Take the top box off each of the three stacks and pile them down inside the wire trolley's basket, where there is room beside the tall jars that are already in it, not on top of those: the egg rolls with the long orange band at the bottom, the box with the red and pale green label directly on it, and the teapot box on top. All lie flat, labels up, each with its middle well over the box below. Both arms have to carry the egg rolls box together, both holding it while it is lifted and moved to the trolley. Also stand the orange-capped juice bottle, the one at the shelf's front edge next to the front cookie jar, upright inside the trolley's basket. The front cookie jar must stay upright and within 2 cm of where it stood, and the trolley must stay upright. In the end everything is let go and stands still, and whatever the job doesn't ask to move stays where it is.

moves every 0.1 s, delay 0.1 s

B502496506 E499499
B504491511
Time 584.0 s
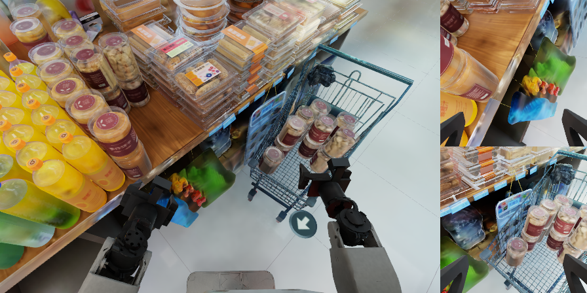C560 R574653324495537593600501505089e577641166 L455651300497561579587540472089e429630152 E500558

B506487515
B508483518
B509482519
B509482519
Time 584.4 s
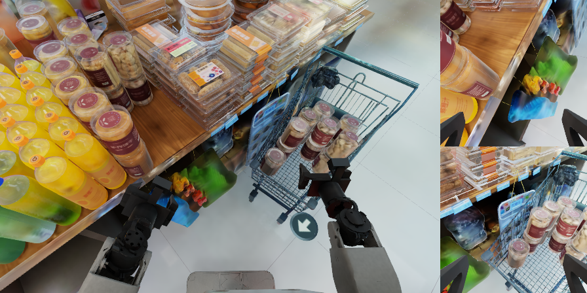C560 R573653326497537593600501503089e571642168 L453652304499561579587540470089e424630157 E500558

B509482519
B509482518
B509482518
B509481518
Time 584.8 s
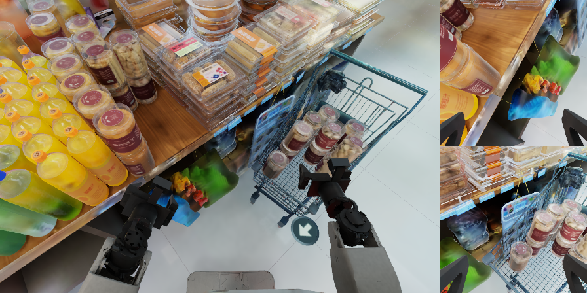C559 R572650326497537593600501503089e571639167 L453649303499561579587540471089e424627156 E500558

B509481518
B509481518
B509481518
B509482518
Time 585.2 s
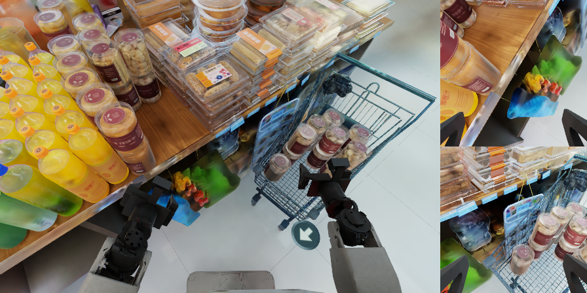C559 R572651327497537593600501503089e571640168 L452650304498561579587540471089e424628157 E500558

B509482519
B509482519
B509482519
B509482518
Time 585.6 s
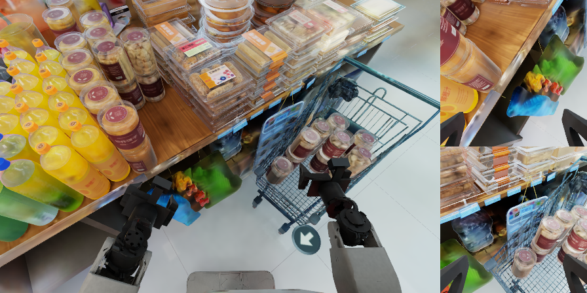C559 R577650325497537593600501502089e575639166 L457649303499561579587540470089e428627156 E500558

B509482518
B509481518
B509481518
B509481518
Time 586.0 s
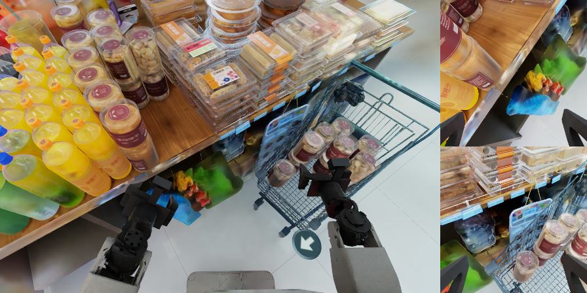C559 R574651322498537593600501502089e572640163 L454650300499561579587540470089e425628153 E500558

B509481518
B509482519
B509482519
B509482519
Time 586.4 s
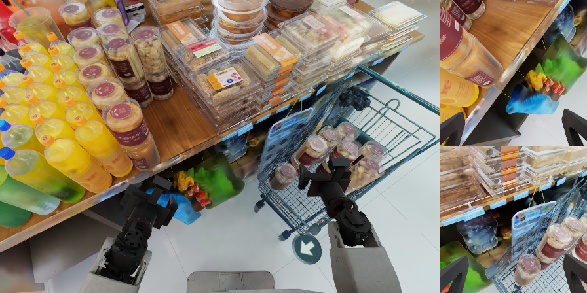C559 R573653329496537593600501504089e574641170 L454651305498561579587540471089e426629158 E500558

B509482518
B509482518
B509481518
B509481518
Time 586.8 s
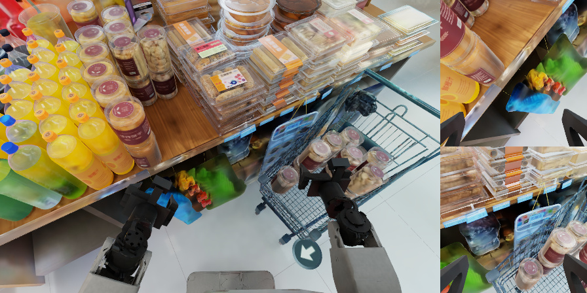C559 R577651325498537593600501502089e575640166 L457650303499561579587540470089e428628156 E500558

B509481519
B509481518
B509482518
B508482518
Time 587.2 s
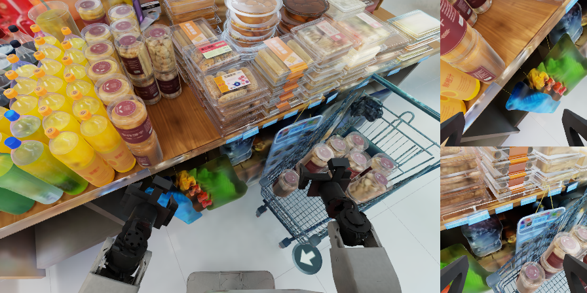C559 R576652325498537593600501502089e573640166 L456651304499561579587540470089e426629157 E500558

B508482518
B508482518
B509481518
B509481519
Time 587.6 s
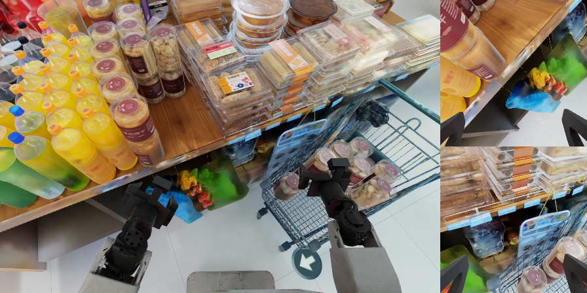C559 R576653326497537593600501503089e575642167 L456652304499561579587540471089e427630157 E500558

B509481519
B509481519
B509481518
B508482518
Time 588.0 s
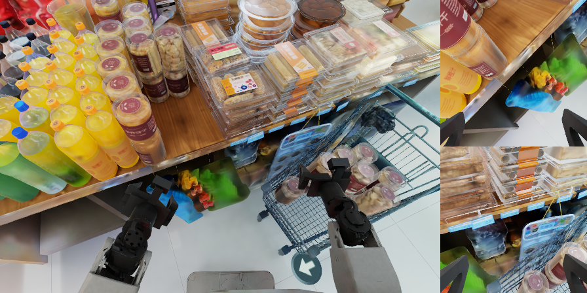C559 R573652327497537593600501503089e572641168 L453651305499561579587540471089e424629158 E500558

B508482518
B508482518
B509482518
B509481518
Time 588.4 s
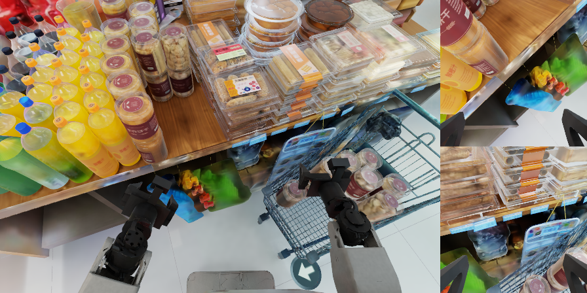C559 R574651326498537593600501502089e572640167 L454650304499561579587540470089e425628157 E500558

B509481518
B509481519
B508481518
B508481519
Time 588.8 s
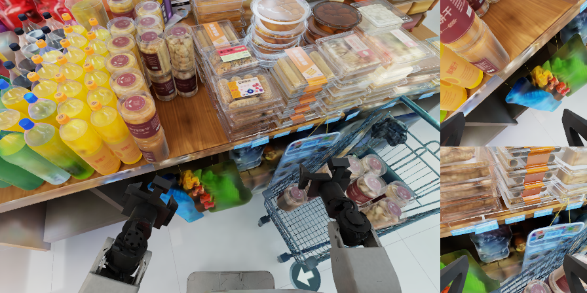C559 R577649328496537593600501504089e577638169 L457648305498561579587540471089e430626157 E500558

B508481519
B508481518
B509482518
B509482518
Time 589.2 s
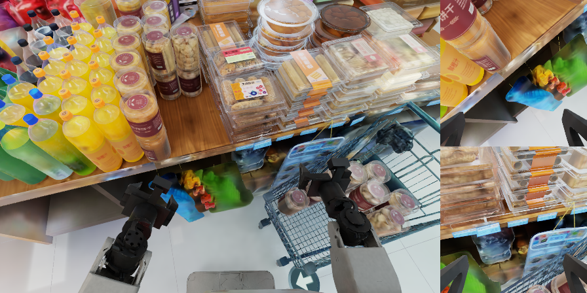C559 R574653329498537593600501502089e572642170 L454652307499561579587540470089e425630160 E500558

B509482518
B508481518
B508481518
B508481518
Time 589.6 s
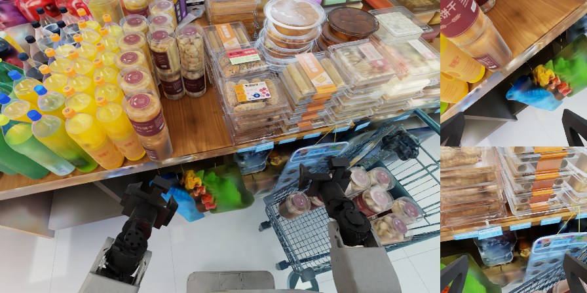C559 R571656326498537593600501502089e570645167 L452655304499561579587540470089e422633157 E500558

B508481518
B508481518
B508482519
B508482519
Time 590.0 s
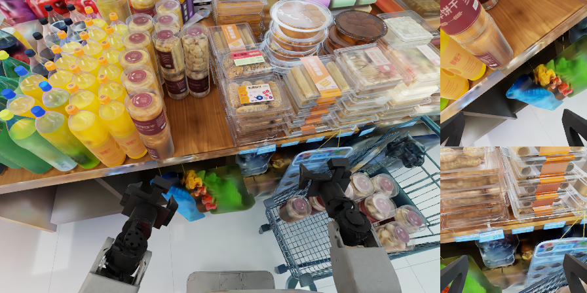C560 R574652324499537593600501501089e570641165 L454651303500561579586540469089e423629157 E500558

B506486513
B504490507
B502494503
hold
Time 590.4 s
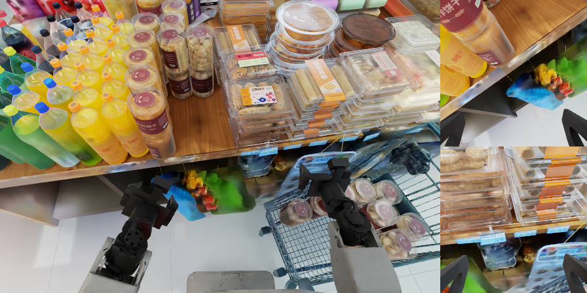C559 R572653325499537593600501501089e568642167 L452652305500561579586540469089e420630159 E500558

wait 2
L501499501e499500501
L504498503501501499500e498501503
L508496506502502497500e496502506
L514494508502503496500e493503510
L518492512503504495500e491504515
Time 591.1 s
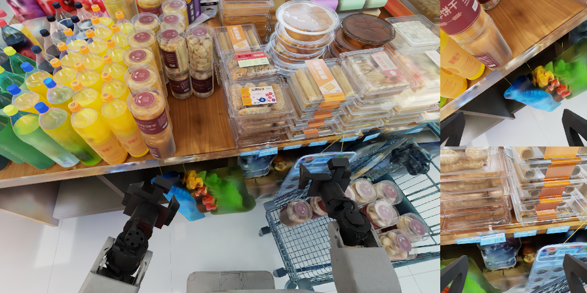C559 R572653325499537593600501501089e568642167 L454651306503561580587538468089e419630160 E500558

L521489515505504494500e488505518
L522488517505505493500e487504521
L525487517505506492500e485504524
L526485518505505492500e484504526
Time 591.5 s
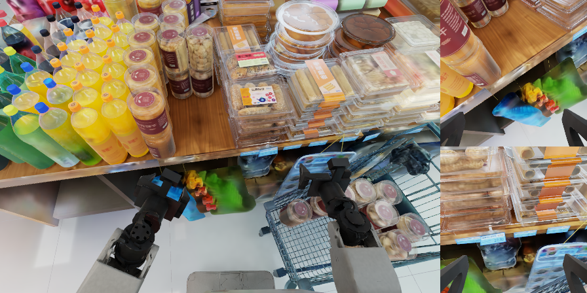C559 R572653325499537593600501501089e568642167 L463648311513555582588531465089e415632166 E500558

L528485517505505492500e483503529
L528484517504506491500e482502530
L526484516504506491500e480501531
L525483516504505490500e480499532
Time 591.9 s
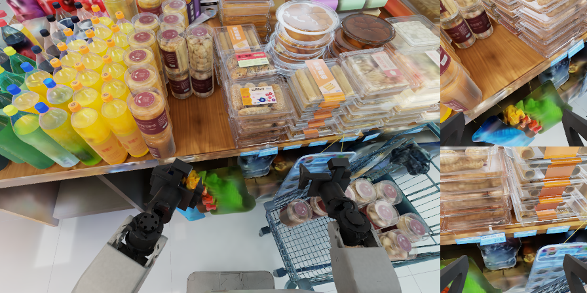C559 R572653325499537593600501501089e568642167 L475642316527548583589521459089e409633177 E500558

L524485514503505490500e479498533
L522486514502504491500e479496534
L518487513501504492500e478494535
L517488513500503491500e478492535
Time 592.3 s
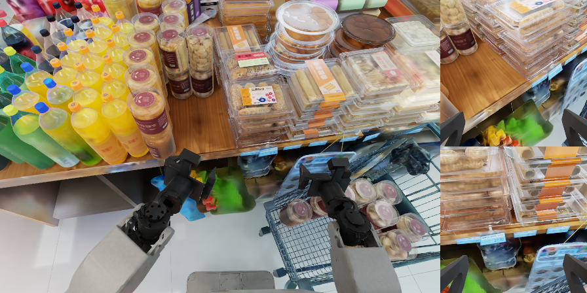C559 R572653325499537593600501501089e568642167 L485638321539541582588508454089e401632189 E500558

L512490513500502492500e479491533
L510492511499502493500e480489532
L507493511498500493500e480488531
L504496511497499494500e480486530
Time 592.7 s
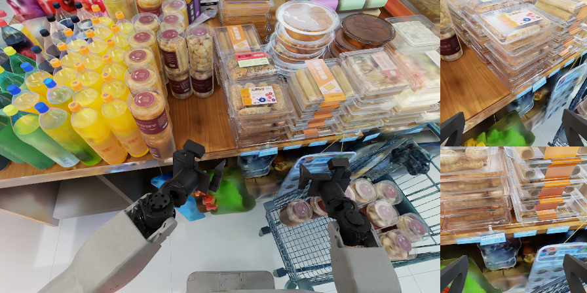C559 R572653325499537593600501501089e568642167 L491635324546538580587496452089e394629201 E500558

L501497511497499495500e481485529
L498498511496499495500e482484526
L496500511496498496500e483484524
L494501510496497497500e485485522
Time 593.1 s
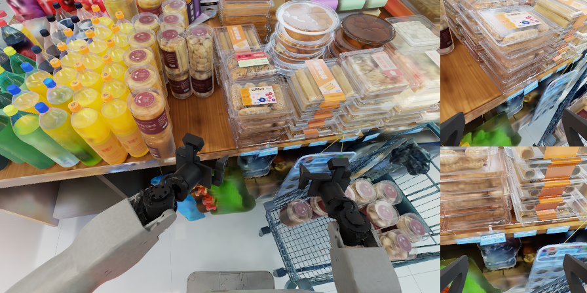C559 R572653325499537593600501501089e568642166 L493635327549539578587484453089e387624211 E500558

L492502509496497497500e486485519
L491502509496496498500e487485517
L490503509496496499500e489486516
L492502507496497499500e490487513
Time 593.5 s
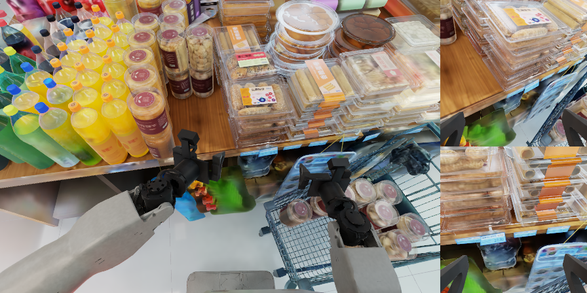C559 R572653325499537593600501501089e568642166 L491637330547542578588477459089e381619218 E500558

L491501507497497499500e491489510
L492501506498497499500e493491508
L494501504e495493506
L496501503499499500500e497496504
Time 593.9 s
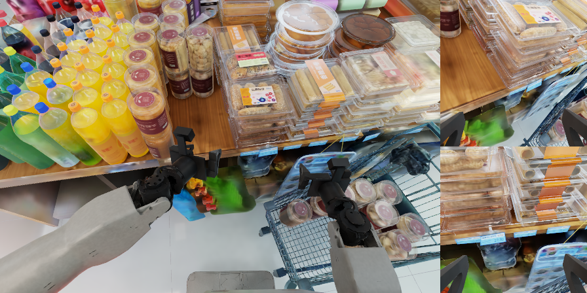C559 R572653325499537593600501501089e568642166 L488638331545545577589474463089e379615222 E500558

L498500502e499498502
hold
hold
hold
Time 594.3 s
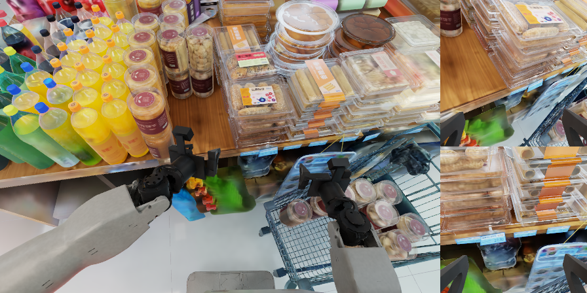C559 R572653325499537593600501501089e568642167 L487638332544545577590474464089e379615223 E500558

hold
R505497503499500500500 L509498503499500499500
R510494506497499501500 L518497506498500499500
R516490510496499501500 L530495510497500498500
R519485514497499501500 L537493511496501497500
R519485514496499501500 L538491513497501497500
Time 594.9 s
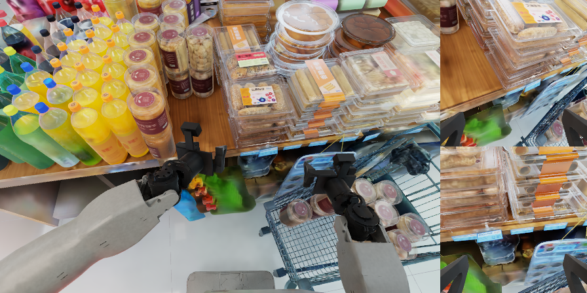C559 R576652327498542591600502501089e570643170 L494638334544548576590472466089e384620227 E500558

R518486514496499502500 L537491513497501497500
R518486514496499502500 L537492513497501497500
R519486514496499501500e523505524 L538492512496501497500
R519486514496498501500e526504524 L538492512496500497500
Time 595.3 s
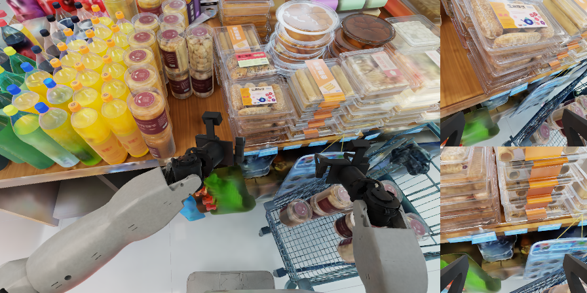C559 R584648332496548587600505502089e576646179 L507636339546551573589468467089e397629235 E500558

R519486513496498501500 L538492512497500497500
R520487514496499501500 L539492512497501497500
R518488514496499501500 L538492511496501497500
R518487514496499501500e540496522 L537491512496501498500e544514516
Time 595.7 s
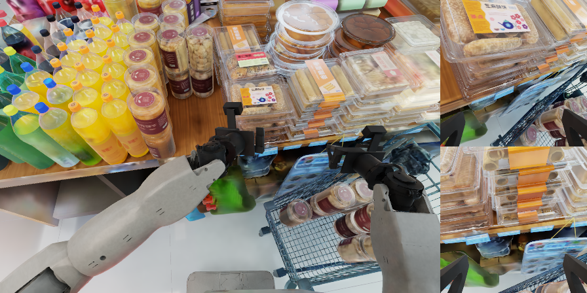C559 R591643337494554584600506503089e585647188 L521634344548553570587463469089e411635244 E500558

R519487513495499501500e569485517 L537491512496501498500e545513515
R523487513494498500500e586475517 L539493511496501497500
R526487514493498500500e592467519 L538492511496501497500
R527485516493498501500e596460523 L536491513497500497500
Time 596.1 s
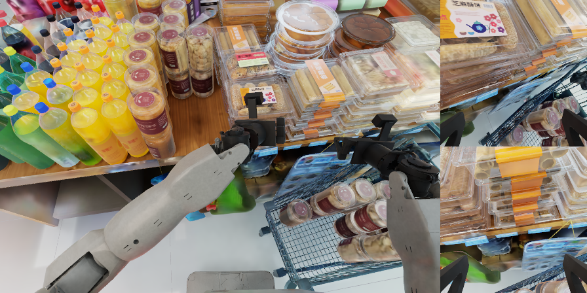C559 R596639340491557582599510504089e600644194 L535632348550556566586459470089e427639250 E500558

R531483517492498501500e593455526 L537492512497501497500
R533482518492498500500e590451528 L539493510496501497500
R535481519491498500500e586448530 L538493511496501498500e541500515
R537480520491498501500e581445532 L538491512496501498500
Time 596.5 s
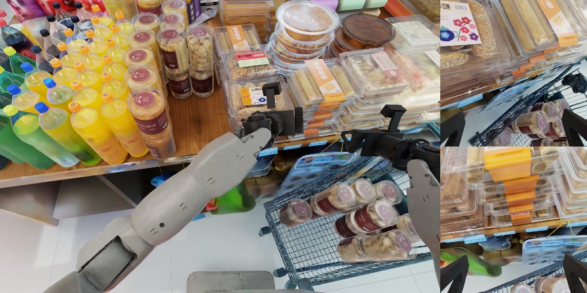C559 R602637344488562578599512505089e620636199 L548630353551558563585455472089e441639257 E500558

R538479521491498501500e575443532 L538492510496501498500
R538478524491498501500e570441535 L537491513496500498500
R537478526491499501500e565439537 L535491515496500498500
R535478532490499501500e559437543 L534492518495500498500
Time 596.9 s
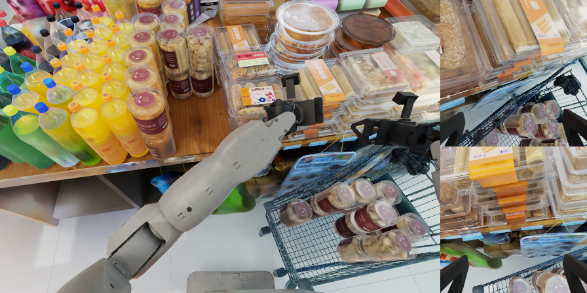C559 R609633348485568572599515507089e638624206 L561628358553561559584452475089e455638263 E500558

R533478536490499501500e554436548 L532492521494500499500
R530478543490499501500e545438555 L526493525494499500493
R528478549490499501500e537440560 L521492528494498501493e521476531
R522479553490499501493e528445564 L514493528494498502492e513473533
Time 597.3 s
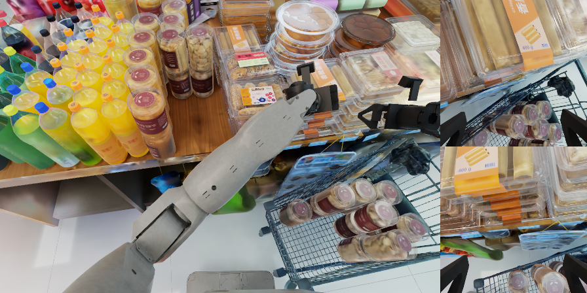C559 R614631357481574565598518508089e650610218 L573627366553566554584449480084e468632271 E500558

R519481557490499502493e523443568 L507493531495497503500
R515484561489499502493e518442573 L501495532495496503492
R514484567489500502500e514438579 L501496528495497503494e503472529
R513484573488500502495e510432586 L501498524494498503492e489464538
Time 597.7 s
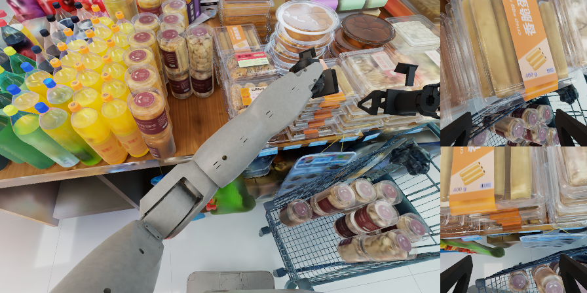C559 R615630366479578560598520508080e654602229 L575627378548572550586451488074e473623281 E500558

R515482566490501502500e511433577 L496496520498498503495
R514482572489500502500e505431584 L489493529498497503500e491471527
R517482565490501501500e506432575 L492496521499497502495
R517481572489501502500e500429583 L495498520497498502495
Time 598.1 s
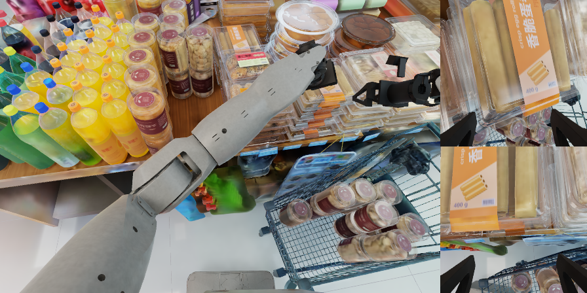C559 R613630373477580556597522509077e655597239 L575626385545576547588453492067e470613291 E500558

R519481566490502501500e501430574 L498496512e496482515
R519480573489502501500e495426583 L501500514496499502500e499476518
R521480567490502501493e496428575 L496499513499499503495
R520479575490502501493e490423583 L493492524499497502495
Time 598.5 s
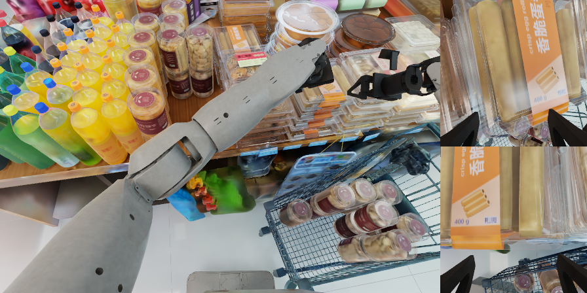C559 R611631379475582551597524510075e655591247 L574629388542580543590456496062e470606297 E500558

R522478568491502500500e491425576 L498496513e498481513
R523477562492503500500e493427568 L501500505e493482512
R522475568492503500500e486423574 L499496510499499501500
R522475562493503499500e488426567 L496494513
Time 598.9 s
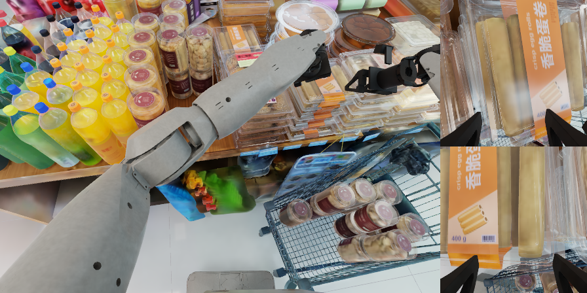C559 R610632385473584547596525509070e654586255 L574628393540582542590457498058e470600301 E500558

R523474559494503499500e487429563 L497497510
R523473562494503499500e482430566 L499499509498499501495e502483509
R523472564494503499500e478428567 L500500512497499502495e506479510
R522471564494503499500e475429567 L498495517498499502500
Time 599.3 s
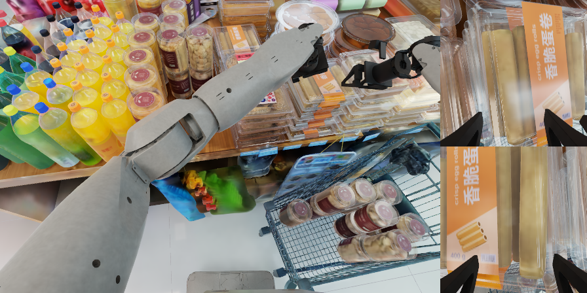C559 R610633391472586543596527509070e653580263 L572629396538583540591458501054e471596303 E500558

R521470562495503499500e473432565 L499491515499499500500
R521470557496502499500e475437558 L501496507
R521469554497502498494e475441554 L502499504499500501500
R520468550497502498494e475445549 L502500504
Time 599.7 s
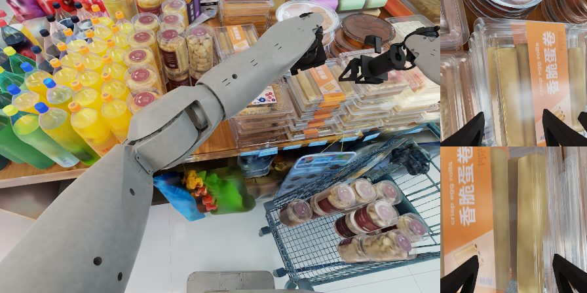C559 R610634398471587539596529508069e649573271 L571626402535585540592460503053e474591306 E500558

R518469545498502498500e476450544 L501500505498499500500
R516469541e477455539 L501498506
R512471537499502499500e478461534 L501497506499500500500
R508474530e481469527 L501498504
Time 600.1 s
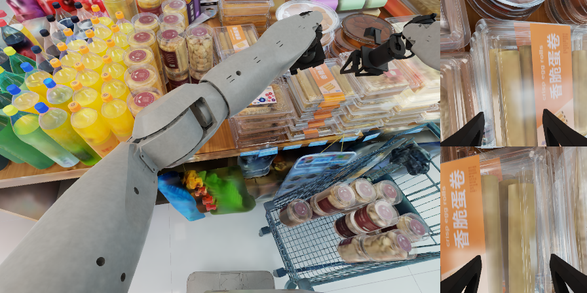C559 R612632405472589536596528506064e645564280 L571627404534586538592461505053e476589306 E500558

R504478522e487479518 L502498502
R499482513 L502499501
R496491505
hold
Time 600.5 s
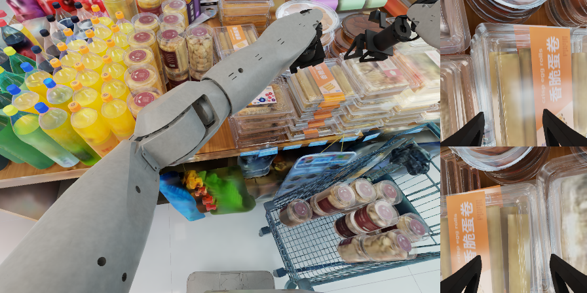C559 R614624413472588538596528505064e641557286 L571627404534586538592461505053e477588306 E500558

R500504498
R500503498
hold
hold
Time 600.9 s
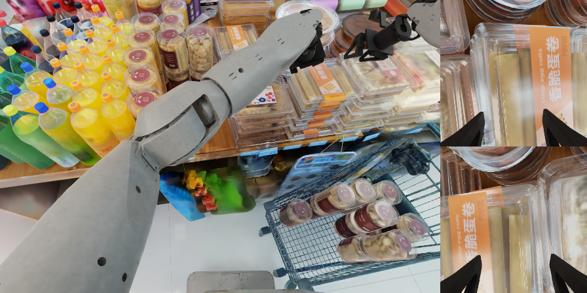C559 R614624413472588538596528505064e641557286 L571627404535586538592461505053e477588306 E500558

hold
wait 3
R498500498500499501500 L497508497500499502500
R497501496500499503500 L495515494499499504500
R497501495499500504500 L494524491499499504500
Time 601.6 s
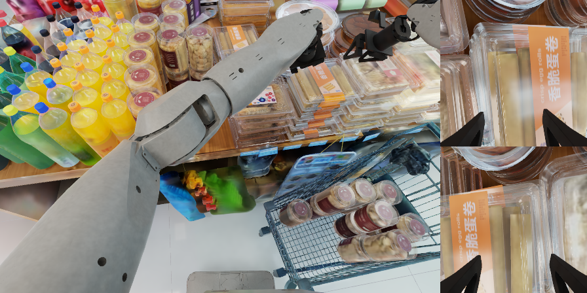C559 R613625413471588538595529506064e641557286 L571627404534586538592461505053e477589306 E500558

R499502494499500504500 L493528490500499504500
R500500497 L495529492
L495526497
L497520500
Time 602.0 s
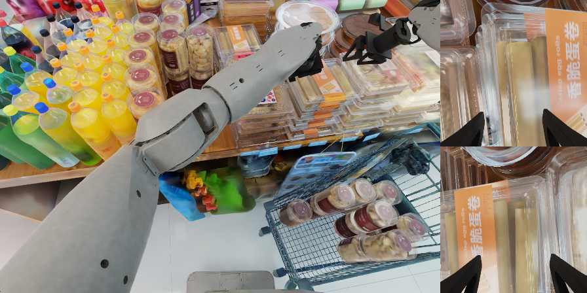C559 R612625411467587537594533506064e642557285 L570635401531587538594465505053e477591305 E500558

L498519500
L499519499
L500520498
R500499499 L496516497e496502500
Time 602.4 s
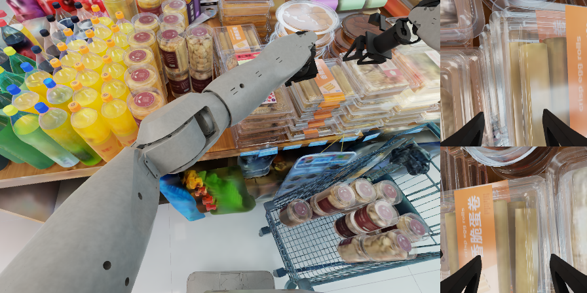C559 R612625411467587537594533506064e642557285 L569640403530587539594465505053e477593304 E500558

L493513496e492502501
R500500498 L487511496
R499501497 L482511495
R499501498 L483511496
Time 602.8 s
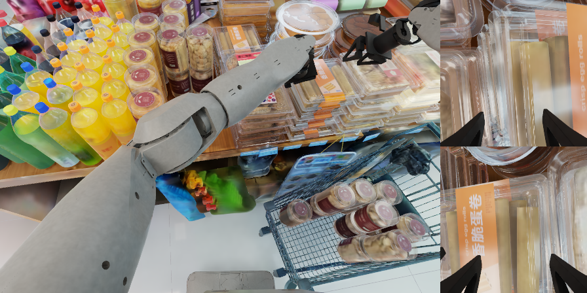C559 R612625410467587536594533506064e642557285 L569641402532586540593463504053e474593304 E500558

R499500498 L482512497498499502500
R499501498 L481512497498499503500
R499501498e502506496 L480512497498499503500
Re502506497 L482512498499499503500
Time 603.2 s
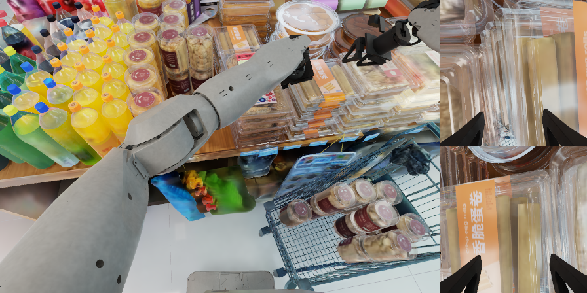C559 R611625410467587536594534506064e643557284 L566641401534586539592462504053e470594304 E500558

R500503497 L483513499499499503500
R500504496 L482512499499499503500
R500503497 L481512499499499503500
R500501498 L481512499499499503500
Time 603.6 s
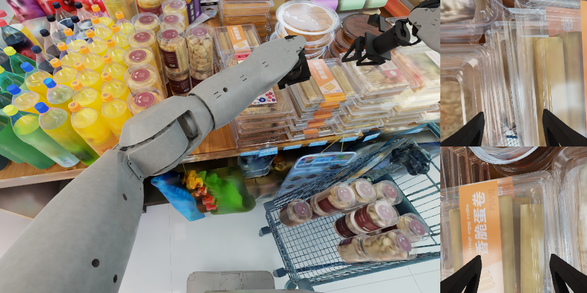C559 R611625409466587537594534506064e643558284 L564641401534586539592462503053e468595304 E500558

L484512499498498503500
L487512499498498503500
L490512499499499503500
L495508498
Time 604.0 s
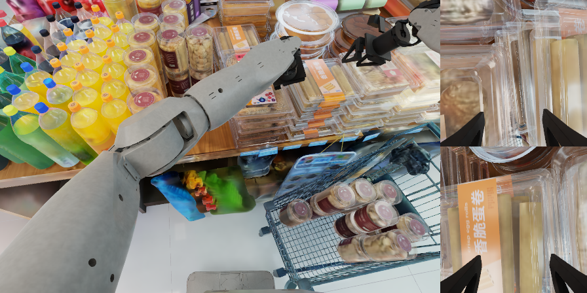C559 R611625409467587536594533506064e643558283 L560642401532587538593464505053e466596304 E500558

L495508498
L495508498
L496507499
L496506499
L496506499
L497505499
L497504499
L497504499
L497504499
L497505499
L497504499
L497504499
L497504499
L497505499
L497505499
L493504499
L490504498
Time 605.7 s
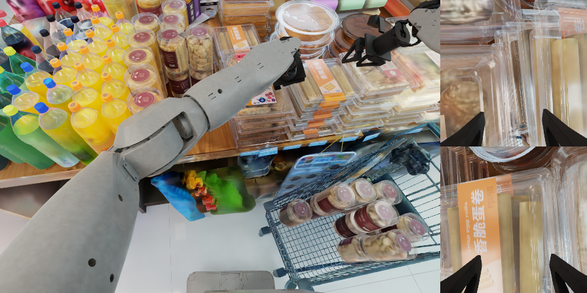C559 R611626409467587536594534506064e643558283 L560642401532586539593464504052e465596304 E500558

L488505498
L487505499
L486505500
L485505500
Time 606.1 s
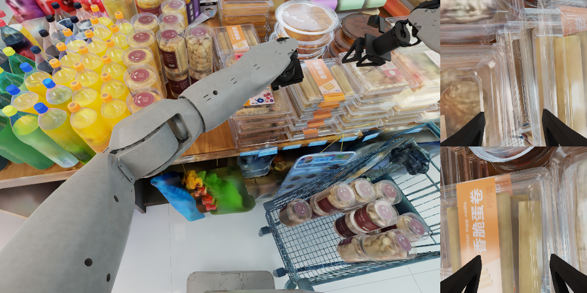C559 R611626409467587536594534506064e643558283 L558642400533586539593463503052e463597304 E500558

L487505500
L490505500
L492505501
L492505501
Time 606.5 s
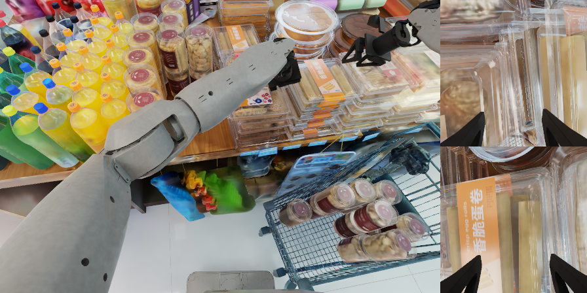C559 R611626409467587536594534506064e643558283 L557642400533586539593463504052e460597303 E500558

L492505501
L492505501
L493505501
L493505501
L493505501
L493505501
L493505501
L493505501
L493505501
L493505501
L489505500
L486505500
L484505500
L484505500
L484505500
R500500501 L484505500
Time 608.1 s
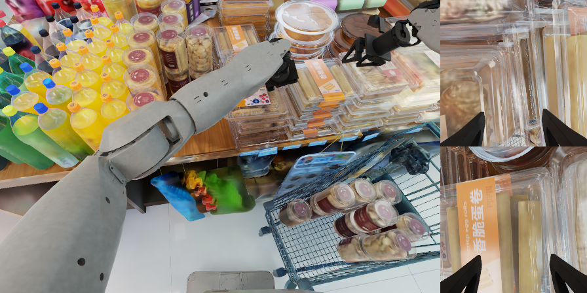C559 R611626409467587536594534506064e643558283 L554642399533586539593463504052e458598303 E500558

L486505501
L489505501
L491505501
L492505501
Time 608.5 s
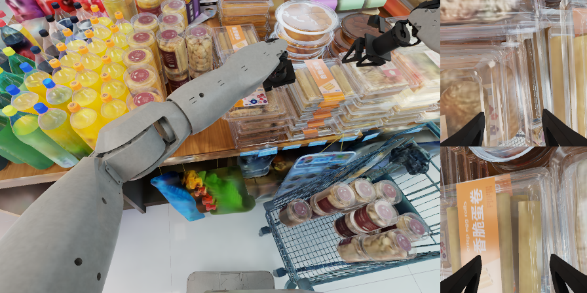C559 R611626409467587536594534506064e643558283 L552642399533586539593463504052e456598303 E500558

L492505501
L492505501
L493505501
L492505501
L492505501
L492505501
L492505501
L493505501
L492505501
R500505499 L494496501
R500511498 L495487502
R500516497 L497478502
R500518497e499516497 L502469504
R500516498e499517497 L510465505
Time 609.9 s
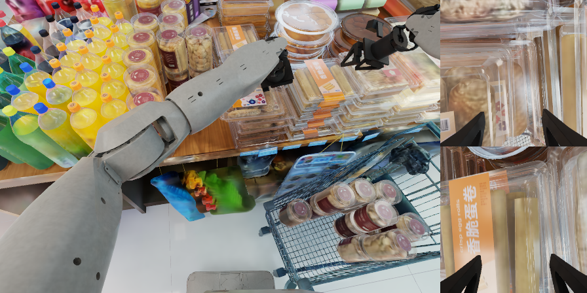C559 R611629408467587537594533506064e643560283 L549642398528589537594468506052e456597303 E500558

R499517497 L517467504501501497500
R501517495 L519466508503501496500
R500509499 L519469508503501496500
R499505501 L521476505502501497506
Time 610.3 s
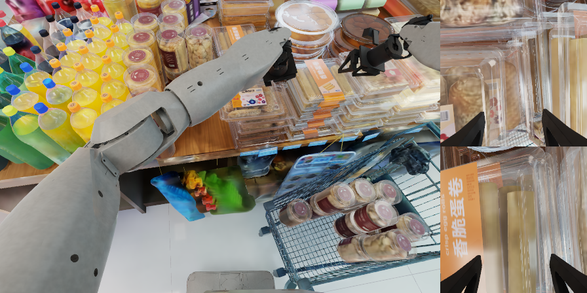C559 R612635407467587536594533506064e643564282 L551636399528589536594468506052e456593306 E500558

R499505501 L522477504502501497506
R498505501 L522477503502501497506
R498505500 L522477503501501497500
R496504500 L522478504501501497500
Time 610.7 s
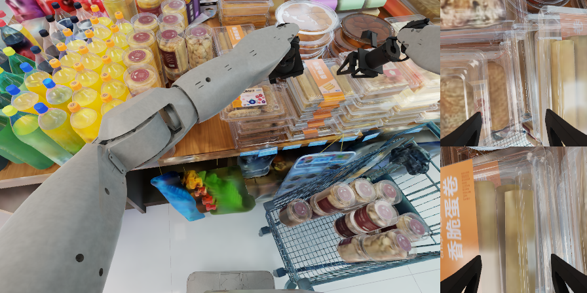C559 R611637407467587536594533506064e642565283 L555634399529589536594467506059e460591306 E500558

R494502500 L522477505502502496500
R491501500 L523479504502502496500
R489500500 L522482503502501497500e518498500
R491499500 L517484503502501497500e514499499
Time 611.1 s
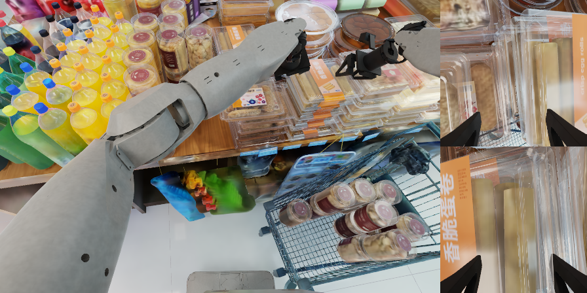C559 R610639407468587536594533505064e642566283 L560632401530588536594466506059e465589307 E500558

R492498500 L518484501502502497500
R491498500 L517486501501502497500
R489498500 L516486502
R488497500 L516485502501501497500
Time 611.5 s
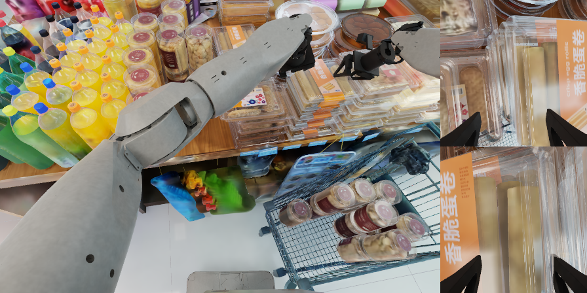C559 R609639407469588536595531505064e642566283 L563630402531588537594465506059e468589307 E500558

R488497499 L518484501502501497500
R487497499 L519484501502502497500
R489498500 L516485501501502497500
R493498500 L511485502
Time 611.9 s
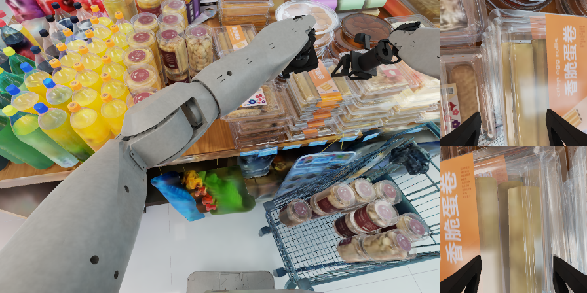C559 R607639407469588536595531505064e642566283 L566631402532588536593464506059e471589307 E500558

R495498500 L509484502
R495498500 L509484502502501498500
R494498500 L509484502502501498500
R494498500 L507487501
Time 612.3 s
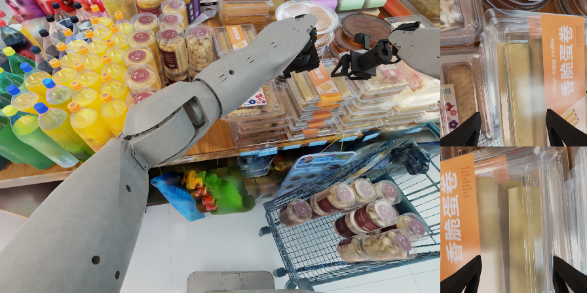C559 R607639407469588536595532505064e642566283 L567630402532588536593464505059e472589307 E500558

R496498500 L505493500
R497499500 L502498500
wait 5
R500500503 L500509500500499501500
R502501506 L500518499500498503500
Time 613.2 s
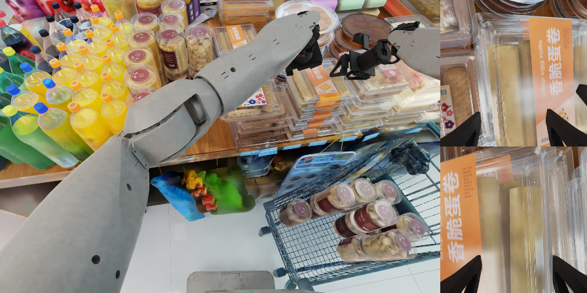C559 R605638407467587536594533505064e642566283 L568628402533587537593463504059e473588307 E500558

R503502506 L502523498500498503500
R504503504 L503525498
R504504502 L503522499
R505506501 L501522499
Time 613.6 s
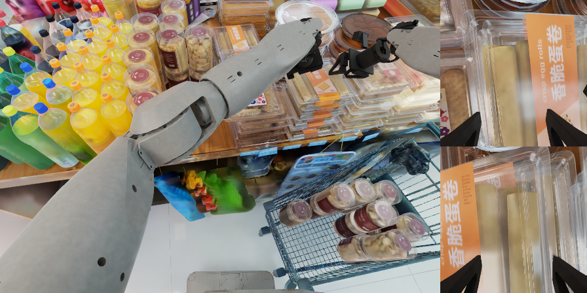C559 R605638409466587537594534506064e640566284 L570633403531587538593465505059e475588306 E500558

R506509500 L501519500
R506512499 L501517500
R505510498 L501511499
R505507498 L500506498
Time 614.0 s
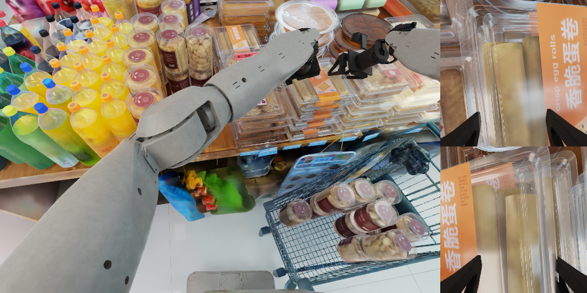C559 R605640409465586537593535506064e640567285 L570639403530587538594465505059e477590305 E500558

R503504498 L504503499
R500504497 L508502500
R497504497 L511502499
R496504497 L513501498
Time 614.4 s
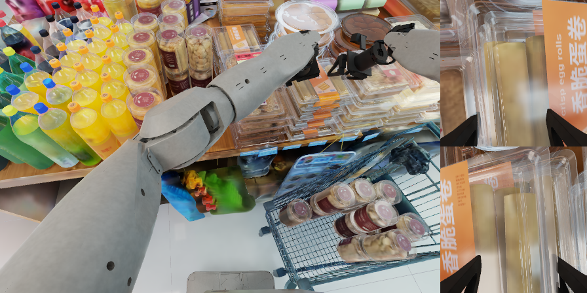C559 R605640409467587537594533506064e640567285 L570640404529588538594466506060e479590305 E500558

R496504496 L514501497
R494504496 L515500496
R492504495 L515500496
R491504495 L516499496
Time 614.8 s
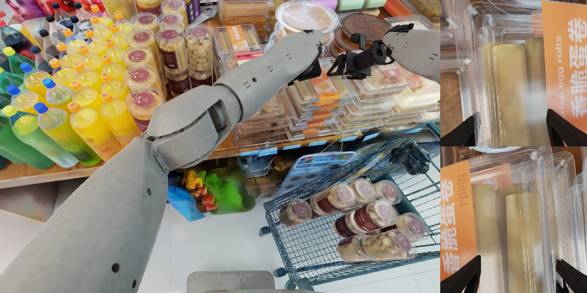C559 R605640409469587538595532505064e640567285 L571641405527588539595468508060e483588305 E500558

R491504495 L515498496
R491503495 L515498495499502497500
R491503495 L514498494499502497500
R491504495 L514498494500502497500
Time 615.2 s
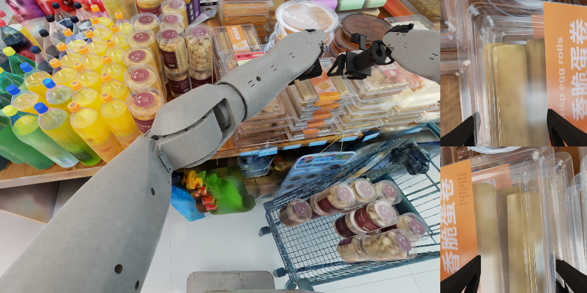C559 R605640409470587539595531504064e640567284 L572641405525589539595469508061e484588305 E500558

R491503496 L514499494500502497500
R492503496 L513498494500502497500
R492503496 L513498494500502497500
R493503496 L514499494500502497500
R493503496 L512498494500502497500
R493503496 L512498494500502497500
R493503496 L512498494499502497500
R493503496 L512499495499501497500
R493503496 L513498494499501496500
R493503496 L512498494500502497500
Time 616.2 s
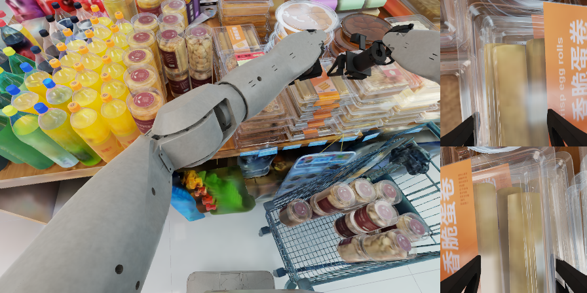C559 R605640409470587539595531504064e640567284 L572641405525589539595470508061e485587305 E500558

R493503496 L512499494500502497500
R493503496 L512498494499502496500
R493503496 L512499494499502497500
R493503496 L512499494499501497500
R490498497499499500500 L514494496500502496500
R488492498 L517489497500502496500
R489483497499500499500 L517481497500503494500
R490473498500500498500 L516475496500504492500
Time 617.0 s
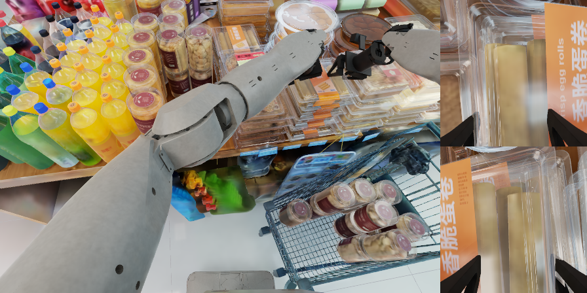C559 R605640409473588538596529503064e641567284 L572641405525589539595470508061e484587305 E500558

R490468499500500498500 L515471495500504491500
R490466502501500499500 L515466498501504491500
R493468506 L514470497501503493500
R496474506503500502500 L512475495500503495500
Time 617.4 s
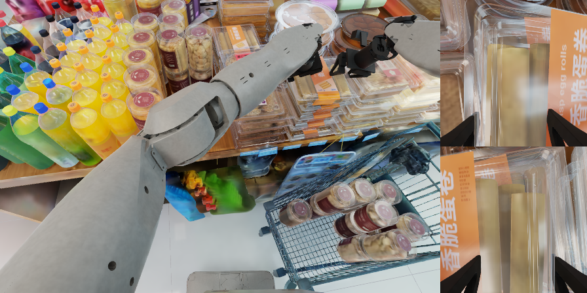C559 R605635406478591536597523501064e642565283 L571636405530588538594465506061e481587306 E500558

R497483505502500502500 L513482494500503495500
R496488505 L514487495500503496500e503502499
R496489506 L514489496500502496500e505502498
R496489506 L514491495500502496500
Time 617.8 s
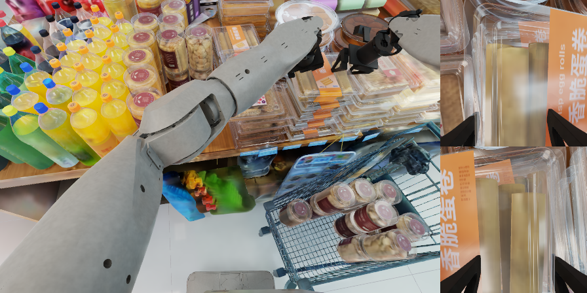C559 R604632406477591536597524501064e643563283 L571632405532587537593464505061e480587306 E500558

R496490505 L514493494500502497500
R496490506 L515492494500502497500
R497491505 L513492495500502497500
R496493504 L512493496500501497500
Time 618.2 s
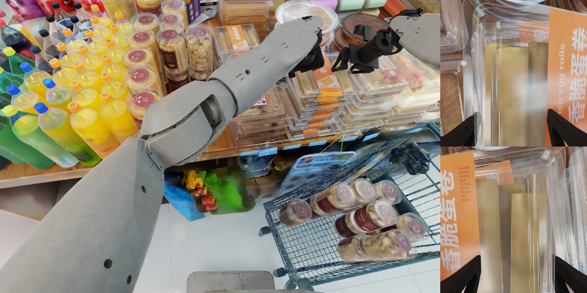C559 R605631406478591536597523501064e643563283 L572632405532587537593464505061e480587306 E500558

R495494503 L510493496500501497500
R495494503 L510493496500501497500
R495494503 L510493496500502497500
R494494503 L510494497500502497500
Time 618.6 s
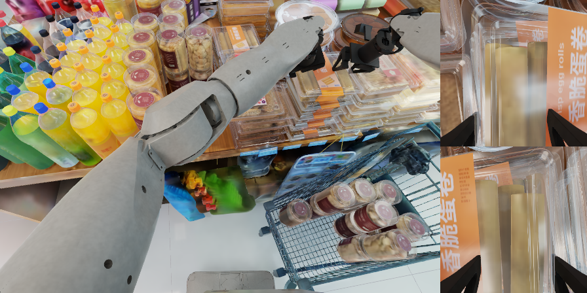C559 R605631406478591536597523501064e643563283 L572632405532587537593463505061e480587306 E500558

R494494503 L509494497500501497500
R494494502 L509494497500501497500
R494494502 L509494497500501497500
R494494503 L509494496500501497500
R494494503 L509494496500502497500
R494495502 L509495497500502498500
R494495502 L509495497
R494494503 L509495497
R494494503 L509494497
R494495502 L509494497
R495494494502501502500 L510494489500503497500
R496494484502503502500 L512494482501504497500
R497495473502504503500 L513495473501506497500
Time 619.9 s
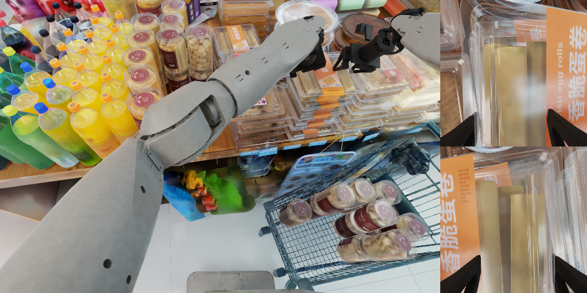C559 R606630405480590538598522500064e645563281 L573631403533587538593463503061e479588306 E500558

R498497467502505503500 L514497467501507497500
R497496465502505503500 L514497465501508497500
R496496465502505503500e521505467 L514498465500508497500
R495496465502505504500e519506467 L513497466500508498500
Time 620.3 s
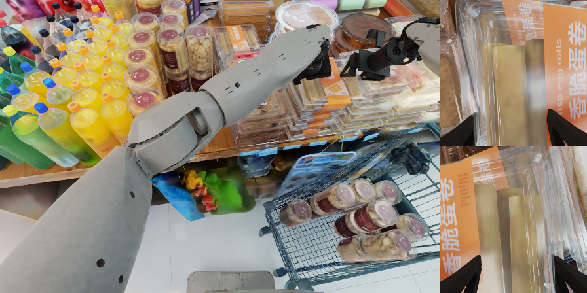C559 R608628393484589542597521492064e653561270 L575631393536586537593463495061e472593304 E500558

R495500463501505504500 L513496466501508498500
R496504460500504503500 L514496465501507497500
R496500462501504502500 L515496464501507496500
R495498463502504502500 L515496465501507495500e485504499
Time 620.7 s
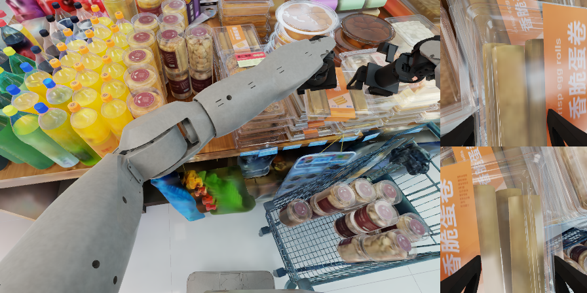C559 R610629379487588545596522484064e661562257 L577631382538585535592464487061e467597303 E500558

R494498463502504502500 L514496465501508496500e485502500
R494499463502504502500 L514494466501508495500
R495499464502503501500e511500469 L515494465501508494500
R496498464502503501500e510500469 L516495463501507494500
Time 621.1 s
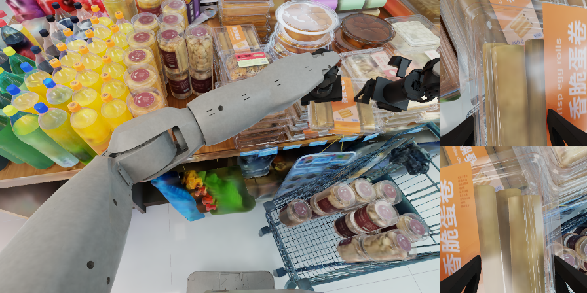C559 R612628366493587549595521477064e666561245 L579631370542584534590463479062e461599302 E500558

R495499463502504501500 L516498462501507494500
R495506458501504500500 L516498461501508494500e489502499
R495504461501503500500 L516497462501508494500e489499500
R495500464502503500500 L515498462500508494500
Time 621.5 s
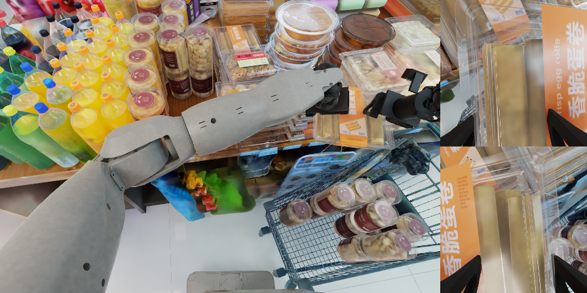C559 R614629352499586551594519470064e669559234 L582632359548582533587461471062e456602301 E500558

R496498466503503500500 L516493464501507494500
R497505471503502500500 L516500466501506494500
R496516472502501500500 L516512465500506495500e495506496
R495525480 L514521471499505495500e496506496
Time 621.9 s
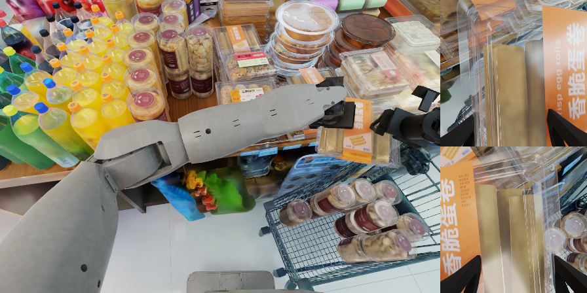C559 R615630339505585553592517465064e671556224 L584633349552579532584459465062e453603300 E500558

R493531484501498502500 L511526476499504496500
R492530490502498503500 L511526481499502496500
R494528491501498502500 L512522483499501496500
R493517496501497501500 L511513486499502497500
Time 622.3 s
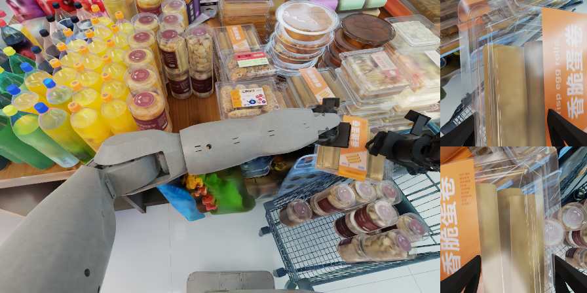C559 R616643331505585552591517463064e672557221 L585646342553579531583459463062e451606298 E500558

R493514498502497501500 L511510487500502497500e502500500
R493512500503498501500 L511509488500502496500e502498501
R493512500502498502500 L511507489500502496500
R491510500502497502500 L510504490499502497500
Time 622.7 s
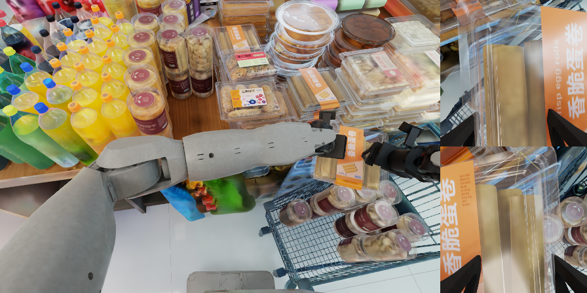C559 R617651328505586551591516463064e671558221 L585655338553579530583458464062e451608296 E500558

R492504503503497501500 L510500492500502496500
R492504502502498501500 L510500491500502497500
R492504501502498501500 L511500490500502497500e503497502
R493505501502497501500 L510500491499502497500e503496503
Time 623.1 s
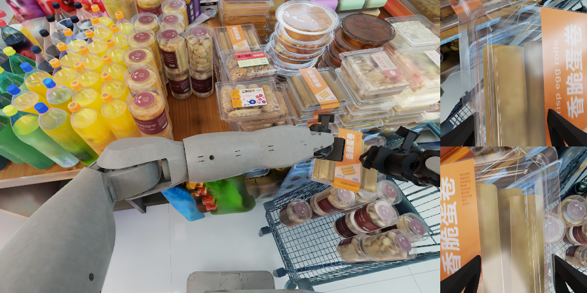C559 R616654328505585552591517463064e671559221 L585657338553579531583459463062e451608296 E500558

R493505501502497501500 L511500491499502496500
R493503504503498501500 L511499492500502496500
R493501504503498501500 L511497493500501496500
R493500503502497502500 L511495492500502497500
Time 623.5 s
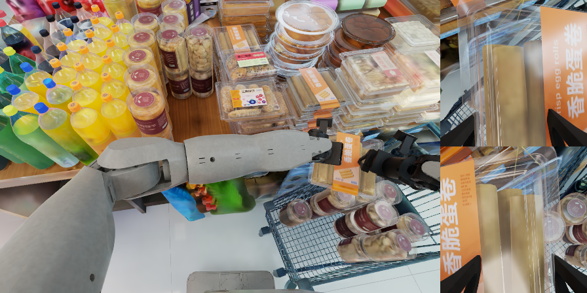C559 R616657326505585552591517463064e671559222 L585660337553579530583458463062e451608296 E500558

R493498504502497501500 L511493493500502497500
R493497504502497501500 L511493494500502497500
R493497504502498501500 L511493493499502497500
R493497504502498501500 L511493493499502497500
R493496504502498501500 L510493492500502497500
R493496504502498501500 L511493492500502497500
R493497504502498501500 L510493493500502497500
R493497504502498501500 L510492493500502497500
R493496505502498501500 L510492493500502497500
R493496504502498501500 L510493493500502497500
R493496504502498501500 L511493492500502497500
R493497504502498501500 L510493492500502497500
R493496505502498501500 L510493493500502497500 B498496494
R493496505502498501500 L510493493500502497500 B496493489
R493496504502498501500 L510493492500502497500 B495491484
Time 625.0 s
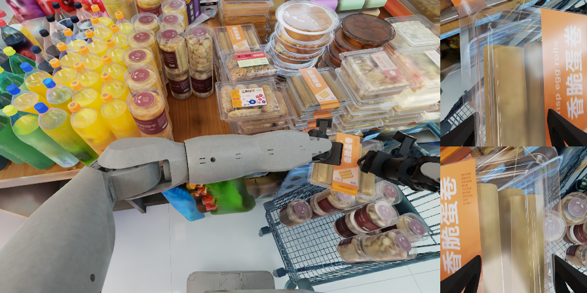C559 R617658326505586552591517463064e671559221 L586661337553579531583458463062e452608296 E500558

R493496504502498501500 L511493492499502497500 B494489482
R493496504502498501500 L511492492499502497500 B493489481
R493496504502498501500 L511492492500502497500 B493489481
R494496504502498501500 L511492492500502497500 B493488481
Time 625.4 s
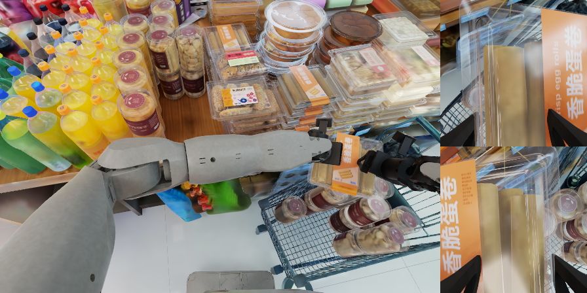C559 R620655325505586552591517463064e675557221 L589658336553579531583458464062e455606295 E500558

R494496504502498501500 L511493492500502497500 B492489481
R493496504502498501500 L511493492499502497500 B492489481
R493496504502498501500 L511492492499502497500 B492489481
R493496504502498501500 L511492492500502497500 B492489481
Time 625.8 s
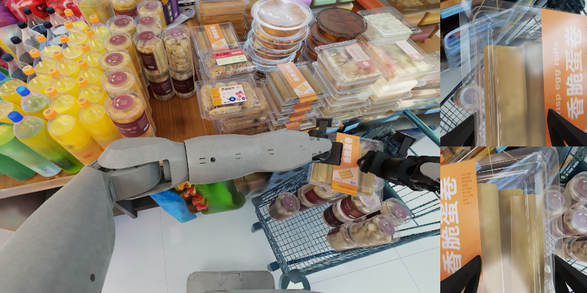C559 R614655326505586552592517463064e669557221 L583658337553579531583458464062e449606295 E500558

R493496504502498501500 L511493492500502496500 B492489481
R493496504502498501500 L511493492500502496500 B492489481
R493496504502498501500 L511492492500502497500 B491490481
R493496504502498501500 L511492493500502497500 B491490481
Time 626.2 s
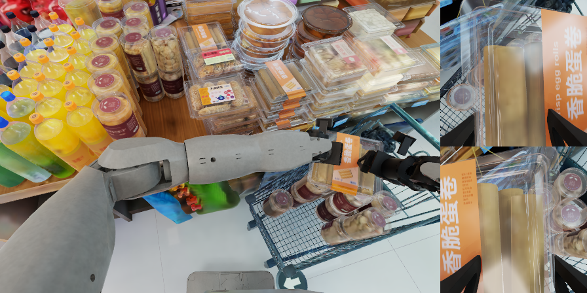C559 R619657325505586552591517463064e674558221 L588659337553579531583458464062e454607296 E500558

R493496505502498501500 L510492493499502497500 B491490481
R493496504502497501500 L510492492499502497500 B494489481
R493496504502498501500 L510492492499503497500 B498488481
R493496505502498501500 L511492492500502497500 B501487481
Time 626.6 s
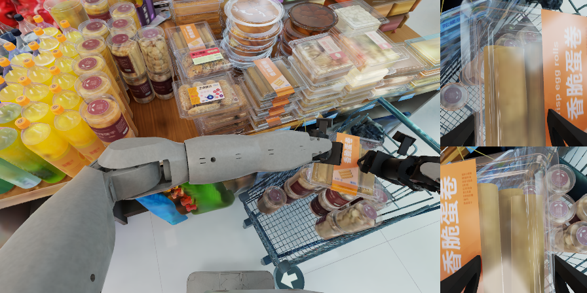C559 R620656325505586551592517464064e676558222 L589659336553579531584458465062e455607294 E500558

R493496505502498501500 L511493492500502497500 B503486482
R493496505502498501500 L511493492500502497500 B504486482
R493496505502498501500 L511492493500502497500 B505486481
R493496505502498501500 L511492492500502497500 B505486481
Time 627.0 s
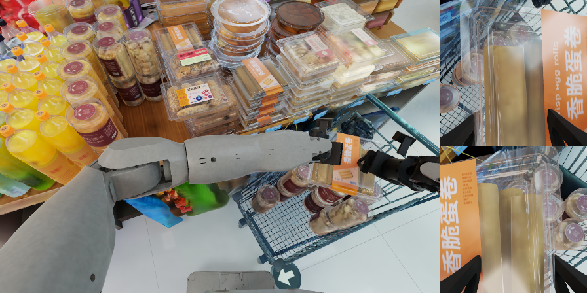C559 R622655329504586551592517465064e679556225 L591658340552579531584458465062e458605297 E500558

R493496505502498501500 L510493492500502497500 B505486481
R493496505502498501500 L510493492499502497500 B505485481
R493496505502498501500 L511492493500502496500 B505485481
R493496505503498501500 L511492493500502496500 B505485481
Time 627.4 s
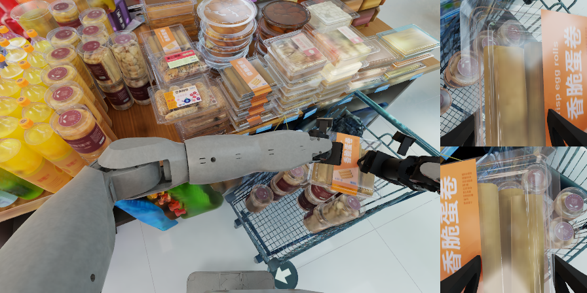C559 R620656326505586551592517464064e676557223 L589659337552579531584459464062e455606295 E500558

R493496505503498501500 L511492492500502497500 B506486481
R493496505502497501500 L510492493500502497500 B506486481
R493496504502497501500 L510492493499503497500 B506486481
R493496505502498501500 L511492492499503497500 B505486482
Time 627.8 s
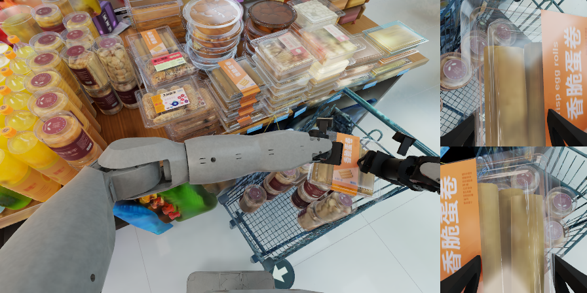C559 R621656327505586551592517464064e676558223 L590659338552579531584458465062e456607295 E500558

R493496505502498501500 L511493492499502496500 B505486481
R493495505503498501500 L511493492499502496500 B505486481
R493495505503498501500 L511493492500502497500 B505486481
R493496505502497501500 L510492493500502497500 B505486481
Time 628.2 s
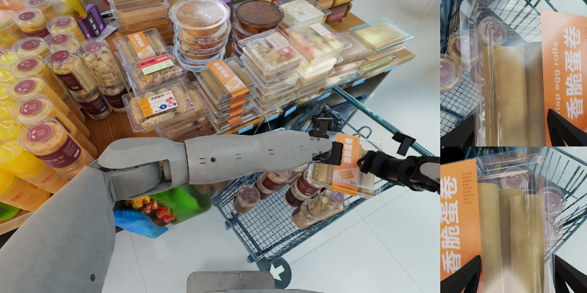C559 R622658326505586551591517463064e676559222 L591660337553579531583459463062e457608296 E500558

R493496505502497501500 L510492493500502496500 B506486481
R493495505503498501500 L511492493499502496500 B506486481
R493495505503498501500 L510493492499502497500 B506486481
R493495505502498501500 L510492493500502497500 B505485481
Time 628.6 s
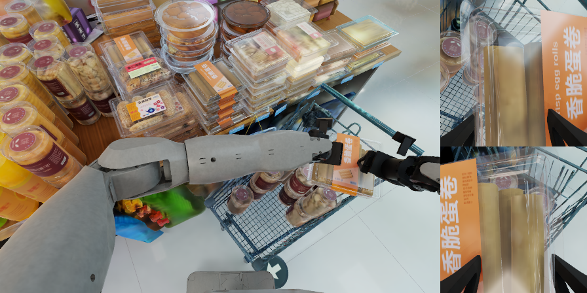C559 R618656326505586551592516464064e673558223 L586659337552579531584458464062e453607294 E500558

R493496505502497501500 L510492493500502497500 B505485481
R493495505503498501500 L510493493499502497500 B504489487
R493495505503498501500 L510493492499502497500 B503493493
R493495505502498501500 L510493492499502497500
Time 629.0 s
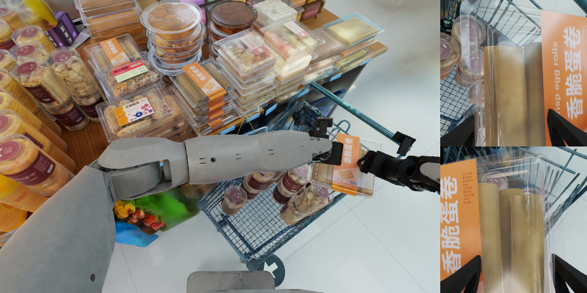C559 R621662326505586551592516464064e676564222 L590665337553579531584458464062e456612295 E500558

R493495505502497501500 L510493492500502497500
R493496505503497501500 L510492493500502497500
R493495505503498501500 L510493493500502497500
R487502504502496502500 L504500489499500497500
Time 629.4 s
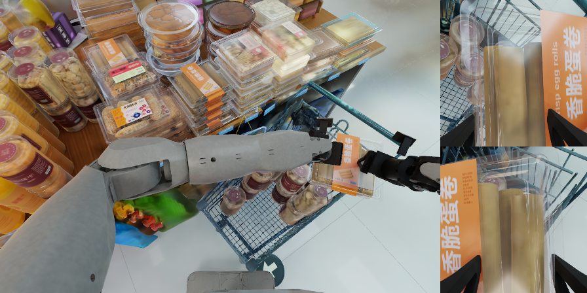C559 R621662326505586551592516464064e676564222 L589665337553579531584458464062e455613295 E500558

R481510502501493502500 L499506486499498497500
R473518500501490503500 L491514483498496498500
R468523498500489503500 L487521479498494499500
R466525498500489503500 L486522478498494499500
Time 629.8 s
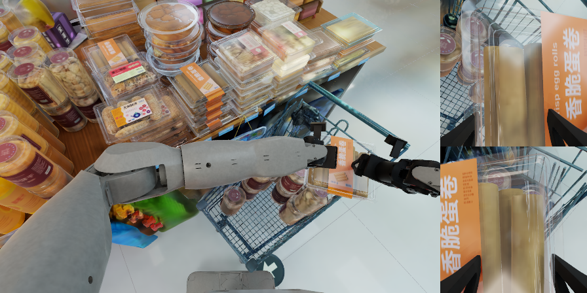C559 R617667325501586551594517469064e675566225 L585669335550580534586459470062e452615292 E500558

R465524498500489503500 L487521479498494498500
R465523499500488504500e493522511 L487519480498494498500
R464523499500488504500e493524510 L487519481498494498500
R462527498501488504500e492526511 L487520480498494498500
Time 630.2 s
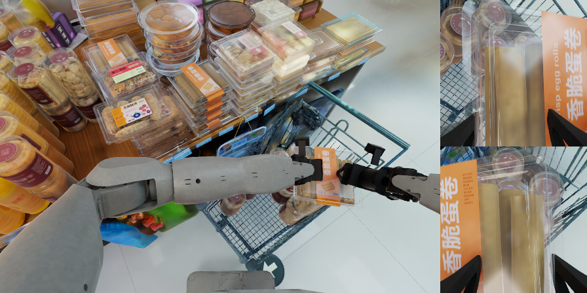C559 R609676324495587549596518479064e673572230 L576680329544581537590460481062e447621287 E500558

R460536490498487504500e490528513 L486521481499493499500
R458535488498487505500 L485521482499493499500
R461532487497488505500 L487518484500494498500
R462527491498488505500 L488516487500494498500
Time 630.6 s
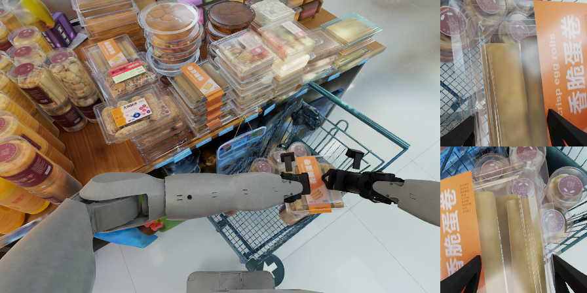C559 R600687324487587547598519491064e670580234 L567692321538584538592462494062e442626280 E500558

R461524493499488505500 L488516488500493498500
R461524493499489504500 L488515490501493498500
R461526491498489504500 L487517488501493498500
R460527490498488505500e486528508 L486518487501494499500
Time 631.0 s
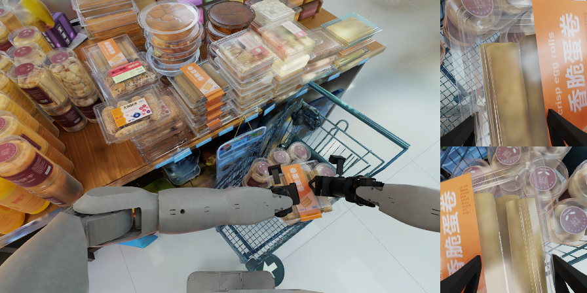C559 R591697323480588544598521502064e667587239 L559701315532586540593463506062e437631273 E500558

R461526490498488505500e485528506 L486518488501494499500
R462529486498489505500 L486517490501493499500
R463531484497489504500 L485518490501493499500
R463530484497489504500 L484519491501493500500
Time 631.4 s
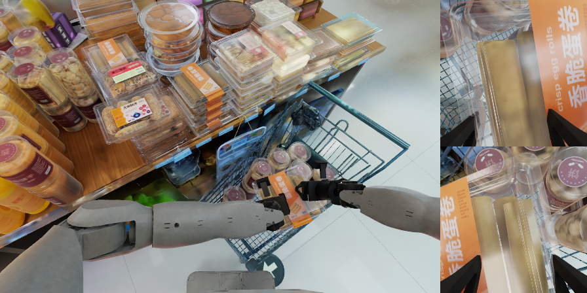C559 R581707322473588539596524514064e662596242 L551711308526587541592464518062e434634267 E500558

R463528487497489504500 L484519494502493500500
R464528487498489504500 L483519496502493500500e493511477
R464528487497489504500e481526505 L482519496502493500500e493511476
R466529486497490504500e480527503 L482521495502493500500
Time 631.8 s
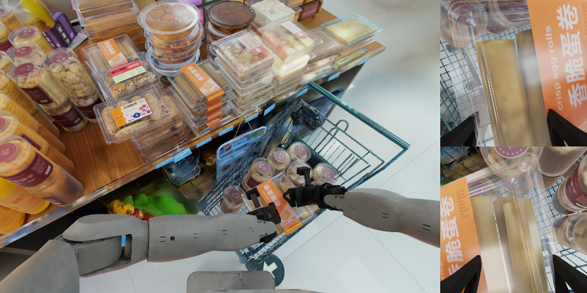C559 R571718320466588534593527525064e655603247 L543721302520589541590467529062e431638259 E500558

R468533481496490503500 L482522495502493500500
R473535482496490503500 L484523499502493501500
R476535485496490503500 L486524501501493501500
R481536489496491502500 L491525504501493501500
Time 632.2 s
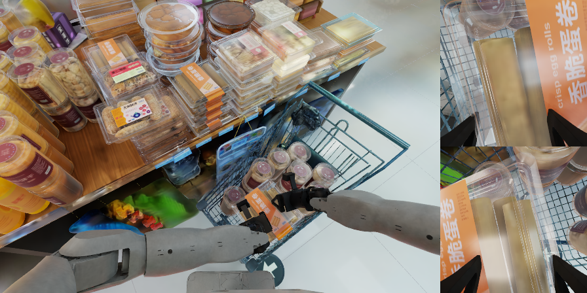C559 R561729318459587526588531535064e648612250 L535732296514590541587469539062e431642252 E500558

R485538490495491502500e475525503 L495525505500493502500
R489539491495492502500e474525501 L500526505499494502500
R493541489495493502500 L503527506499494501500
R495542489495493501500 L503528506499494502500
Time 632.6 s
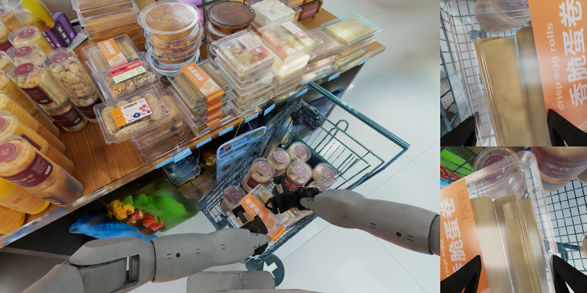C559 R557742319453587518583536542064e638621253 L533743295507592537584474548062e436645248 E500558

R495541490495492501500 L503528506499495502500
R494539493495492502500 L504527507499495502500
R493537496495493502500e463524504 L504527507499495502500
R492536497496493502500e460525502 L504527507500496502500
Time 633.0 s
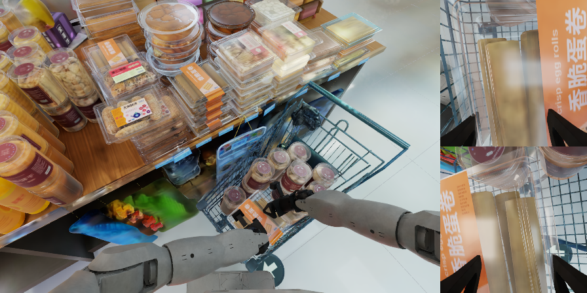C559 R557757317450586507578541546064e627628256 L533756294502594533580479557062e445648244 E500558

R493539492496494501500 L503528506499497502500
R495540489497495500500 L501530504499498502500
R495539489498497500500 L499529506
R495537491 L499528508
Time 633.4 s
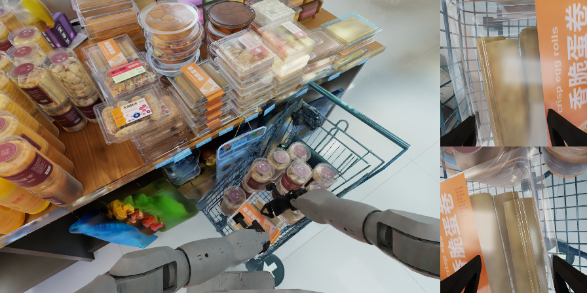C559 R556770319448585502575544549064e610636259 L534768293498595530577482561062e456651242 E500558

R496537491 L498529507
R495537490499497499500e439528497 L498529506
R495539491499497499500e446533497 L498529505
R496542490 L498532506
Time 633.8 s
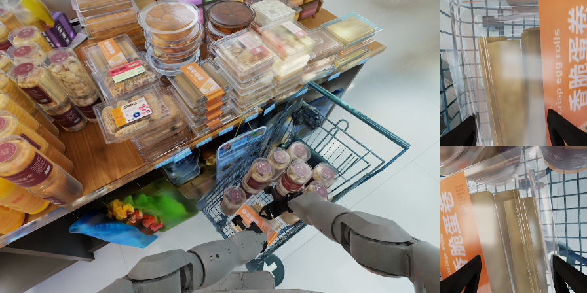C559 R556781319448585501574545549064e591643259 L534779294498595530577482562062e465652240 E500558

R496540490 L496534507
R496529492e478528498 L497524507
R498526492 L498520507
R500524492 L499518507
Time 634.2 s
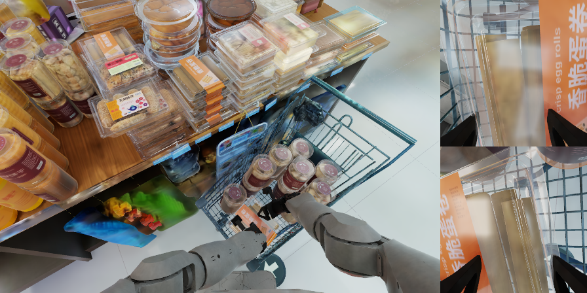C559 R548782318448586502575544548064e571644258 L527779292498595530577483561062e460652239 E500558

R501519492 L499513508
R501518492 L498512508
R501516494 L497511508
R500516495 L497511509
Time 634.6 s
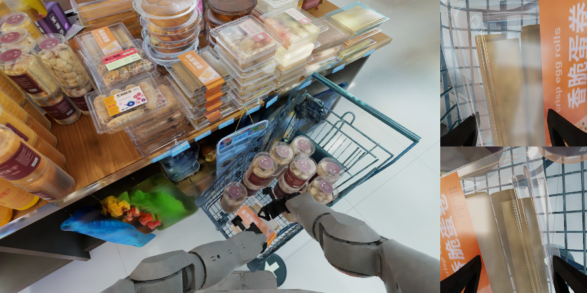C560 R556779321448586500574545550064e579641262 L535776295498595530576482563062e468648241 E500558

R500512496 L497508509
R500511498 L498506508e499511497
R500510499 L498506509
R498510501 L498508507
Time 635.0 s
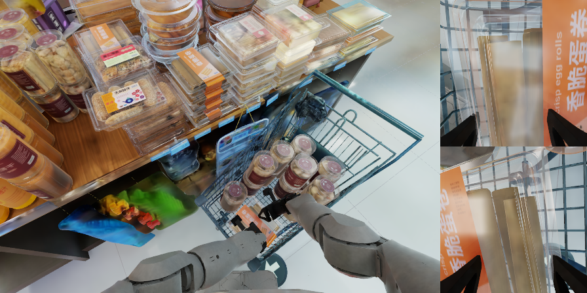C559 R556775322449586500574545550064e578637263 L534772298497595530576483563062e467645243 E500558

R498510501 L498509506
R499507501 L499505508
R499505501 L499503508
R499503500 L498501508
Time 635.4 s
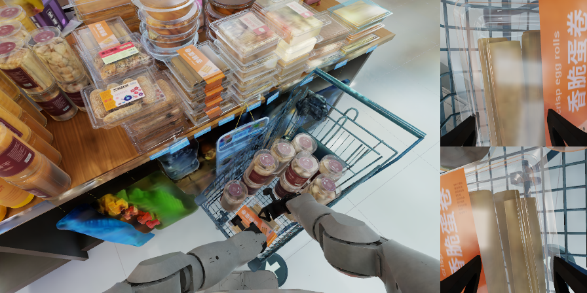C559 R554777315448585500574545550064e577640257 L532774291497595530576483563062e464647236 E500558

R499503500 L498501508
R500503500 L498501508
R500502500 L498501508
R499502500 L498501508
R500502500 L498500508
L498500508
L498501507
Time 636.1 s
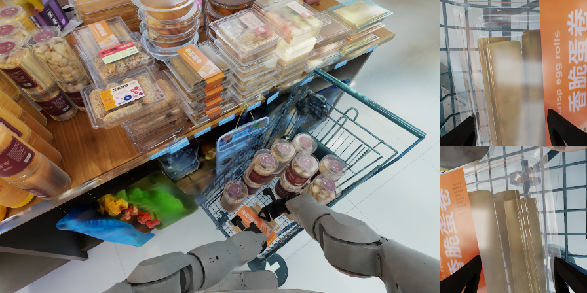C559 R554778315448586500574545550064e577640257 L532774291497595530576483563062e464647236 E500558

L498501508
L498501508
L498500508
L498501508
R506501505 L494498504
R511500509 L490495501
R516499513 L486494499
R521497517 L481495497
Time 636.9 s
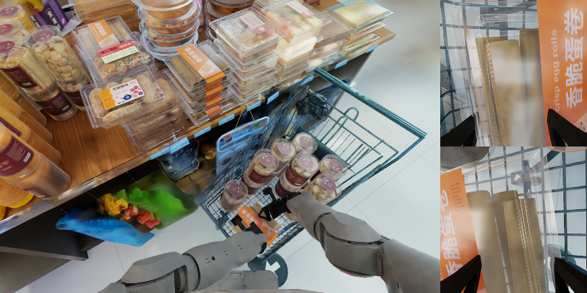C559 R551776318447585498573546550064e575638259 L530770292500595530576480562062e458647238 E500558

R525494521 L479494496
R530491522501501497500 L478492496500500503500
R529489519502502497500e551492504 L478485496499499504500
R526484518503502497500e568488501 L479491498500499504500
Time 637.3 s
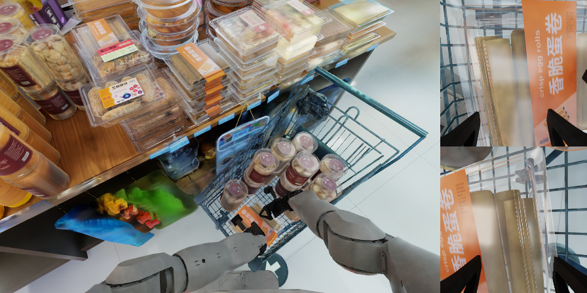C559 R552773318445583495571550550064e579637260 L531761291503595532576477561061e450646237 E500558

R527486515503502496500e559490498 L479501502500500504500
R532481514502502496500e559487496 L479494501500500505500
R531485512502502496500 L482494499499500505500
R531480511502503495500 L483485502500501504500
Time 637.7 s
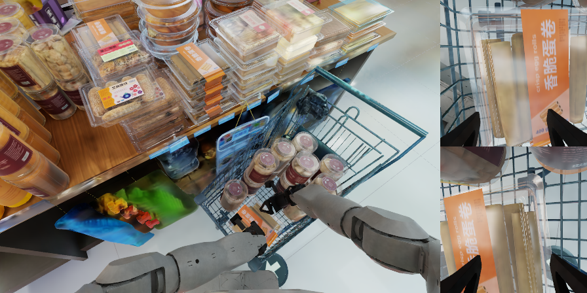C559 R552765322444583496570550551064e598633261 L530756291502595532576477561061e445645238 E500558

R529472514503504495500 L480480502500501504500e474493513
R523463512503504497500 L480473502501502503500e469490515
R529463511504506495500 L479474506502503503500
R529465508504507495500 L479475507503503502500
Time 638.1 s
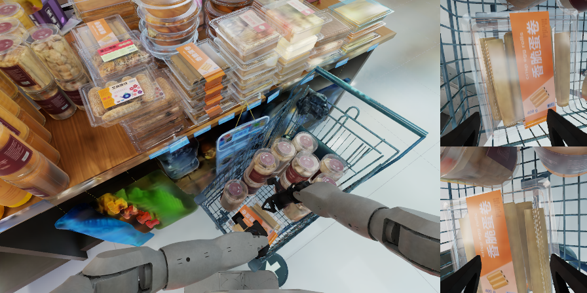C559 R553754322445583498571549550064e614627258 L530745290505594533578476558061e437642242 E500558

R527466507503507495500 L479476505503503502500
R525468503502506495500 L479477502502503502504
R523469502503506496500e532487479 L480478501502504503500e474488512
R522468504503506496504e530488478 L481476503503504503500e475487514
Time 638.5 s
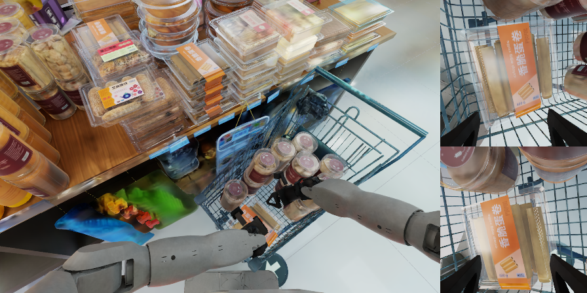C559 R555738323446584504576546546064e629620253 L529732292510593537580471553063e428639245 E500558

R522469502503506495500 L481474507503504502500
R523471499502506494500 L482474508503503502500
R522469502502507495500 L480476506503503503500
R522469504502507496500 L481477505503503502500
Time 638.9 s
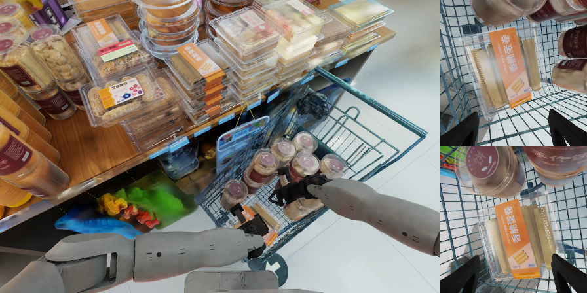C559 R555724322448585509579544543067e638616246 L528719292514591540582467547064e421634249 E500558

R521468506503507495500 L482476504503504502500
R520468506503506495500 L480477504502504503505
R517468504503506495500 L480477507502503503505
R516469505503506495505 L479476509503503502500
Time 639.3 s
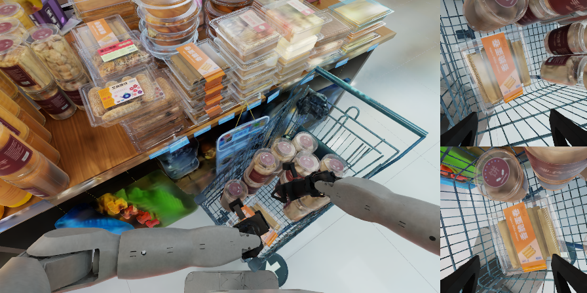C559 R556709321449585514582543538067e645610242 L527707293519589542584463540067e414630251 E500558

R514469506503506495505 L477476509503503502500
R512470507503506494500 L475477510503502502500
R509469508503506494500 L474478511503502503500
R507469507503505495500 L473478512503502503500
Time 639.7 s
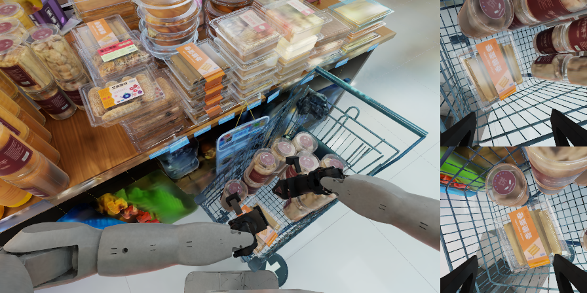C559 R554695321452586519585539534071e650606239 L525695294524587543585459534068e407624253 E500558

R507469508504505495500 L473477514503502503500
R508470508504506494500 L473476514503502502500
R507470509503506494500 L473477513503502502500
R505469509503506495500 L473477512503502503500
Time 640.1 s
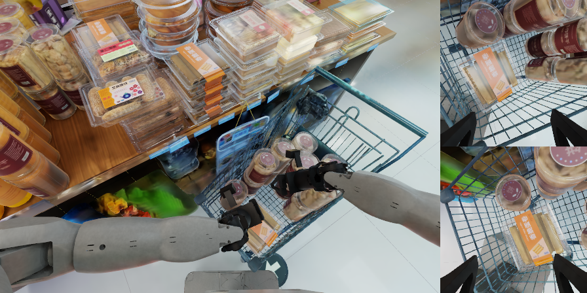C559 R550682321456586524588536532071e652603239 L520683297529584545585456528068e399618254 E500558

R505468510504506495500 L474477513503502503500
R505467510504506495500 L475477513503502502500
R506468510504506495500 L475477514503501502500e478476504
R505467512504506495500 L474478513503501502500e478475504
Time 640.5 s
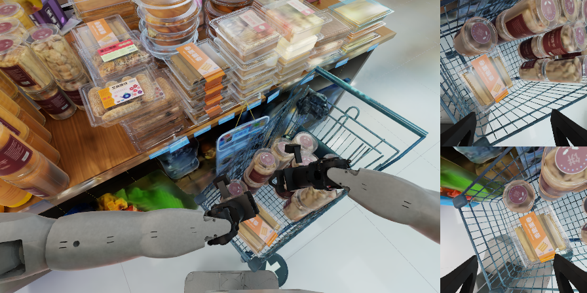C559 R546669319459587528590533528071e653602239 L516671300533582547586453522068e392611255 E500558

R505467513504506495500 L474475515504502502500
R504466512504506495500 L474476514503502503500
R504466512504507495500 L474478513502501503500
R504472512503506496500 L477481514503500502500
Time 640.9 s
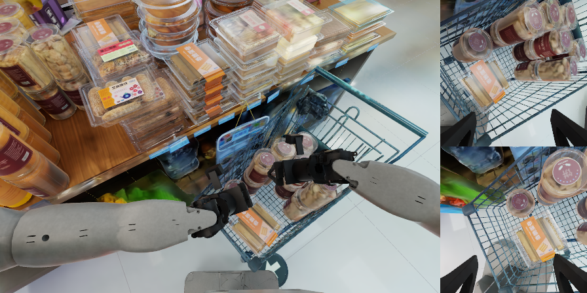C559 R544656320464587533593529524071e653601242 L511659302537580547585451516068e385603256 E500558

R504477511503505496500 L479485511503500503500
R508489510502504496500 L481497508501499504500e490486500
R511497510502503497500e504493506 L485504506500499504500e494491501
R513502510501503497500e504493504 L487506507501498504500
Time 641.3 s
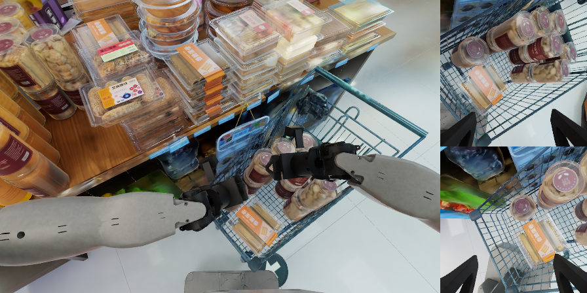C559 R540647320465587536593528523071e652600244 L508651305540578548585449513068e381597256 E500558

R515501511501503496500 L488507506501498504500
R516501511501504496500 L488507505500498504500
R516502511501504496500 L487508505500498504500
R511502508501502498500 L491506503
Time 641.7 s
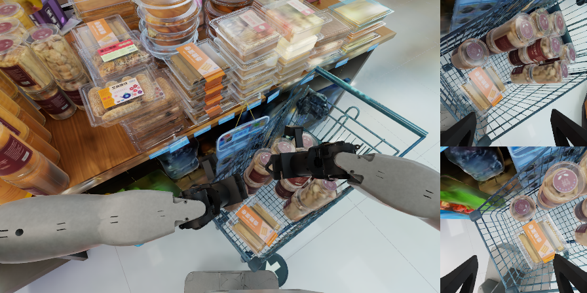C559 R541647321466587536594527522071e652599245 L508651305539578549585449512068e381596257 E500558

R507502504 L494505503
R504502502 L497503502
R501502501 L499502500
hold
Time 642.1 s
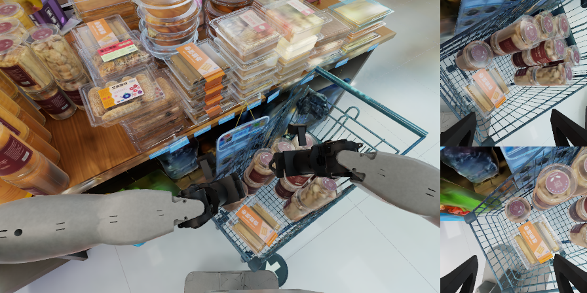C559 R543648322468587537594526521071e653598245 L506652306537579549586451513068e380596256 E500558

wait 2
B500503505
B499507511
B497512516
B496516519
B495518519
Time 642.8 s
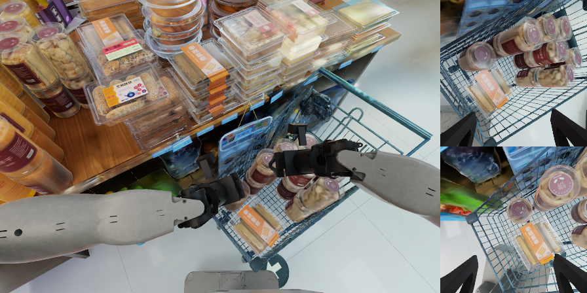C559 R542648323468587537594526521071e652598246 L505652306537579550586451514068e380596255 E500558

B495518519
B495518519
B494518519
B494519519
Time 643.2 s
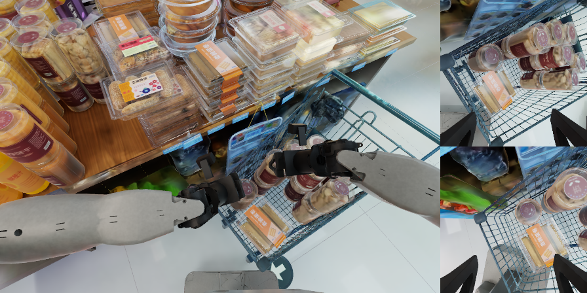C559 R543646329468587537594526521071e653596252 L506650312537579550586451514068e381594262 E500558

B494519519
B494519519
B495519520
B495519520
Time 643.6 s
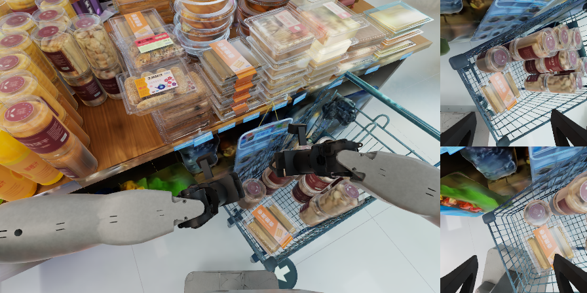C559 R548647324468587537594526521071e658598248 L510651308537579550586451514068e386596257 E500558

B495519520
B495519519
B494519519
B494518519
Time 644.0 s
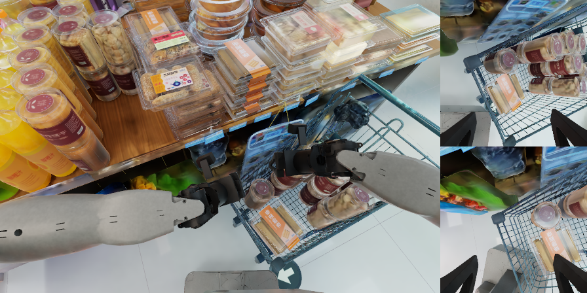C559 R543651323468587537594526521071e653602245 L506655307537579549586451513068e380599256 E500558

B494518519
B495518519
B495519519
B495519519
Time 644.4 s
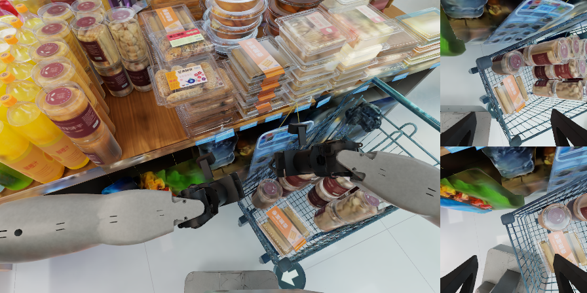C559 R543648322469587538595526520071e651599243 L505652306538579549586451512068e379596258 E500558

B500517518
B505515517
B510513516
B513512515
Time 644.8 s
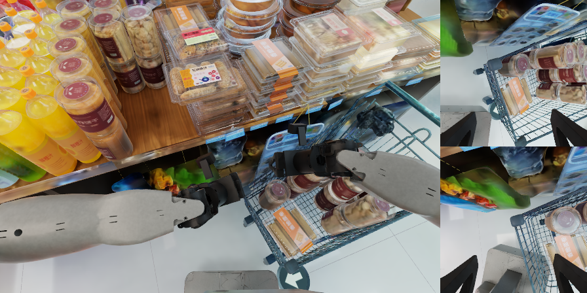C559 R542648325468587537594526521071e652598248 L504652309537579550586451513068e379596259 E500558

B515512515
B516511515
B517511515
B517511515
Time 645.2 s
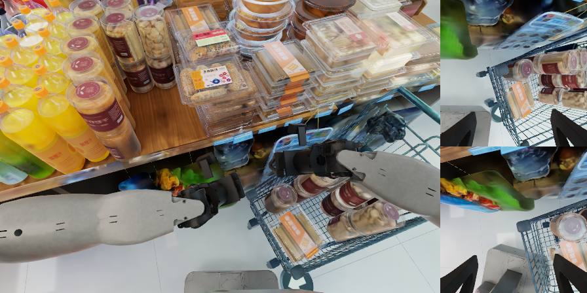C559 R542647324468587537594526521071e652598246 L504651307537579549586451513068e379596258 E500558

B517511515
B517511514
B517511514
B516511515
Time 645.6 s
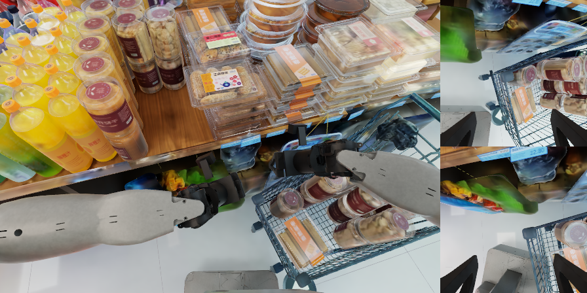C559 R543647325468587537594526521071e653598248 L505651309537579550586451514068e380596258 E500558

B516511515
B516511515
B517510515
B517510515
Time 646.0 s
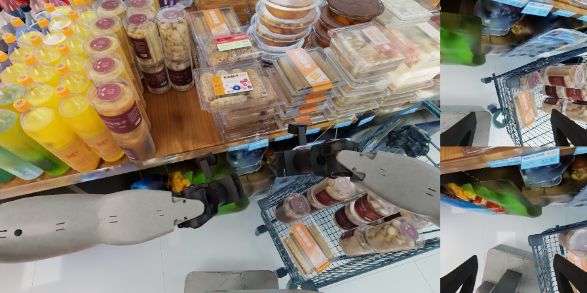C559 R544644325468587537594526521071e653595247 L506649308537579550586451513068e381593258 E500558

B517510515
B517511515
B513508510
B509505506
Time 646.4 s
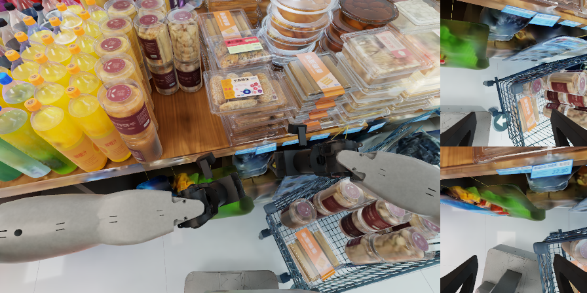C559 R546650325468587537594526520071e655601247 L508654309537579549586451513068e383599259 E500558

B505503502
hold
hold
hold
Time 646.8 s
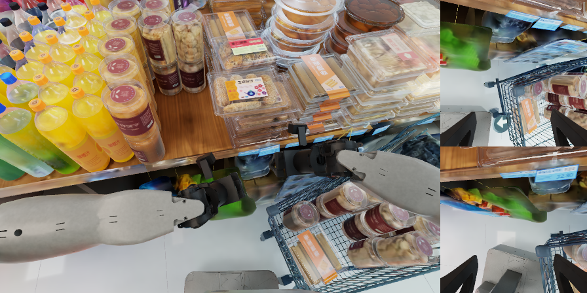C559 R546648322469587537595526520071e655598244 L508652307537579549586451512068e383596258 E500558

hold
R503493502501501500500 L503494504501501499500
R507484505503502499500 L506486508503501499500
R511475509504502499500 L509479512504502499500
R512469510505502499500 L511472516505502499500
R514468511505503499500e512476505 L514468517506503499500e506488521
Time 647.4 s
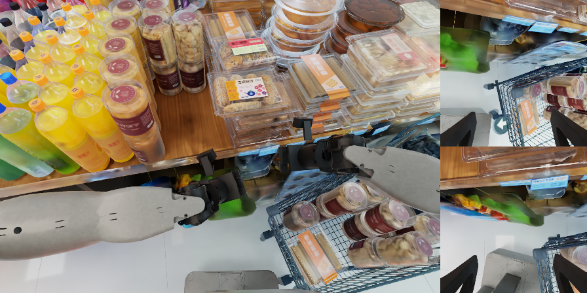C559 R549641325470586542595524519071e657596244 L510648309538577551587451510068e383595260 E500558

R513469510505503500500e513474505 L514470516506503499500e506486522
R515466512505503499500 L514469517505503499500
R516465513506503499500 L513469517505503499500
R513467511505502499500 L513470515505503499500
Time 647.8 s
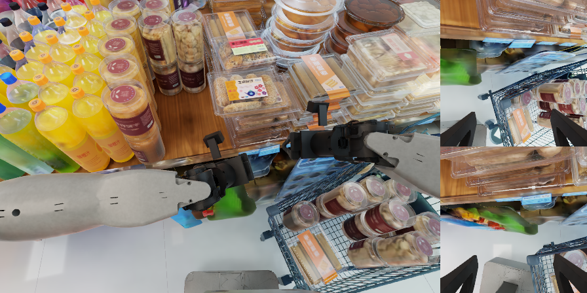C559 R554628329473583549596522516071e661587245 L514636316541573555586450503068e386591267 E500558

R513470509504502499500 L513470515506503499500
R513470510505502499500e508479502 L513471515505503499500e507483520
R513469512505503499500e508478502 L513471516505503499500e507480521
R512468518505503499500 L511470523505502499500
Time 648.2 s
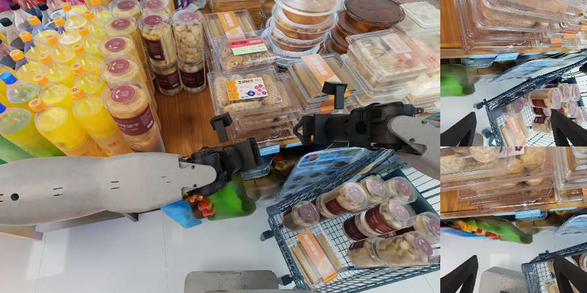C559 R559617333475580555597520515071e663581246 L519625321543569558586449496068e388587273 E500558

R509469522505502500500 L510472526504502499500
R506477525 L506479529503502500500
R504484527501501500500 L503482531
R499488531 L500486533e504484512
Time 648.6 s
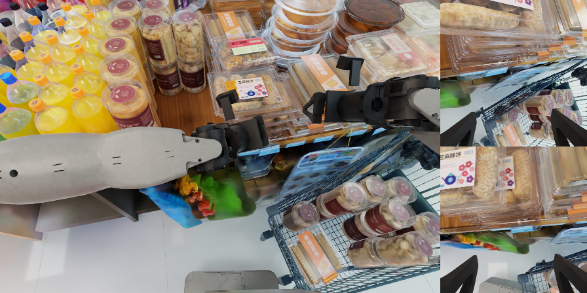C559 R563605342477577560597519513071e664576249 L522615331545566560586449491068e390581279 E500558

R495490533 L499489535e504485511
R494494535499499502500 L496492536500500501500
R492499535498499502500 L494497535498499501500
R491502535497499502500e486498528 L494498534
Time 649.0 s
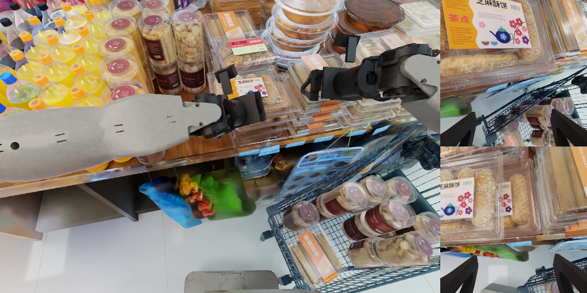C559 R562602355477577560597519512071e659577258 L520611345545566560586450491068e392576283 E500558

R489502534497499501500e486494529 L495499534498499501500
R490497537498499501500 L495498534
R492492541500499502500 L495496535499499500500
R490496537499499502500 L495497534498499501500e509506506
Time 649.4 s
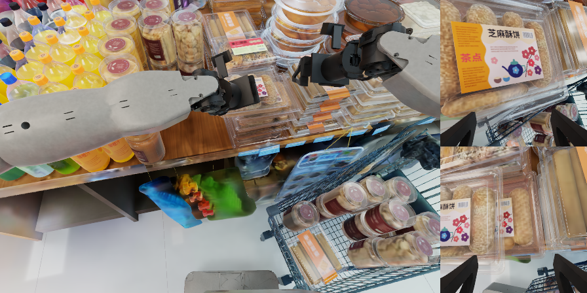C559 R559603368476579556597521512071e653577267 L518612357543569558587451494068e394575285 E500558

R491502534498499501500e484493526 L495499533e511508506
R490503534498499501500e484490526 L496500533498499500500
R492497537499499501500 L495506530496500501500
R492492540499499502500 L494504532497499501500
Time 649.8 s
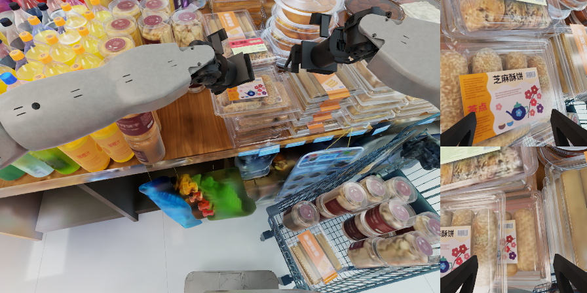C559 R556605381474580554597522513071e647575276 L515609372542570558587452495068e397575288 E500558

R490496536 L495499533498499500500e514508508
R490501535498499501500e479490525 L496497533498499500500e516510508
R490503534497499501500e479487525 L496498533
R492497536 L496504531497500501500
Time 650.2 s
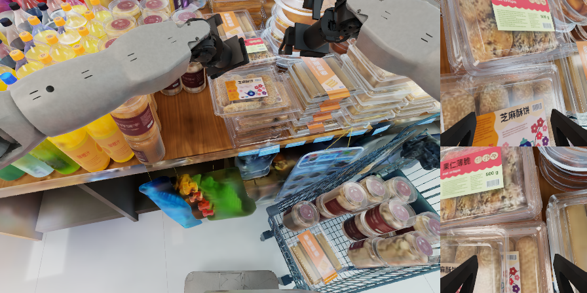C559 R554605395472581551596524513071e639574286 L512607385541572556588452498068e402576291 E500558

R491492537499499502500 L496505531497500502500
R490497535 L496500533e521509510
R489501535498499501500 L497495533499499500500e522511510
R489503534498499501500e470490523 L497498533498499500500
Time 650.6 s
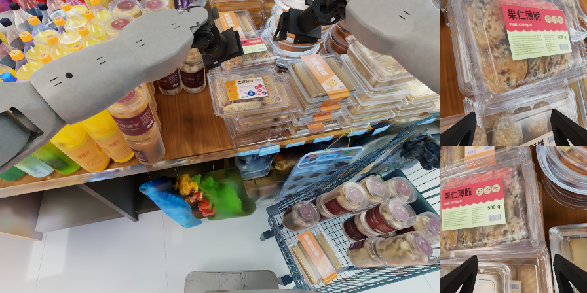C559 R551603410470582550595527513071e629570294 L510608398539574554589454500068e408577295 E500558

R489502532498499501500e471488522 L497507529497500501500
R493497522 L499506518
R494494519500499501500 L500500515499499500500e516511505
R494498516 L500498516e517512505
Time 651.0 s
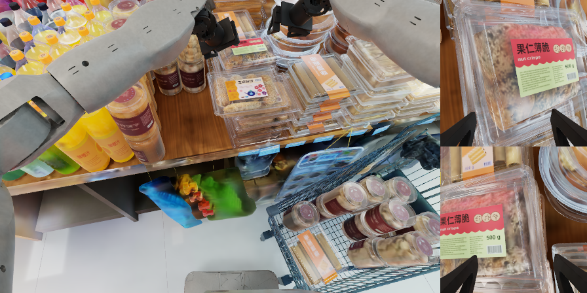C559 R548605420469582547595528514071e619567301 L507610408537577552589455502068e415578299 E500558

R498502518498500500500 L501500517499500499500
R495501514e485488510 L500509510
R494500509e491487507 L500505507498500501500
R496496508 L500501507e510507502
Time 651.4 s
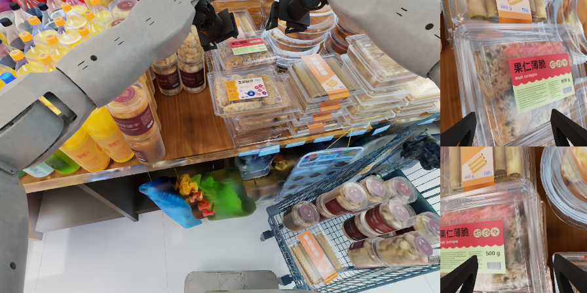C559 R548606426469584545595528514071e614565305 L506608413538577552589455503068e420579300 E500558

R496494509 L501500507e511509502
R497498508 L502500507
R497501507 L501504505
R497502507e491491505 L499506506
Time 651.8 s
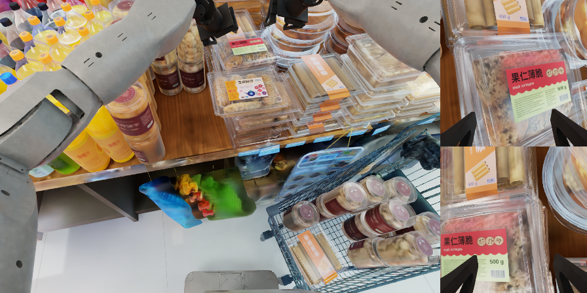C559 R547604429468583546595529514071e611562306 L506606417537577552589455503068e423580301 E500558

R497501506e493489505 L500503505
R498496504 L501502503
R497493503 L502502500
R498497501 L502502500
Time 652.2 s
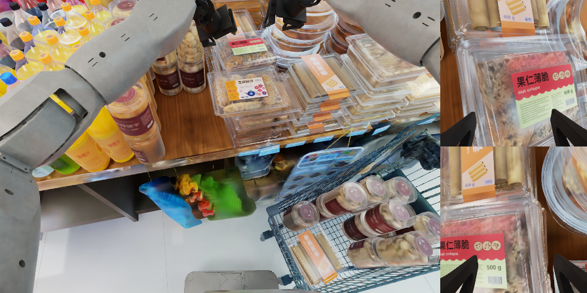C559 R547605431469584545595527514071e609560308 L506608418537577551589455503068e424580302 E500558

R498501500 L501502500
R497502499 L501502499
R498501499
R498502499
R499502500
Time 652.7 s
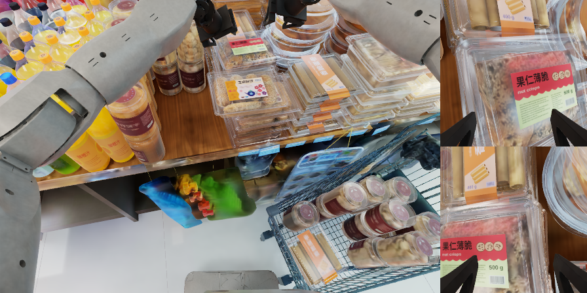C559 R547605431469583545595528514071e609560308 L506608418537577551589455503068e424580302 E500558

hold
Le495487503
Le490473505
L497497502e488465507
L495486507e489460507
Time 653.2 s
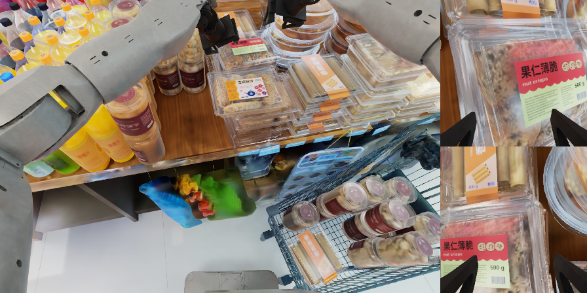C559 R546604431468583545595528514071e609559308 L507613416537579549590457503068e422576303 E500558

L496488506e493459506
L499496502e497463503
R501498500 L497503499e498464502
R501497499 L497507497e499463501
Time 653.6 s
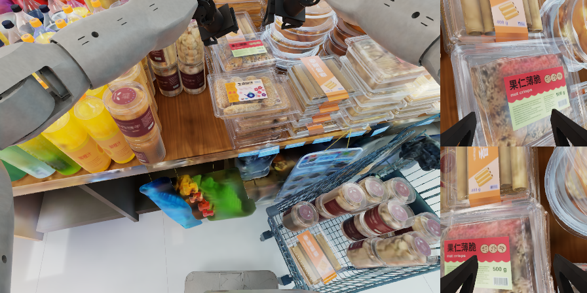C559 R546605432467582546595529515071e609559308 L507608418537577552589455502068e420566304 E500558

L498499500e501463502
L499498501e503465502
L500495502e504466502
Le505468502
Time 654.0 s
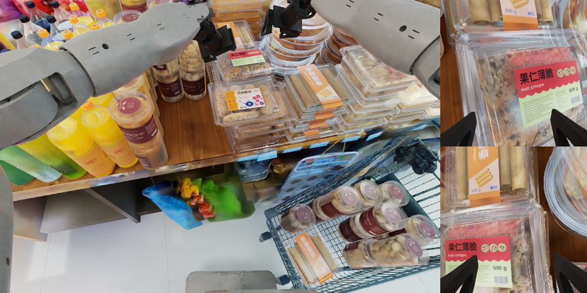C559 R547613434467583546595529515071e610562310 L507620419537578551590456504068e422566306 E500558

L499504499e506472502
R499502500 L498506499e506477501
R500502500 L499505499
R500504500 L499507499
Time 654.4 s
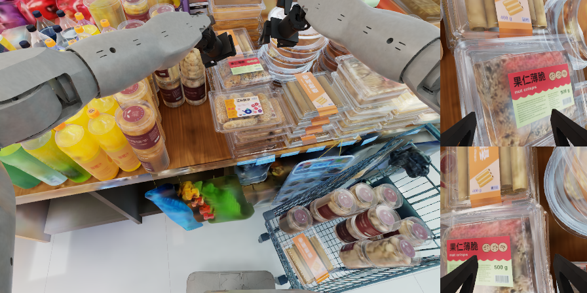C559 R545621430467583546595529515071e606565306 L505626416537578551589455504068e421565302 E500558

R500506500 L499508499
R501506500 L499506500
R500504500 L500503500
hold
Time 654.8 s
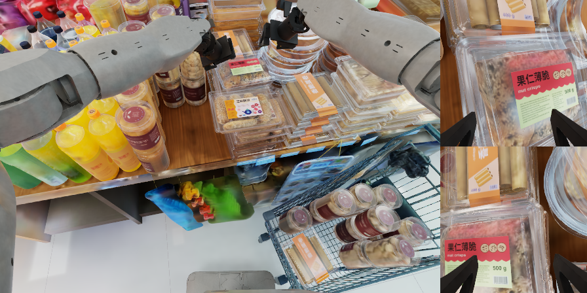C559 R545623430468583546595529515071e606566306 L505629416536578551590456504068e421566302 E500558

R499498500
R500498500
R501498500
R501498501
R500498501e497495501
hold
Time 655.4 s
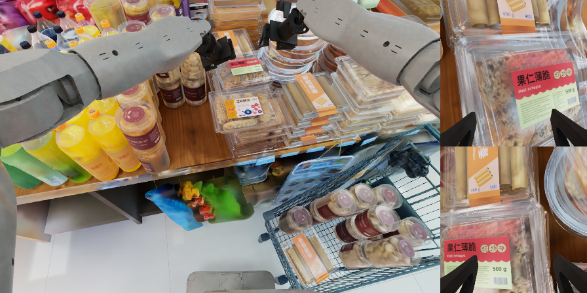C559 R545624430468583546595529515071e606567306 L505629415537578551590456504068e422566302 E500558

R500498500
R499497500
R499498500
hold
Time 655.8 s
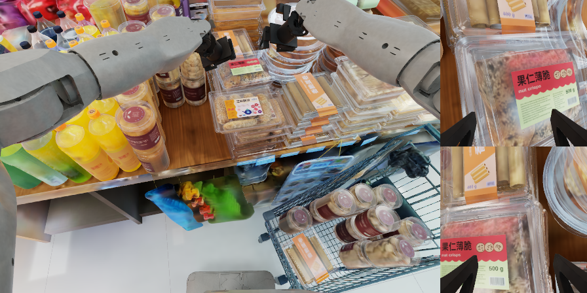C559 R545625429468583545595528515071e606567306 L505629415537578551590456504068e422566302 E500558

hold
R500507499496498501500 L499505497496498501500
R501516499494496502500 L499510495494496503500
R502524499493496501500 L501517494493495502500
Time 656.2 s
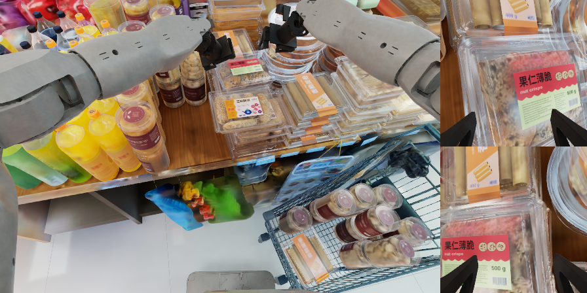C559 R545627429465584542594531516071e604567306 L504628416535579551590456506068e422567302 E500558

R501526500494496501500 L502526491493497503500e511526496
R499523500497498500500 L503528492496499502500e510528495
R498520499 L502528495
R497520497 L501523497
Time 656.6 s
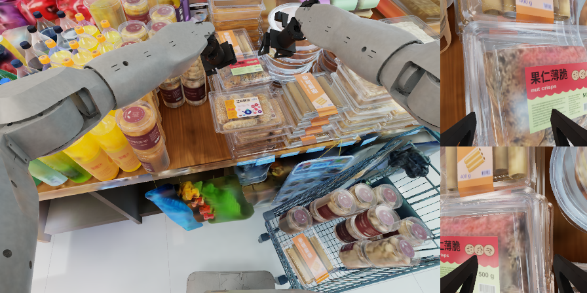C559 R545634430462585536592534518071e597568308 L505636414531583547590459513068e426576301 E500558

R499520498 L500517499
R500512499 L501509499e506517495
R500505499 Le505514496
R496501498 L506506497
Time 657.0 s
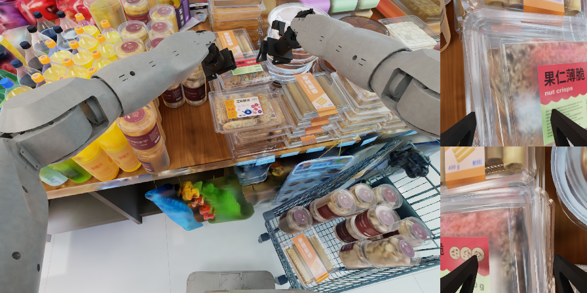C559 R544640429462585536593533518071e595571308 L505640415531582548590459513068e428580300 E500558

R492500496 L510507496
R491500494 L512502498e514515497
R490501494 L513499499e514518496
R494502495 L513507496
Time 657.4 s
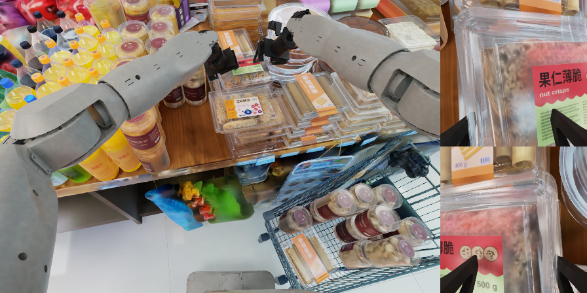C559 R541640428463586536593532519071e596571308 L507640416529583548591460513068e431584300 E500558

R496502496 L510507495
R494502495 L511503496
R492502494 L513501496e511512497
R490502493 L514501497e514514496
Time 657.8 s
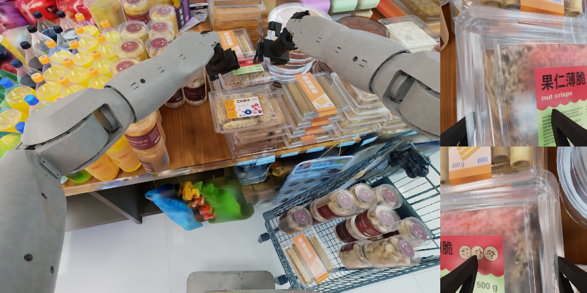C559 R542640428465586537593531518071e596572308 L508641416528583548591461515069e434587299 E500558

R490501493 L515506494
R491501494498499502500 L513504494
R490502494498498503500 L510502495
R490502494498498503500 L510502495
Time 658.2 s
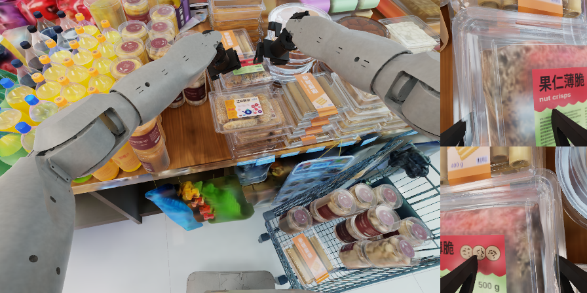C559 R542640428465586538594530517071e597572307 L509642416527583548591462515069e436590298 E500558

R490502495 L510501495
R490501495 L510501495
R491501495 L509501496
R491501495 L508501496
R492501496 L508501496
R493501496 L508501496
R493500496 L508501496
R493500496 L508501496
R493500497 L508501496
R493500497 L507501496
R493500496 L508501496
R493500496 L508501496
R493500497 L508501496
R493500497 L508501496
R493500496 L508500496
R490498498 L510499499
R486497499 L512497502
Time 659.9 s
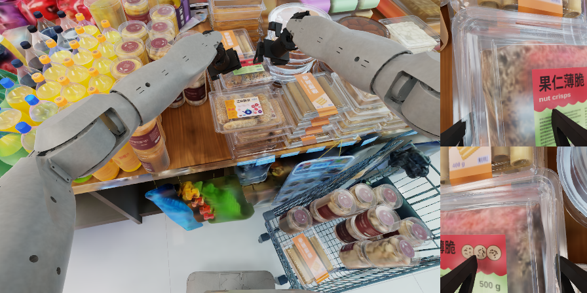C559 R542640428464586538593531517072e597572307 L509642417527583548591461515069e437590298 E500558

R485489499500500500500 L513490502499501498500
R484481499 L513483502500502497500
R484473497500499500500 L513475501501503495500e503499501
R486465498501499500500 L513468501501503494500e501499500
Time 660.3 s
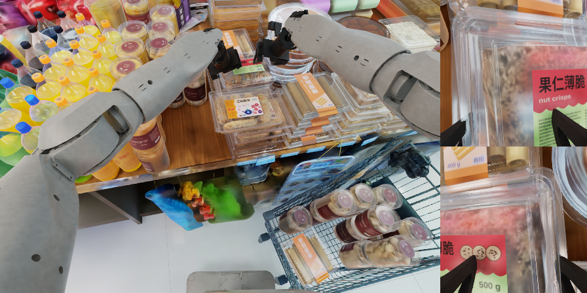C559 R542640428468587538595528514073e597571307 L509641417527584546591462515070e438590299 E500558

R486464498 L514464501502503494500
R487458501502500502500 L515462501503503494500
R488455505502501502500 L514457503503503493500
R487456505503500502500 L512456504503503494500
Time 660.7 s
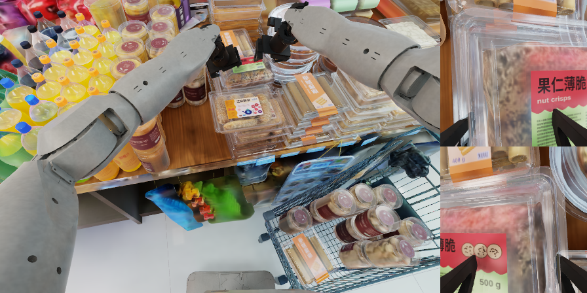C559 R542633425473589536596523513073e600569307 L509637416530584545590460514070e437591298 E500558

R489464505503499503500 L510463502503503495500
R492472505502499504500 L509470500502502496500
R493480504501500504500 L510477500502502496500
R493483504502500504500 L510480501502502496500
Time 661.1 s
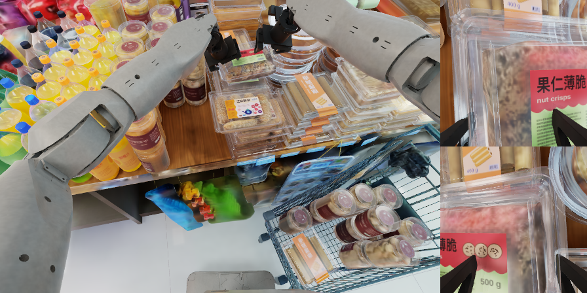C559 R541626426474589537596523514073e601566308 L508631416532583546590458513070e435589298 E500558

R493484504502500504500 L511481502502502496500
R493485504502500503500 L511481502502502496500
R493485504502500503500 L511481502502502497500
R493485504502500503500 L511481503502502497500
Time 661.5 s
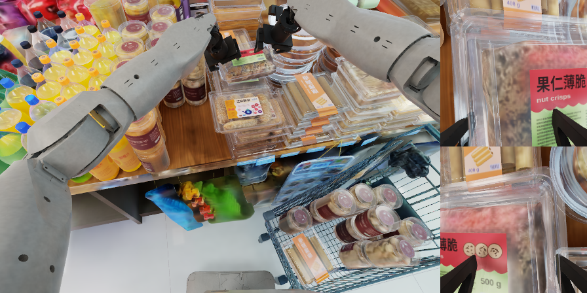C559 R541626425473589537596523514073e602566308 L509631416532583545590458513070e435589298 E500558

R494487504 L510483502502501497500
R493489503 L510485502502501497500e503499501
R493490502 L510486501501502497500
R493491502 L510487500501502497500
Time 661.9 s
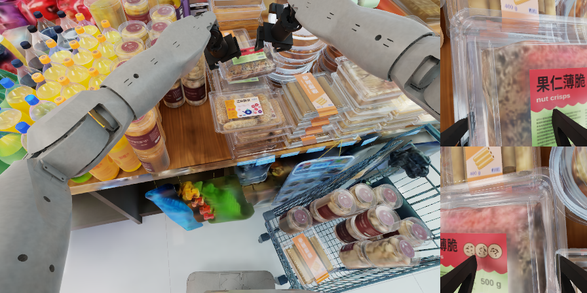C559 R541624426473589538596523514073e602565308 L509629416533583546590457513070e435589298 E500558

R493491502 L510488500501501497500
R493491502 L510488501501501497500
R494491502 L510488500501501497500
R494492501 L509489500
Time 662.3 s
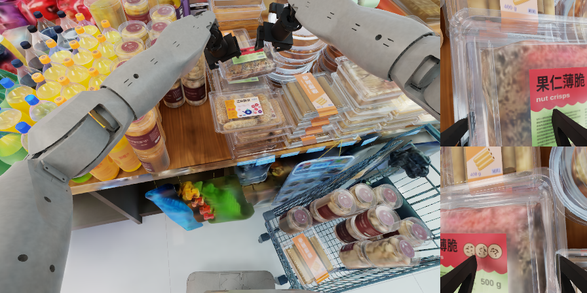C559 R541624426473589538596524514073e602565308 L509629416533583546590457512070e435589298 E500558

R493493501 L509489500
R494493501 L509489500
R494493501 L509490500
R494493501 L509490500
R494493500 L509489500
R494493501 L509490500
R493493501 L509490500
R493493501 L509489500
R493493501 L509490500
R494493501 L509490500
R495493491 L510489492501502498500
R497493482501501502500 L512490483502502498500
R499494472501502503500 L514490474502503497500
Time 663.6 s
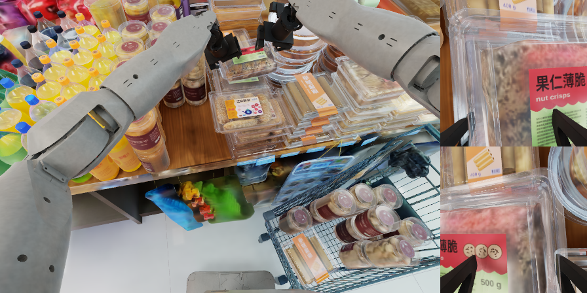C559 R542623425474588539596523513073e605565307 L509628415533582546590458512070e434590298 E500558

R499495467500502503500 L514493468501504497500
R498496463500501503500 L513495465500504498500
R498497463501501503500 L513496464501504498500
R498495463501501504500e531511479 L514495465501504498500
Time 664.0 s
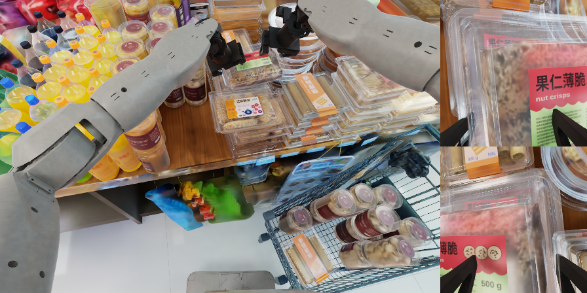C559 R545621413476588541597522510073e618566301 L512627404534582547590457509070e427593293 E500558

R499495463501501504500e529512479 L515494465501505498500
R498496463501501504500 L514494465501504498500
R498502460 L515494464501504498500
R498498462500501503500 L515494464501504497500
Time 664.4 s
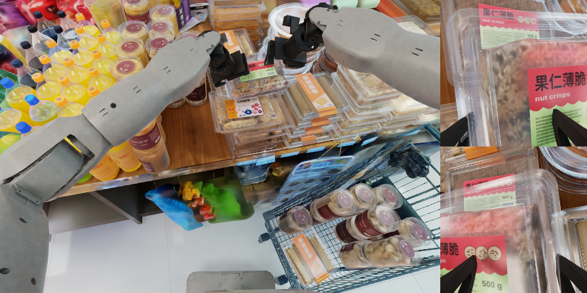C559 R547621400476587544597523507073e630569293 L514627391535581546590458505070e421596289 E500558

R498496462500501503500 L515493465501505497500
R497496462500501503500 L515493464501505497500e484495493
R497497461501501503500e520506479 L516494464501504498500e484493495
R497497462501501503500e520507478 L515490466502504498500
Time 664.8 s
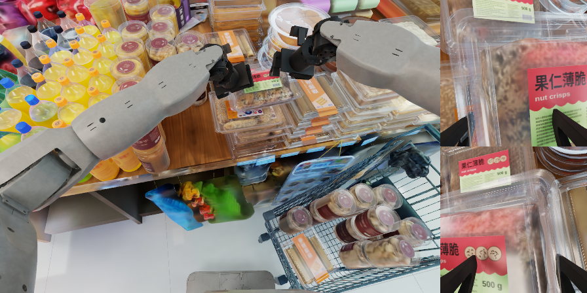C559 R551620386478586546597523504073e639570285 L517627378537581546590457502070e415598284 E500558

R496497461501500503500 L515491465502504498500
R496500460 L516493463502504496500
R497498461501499502500 L517493463503504496500e487495494
R497498461 L517493463503503496500e487492496
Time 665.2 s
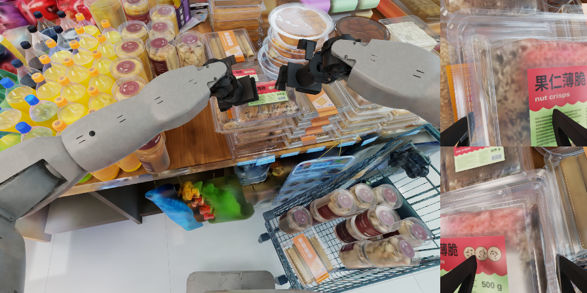C559 R553621373480586548598522502073e647571277 L520627366538580546591458500070e410598281 E500558

R496497461502499503500 L516490464503503496500
R495497461502498502500 L516493463503503496500
R496497462502497501500 L517493463503503496500
R496498461502497502500 L517495461503503496500e491494497
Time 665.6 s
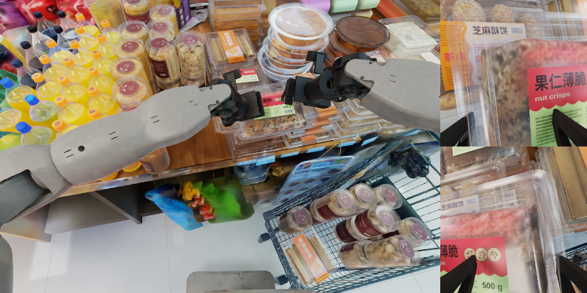C559 R556620360482584550598521501073e654570269 L523627352539578548590456498070e405597278 E500558

R496499460502497502500 L517494461503503496500e491490499
R496498460502497502500 L516490464504503496500
R496495463503498502500 L516490465504503495500
R496497462502498502500 L516490464504502495500
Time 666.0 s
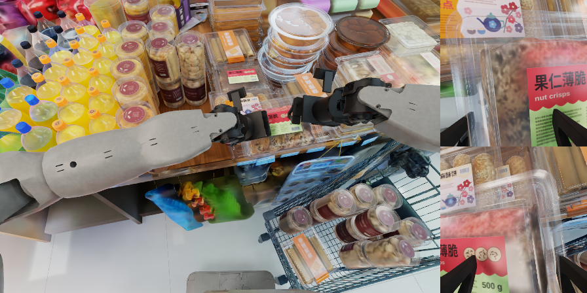C559 R559621346483584552598518502073e660569260 L526629338541577550589455497071e402596276 E500558

R495498461502497502500 L516492461504502496500e497492502
R494507463501497503500 L514501464503502497500e497490505
R493514465501497503500 L513502472504503498500
R491521475501497503500 L512511481504503498500
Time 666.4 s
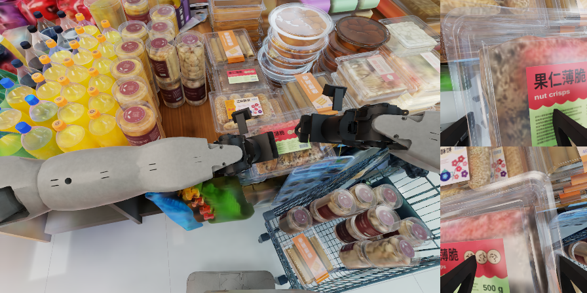C559 R562622333485583554599516502074e665568252 L529632324542575551588452497071e400596275 E500558

R491528482501497504500 L511518487504503497500
R490532485500497504500 L511524489503503497500e502498502
R492533485500497503500e499506497 L512525489502503497500e503497504
R492531487500498503500 L512518495504503497500
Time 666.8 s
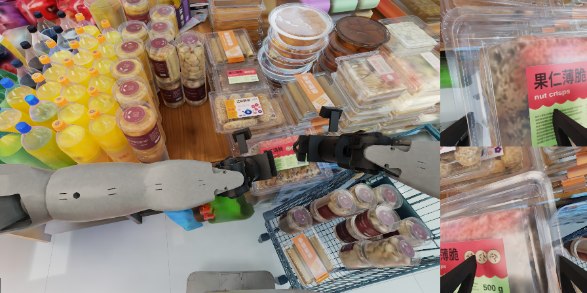C559 R563635326484583554599517503074e666570248 L530645317542575551588453497071e400598273 E500558

R492525492501498503500 L512514498505502497500
R491514496502498503500 L512505499505502496500
R491514494501498503500 L512505496503503496500
R491514493501498503500 L512505497503503496500
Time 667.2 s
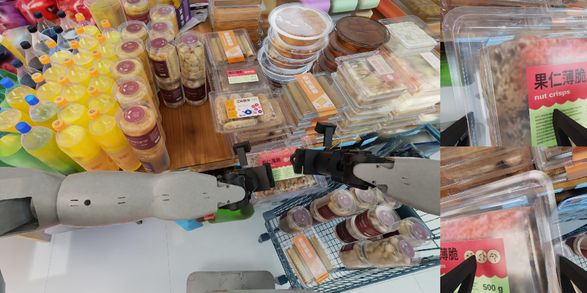C559 R563645323484582554598517503074e666572247 L530654315541575551588453497071e401600272 E500558

R491514494501497502500 L511505498504502497500
R491511494501497502500 L511502498504502497500
R491506496501498503500e498508496 L511496500504503497500
R491504497501498503500e498508496 L511494502504503496500e503508493
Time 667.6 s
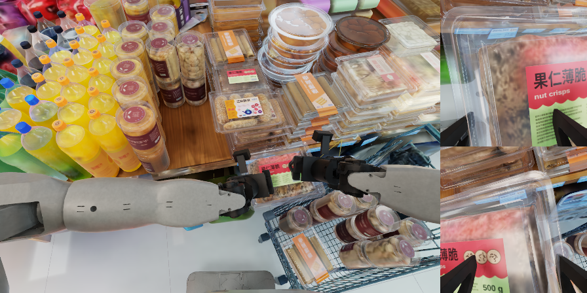C559 R563651322484583554599517503074e665574246 L531660313541576551588453497071e402603270 E500558

R491505496501497502500 L511495502504503496500e503510492
R491507494500497502500 L511496501504502496500
R490505495501497503500 L510497498503502497500
R490505496501498503500 L510496499503503497500
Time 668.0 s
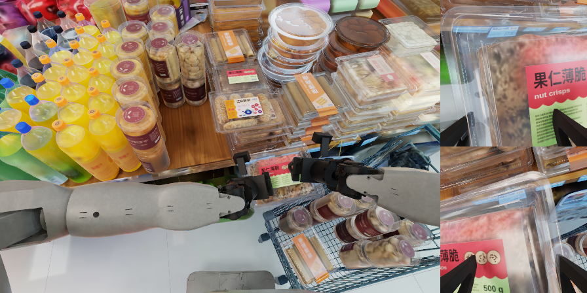C559 R564653321484582554598517503074e665576245 L531663312542575551588453497071e402606268 E500558

R491503497501498502500 L510492503504503497500
R491501497501498502500 L511490504504503497500
R491498498501497502500 L511488503504503497500e503504497
R491497498501497502500 L511488503504502497500e503504497
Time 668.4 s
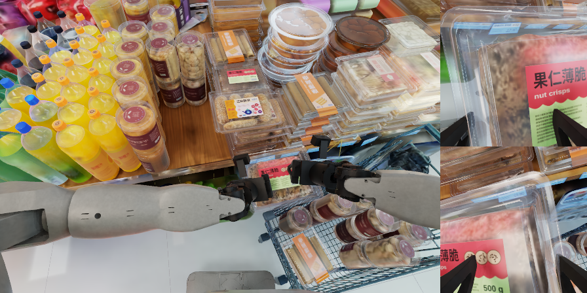C559 R564655321484582554598517503074e665577245 L531665312542576550588453497071e403606267 E500558

R490497498501498502500 L510488503504502496500
R491497498501498503500 L510488502504503497500
R491497498501498502500 L510487503504503497500
R490497497501497502500 L510487503504503497500
R490497497501497502500 L510487503504503497500
R491497498501498503500 L510487503504503497500
R491497498501498503500 L510487503504503497500
R490497498501497502500 L510487503504503497500
R490497498501497502500 L510487503504503497500
R490497498501498503500 L510487503504502497500
R490496498501498503500 L510487503504503497500 B497498496
R490497498501497502500 L510487504504503497500 B493495492
R490497498501497502500 L510487503504503497500 B489493489
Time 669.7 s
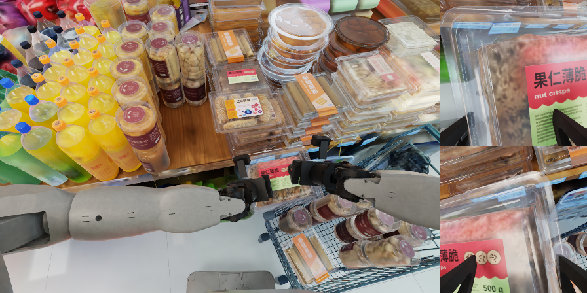C559 R564655321484582554598517503074e665577244 L531665311542576550588453497071e403608266 E500558

R491497498501498503500 L510487503504503497500 B486491487
R491496498501498503500 L510487503504503497500 B484490487
R490497497501497502500 L510487503504503497500 B483490487
R490497497501497502500 L510487503504503497500 B483490486
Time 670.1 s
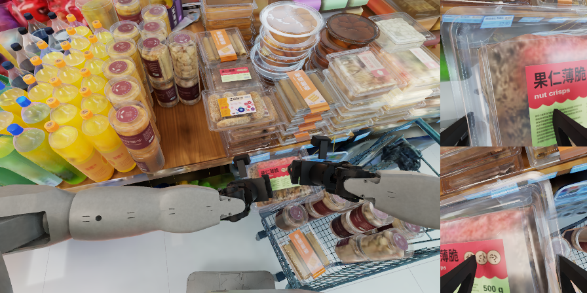C560 R564658319485582555599517501074e664580241 L531668310542576550588453496071e402610267 E500558

R491497498501498503500 L510487503504503497500 B483490486
R491496498501498503500 L510487503504503497500 B483490486
R490497498501497502500 L510487503504503497500 B483490486
R490497498501497502500 L510487503504503497500 B483491486
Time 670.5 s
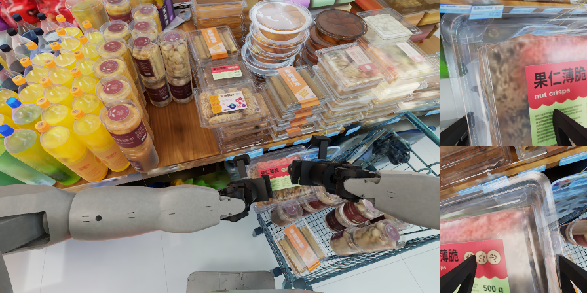C559 R563656323486582555599517500074e662578244 L530666315543576549588453495071e401608273 E500558

R491496498501498503500 L510487503504503497500 B483491487
R491496498501498503500 L510487503504503497500 B483491487
R490497498501497502500 L510487503504503497500 B483490487
R490497497501497502500 L510487503504503497500 B483490486
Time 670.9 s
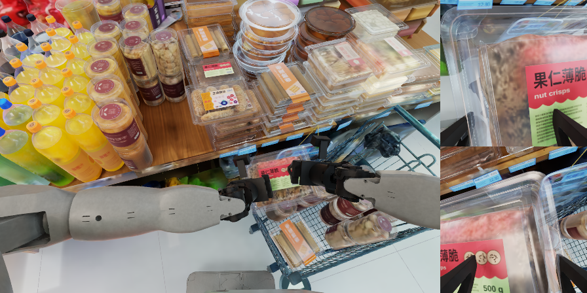C560 R562659322485582555599517501074e661581244 L529669313543576550588453496071e400611270 E500558

R491497498501498503500 L510487504504502497500 B483490486
R491496498501498503500 L510487503504503497500 B483490486
R491497498501497502500 L510487503504503497500 B483490487
R490497497501497502500 L510487503504503497500 B483490487
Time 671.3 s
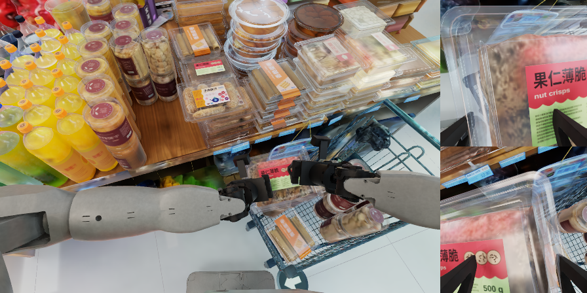C559 R570657323485582554599517502074e670579246 L537666314542576550588453496071e408609271 E500558

R490496498501498503500 L510487503504503497500 B489488485
R491496498501498503500 L510487504504502497500 B494486484
R491497498501497502500 L510487504504502497500 B499484482
R490497498501497502500 L510487503504503497500 B502482481
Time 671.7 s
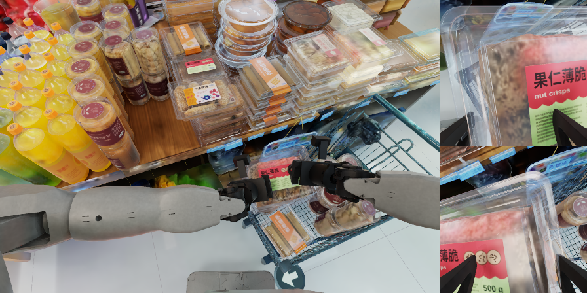C559 R566658323484583554599517502074e666580247 L533668314542576550588453497071e404611270 E500558

R490497498501498503500 L510487503504503497500 B505481481
R491496498501498503500 L510487504504502497500 B506481481
R491497498501497502500 L510487504504503497500 B506481482
R491497498501497502500 L510486504504503496500 B506481482
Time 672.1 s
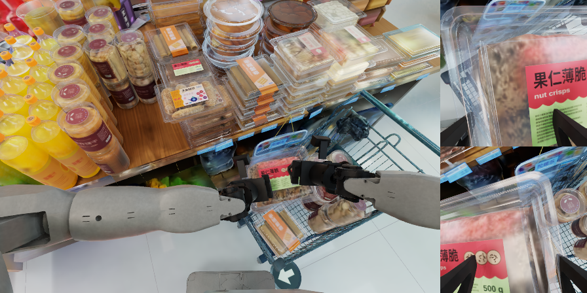C559 R564659323484583554599517502074e664581246 L531669314542576550588453497071e403611270 E500558

R490496498501498503500 L510487504504502497500 B506481481
R490496498501498503500 L510487503504502497500 B506482481
R491497498501498502500 L510487503504503497500 B506482481
R491497497501497502500 L510487504504503497500 B505482481
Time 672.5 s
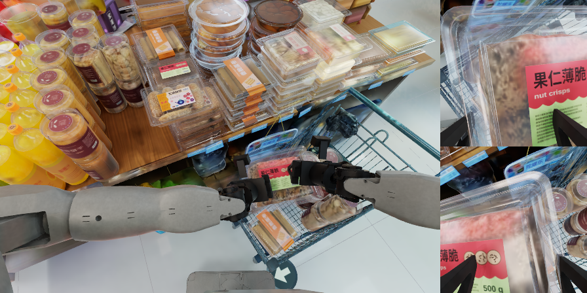C560 R564659322485583554599517501074e663581244 L531669314543576550588453496071e402612271 E500558

R490497497501497502500 L510487504504502496500 B505481481
R490496498501498503500 L510487504504502497500 B506481482
R491496499501498503500 L510487503504503497500 B506481482
R491497498501497502500 L510487503504503497500 B506481482
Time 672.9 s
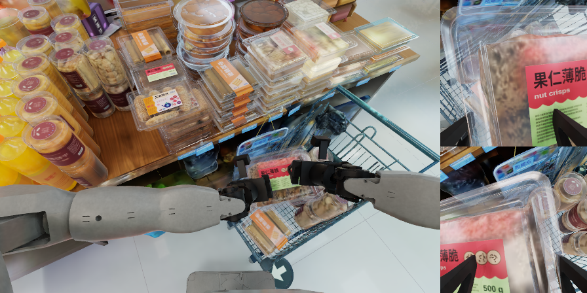C559 R565657324485583554599517502074e665579247 L532667315542576550588453496071e403609271 E500558

R490497497501497502500 L510487504504502497500 B506481481
R490497498501498503500 L510487503504502497500 B506481481
R491496498501498503500 L510487503504503497500 B506481481
R491497498501497502500 L510487504504503497500 B506482481
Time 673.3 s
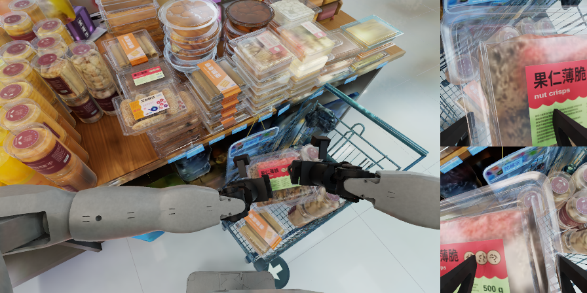C559 R563655321484583554599517503074e664577245 L531665312542576550588453497071e402607267 E500558

R490497497501497502500 L510487504504502496500 B506482481
R490496498501498503500 L510486504504502496500 B505486487
R491496499501498503500 L510486504504503497500 B503491493
R491497498501497502500 L510487503504503497500 B502495497
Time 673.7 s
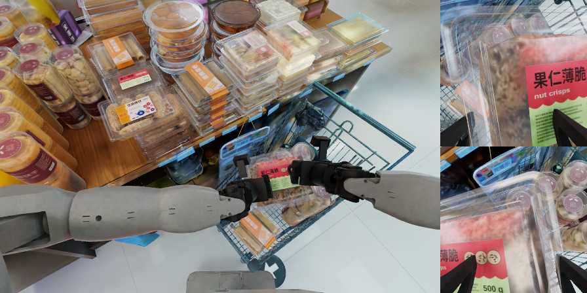C559 R564657323484583554599517503074e664579246 L531667313542576550588453497071e402610269 E500558

R490497497501497502500 L510487503504503497500
R490497498501498503500 L510487504504503497500
R491496499501498503500 L510487504504502497500
R490506496501496503500 L510496501504501497500
R489516495500495503500 L510505499503500497500
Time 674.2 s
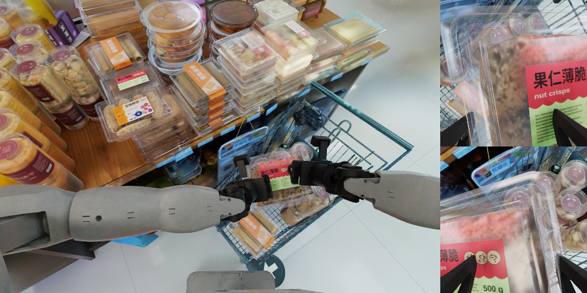C558 R560655328483582554598517504074e661577253 L528665319541576551588453498071e400608273 E500558

R489527493499494503500 L510516494501499498500
R489533490497494504500 L510521493501498498500
R489535490497493504500e494518495 L510522492501498499500
R490534491498493503500e493520494 L511523492501498499500e512520485
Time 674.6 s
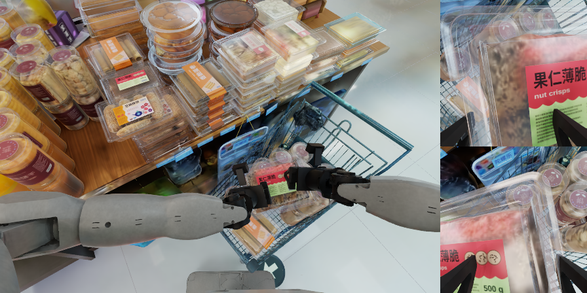C558 R560666327479583551598520508074e660580253 L527675316538578551589455504071e402612270 E500558

R489536490498493503500 L510522495502498499500e512520483
R488538487497493504500 L509524493501498499500
R489537487497493503500 L509525491500498498500
R490535490498493503500 L510524494501498499500
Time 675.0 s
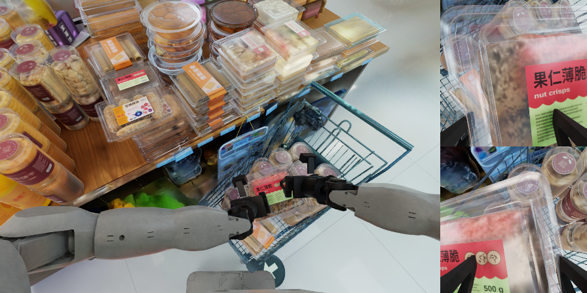C558 R559680325474584547596522514074e658586251 L527688311533580550590457510071e406619265 E500558

R489534492498493503500e490519497 L509522497502497499500
R490534491498493503500e490521495 L509523497502497499500e514517484
R490538485497494503500 L509524495501498499500e514518481
R490539484496494503500 L507525494501497499500
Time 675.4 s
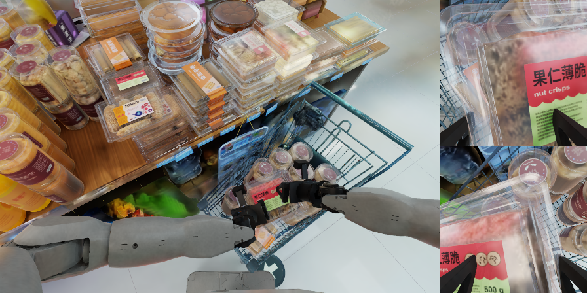C558 R558693325469584544595525520074e655592251 L528700308529582550589458517071e411624260 E500558

R490538485496493502500 L507527492500497500500
R491535489497493502500 L508524498501497500500
R491535490497493502500e486520498 L507524500502497500500
R491536489497493503500e486521496 L507524499501497500500
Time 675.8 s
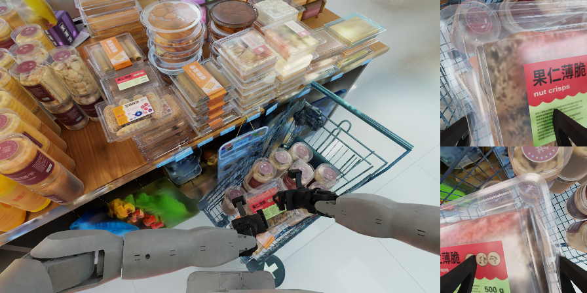C558 R557708323464586537593528525074e650599252 L528714303524584548589461524071e416630254 E500558

R491540484496493503500 L506526498500497501500
R492539485496493502500 L506526498500496501500e519513485
R492538489496493502500 L506525501501496501500e520513485
R491537492496493503500 L506525503501495501500
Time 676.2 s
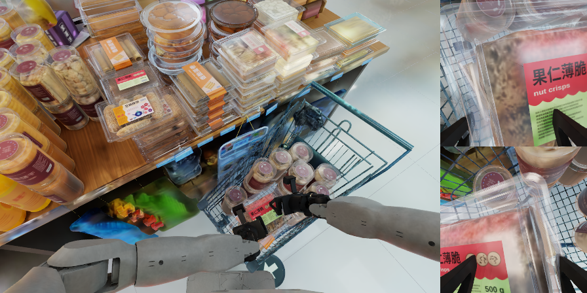C558 R556722321459586531590532530074e645606253 L529727299519587545588464531071e422635250 E500558

R492538492496492503500 L505525504500495502500
R492537492496492502500e477522501 L506525505500495502500
R493537493496492502500e475523501 L506525507500495502500
R492540490496493503500 L504525507500495502500
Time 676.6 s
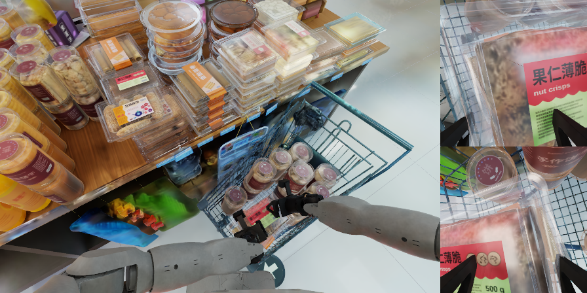C558 R555736322453585523586537536074e636613256 L530739297513589543586468540071e431639246 E500558

R492540490495492502500 L503526505499495503500
R492539491495492502500 L504526506499495503500
R494538493496493502500 L504526508500496502500
R494536494497493502500e463522503 L503525509501496502500
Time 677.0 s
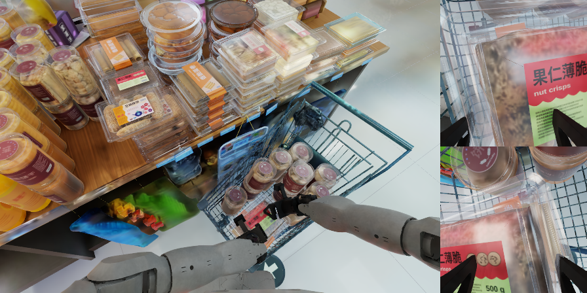C558 R554750322449585515581542540074e625621258 L530752295507592539584474548071e441643243 E500558

R494535493498494501500e462523499 L501525509502498502500
R495537489498497500500 L501526507
R498538486498497499500 L501527505
R499535487499497498500 L501525505
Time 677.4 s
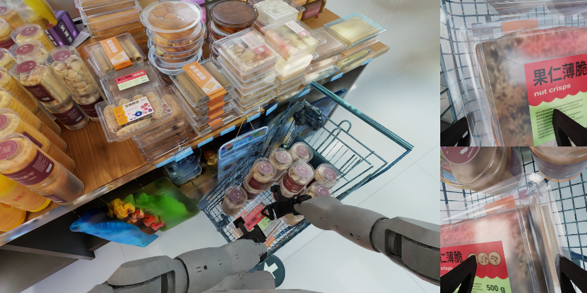C558 R553763323446583511578545543074e611629260 L531764295504592539582475551071e451645241 E500558

R499523490 L501514507
R498518492 L500510509
R499518493 L500510510
R500516493 L500506510
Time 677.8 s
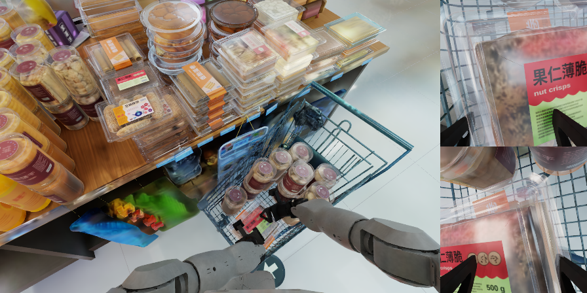C558 R553771322446583511578545543074e599634260 L531772295504592539582475551071e459645239 E500558

R497515491 L499505507
R498513492 L498506508
R499514492 L498506509
R498510492 L498503508
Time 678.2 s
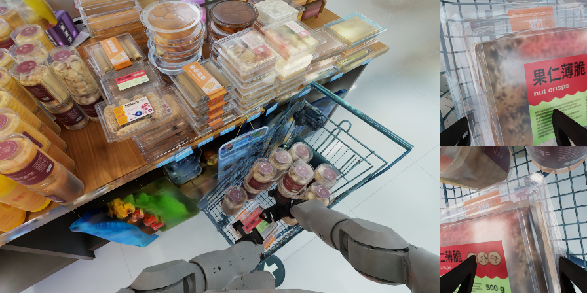C558 R553776323446583511578546543074e586637261 L530776295504592539582475551071e464646239 E500558

R498509492e478507498 L498502507
R498510492e496508498 L497504507e496505506
R499512491 L497506507
R500514490 L496508510
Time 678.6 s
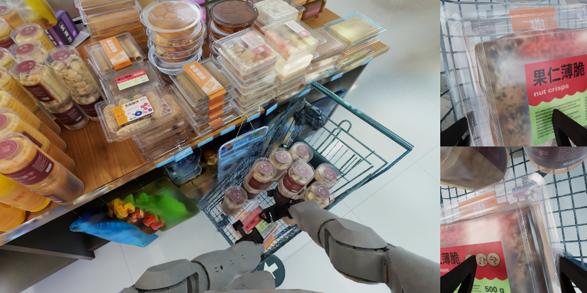C558 R553777323447584511579544543074e577638261 L531777296504592539582475552071e465646239 E500558

R500512490 L495507507
R500509490 L496504507
R499507490 L495502507
R499506489498498500500 L494502507
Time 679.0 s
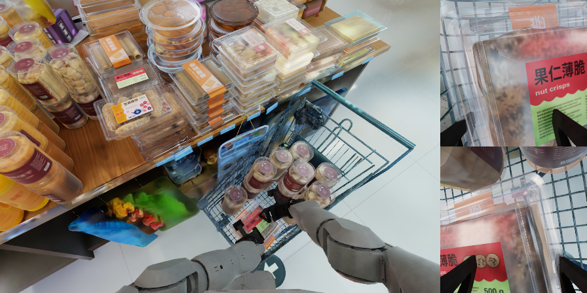C559 R551777316447584512579544542074e572638253 L528776288504592540582474551070e461646233 E500558

R499506489498498500500 L494502507
R499506489498497500500e503504497 L494502507
R499506489498497500500e505504497 L494502507
R499506489498497500500 L494502507
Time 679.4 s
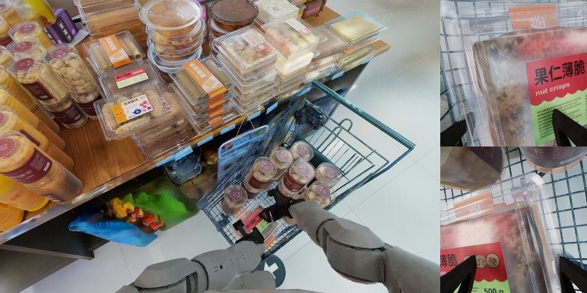C559 R551777316447584512579544542074e572638253 L528776288505592539582474551070e461646233 E500558

R499505489498497500500 L494502507
R499505489498497500500 L494502507
R498505489498497499500 L494502507
R498505490498497499500 L494502507
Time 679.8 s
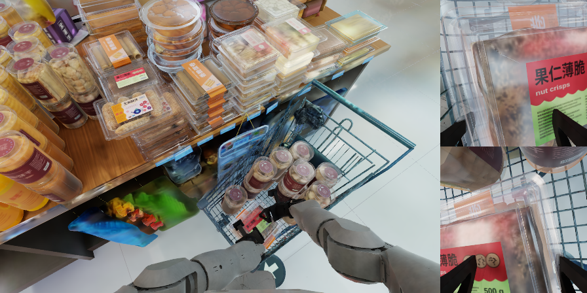C559 R551777315447584512579544542074e573638253 L528776288505592539582474551070e461646233 E500558

R498505490 L494502507
R498505489 L494502507
R504504494 L490500504
R509503498 L485497501
R515503502 L481495499
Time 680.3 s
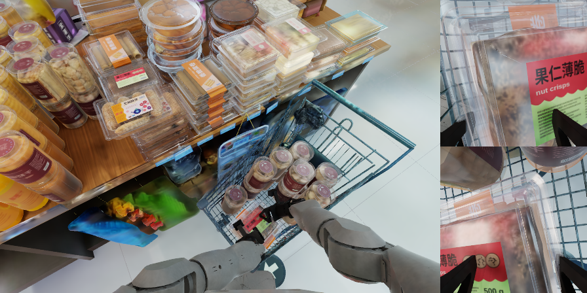C559 R551777315446583511579546542074e573638253 L528775287505592539582474550070e459646233 E500558

R522502507 L479495499
R529502510501499497500 L478495500
R533501511501499496500e515502505 L475496498501500504500
R531500511501499495500 L475488499500499504500
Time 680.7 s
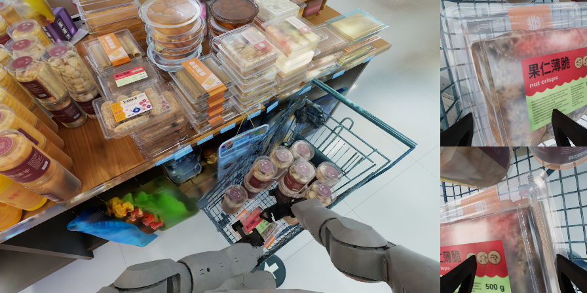C559 R559775314442581507575550542073e584639253 L537769285508591541582470550070e458646231 E500558

R529496509501499494500 L476492501500499504500
R529493506501500494500e566491497 L478500503500500504500
R533486505501500494500e575486494 L476495503500500506500
R537487504501499494500e561488494 L479495501500500505500
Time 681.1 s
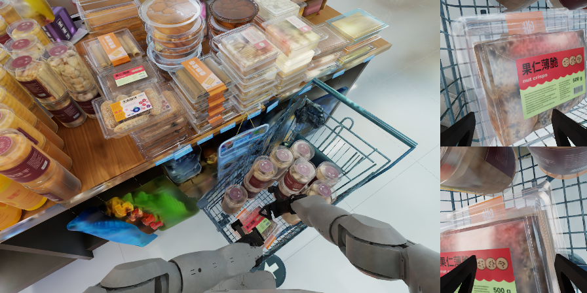C559 R558771316441580507574552543073e594636254 L536763284509591540581470550070e452645232 E500558

R538482503501500494500e561485492 L481479503501501504500
R534482503502501494500 L477488504501500505500
R531475503502501494500 L478476505501500504500
R530481503501501494500 L477488505501499505500
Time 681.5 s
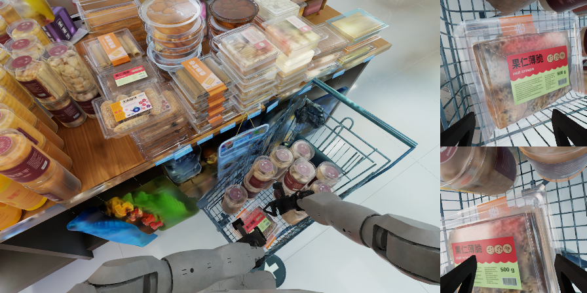C559 R562762317441581507575551542073e614631252 L536754284509591541582470549070e445644233 E500558

R527476502502502496493 L481477504503501503500
R528484503503502495493 L480489504502501504500
R524472499503503496500 L480479503503502503500
R528465499502506495500 L476471505504502503495
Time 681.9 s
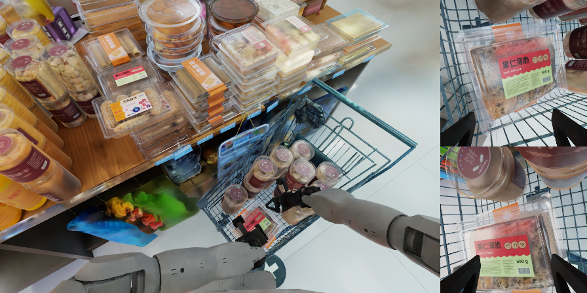C559 R563750319440580510575551541066e628624249 L536744285512590543582467547070e438642235 E500558

R523452497502506497500e549477472 L478460505505503502495
R528453500503506496492e545478471 L476460508505502502495
R525459492503505496492 L476461509505502503500
R516464490502505496494 L470461510504503504500
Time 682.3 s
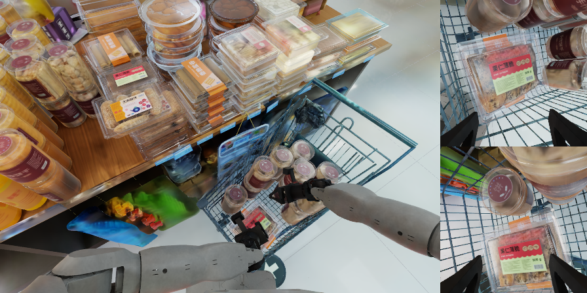C559 R563727322439577518577552537060e642616242 L535726285516586548583462541063e428637238 E500558

R508463495502505496500 L466461512504503504500
R500463504504505496500 L458462518505503505500
R492464507504505497500 L453465520505502506500
R489466508504505497500e506499490 L451467520504502506500
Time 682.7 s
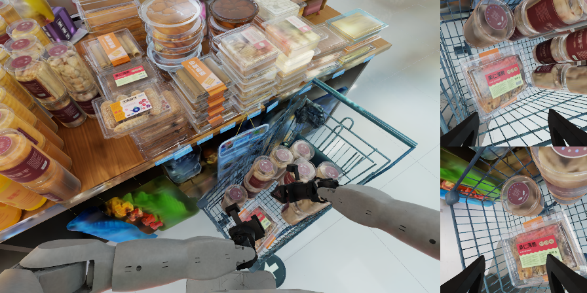C559 R558710319439576523578553533057e650610236 L528708289520583552585459534063e416630242 E500558

R488467509504504496500e504502492 L451467520503502506500
R485472503503504496500 L449467520503502507500
R483474501502503496500 L448467519504501506500
R482472505503503496500 L448467519504500505500e460470494
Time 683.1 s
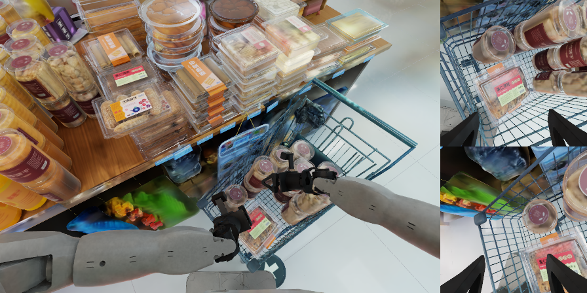C559 R547692323439573530579553531057e651610235 L516692294521582554588460527063e402619244 E500558

R480469510504503496500 L446468517503500505500
R479470510503503495500 L445470513502499506500
R477471510503502495500e487514507 L445470512502499505500
R475469512503501495500e483516510 L445470513502498504500
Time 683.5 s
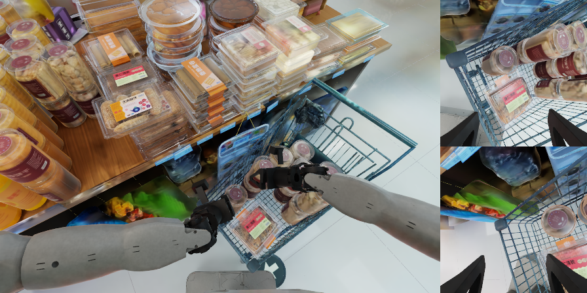C559 R534678322440573532580553529057e648613237 L502677298522580556589460523063e388607241 E500558

R473471511503502495500 L442471512501498504500
R472476506501501495500 L442472510501497505500
R471473509502501495500 L442471510501497505500
R472470513503502495500 L443471510501498504500e468450478
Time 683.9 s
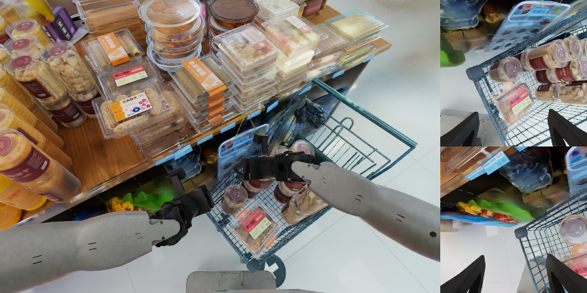C559 R519664323441574532580552530057e639619243 L487663301523579557588459522063e376592235 E500558

R472468516503502495500 L442470510501498504500e470448475
R472470514503502496500 L440468513502497505500
R472470514503502496500 L440468511502496504500
R472470514503502495500 L441469509502497504500
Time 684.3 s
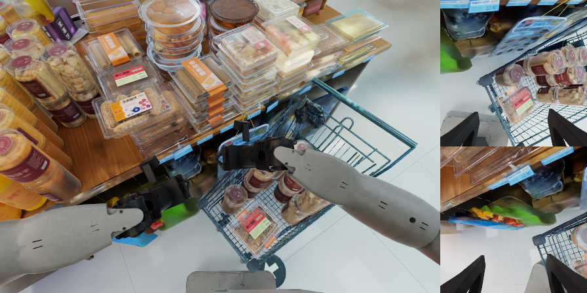C559 R504649325442574533581550530057e628623252 L472650303524578557588457521063e366575226 E500558

R471470515503502495500 L441469509501497505500
R469469515503502495500 L439469509501497505500
R470470516503502495500e483470556 L440468511502496504500
R470473524503502496500e490450568 L439472516501496504500
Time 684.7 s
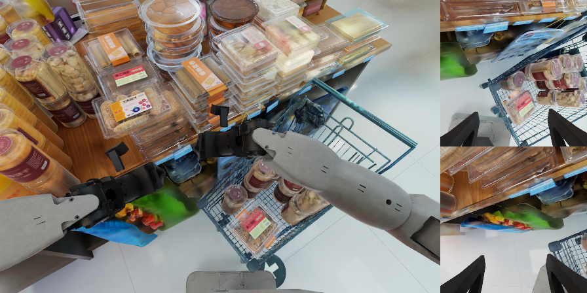C559 R488634326442574533581549532057e615623263 L457636305525577558587456520063e360559214 E500558

R472473535503504494500e488437576 L440475521500496505500
R473476547503505494500e481440571 L446483527500496505500
R469476553503504494500e472444566 L453491530500496504500
R468478555503504494500e467450559 L460495527500497504500
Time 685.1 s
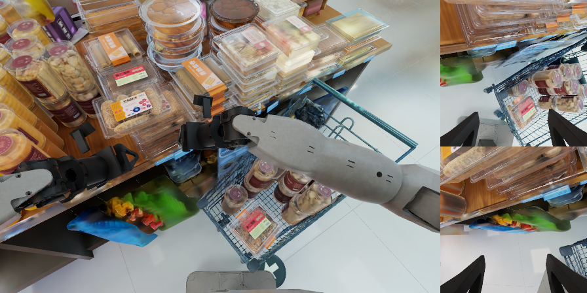C559 R479628329442575532581549532057e610613278 L442626312525577558587455521063e359549205 E500558

R471485558503504494500e465457550 L463498529500497504500
R475490561503504495500e465464541 L464500532499497504500
R482495558503504495500e469473531 L466502532499497504500
R490499552502503495500 L467502532499497504500
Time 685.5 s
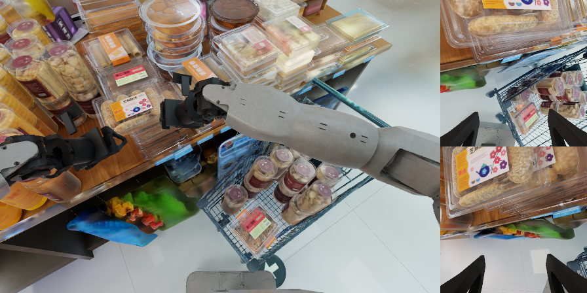C559 R466623344443576532582548532057e599601292 L433625323525578558587456522063e359550207 E500558

R493504544501502496500 L466503533499497503500
R496510542501503495500 L466503532499497503500
R496511543501504494500 L466502533499497504500
R494509543501503495500 L466502533499497504500
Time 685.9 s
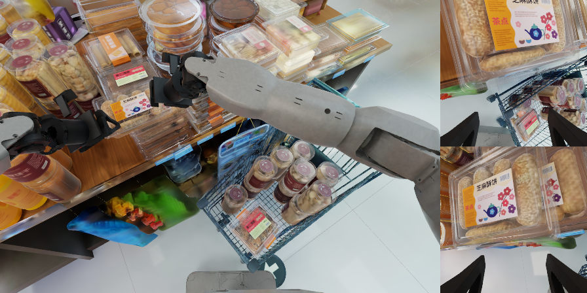C559 R458621357443576531582548532057e588595298 L426625335526578557587455522063e360553213 E500558

R493505542502503496500 L467502532499497504500
R498504541502504495500 L469503528499497504500
R502506537502504495500 L471503523499497503500
R504507533502503495500 L473502519499497503500
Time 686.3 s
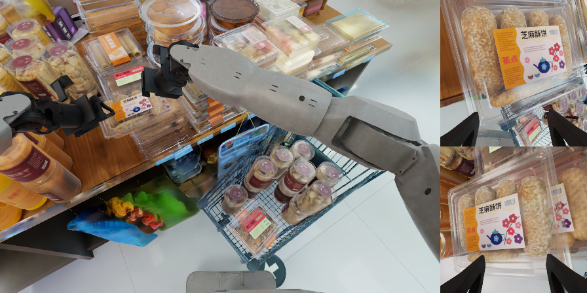C559 R451622367443577530582548531057e578592301 L420625346526578556586455523063e361557219 E500558

R506507528502503495500 L474502515499497504500
R508507526503504495500e488500501 L476502512500497504500
R511507521503503495500e493502500 L479503508500497504500
R511509519502503495500 L479504506499497504500
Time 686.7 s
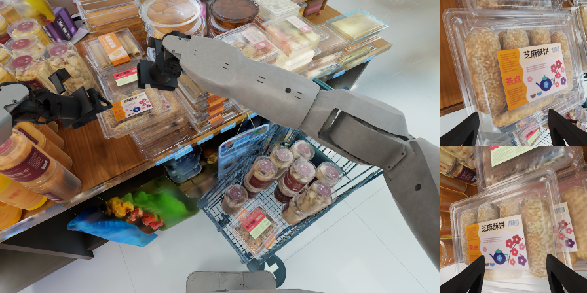C559 R447620373443577530582548532057e571590302 L417624352526578557586454523063e361559223 E500558

R512510519501503495500 L479503506499497504500
R513511520502504495500 L478502507499497504500
R512510519502504495500 L478502507499497505500
R512510520502503495500 L478503507499497505500
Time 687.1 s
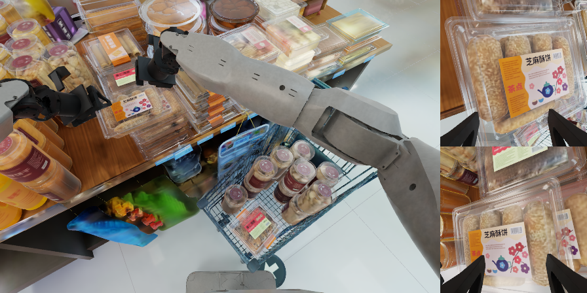C559 R446620376443577530582549531057e568589302 L415625354526578556586454524063e362560224 E500558

R513509519502503495500 L480503505500498504500
R515508517503503495500 L480503502500497504500
R516508514503504495500 L480503500499497504500
R517509514502504495500 L481503500499497505500
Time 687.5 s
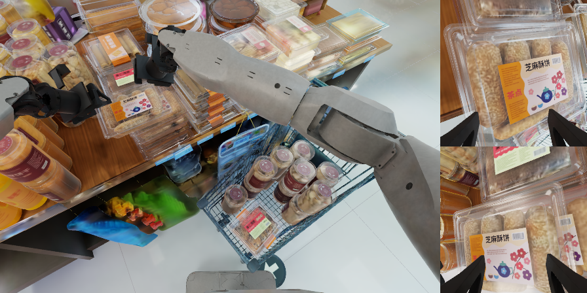C559 R444620377443577529581549532057e566588303 L415624356527578556586454524063e362560226 E500558

R517510513502503495500 L480503500499497505500
R517510513502503495500 L481503500499497504500
R513507510502503496500 L481503500499497504500
R509504507501502498500 L487502500500498503500
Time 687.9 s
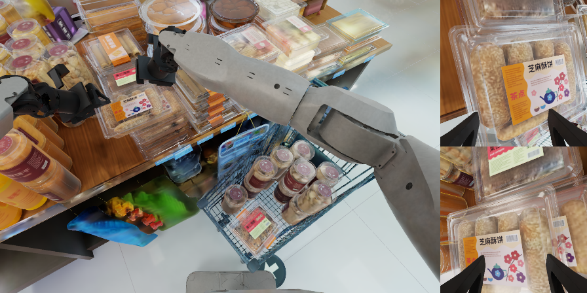C559 R446622378445578531583546531057e566588303 L413625356525579556586455525063e362560226 E500558

R505503505 L491502499
R503502503 L495501499
R502502501 L498502500
L499502500
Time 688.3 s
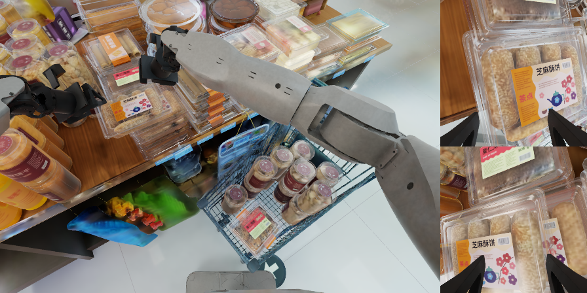C559 R448622380447578532584545530057e567588303 L411625356523579556586457526063e362560225 E500558

hold
hold
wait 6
R502509504498498499500 L500509500498498499500
R503517507496496498500 L500516501496497498500
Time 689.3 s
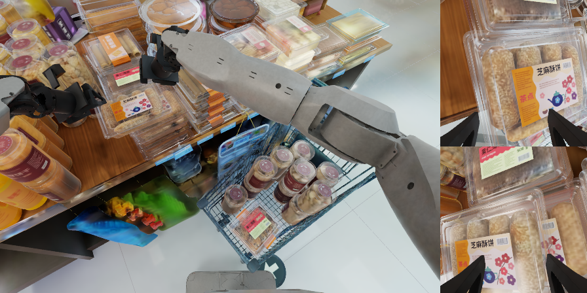C559 R448623380447578532584545531057e567588303 L410625356523579556587457526063e362560225 E500558

R505525510495496497500 L499522502495496498500
R503526509496497497500 L503525502495496497500
R498522503498498499500 L505525501497498498500
R495519498 L504525499
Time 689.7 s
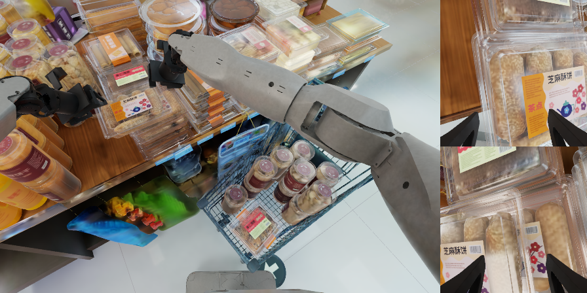C559 R451632385449582526585543532057e564588303 L409630358521581554584456532063e363562228 E500558

R495518496 L503523498
R495518497 L502521499
R497513498 L502514500
R498509497 L502508500
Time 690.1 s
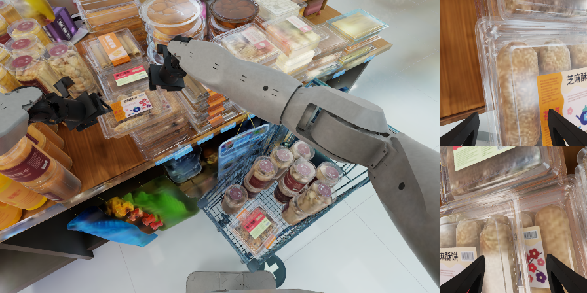C559 R450636385448582526584543533057e562588302 L410637358521582553584457533063e364564229 E500558

R494503495 L507504501
R490501492 L510503502
R488502490 L513503503
R488503490e496499501 L513503503
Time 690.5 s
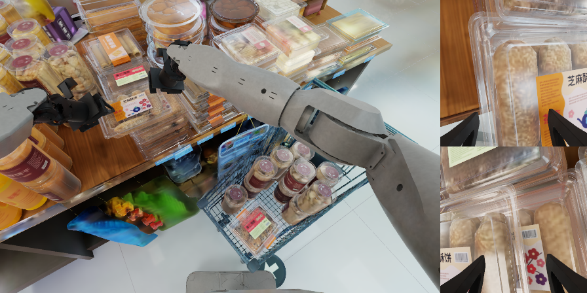C559 R449638384449582526584542533057e562589302 L411638358521582553584456533063e364565230 E500558

R489503491e496499501 L511503502e503511503
R493501494 L507502501e502511500
R493502493 L510506499
R492502493 L512509497
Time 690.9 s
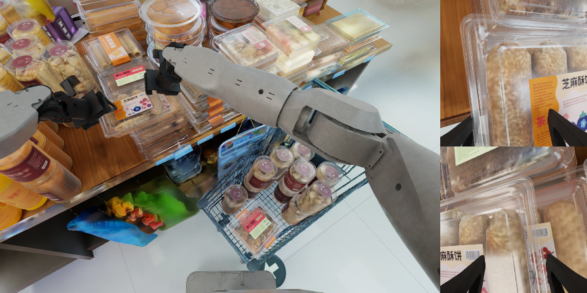C559 R447638382448581526584543532057e561589302 L413638360520582554584457534063e365568232 E500558

R491502492 L514507499
R492503492 L513504499
R493503493 L511504499
R494503494 L510503499
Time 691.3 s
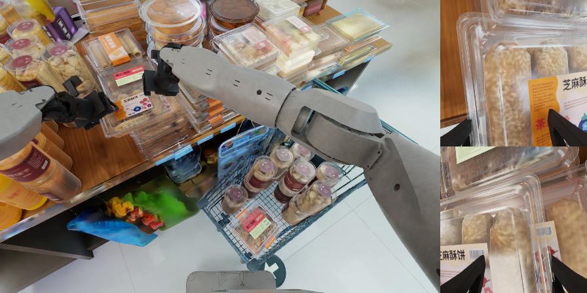C559 R446638382449582527585542532057e560589302 L413638360518582554584458535063e366569232 E500558

R494503494 L510503499
R495503494 L510503498
R495503494 L510503498
R495503494 L509503499
R496502495 L508503499
R496502496 L507503499
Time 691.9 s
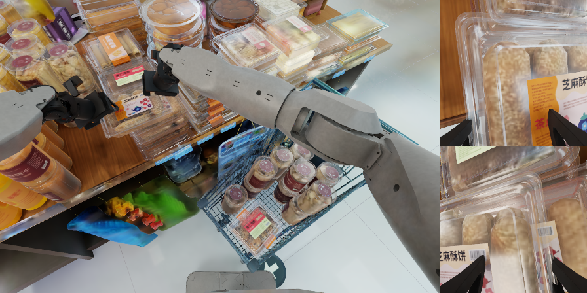C559 R446638382449582527585542532057e560589302 L414639360518582554584458535063e366569232 E500558

R496501496 L506502499
R497501496 L506502499
R497501497 L506502499
R497501497 L505502499
R497501497 L505502499
R497501497 L505502499
R498501498 L505502499
R498501498 L505502499
R498501498 L505502499
R498501498 L505501499
R498501498 L505501499
R498501498 L505502499
R498501498 L505502499
R498501498 L505501499
R498501498 L505501499
R498501498 L505502499
R495499498 L507500502
R491498498 L509498506
R489493498 L510494507
R488486498500500500500 L512488509501501497500
R489477497501500499500 L511482507503502495500
R490469497502501499500 L511477506503503493500
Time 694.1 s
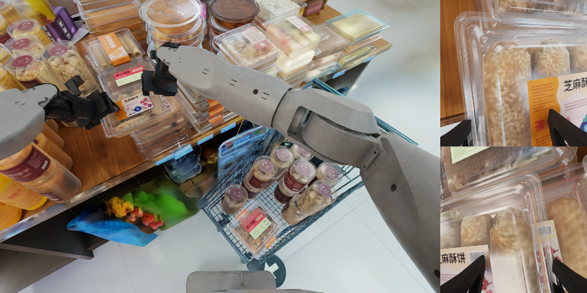C559 R446638382453584527587539530057e558588302 L414639361517584552584460536063e366569233 E500558

R490464496503500499500 L511473505503504493500
R488463497503500501500 L508466508505503493500e498499495
R490467499502500502500 L506465509506502494500e498500495
R492472500501499503500 L506473506505501495500
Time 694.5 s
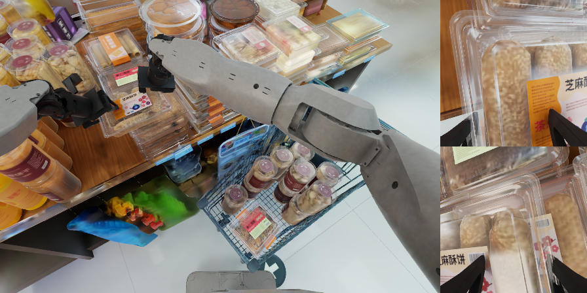C559 R446631381459586530590533528057e558586303 L414634360523583551584457533064e365569232 E500558

R492483498501498503500 L508485503503502496500
R493489499501499503500 L507489504502501497500
R493491499500499503500 L506488505503501498500
R493491499500499503500 L506488506503501498500
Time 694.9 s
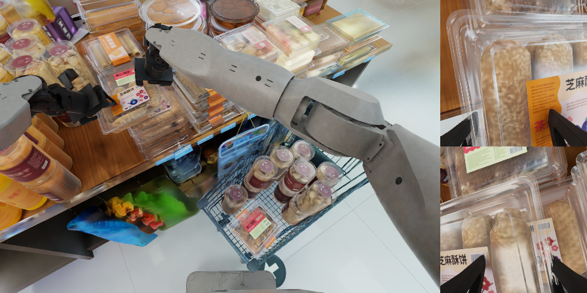C559 R446626381458586531590533530057e558584304 L415632360524582552583455532064e365568231 E500558

R493491499500500503500 L506488506503501498500
R493491499501500503500 L506487506503501497500
R493491499501500503500 L506487507503500497500
R493491500501499503500 L506487507503500498500
R492491500501499503500 L506488506503501498500
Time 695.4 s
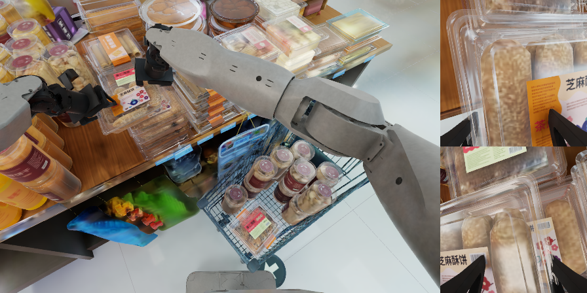C559 R446626381458586530590533529057e558584304 L415632360525582552583455532064e365568231 E500558

R492491499501499503500 L505487507503501498500
R493491499501499503500 L506487507504501497500
R493491500501499503500 L506487507504500497500
R492491500501499503500 L506487507503500498500
R492491499 L505487507503500498500
R492491499 L506487507503501498500
R493491500 L505487507503501498500
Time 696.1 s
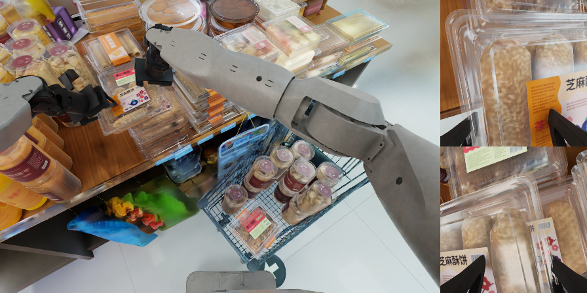C559 R446626381458586530590533529057e559584304 L415632359524582552583455532064e365568231 E500558

R493491500 L505487507504501497500
R497490492501499503500 L510486499504500498500
R501490484501498503500 L515486491504499498500
R507491474501497504500 L522486480504499498500
R509492469501497504500 L525487475504499498500
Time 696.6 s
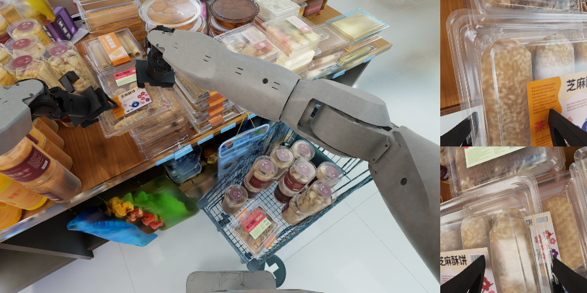C559 R448626378458585531589533531057e563585304 L417632356523582553583455533064e364567228 E500558

R507492470501497504500 L523488476504499498500
R507492470501497504500 L523487477505499498500
R508491468502497505500 L524486476505499499500
R508492467501497505500 L525487475505499499500
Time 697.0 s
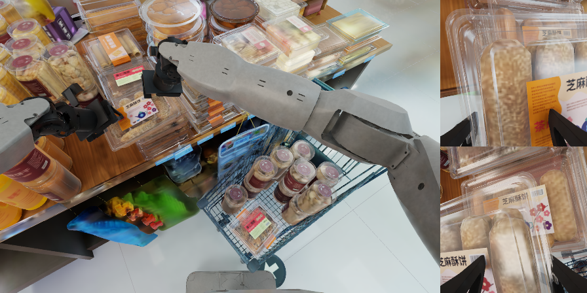C559 R454625367457584532588533534057e575590302 L424631344521581555582455535064e362563222 E500558

R509493466502497505500 L525488474505500499500
R509493465502497505500 L525488474506500499500
R508492465502497505500 L524488475506500499500
R509494465503498505500e530500495 L525489475507501500500
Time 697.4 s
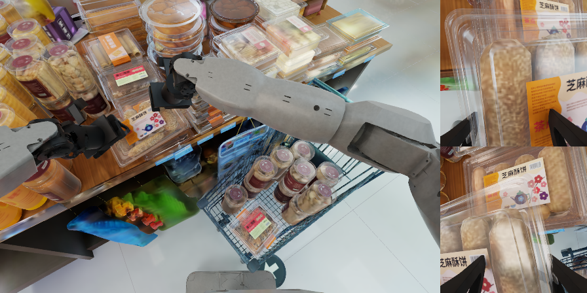C559 R461625356454583533587533537057e587593300 L432631332518580557582456537064e361558216 E500558

R510495464503498505500e531498495 L525489476508502500500
R510493465503497506500 L526488476508502500500
R513496470503498506500 L529491481507502500500
R517502472503499506500 L532496484507503500500
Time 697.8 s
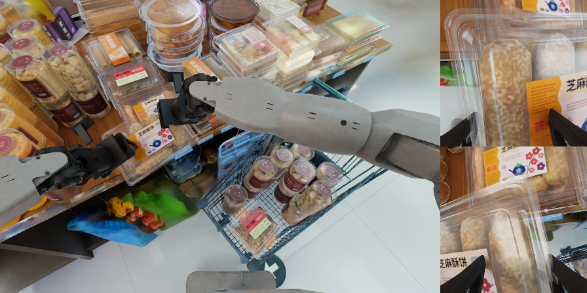C559 R468625344452580535586534539057e599594297 L439632320515578560582456537064e360556212 E500558

R517507473501499505500e531498491 L532500487506504499500
R519512481500499504500e530495492 L534505493505504499500
R521513489500499504500 L536506501505504499500
R522512494500500504500 L539506506506504498500
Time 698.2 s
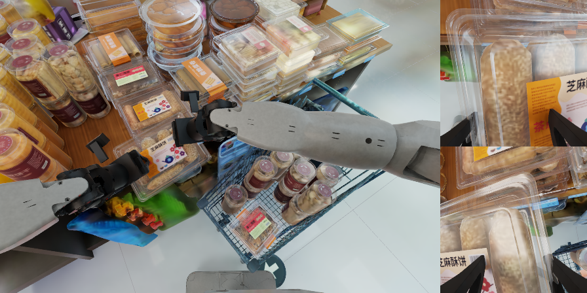C559 R478633335451579536585535539057e610595292 L448638311513579560584459536064e361561214 E500558

R522514493500501504500 L539507506505504497500
R522517490499500504500 L537510504504504497500
R521518489499500503500e526497487 L536510505504504498500
R522517491500500503500e525496488 L536509506505503498500
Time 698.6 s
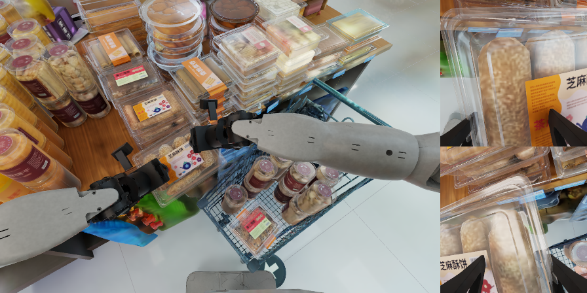C559 R489640334451579536586537537057e620596286 L460646309515580558584459535064e364572221 E500558

R522515493500500503500 L537508507505503498500
R521512494500500504500 L537506508505503498500
R522515492500500504500 L536508507505504498500
R522517490500500504500 L537510506505504498500
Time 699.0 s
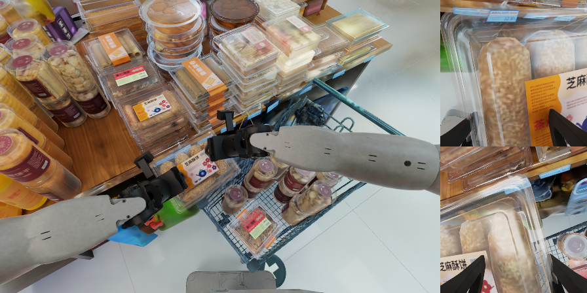C559 R500649332451580536586537535057e630595280 L471655307515581557585460534064e370584227 E500558

R521517490500500504500 L536509506505503497500
R522516491500500503500 L536509507505503497500
R522516491500500503500 L536509508505503498500e519522522
R521516492500500503500 L535508509505503498500e519519524
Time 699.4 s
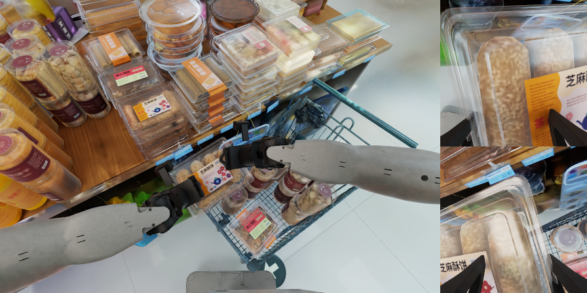C559 R511658329451580535586538533057e638595273 L482664304517582555586460533064e376594232 E500558

R521517492500500503500 L534506511505503498500
R521515494500500504500 L533506514506502498500
R521516493500499504500e516505477 L534507512506502498500
R522520491499499503500e515507476 L535510510505502498500
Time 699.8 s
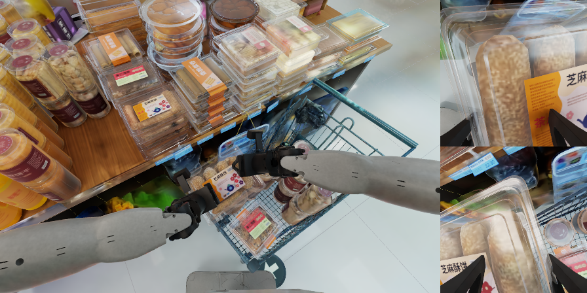C559 R522666327451580535586540532057e645595266 L492672302517583553587461532064e383602239 E500558

R522525487 L534512508504502498500e524517521
R520523489 L532512508505501498500e523514522
R519521492500499502500 L531510512505501498500
R519519496500499503500 L531509515506501498500
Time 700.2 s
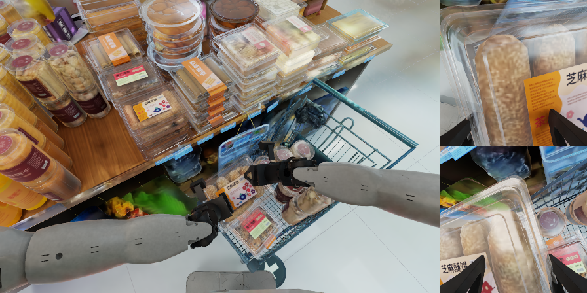C559 R532677323450580533586541530057e650596258 L503682298517584551587463532064e392610244 E500558

R518520494500499503500 L531510513506501498500
R519524490499499502500e507506482 L531514509505501498500
R518526490499498502500e505508482 L531516508504500498500
R517527488498498502500 L530515509504500498500
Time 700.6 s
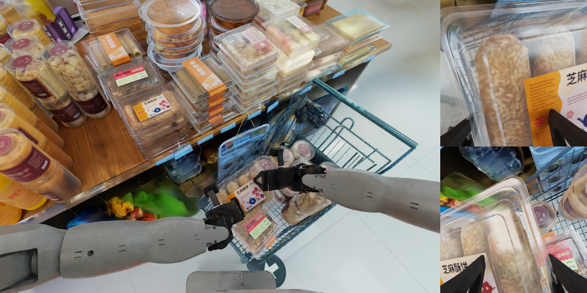C559 R541686322449580532586542530057e653597253 L512691297517585550587464533064e401617247 E500558

R516527490499497502500 L528516508504500499500e526516508
R515526491499497502500 L528516509504500499500e526516507
R515525493499498502500 L527515511505500498500
R515526493499497502500 L528516510504499498500
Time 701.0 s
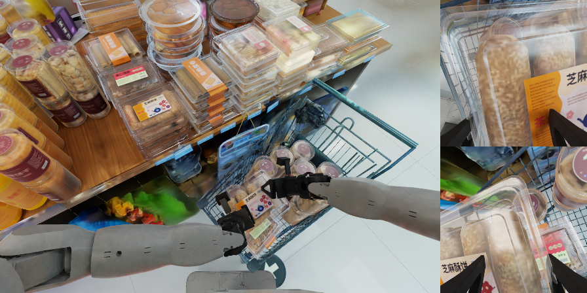C559 R550698319448581529585544529057e654599249 L521702293515587548587466535064e411624248 E500558

R515527492500497503500e499510489 L528518509504499498500
R515527492500497502500e498512488 L527518508504499498500
R512532489498497501500 L525520508504499499500
R510533490498496501500 L522522508503498500500
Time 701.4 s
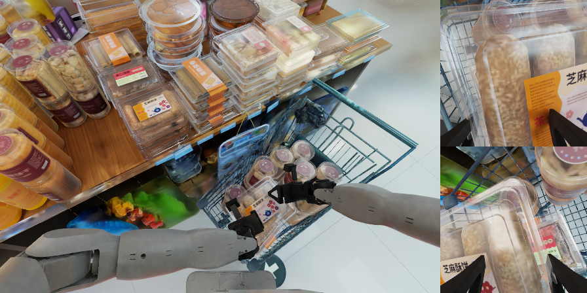C559 R558709317446580526583546530057e653602246 L529712291514588546587466537064e420630247 E500558

R507531494499495502500 L521522510503497499500
R503532497499494503500 L518522511503496499500
R499533500498493503500 L514524512502495500500
R495534501498493502500 L511524513502495501500
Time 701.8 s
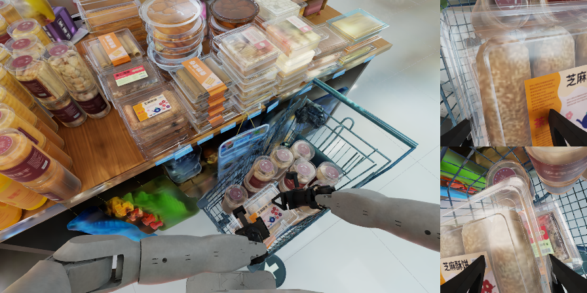C559 R563723314444580520581549532057e649606246 L535725288510589544585469542064e430636244 E500558

R493533502498492502500e475525504 L508524514502495501500
R491534502499492503500e472528504 L507525515502494500500
R492534498498494503500 L505522515502494500500
R494535497499495501500 L503525514503496501500
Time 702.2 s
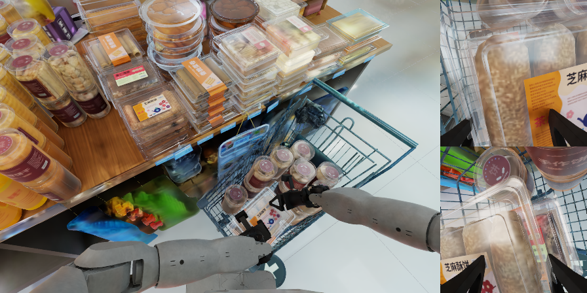C559 R562737316440579513577553536057e640615249 L537737286505591541583473549064e439640241 E500558

R494536499500495501500 L503527515504498500500
R494522500501496501500 L502515518504499499500
R495520500 L501513517504500500500
R497522500 L501516518505500500500
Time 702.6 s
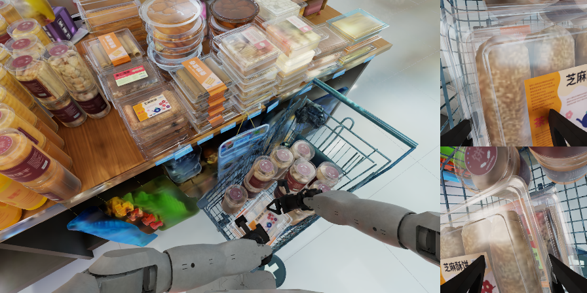C559 R561748315439579509575554538057e630621251 L537748285503592540581474552064e446643238 E500558

R498519500e482515497 L502511519505500499500
R496517498e482514496 L500510515503500499500
R497517496 L500511515503500499500
R499513499 L499507518504500500500
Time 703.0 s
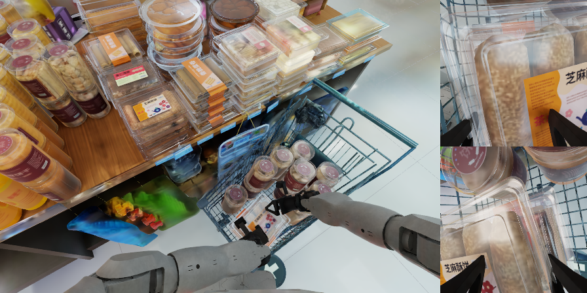C559 R561755316438578509575554538057e624626251 L537755285504591540581474552064e450644236 E500558

R498511501 L500504517504500500500
R498510502 L500504517504501500500
R499511502 L500504517504501500500
R498507501 L499502516504500500500
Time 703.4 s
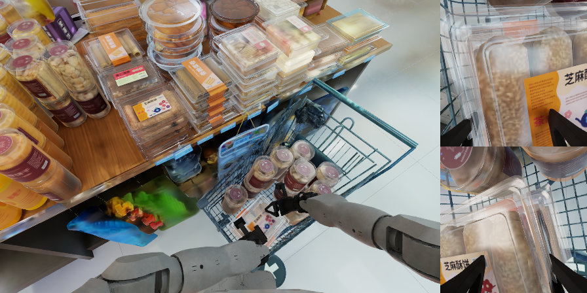C559 R562760316438578509575554538057e618629251 L537758286503591541581474552064e452645235 E500558

R498506500 L499502516504500499500
R499506500 L499503515504500500500
R498508500 L499504515503500500500
R497508500 L497505514503501500500
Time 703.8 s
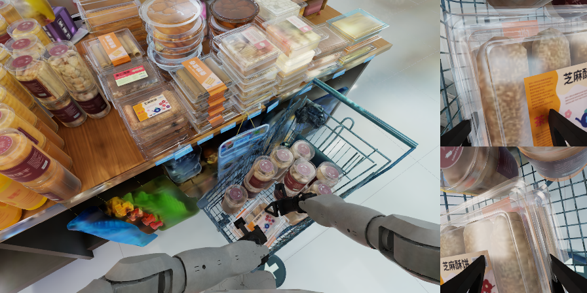C559 R562762316439578510575554538057e615630252 L537760286503591542581473552064e454645235 E500558

R496505499 L497504513503501500500
R495501499 L496502512503501500500
R495500499 L497500512
R495500498 L496500512
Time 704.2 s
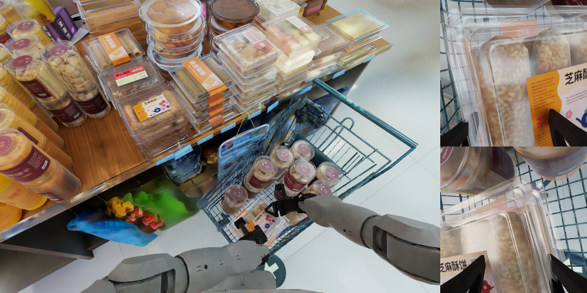C559 R563764316439579510576554538057e612631252 L538761287504591542581472552064e456645234 E500558

R495500498 L496500512
R495499499 L496500512
R495499498 L495500512
R495499499 L495500512
R495499498 L495500512
R495499498 L495500512
R495499499 L495500512
R495499498 L495500512
R495499498 L495500513
R495499498 L495500512
R501499503 L491498509
R506499507 L486496505
R511498511 L482494503
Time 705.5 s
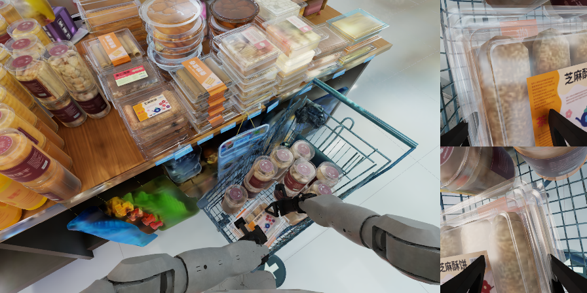C559 R563764316438578509575555537057e611632252 L538761286505591542581472552064e454645234 E500558

R517497518 L479493502
R524497520502499497500 L477493503502499502500
R529498520502499496500 L475494501501499503500
R531488523503499495500 L475488502501499504500
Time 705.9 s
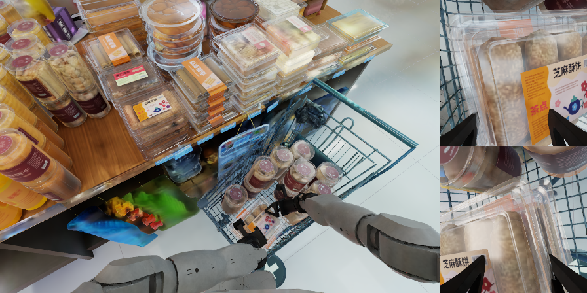C559 R563764316434575506571560537057e610632253 L537756285509589544580468550063e448644234 E500558

R531480523503499495500 L475482504501499504500
R530470520504500495500 L479467508502499503500
R532473517504501494500 L482476511502499503500
R532465515504501495500 L484470513502500503500
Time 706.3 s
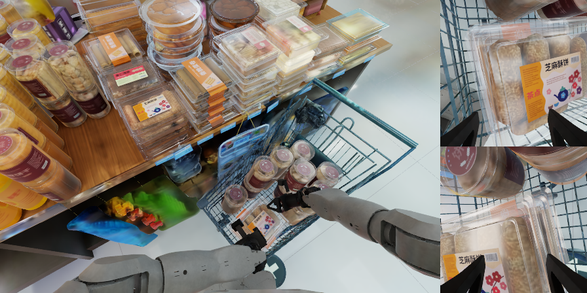C559 R564756319434575505571559538057e618627254 L535745282509590544580468550063e440642235 E500558

R528473514503500495500e535484491 L482483511501499504500
R522467511504501495500e537483485 L485472512503501501500
R521476507505502493500 L483486512503501502500
R515464500504502494500 L482475513503502501500
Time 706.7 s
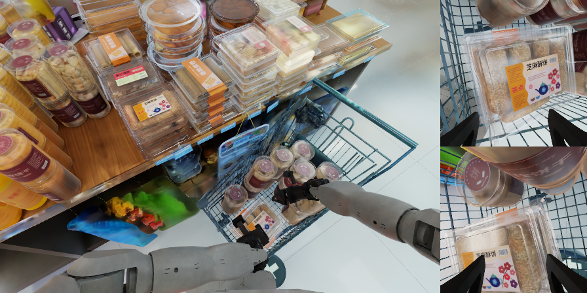C559 R566741324436576509573557538057e631621251 L536735284511589545581466548063e435640238 E500558

R523479499503503492500 L482486512502500502500
R521466499505503494500 L482472515504502501500
R524477507505503493500 L481484514503501503500
R518463503505503494500 L481471516504503501500
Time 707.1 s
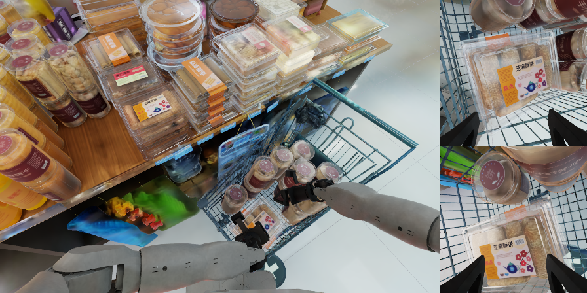C559 R566730319439578511576554536057e642614245 L535725285515587546582463544063e428637240 E500558

R526463503507504489500 L474461521505505502500
R524457498508503491500e533475474 L468448526507507502500
R530471501508503490500e525481477 L464457530507505504500
R530484499507503491500 L465467528506504504500
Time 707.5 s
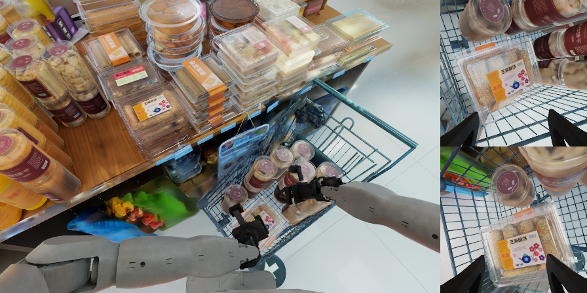C559 R566713318443580518580548536057e652607239 L532707289522584549584458534063e418630244 E500558

R527489497506502491500 L468472524505503504500e472482503
R524492503505502493500 L474481518504502504500e479488499
R521487507506501493500 L475480518504502503500
R524484509508502492500 L473477518504502504500
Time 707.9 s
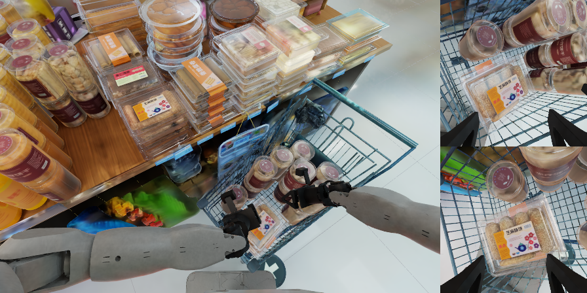C559 R570709313448583521583543536057e658602234 L526695295525581552587457526063e409623246 E500558

R526482507508502492500 L469473520505503504500
R525488507506502493500 L473480521505502504500
R525489507506502493500 L473479522505501504500
R525485507507503492500 L473475520505502503500
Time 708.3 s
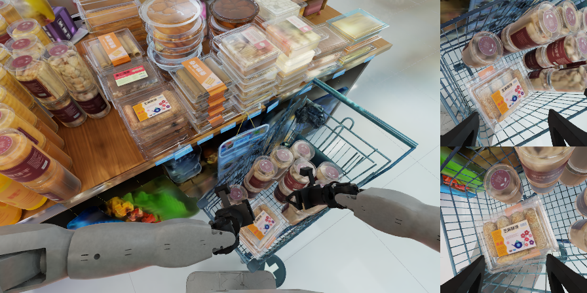C559 R573704311452584525585538536057e661598231 L520686297527580553589458519063e401617247 E500558

R524482506508503492500 L472470521506503503500
R524487508506502493500 L472479522505501504500
R524488508506502493500 L471480521504500504500
R525486508507502492500 L470477519504501503500
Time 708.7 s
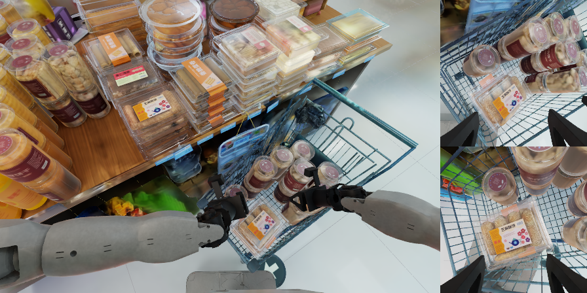C559 R575698310456585530587533536057e665593229 L515676301530578555590457512063e395610248 E500558

R525483506507502492500 L467470519505502503500
R524488508506502493500 L469479519505500504500
R524488509507502493500 L467482517504499504500
R524487509507503493500 L467479514503500503500
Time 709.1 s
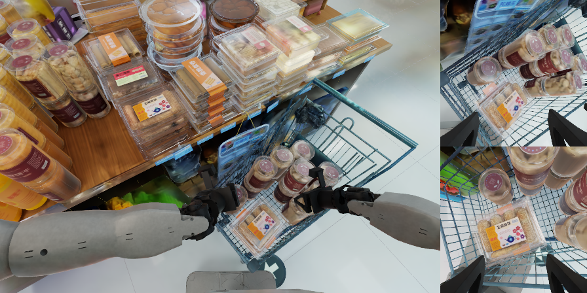C559 R577693308459585533589528536057e667589227 L508666305532575557590457506063e387602247 E500558

R524485507507503493500 L462474513503500504500
R524489510506502493500 L465481517504498504500
R524490510506502494500 L465483515503498504500
R524489510507502494500 L463482511502498503500
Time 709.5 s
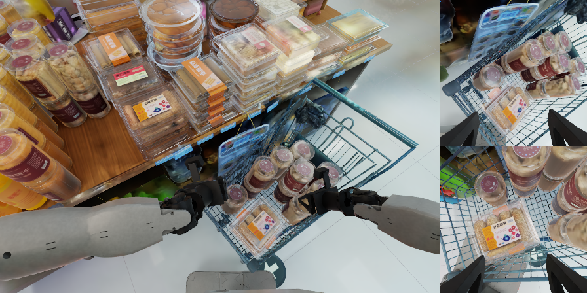C559 R580689306462585536590525536057e669586224 L500657307533574558591458503063e380594243 E500558

R525487510507502493500 L457478510503498503500
R524490510506502493500 L460485513503497505500
R523491511506502494500 L460487511502496505500e481472486
R523490511506502494500 L461485507501497503500
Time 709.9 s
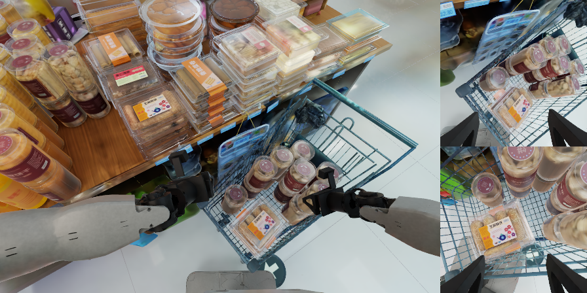C559 R582686305465585539591522535057e671582223 L491650307533574558591458501063e373585237 E500558

R525490511506502494500 L454479508502496503500
R523492512506502494500 L458487509502495505500
R523492512506502494500 L459489508502496505500
R523492511506502494500 L459487505501496504500
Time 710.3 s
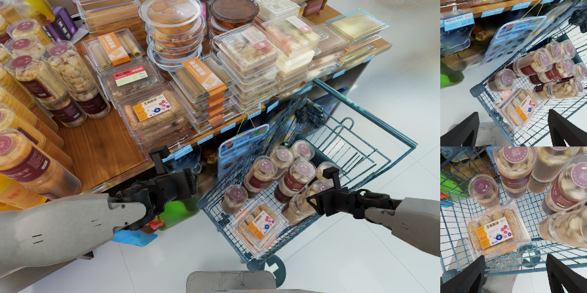C559 R585683305467585541592519534057e672579222 L480644306532574559591459503063e367575230 E500558

R524491511507502494500 L452483504501495503500
R523493512506501494500 L457489507502495504500
R523493512506501495500 L458490506502495505500
R523492512506502495500 L458487504501496504500
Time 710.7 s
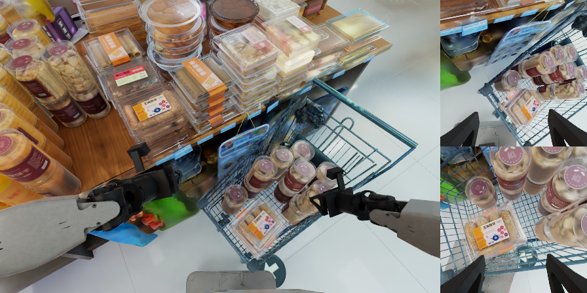C559 R587682305468584543593517534057e673577220 L469639305530575559591459505063e362565221 E500558

R524490512506502494500 L453483504501495503500
R522492511506501494500 L456488506502495505500
R522492512506502494500 L458489505501495505500
R523492511506502494500 L458486504501496504500
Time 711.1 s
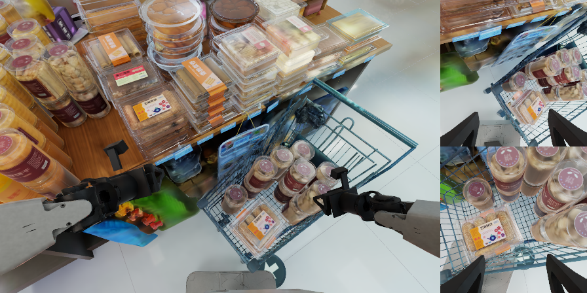C559 R590680305470584545593515534057e674575219 L458634304528575559591460508063e360556211 E500558

R523491510506502495500 L452482504501495504500
R522492511506502495500 L456487504501495505500
R523492511506501494500 L458488503501495504500
R523491511506501494500 L458486503501495503500
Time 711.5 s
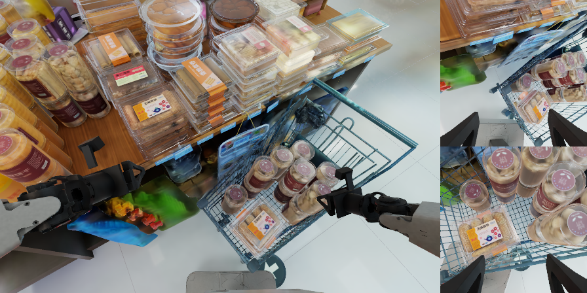C559 R592678304471583547593514533057e675572218 L447629303527576559591460510063e359547201 E500558

R524490511506502494500 L451483503501495505500
R522492511505502495500 L457487503502495505500
R521492511505502495500 L459487503501495504500
R522491512506502495500 L456485502501495504500
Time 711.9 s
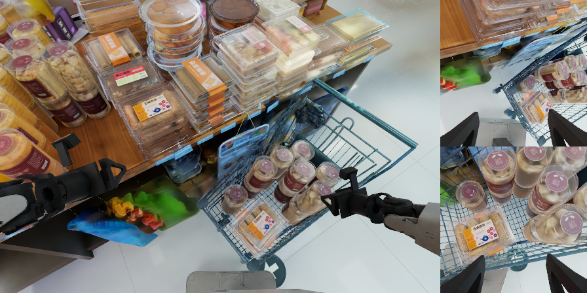C559 R595676304473583549594512532057e676569217 L437624301525576560591460512063e360540191 E500558

R523490511507502494500 L450482502501495505500e507484465
R522491511506502494500 L455486503501495505500e506490471
R521491510505501495500 L456485504502495504500
R522491510506501495500 L455485502501495504500
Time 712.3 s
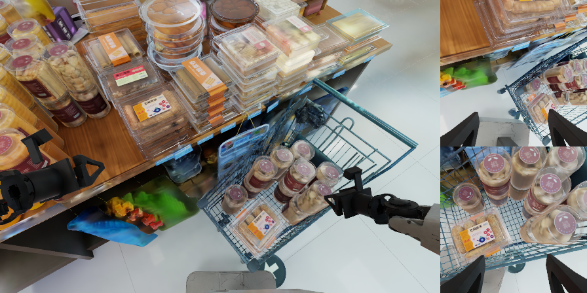C559 R597674304474582551594510531057e677567216 L426618301523576560591461514063e362534182 E500558

R524490511506502494500 L449485499500494505500
R522491511505501494500 L455488501501494506500
R520492510505501495500 L457487502502494506500
R521491510506502495500 L455488501501494506500
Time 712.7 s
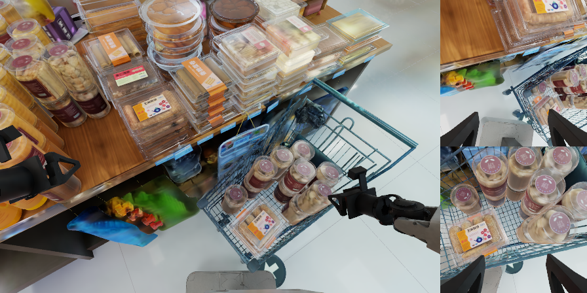C559 R599672304476582552595508531057e677565215 L414615299519577560591463518063e364530174 E500558

R522490510506502495500 L450486500501494506500
R520491510506501495500 L455488500501494505500e507499480
R520492511505501495500 L455490500501493506504e506501482
R520492510505501495500 L453488502501493507500
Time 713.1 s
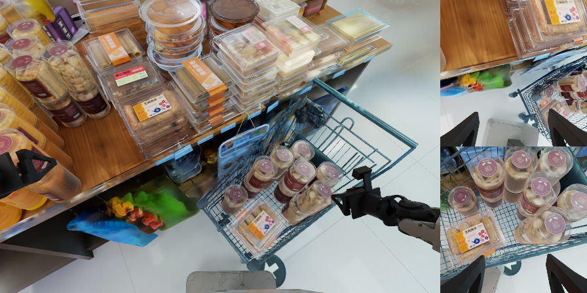C559 R601671304477581554595507530057e678562214 L403611299515578561591465522063e366528169 E500558

R521491510505502495500 L449488500501493508500
R520491510506502495500 L457491499501494507500
R519492510505501495500 L455493498501493507500
R520492510505501495500 L452493499500492508500
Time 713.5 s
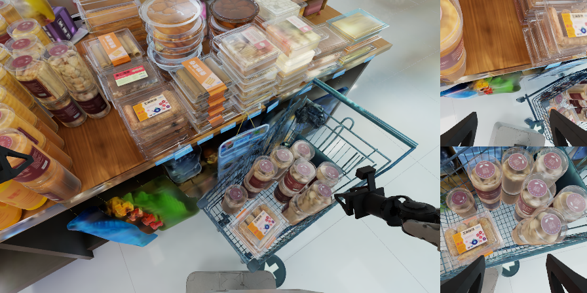C559 R603669303477580555595506530057e678560213 L391608299508578562591469527066e368527165 E500558

R520492510505501495500 L447492499500491509500
R519492510505501495500 L456492499501493508500e504505490
R518492510505501496500 L456494497501492509500e503506490
R518492510505501496500 L452493499501491510500
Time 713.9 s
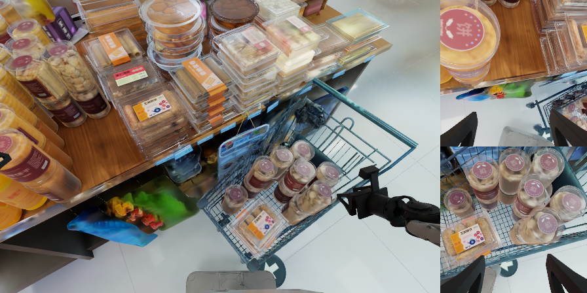C559 R605668303478580556596505529057e678559212 L379607298499579562591475533066e369527163 E500558

R519492510505501496500 L447494499501491510500
R518493510505501496500 L455494499501492509500
R518493509505501496500 L456495498501491509500
R518493509505501495500 L453495498501491510500
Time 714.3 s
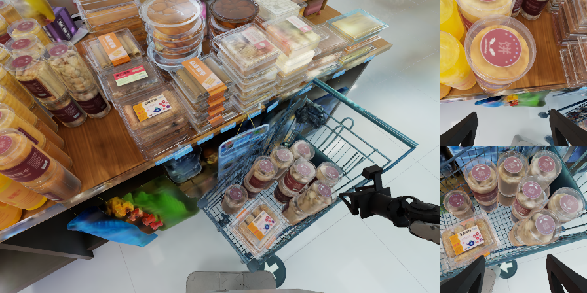C559 R606667304478579557596506529057e679557212 L366606299488578562590482540066e369528163 E500558

R518492509505501495500 L448495498501490511500
R517493509505501496500 L455495497501491509500
R517493509505501496500 L462496497500493508500e500506498
R518494509504501496500 L462496497500493508500e500507498
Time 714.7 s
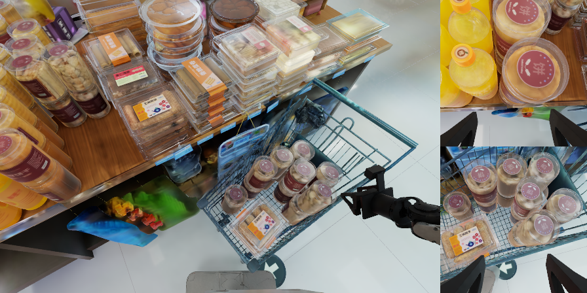C559 R607666303479578558596505528057e679556211 L353605299476575561587489548066e368528163 E500558

R517494509504501496500 L464497497500493508500
R517493510505501495500 L466494498501494507500
R516493510505501495500 L470494497501494506500
R515494510504501496500 L476494497501495505500
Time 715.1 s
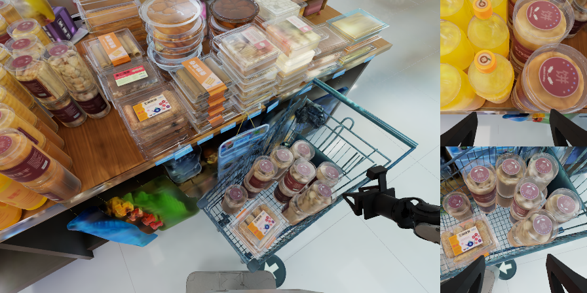C559 R607666303478578558596505528057e679555211 L346607298469575559585494552066e368529164 E500558

R516495510504501496500 L478494497501496505500
R516495510504501496500 L478494496500496505500
R516494510504501495500 L477494496500496505500
R516494510505501495500 L478495496500496505500
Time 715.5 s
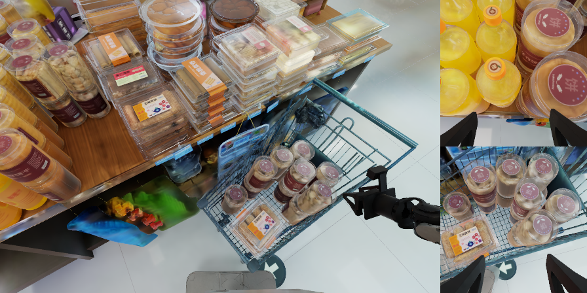C559 R608665303479578559596505528057e679555211 L343606299466574558584496554066e368530165 E500558

R512495507504500497500 L478495496501496505500
R507498504 L478494495501495505500
R505500503 L481494495500496505500
R502499503 L484495495500497504500
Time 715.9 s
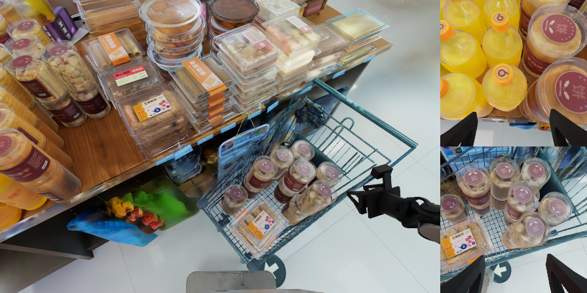C559 R611664304481577561596502528057e679553210 L340606299464573558583497556066e367530165 E500558

R502499503 L486495496500497503500
R502500501 L486495495500497503500
L485495495500497504500
L485494495500497504500
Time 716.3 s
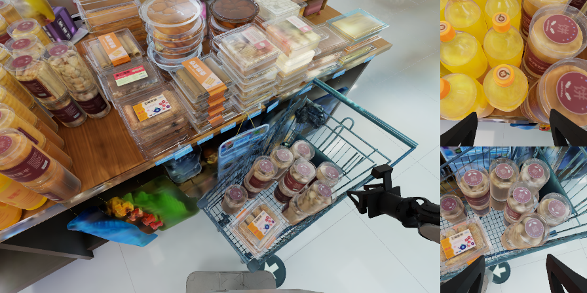C559 R611664304481577561596501528057e679553210 L340606299463572558583498556066e367530165 E500558

L490496497
L494498497
L496500498
L497500499
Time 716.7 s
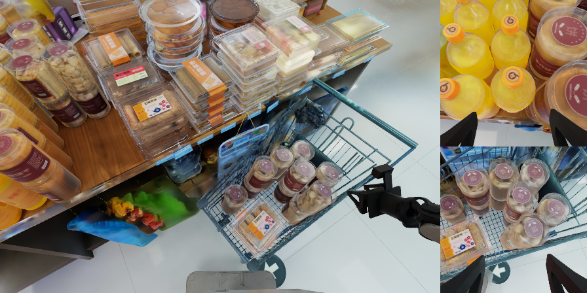C559 R611664304481577561596501528057e679553210 L337605298460572557582500557066e368530165 E500558

hold
hold
hold
L497507505
L493512510
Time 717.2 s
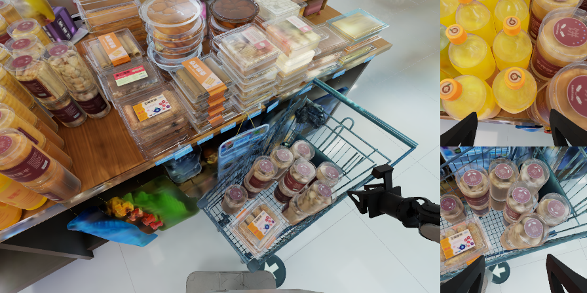C559 R611664304481577561596501528057e679553210 L336605298460572557582500558066e367530165 E500558

L490520516500500500492
L492526520500501499492
L497519515500501499494
L497515513500501499494
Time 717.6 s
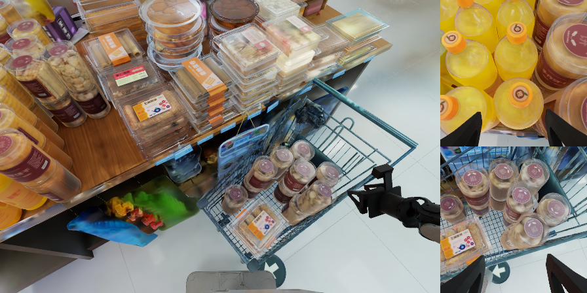C559 R611664304481577561596501528057e679553210 L331611303459571557581500559058e365533171 E500558

L495516511500501500494
L493517511
L499514508
L500510507
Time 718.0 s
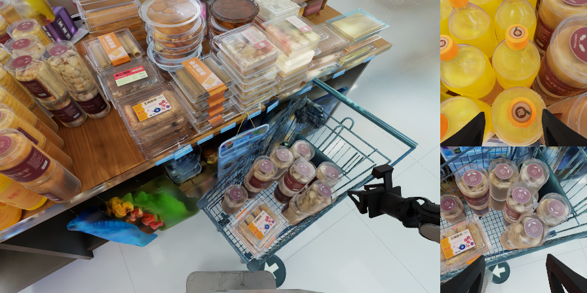C559 R611664304481577561596501528057e679553210 L328615307458570557581500559052e363536176 E500558

L498510506
L497511506
L498510505
L501509505
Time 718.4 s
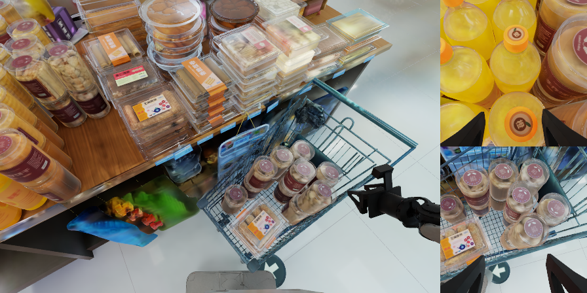C559 R611664304481577561596501528057e679553210 L327617309459570558581500558052e362537178 E500558

L500508505
L499509504
L499509504
L501507503
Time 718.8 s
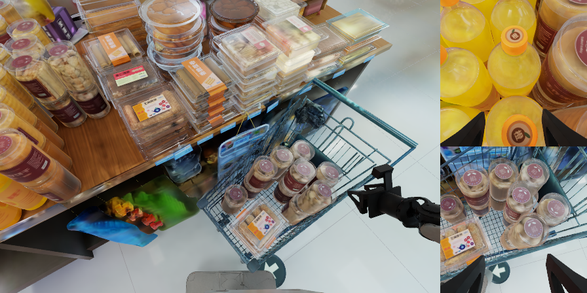C559 R611664304481577561596501528057e679553210 L326619311459570558581500558052e362538180 E500558

L502505501
L502504500
L501504500
L502504500
L502504500
L501503500
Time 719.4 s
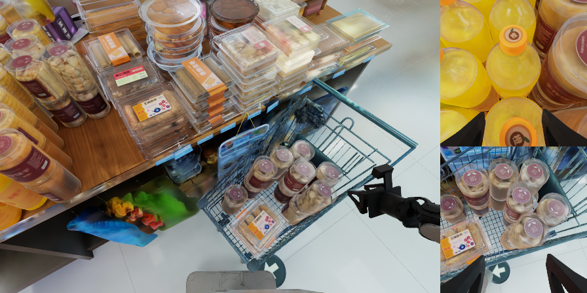C559 R611664304481577561596501528057e679553210 L326620311459571558581500558052e362538181 E500558

L501502501
hold
hold
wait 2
L500501500500500500460
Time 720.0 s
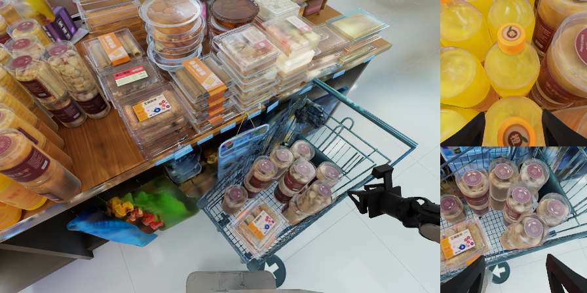C559 R611664304481577561596501528057e679553210 L327620312459571558582500558052e362538181 E500558

L500501500500500500460
L500501499500499500462
L499501499500499500471
L499501500500500500471
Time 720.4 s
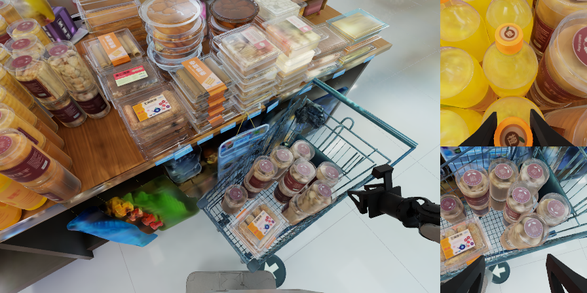C559 R611664304481577561596501528057e679553210 L327620312460571558582499557030e362538181 E500558

L499501500500500500471
L500493499
L500484500
L500477499
L497468499
L495465502
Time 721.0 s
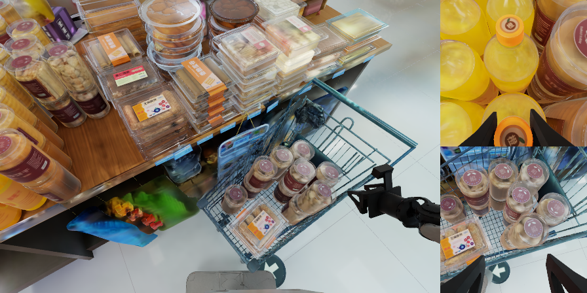C559 R611664304481577561596501528057e679553210 L329620309462575555582500557030e362538180 E500558

L493459507504499503490
L491461512506499503490
L489462515509499504490
L487463517510499505490
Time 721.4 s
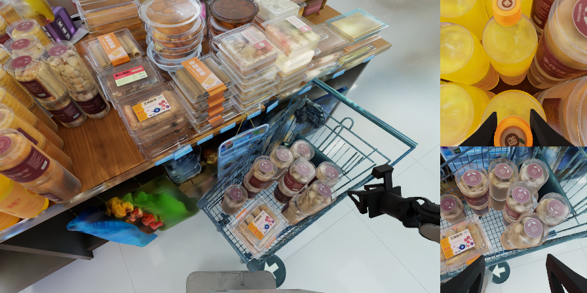C559 R611664304481577561596501528057e679553210 L331620306465580550583501556030e362536178 E500558

L487464517510498505490
L487465517509499505490
L488466516509499505490
L490472512507499504490
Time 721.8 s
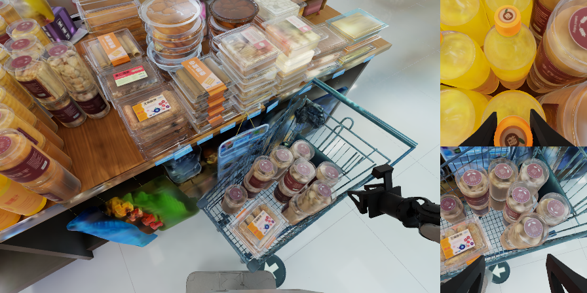C559 R611664304481577561596501528057e679553210 L330616307463577552582501557030e362536178 E500558

L493483507505499502490
L498495503
hold
L501502500
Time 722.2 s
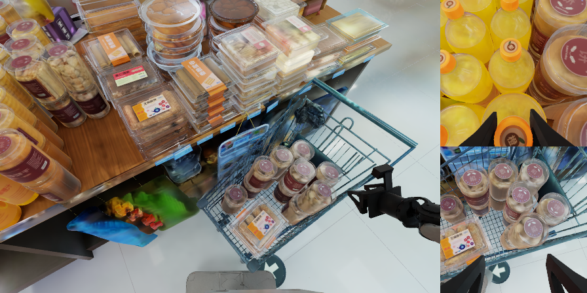C559 R611664304481577561596501528057e679553210 L328610310461573556582500558030e363536177 E500558

hold
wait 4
L505500492
L510500484
L514500474
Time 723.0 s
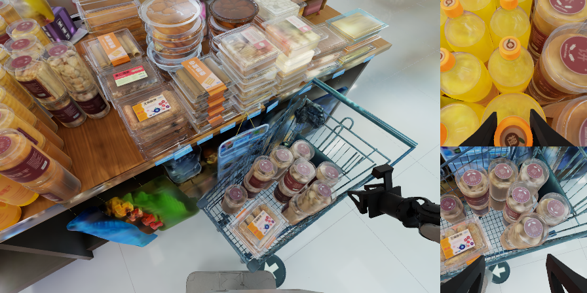C559 R611664304481577561596501528057e679553210 L329610309461573556582500557030e363535176 E500558

L517502467
L519504464
L518503464
L518502466
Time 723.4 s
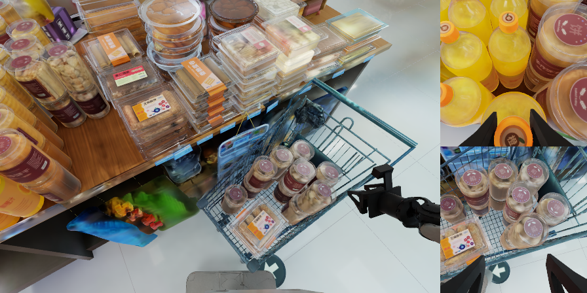C559 R611664304481577561596501528057e679553210 L337609298461573556582499557030e367531166 E500558

L517500468
L521502472500501501490
L526505476499503501490
L532510487498506500490
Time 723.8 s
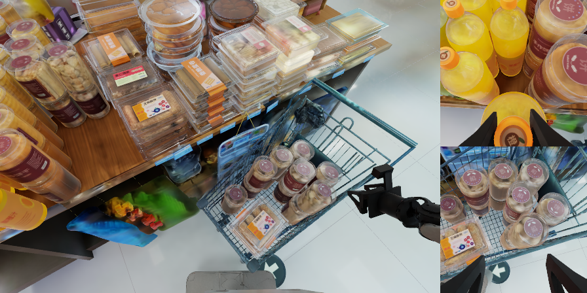C559 R611664304481577561596501528057e679553210 L345608288461572557582499557030e372527157 E500558

L535514496498508500490
L537516505499510499490
L537516511500511499490
L537516513500511499490
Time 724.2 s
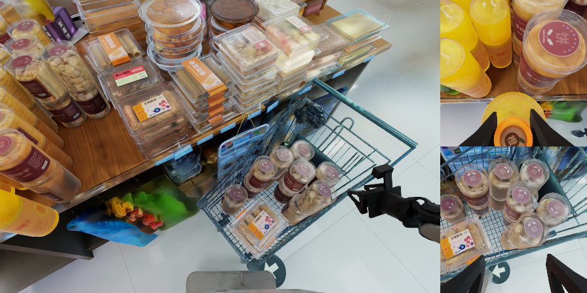C559 R611664304481577561596501528057e679553210 L356611287466573560588501548030e373526156 E500558

L537516513499511500490
L537517511499510500490
L537518510499510499490
L538518510499510499490e491501520
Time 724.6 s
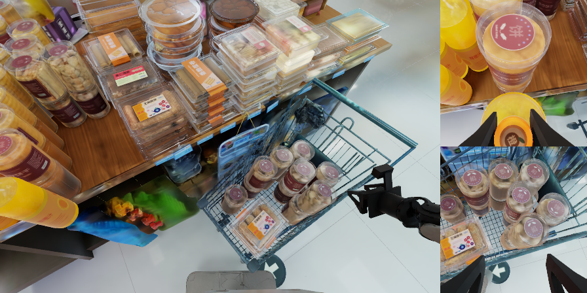C559 R611664304481577561596501528057e679553210 L369615293475572565593500536030e370527161 E500558

L538518510498511499490e491501522
L540517510498511499490
L540516509499510499490
L541515509499510499490
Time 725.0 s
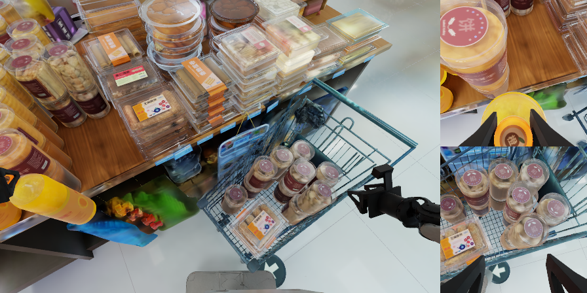C559 R611664304481577561596501528057e679553210 L381619297483573567597500524030e366529168 E500558

L542515509499510499490
L542515508499510499490
L543515507499510499490
L543514506499510499490
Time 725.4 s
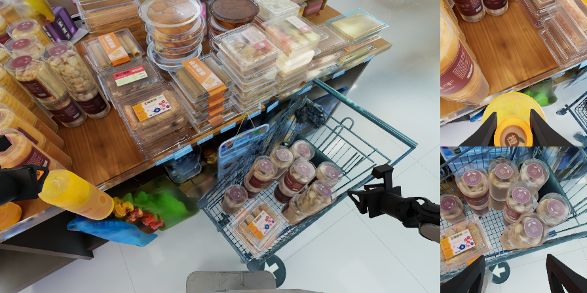C559 R611664304481577561596501528057e679553210 L395623302492572569599500511030e364532175 E500558

L543514505499510499490
L544513505499510499490
L545513504498509499490
L546513503498509499490
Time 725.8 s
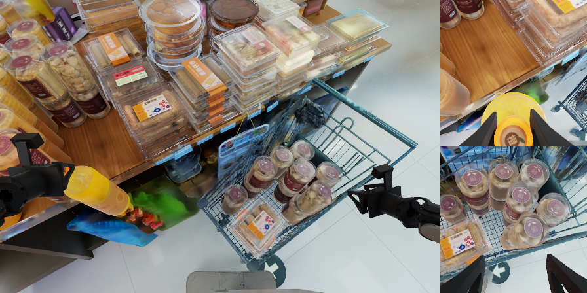C559 R611664304481577561596501528057e679553210 L407626306500572569600500500030e361537183 E500558

L547512502498510499490
L548511502499510499490
L548510502499510499490
L548510501499510499490
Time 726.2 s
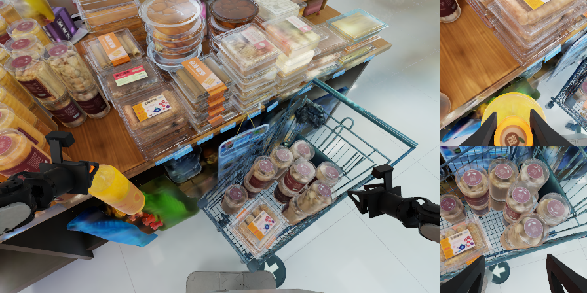C559 R611664304481577561596501528057e679553210 L421629309507572569600500490030e360543192 E500558

L548509501499509499490
L549509500499509499490
L550509499499510499490
L550508499499510499490
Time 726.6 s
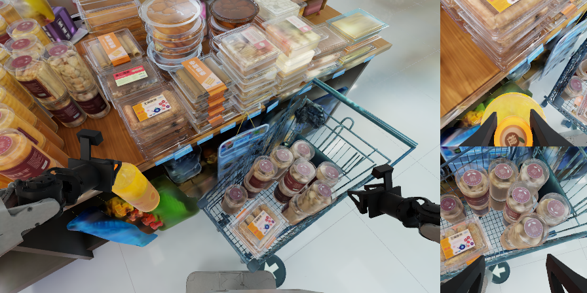C559 R611664304481577561596501528057e679553210 L435631312513572568598500481030e359549202 E500558

L550508498499510499490
L550508498499510499490
L550507498499510499490
L550507498499511499490
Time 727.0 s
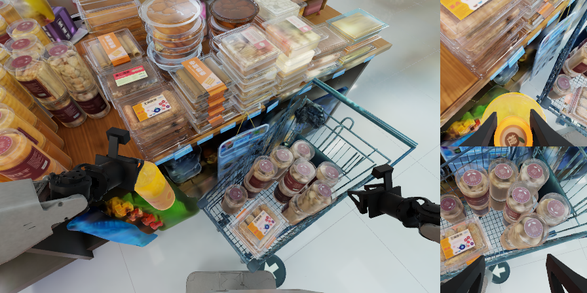C559 R611664304481577561596501528057e679553210 L449633314519573566596500472030e360557213 E500558

L549507498499511500490
L549507499499510500490
L550506499500510499490
L550505499500510499490
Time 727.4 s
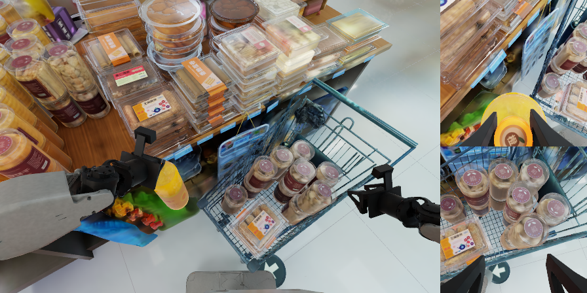C559 R611664304481577561596501528057e679553210 L462636316525573563593500463030e363564224 E500558

L550504498500510499490
L551504497500511499490
L550505496500511500490
L550505496499511500490
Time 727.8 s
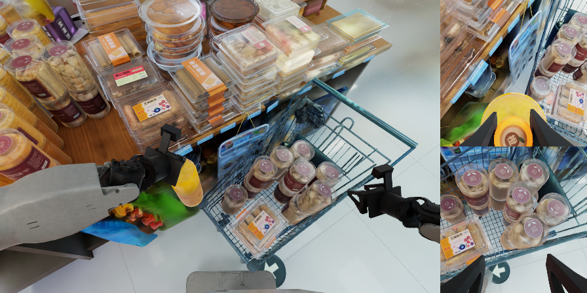C559 R611664304481577561596501528057e679553210 L477638319531573561589500455030e367571235 E500558

L548504496499510500490
L536502494500508499490
L532501493500507499490e512516514
L529501493500507500490
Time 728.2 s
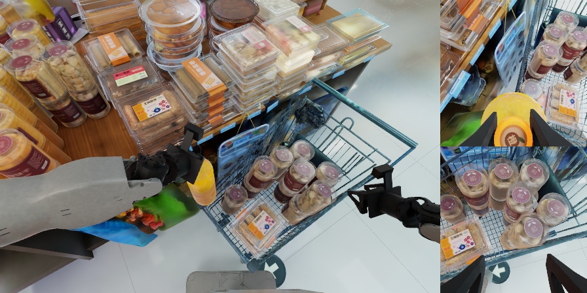C559 R611664304481577561596501528057e679553210 L489640321536573558585499447030e373577245 E500558

L528504492500506500490
L526504490500506500490
L523502489499506499490
L522501489499506499490
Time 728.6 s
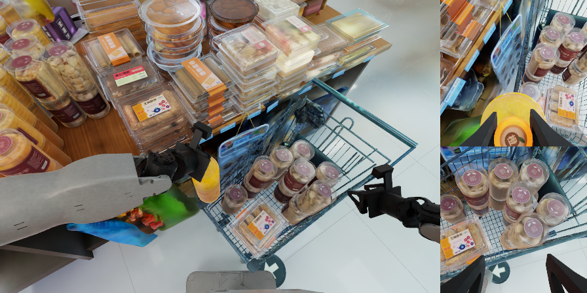C559 R611664304481577561596501528057e679553210 L493641323537573558584500445030e376581248 E500558

L521501489499505500490
L521500489500505500490
L521499489500505499490
L520499490500505499490
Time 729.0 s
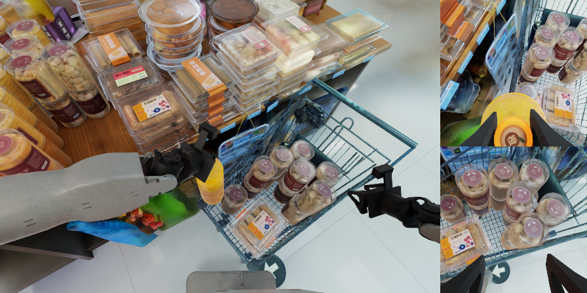C559 R611664304481577561596501528057e679553210 L497642323539573556582500443030e377582250 E500558

L519499491500505500490
L517499490500505500490
L515498490500504500490
L513497490500504500490
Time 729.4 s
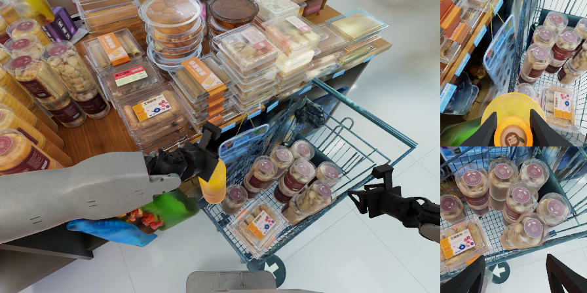C559 R611664304481577561596501528057e679553210 L499642323540573556582500442030e378583252 E500558

L513498489500504499490
L513498489500504499490
L512498489500503500490
L510498491
L508498493
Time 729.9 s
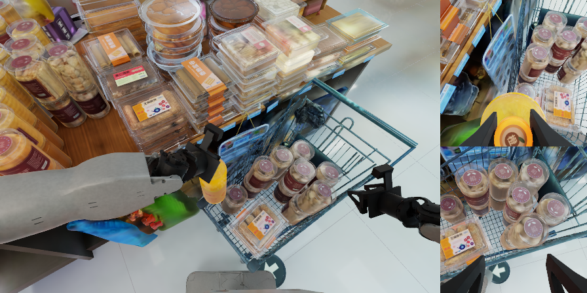C559 R611664304481577561596501528057e679553210 L500642322540573555581501441030e379583252 E500558

L505500496
L501501499
hold
L498501501
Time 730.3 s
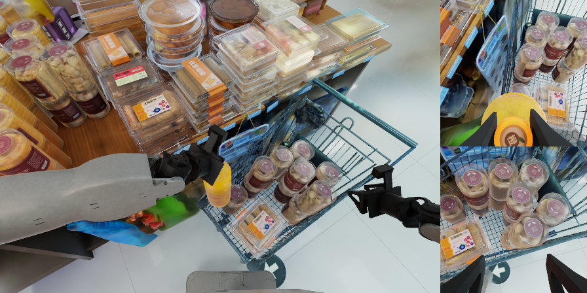C559 R611664304481577561596501528057e679553210 L503641320542573554579499439030e379584253 E500558

L498501501
hold
hold
hold
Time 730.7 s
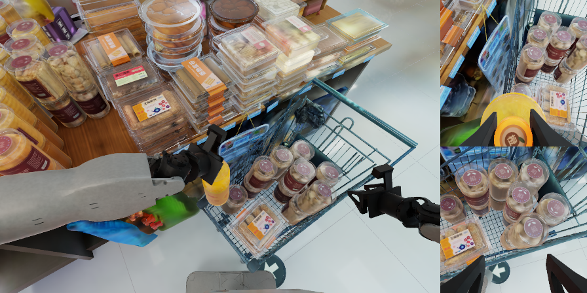C559 R611664304481577561596501528057e679553210 L502641321541573554580500440030e380584253 E500558

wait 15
L510502498500501500490
L519503497
L532503495500503499490
L540504493500504498490
L543504491499505498490
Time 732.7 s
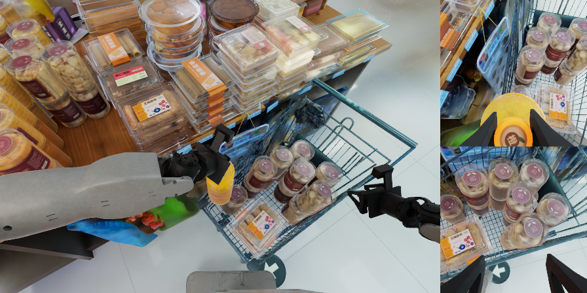C559 R611664304481577561596501528057e679553210 L508641321541573555579501439030e384587257 E500558

L542505489499504499490
L540506489499504500490
L540507489499504500490
L539507492499503500490
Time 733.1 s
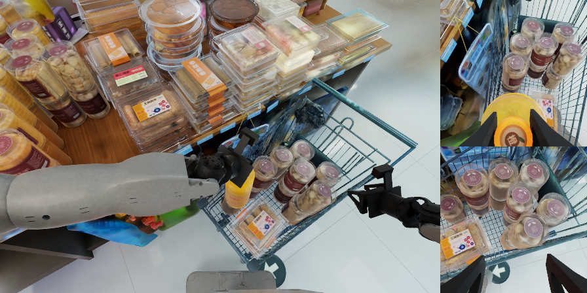C559 R611664304481577561596501528057e679553210 L523642318545573552576499435030e394593266 E500558

L539506493500503500490
L540505493500504500490
L541504491500504500490
L541505492500504500490e535521512
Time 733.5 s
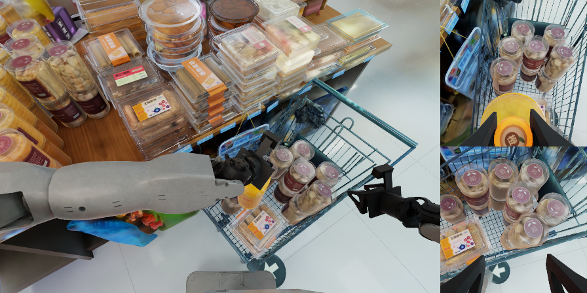C559 R611664304481577561596501528057e679553210 L537644318546573551575500433030e405599272 E500558

L542507492499504500490e536521511
L540510496499504501490
L540510500499504501490
L539511504499503501490
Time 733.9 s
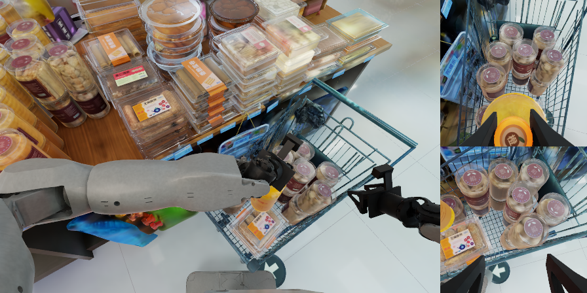C559 R611664304481577561596501528057e679553210 L550647317547574548572499431030e417604277 E500558

L537512508
L535514511499502502490
L533515512499502503490
L531516514498502503490
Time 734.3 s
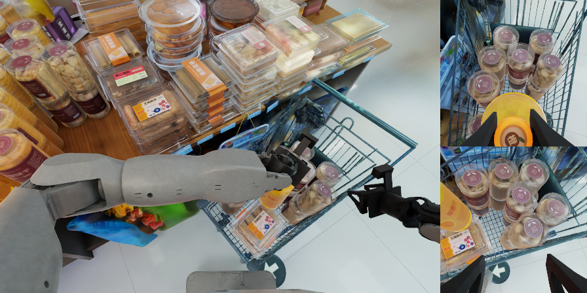C559 R611664304481577561596501528057e679553210 L562653323546576547572500430030e430607282 E500558

L530516514498502502490
L530516516498502502490
L530516516498502503490
L530515516498502503490
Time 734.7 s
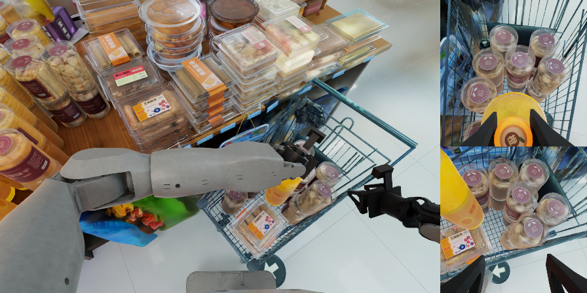C559 R611664304481577561596501528057e679553210 L571660330543579544571500430030e441608285 E500558

L531514516499501503490
L528518515499501503490
L527521513499502503490
L521527509498502502490
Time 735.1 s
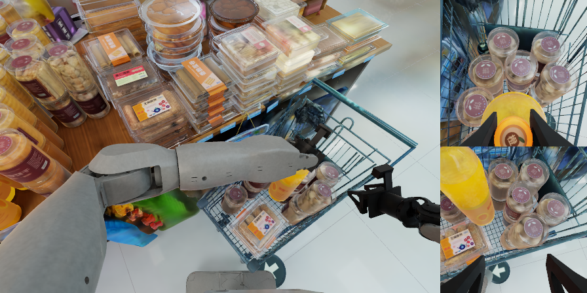C559 R611664304481577561596501528057e679553210 L580667338541581543572501430030e453609288 E500558

L516531506
L509534501
L505536497
L502539494
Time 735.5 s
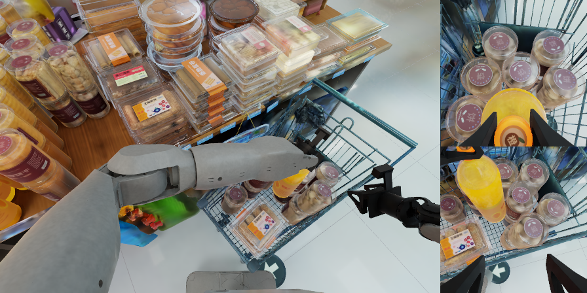C559 R611664304481577561596501528057e679553210 L583678342541581542571501429030e460610287 E500558

L501540493
L501538492e511522482
L503536492e511523480
L504537490
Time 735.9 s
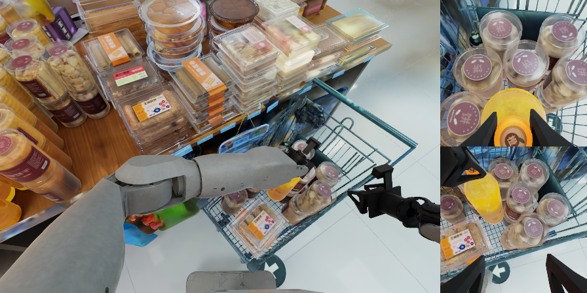C559 R611664304481577561596501528057e679553210 L581693342539582542571502429030e463615283 E500558

L505537489
L504535490
L504534490e514517482
L503533492e515518481
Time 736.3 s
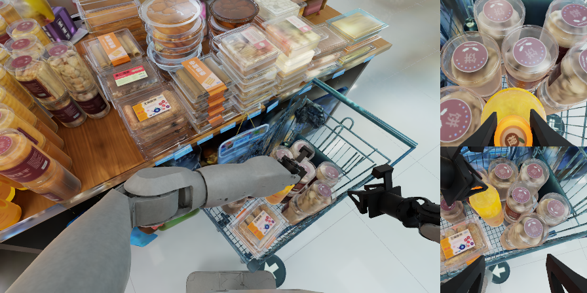C559 R611664304481577562596501528057e679553210 L579707341540582541571501429030e466620278 E500558

L503534492
L503533492
L504530493
L506525492e517512485
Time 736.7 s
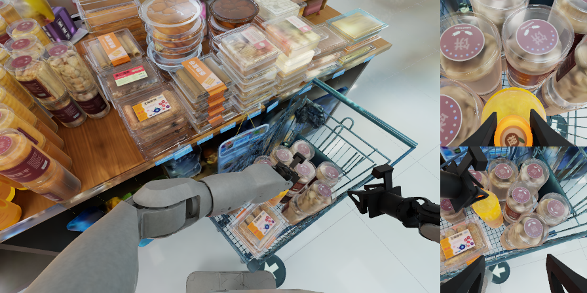C559 R611664304481577562596501528057e679553210 L577719341540582541571501429030e470625273 E500558

L507520492e516512484
L508519490
L508518490
L507514490
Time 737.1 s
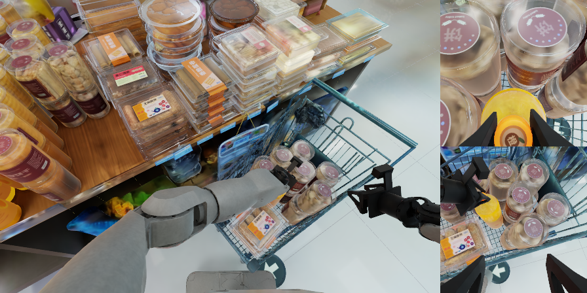C559 R611664304481577562596501528057e679553210 L577725342541581543571502429030e474628269 E500558

L506514491
L506515492
L506516492497501502490e517505490
L503516490497501502490e512507490
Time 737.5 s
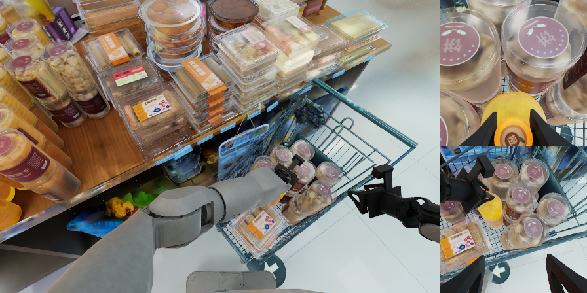C559 R611664304481577562596501528057e679553210 L579726345541580543571502429030e479627269 E500558

L502516488497500502490
L504516488497500501490
L504517490497500501490
L502517490497501502490
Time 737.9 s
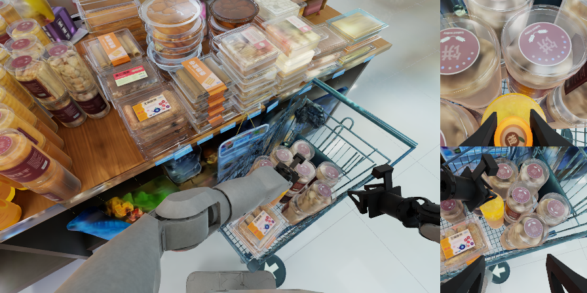C559 R611664304481577562596501528057e679553210 L581727347541580544571502430030e483627267 E500558

L500516487497501502490
L498515486497500502490
L497515486497500502490
L497515485497501502490
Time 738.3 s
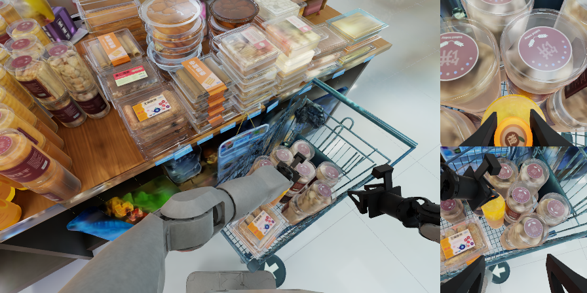C559 R611664304481577562596501528057e679553210 L582727348542580544571502429030e485627267 E500558

L498515485497501502490
L496514487497500502490
L495512490497500502490
L495511492497500502490
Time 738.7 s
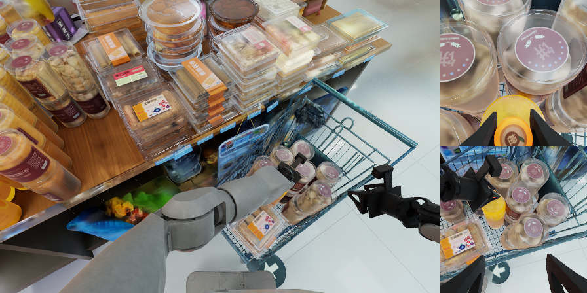C559 R611664304481577562596501528057e679553210 L583727347542579544571502429030e486627267 E500558

L496509494
L497506496
L497504497
L496505498
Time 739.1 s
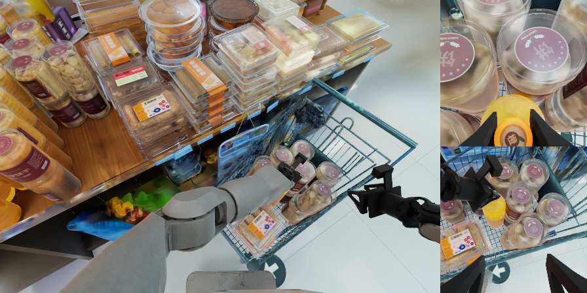C559 R611664304481577562596501528057e679553210 L583727347542580544571502429030e486627267 E500558

L498504498
L499504498
L499503498
L499503498
L499502498
L499502498
L499503499
L498503500
L500502499
L500501499
L500502499
L500502499
L499502500
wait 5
L500501499500500500523
L500501499500500500523
L499502500500500500520
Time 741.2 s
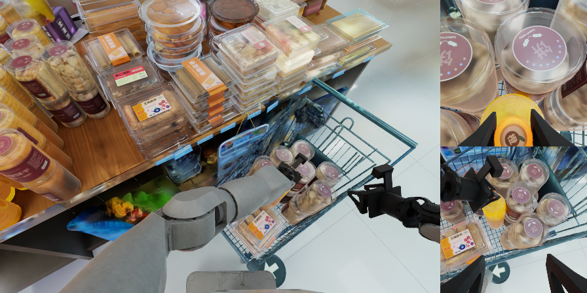C559 R611664304481577562596501528057e679553210 L583728346541581542570501429039e486627267 E500558

L500499505
L502496506
L502495506
L501497505
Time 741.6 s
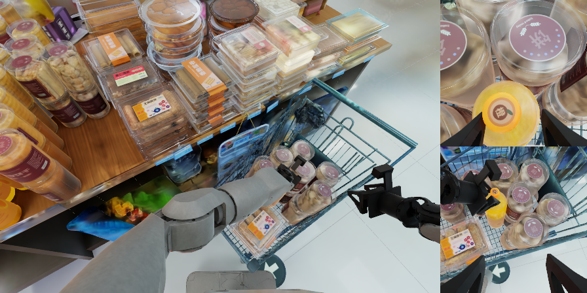C559 R611664304481577562596501528057e679553210 L582729344541581541570500429051e485627267 E500558

L498491500
L495484496
L492478492
L488476492
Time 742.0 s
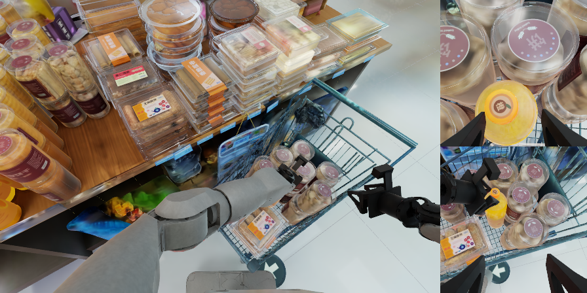C559 R611664304481577562596501528057e679553210 L582725343541581542570501429051e480628268 E500558

L488474492
L487472493
L488471494
L490469494
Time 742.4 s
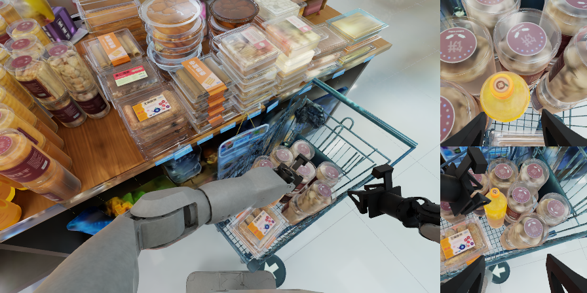C559 R611664304481577562596501528057e679553210 L578714338542581541570501428051e467628268 E500558

L491468495
L491467496
L491467496
L490467496
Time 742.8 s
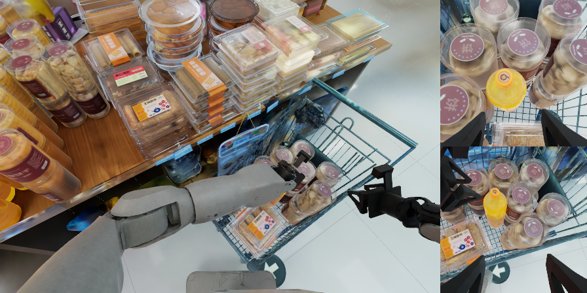C559 R611664304481577562596501528057e679553210 L575702335542581541570500428051e458628269 E500558

L491467495e479490510
L492467495e480488512
L492470500
L493476500
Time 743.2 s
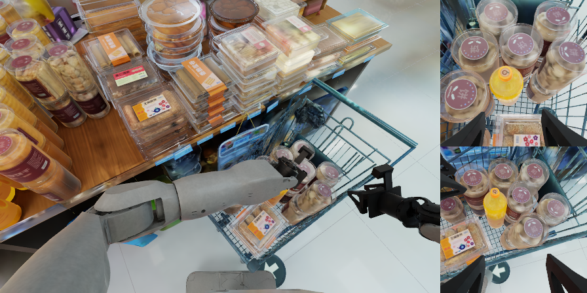C559 R611664304481577562596501528057e679553210 L573689333542581541570500428051e451625272 E500558

L496489499
L497498500e496496505
Le499497505
L499498503
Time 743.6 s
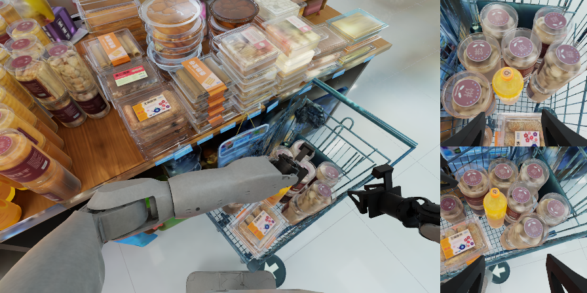C559 R611664304481577562596501528057e679553210 L572685332542581541570500428051e448624272 E500558

L499499502
L499500502
hold
hold
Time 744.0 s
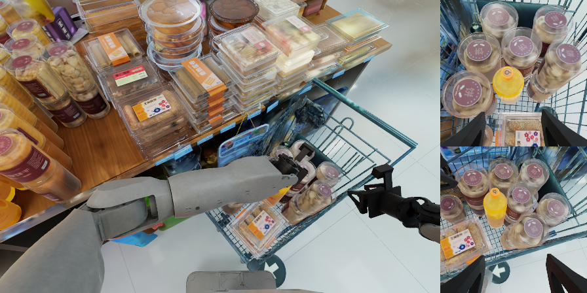C559 R611664304481577562596501528057e679553210 L571685332542581541570500428051e448623273 E500558

hold
hold
hold
hold
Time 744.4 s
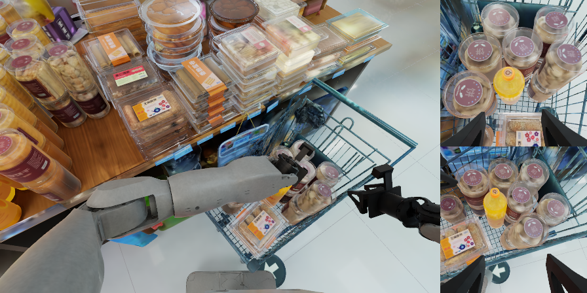C559 R611664304481577562596501528057e679553210 L571685332542581541570500428051e448623273 E500558

hold
hold
hold
hold
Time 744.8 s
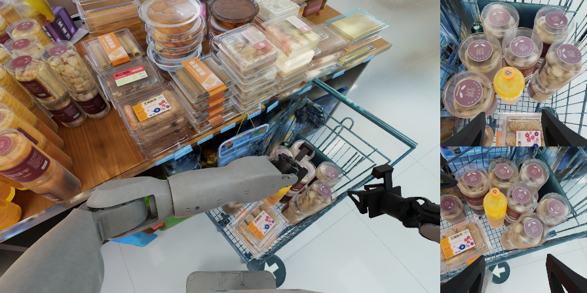C559 R611664304481577562596501528057e679553210 L571685332542581541570500428051e448623273 E500558

done
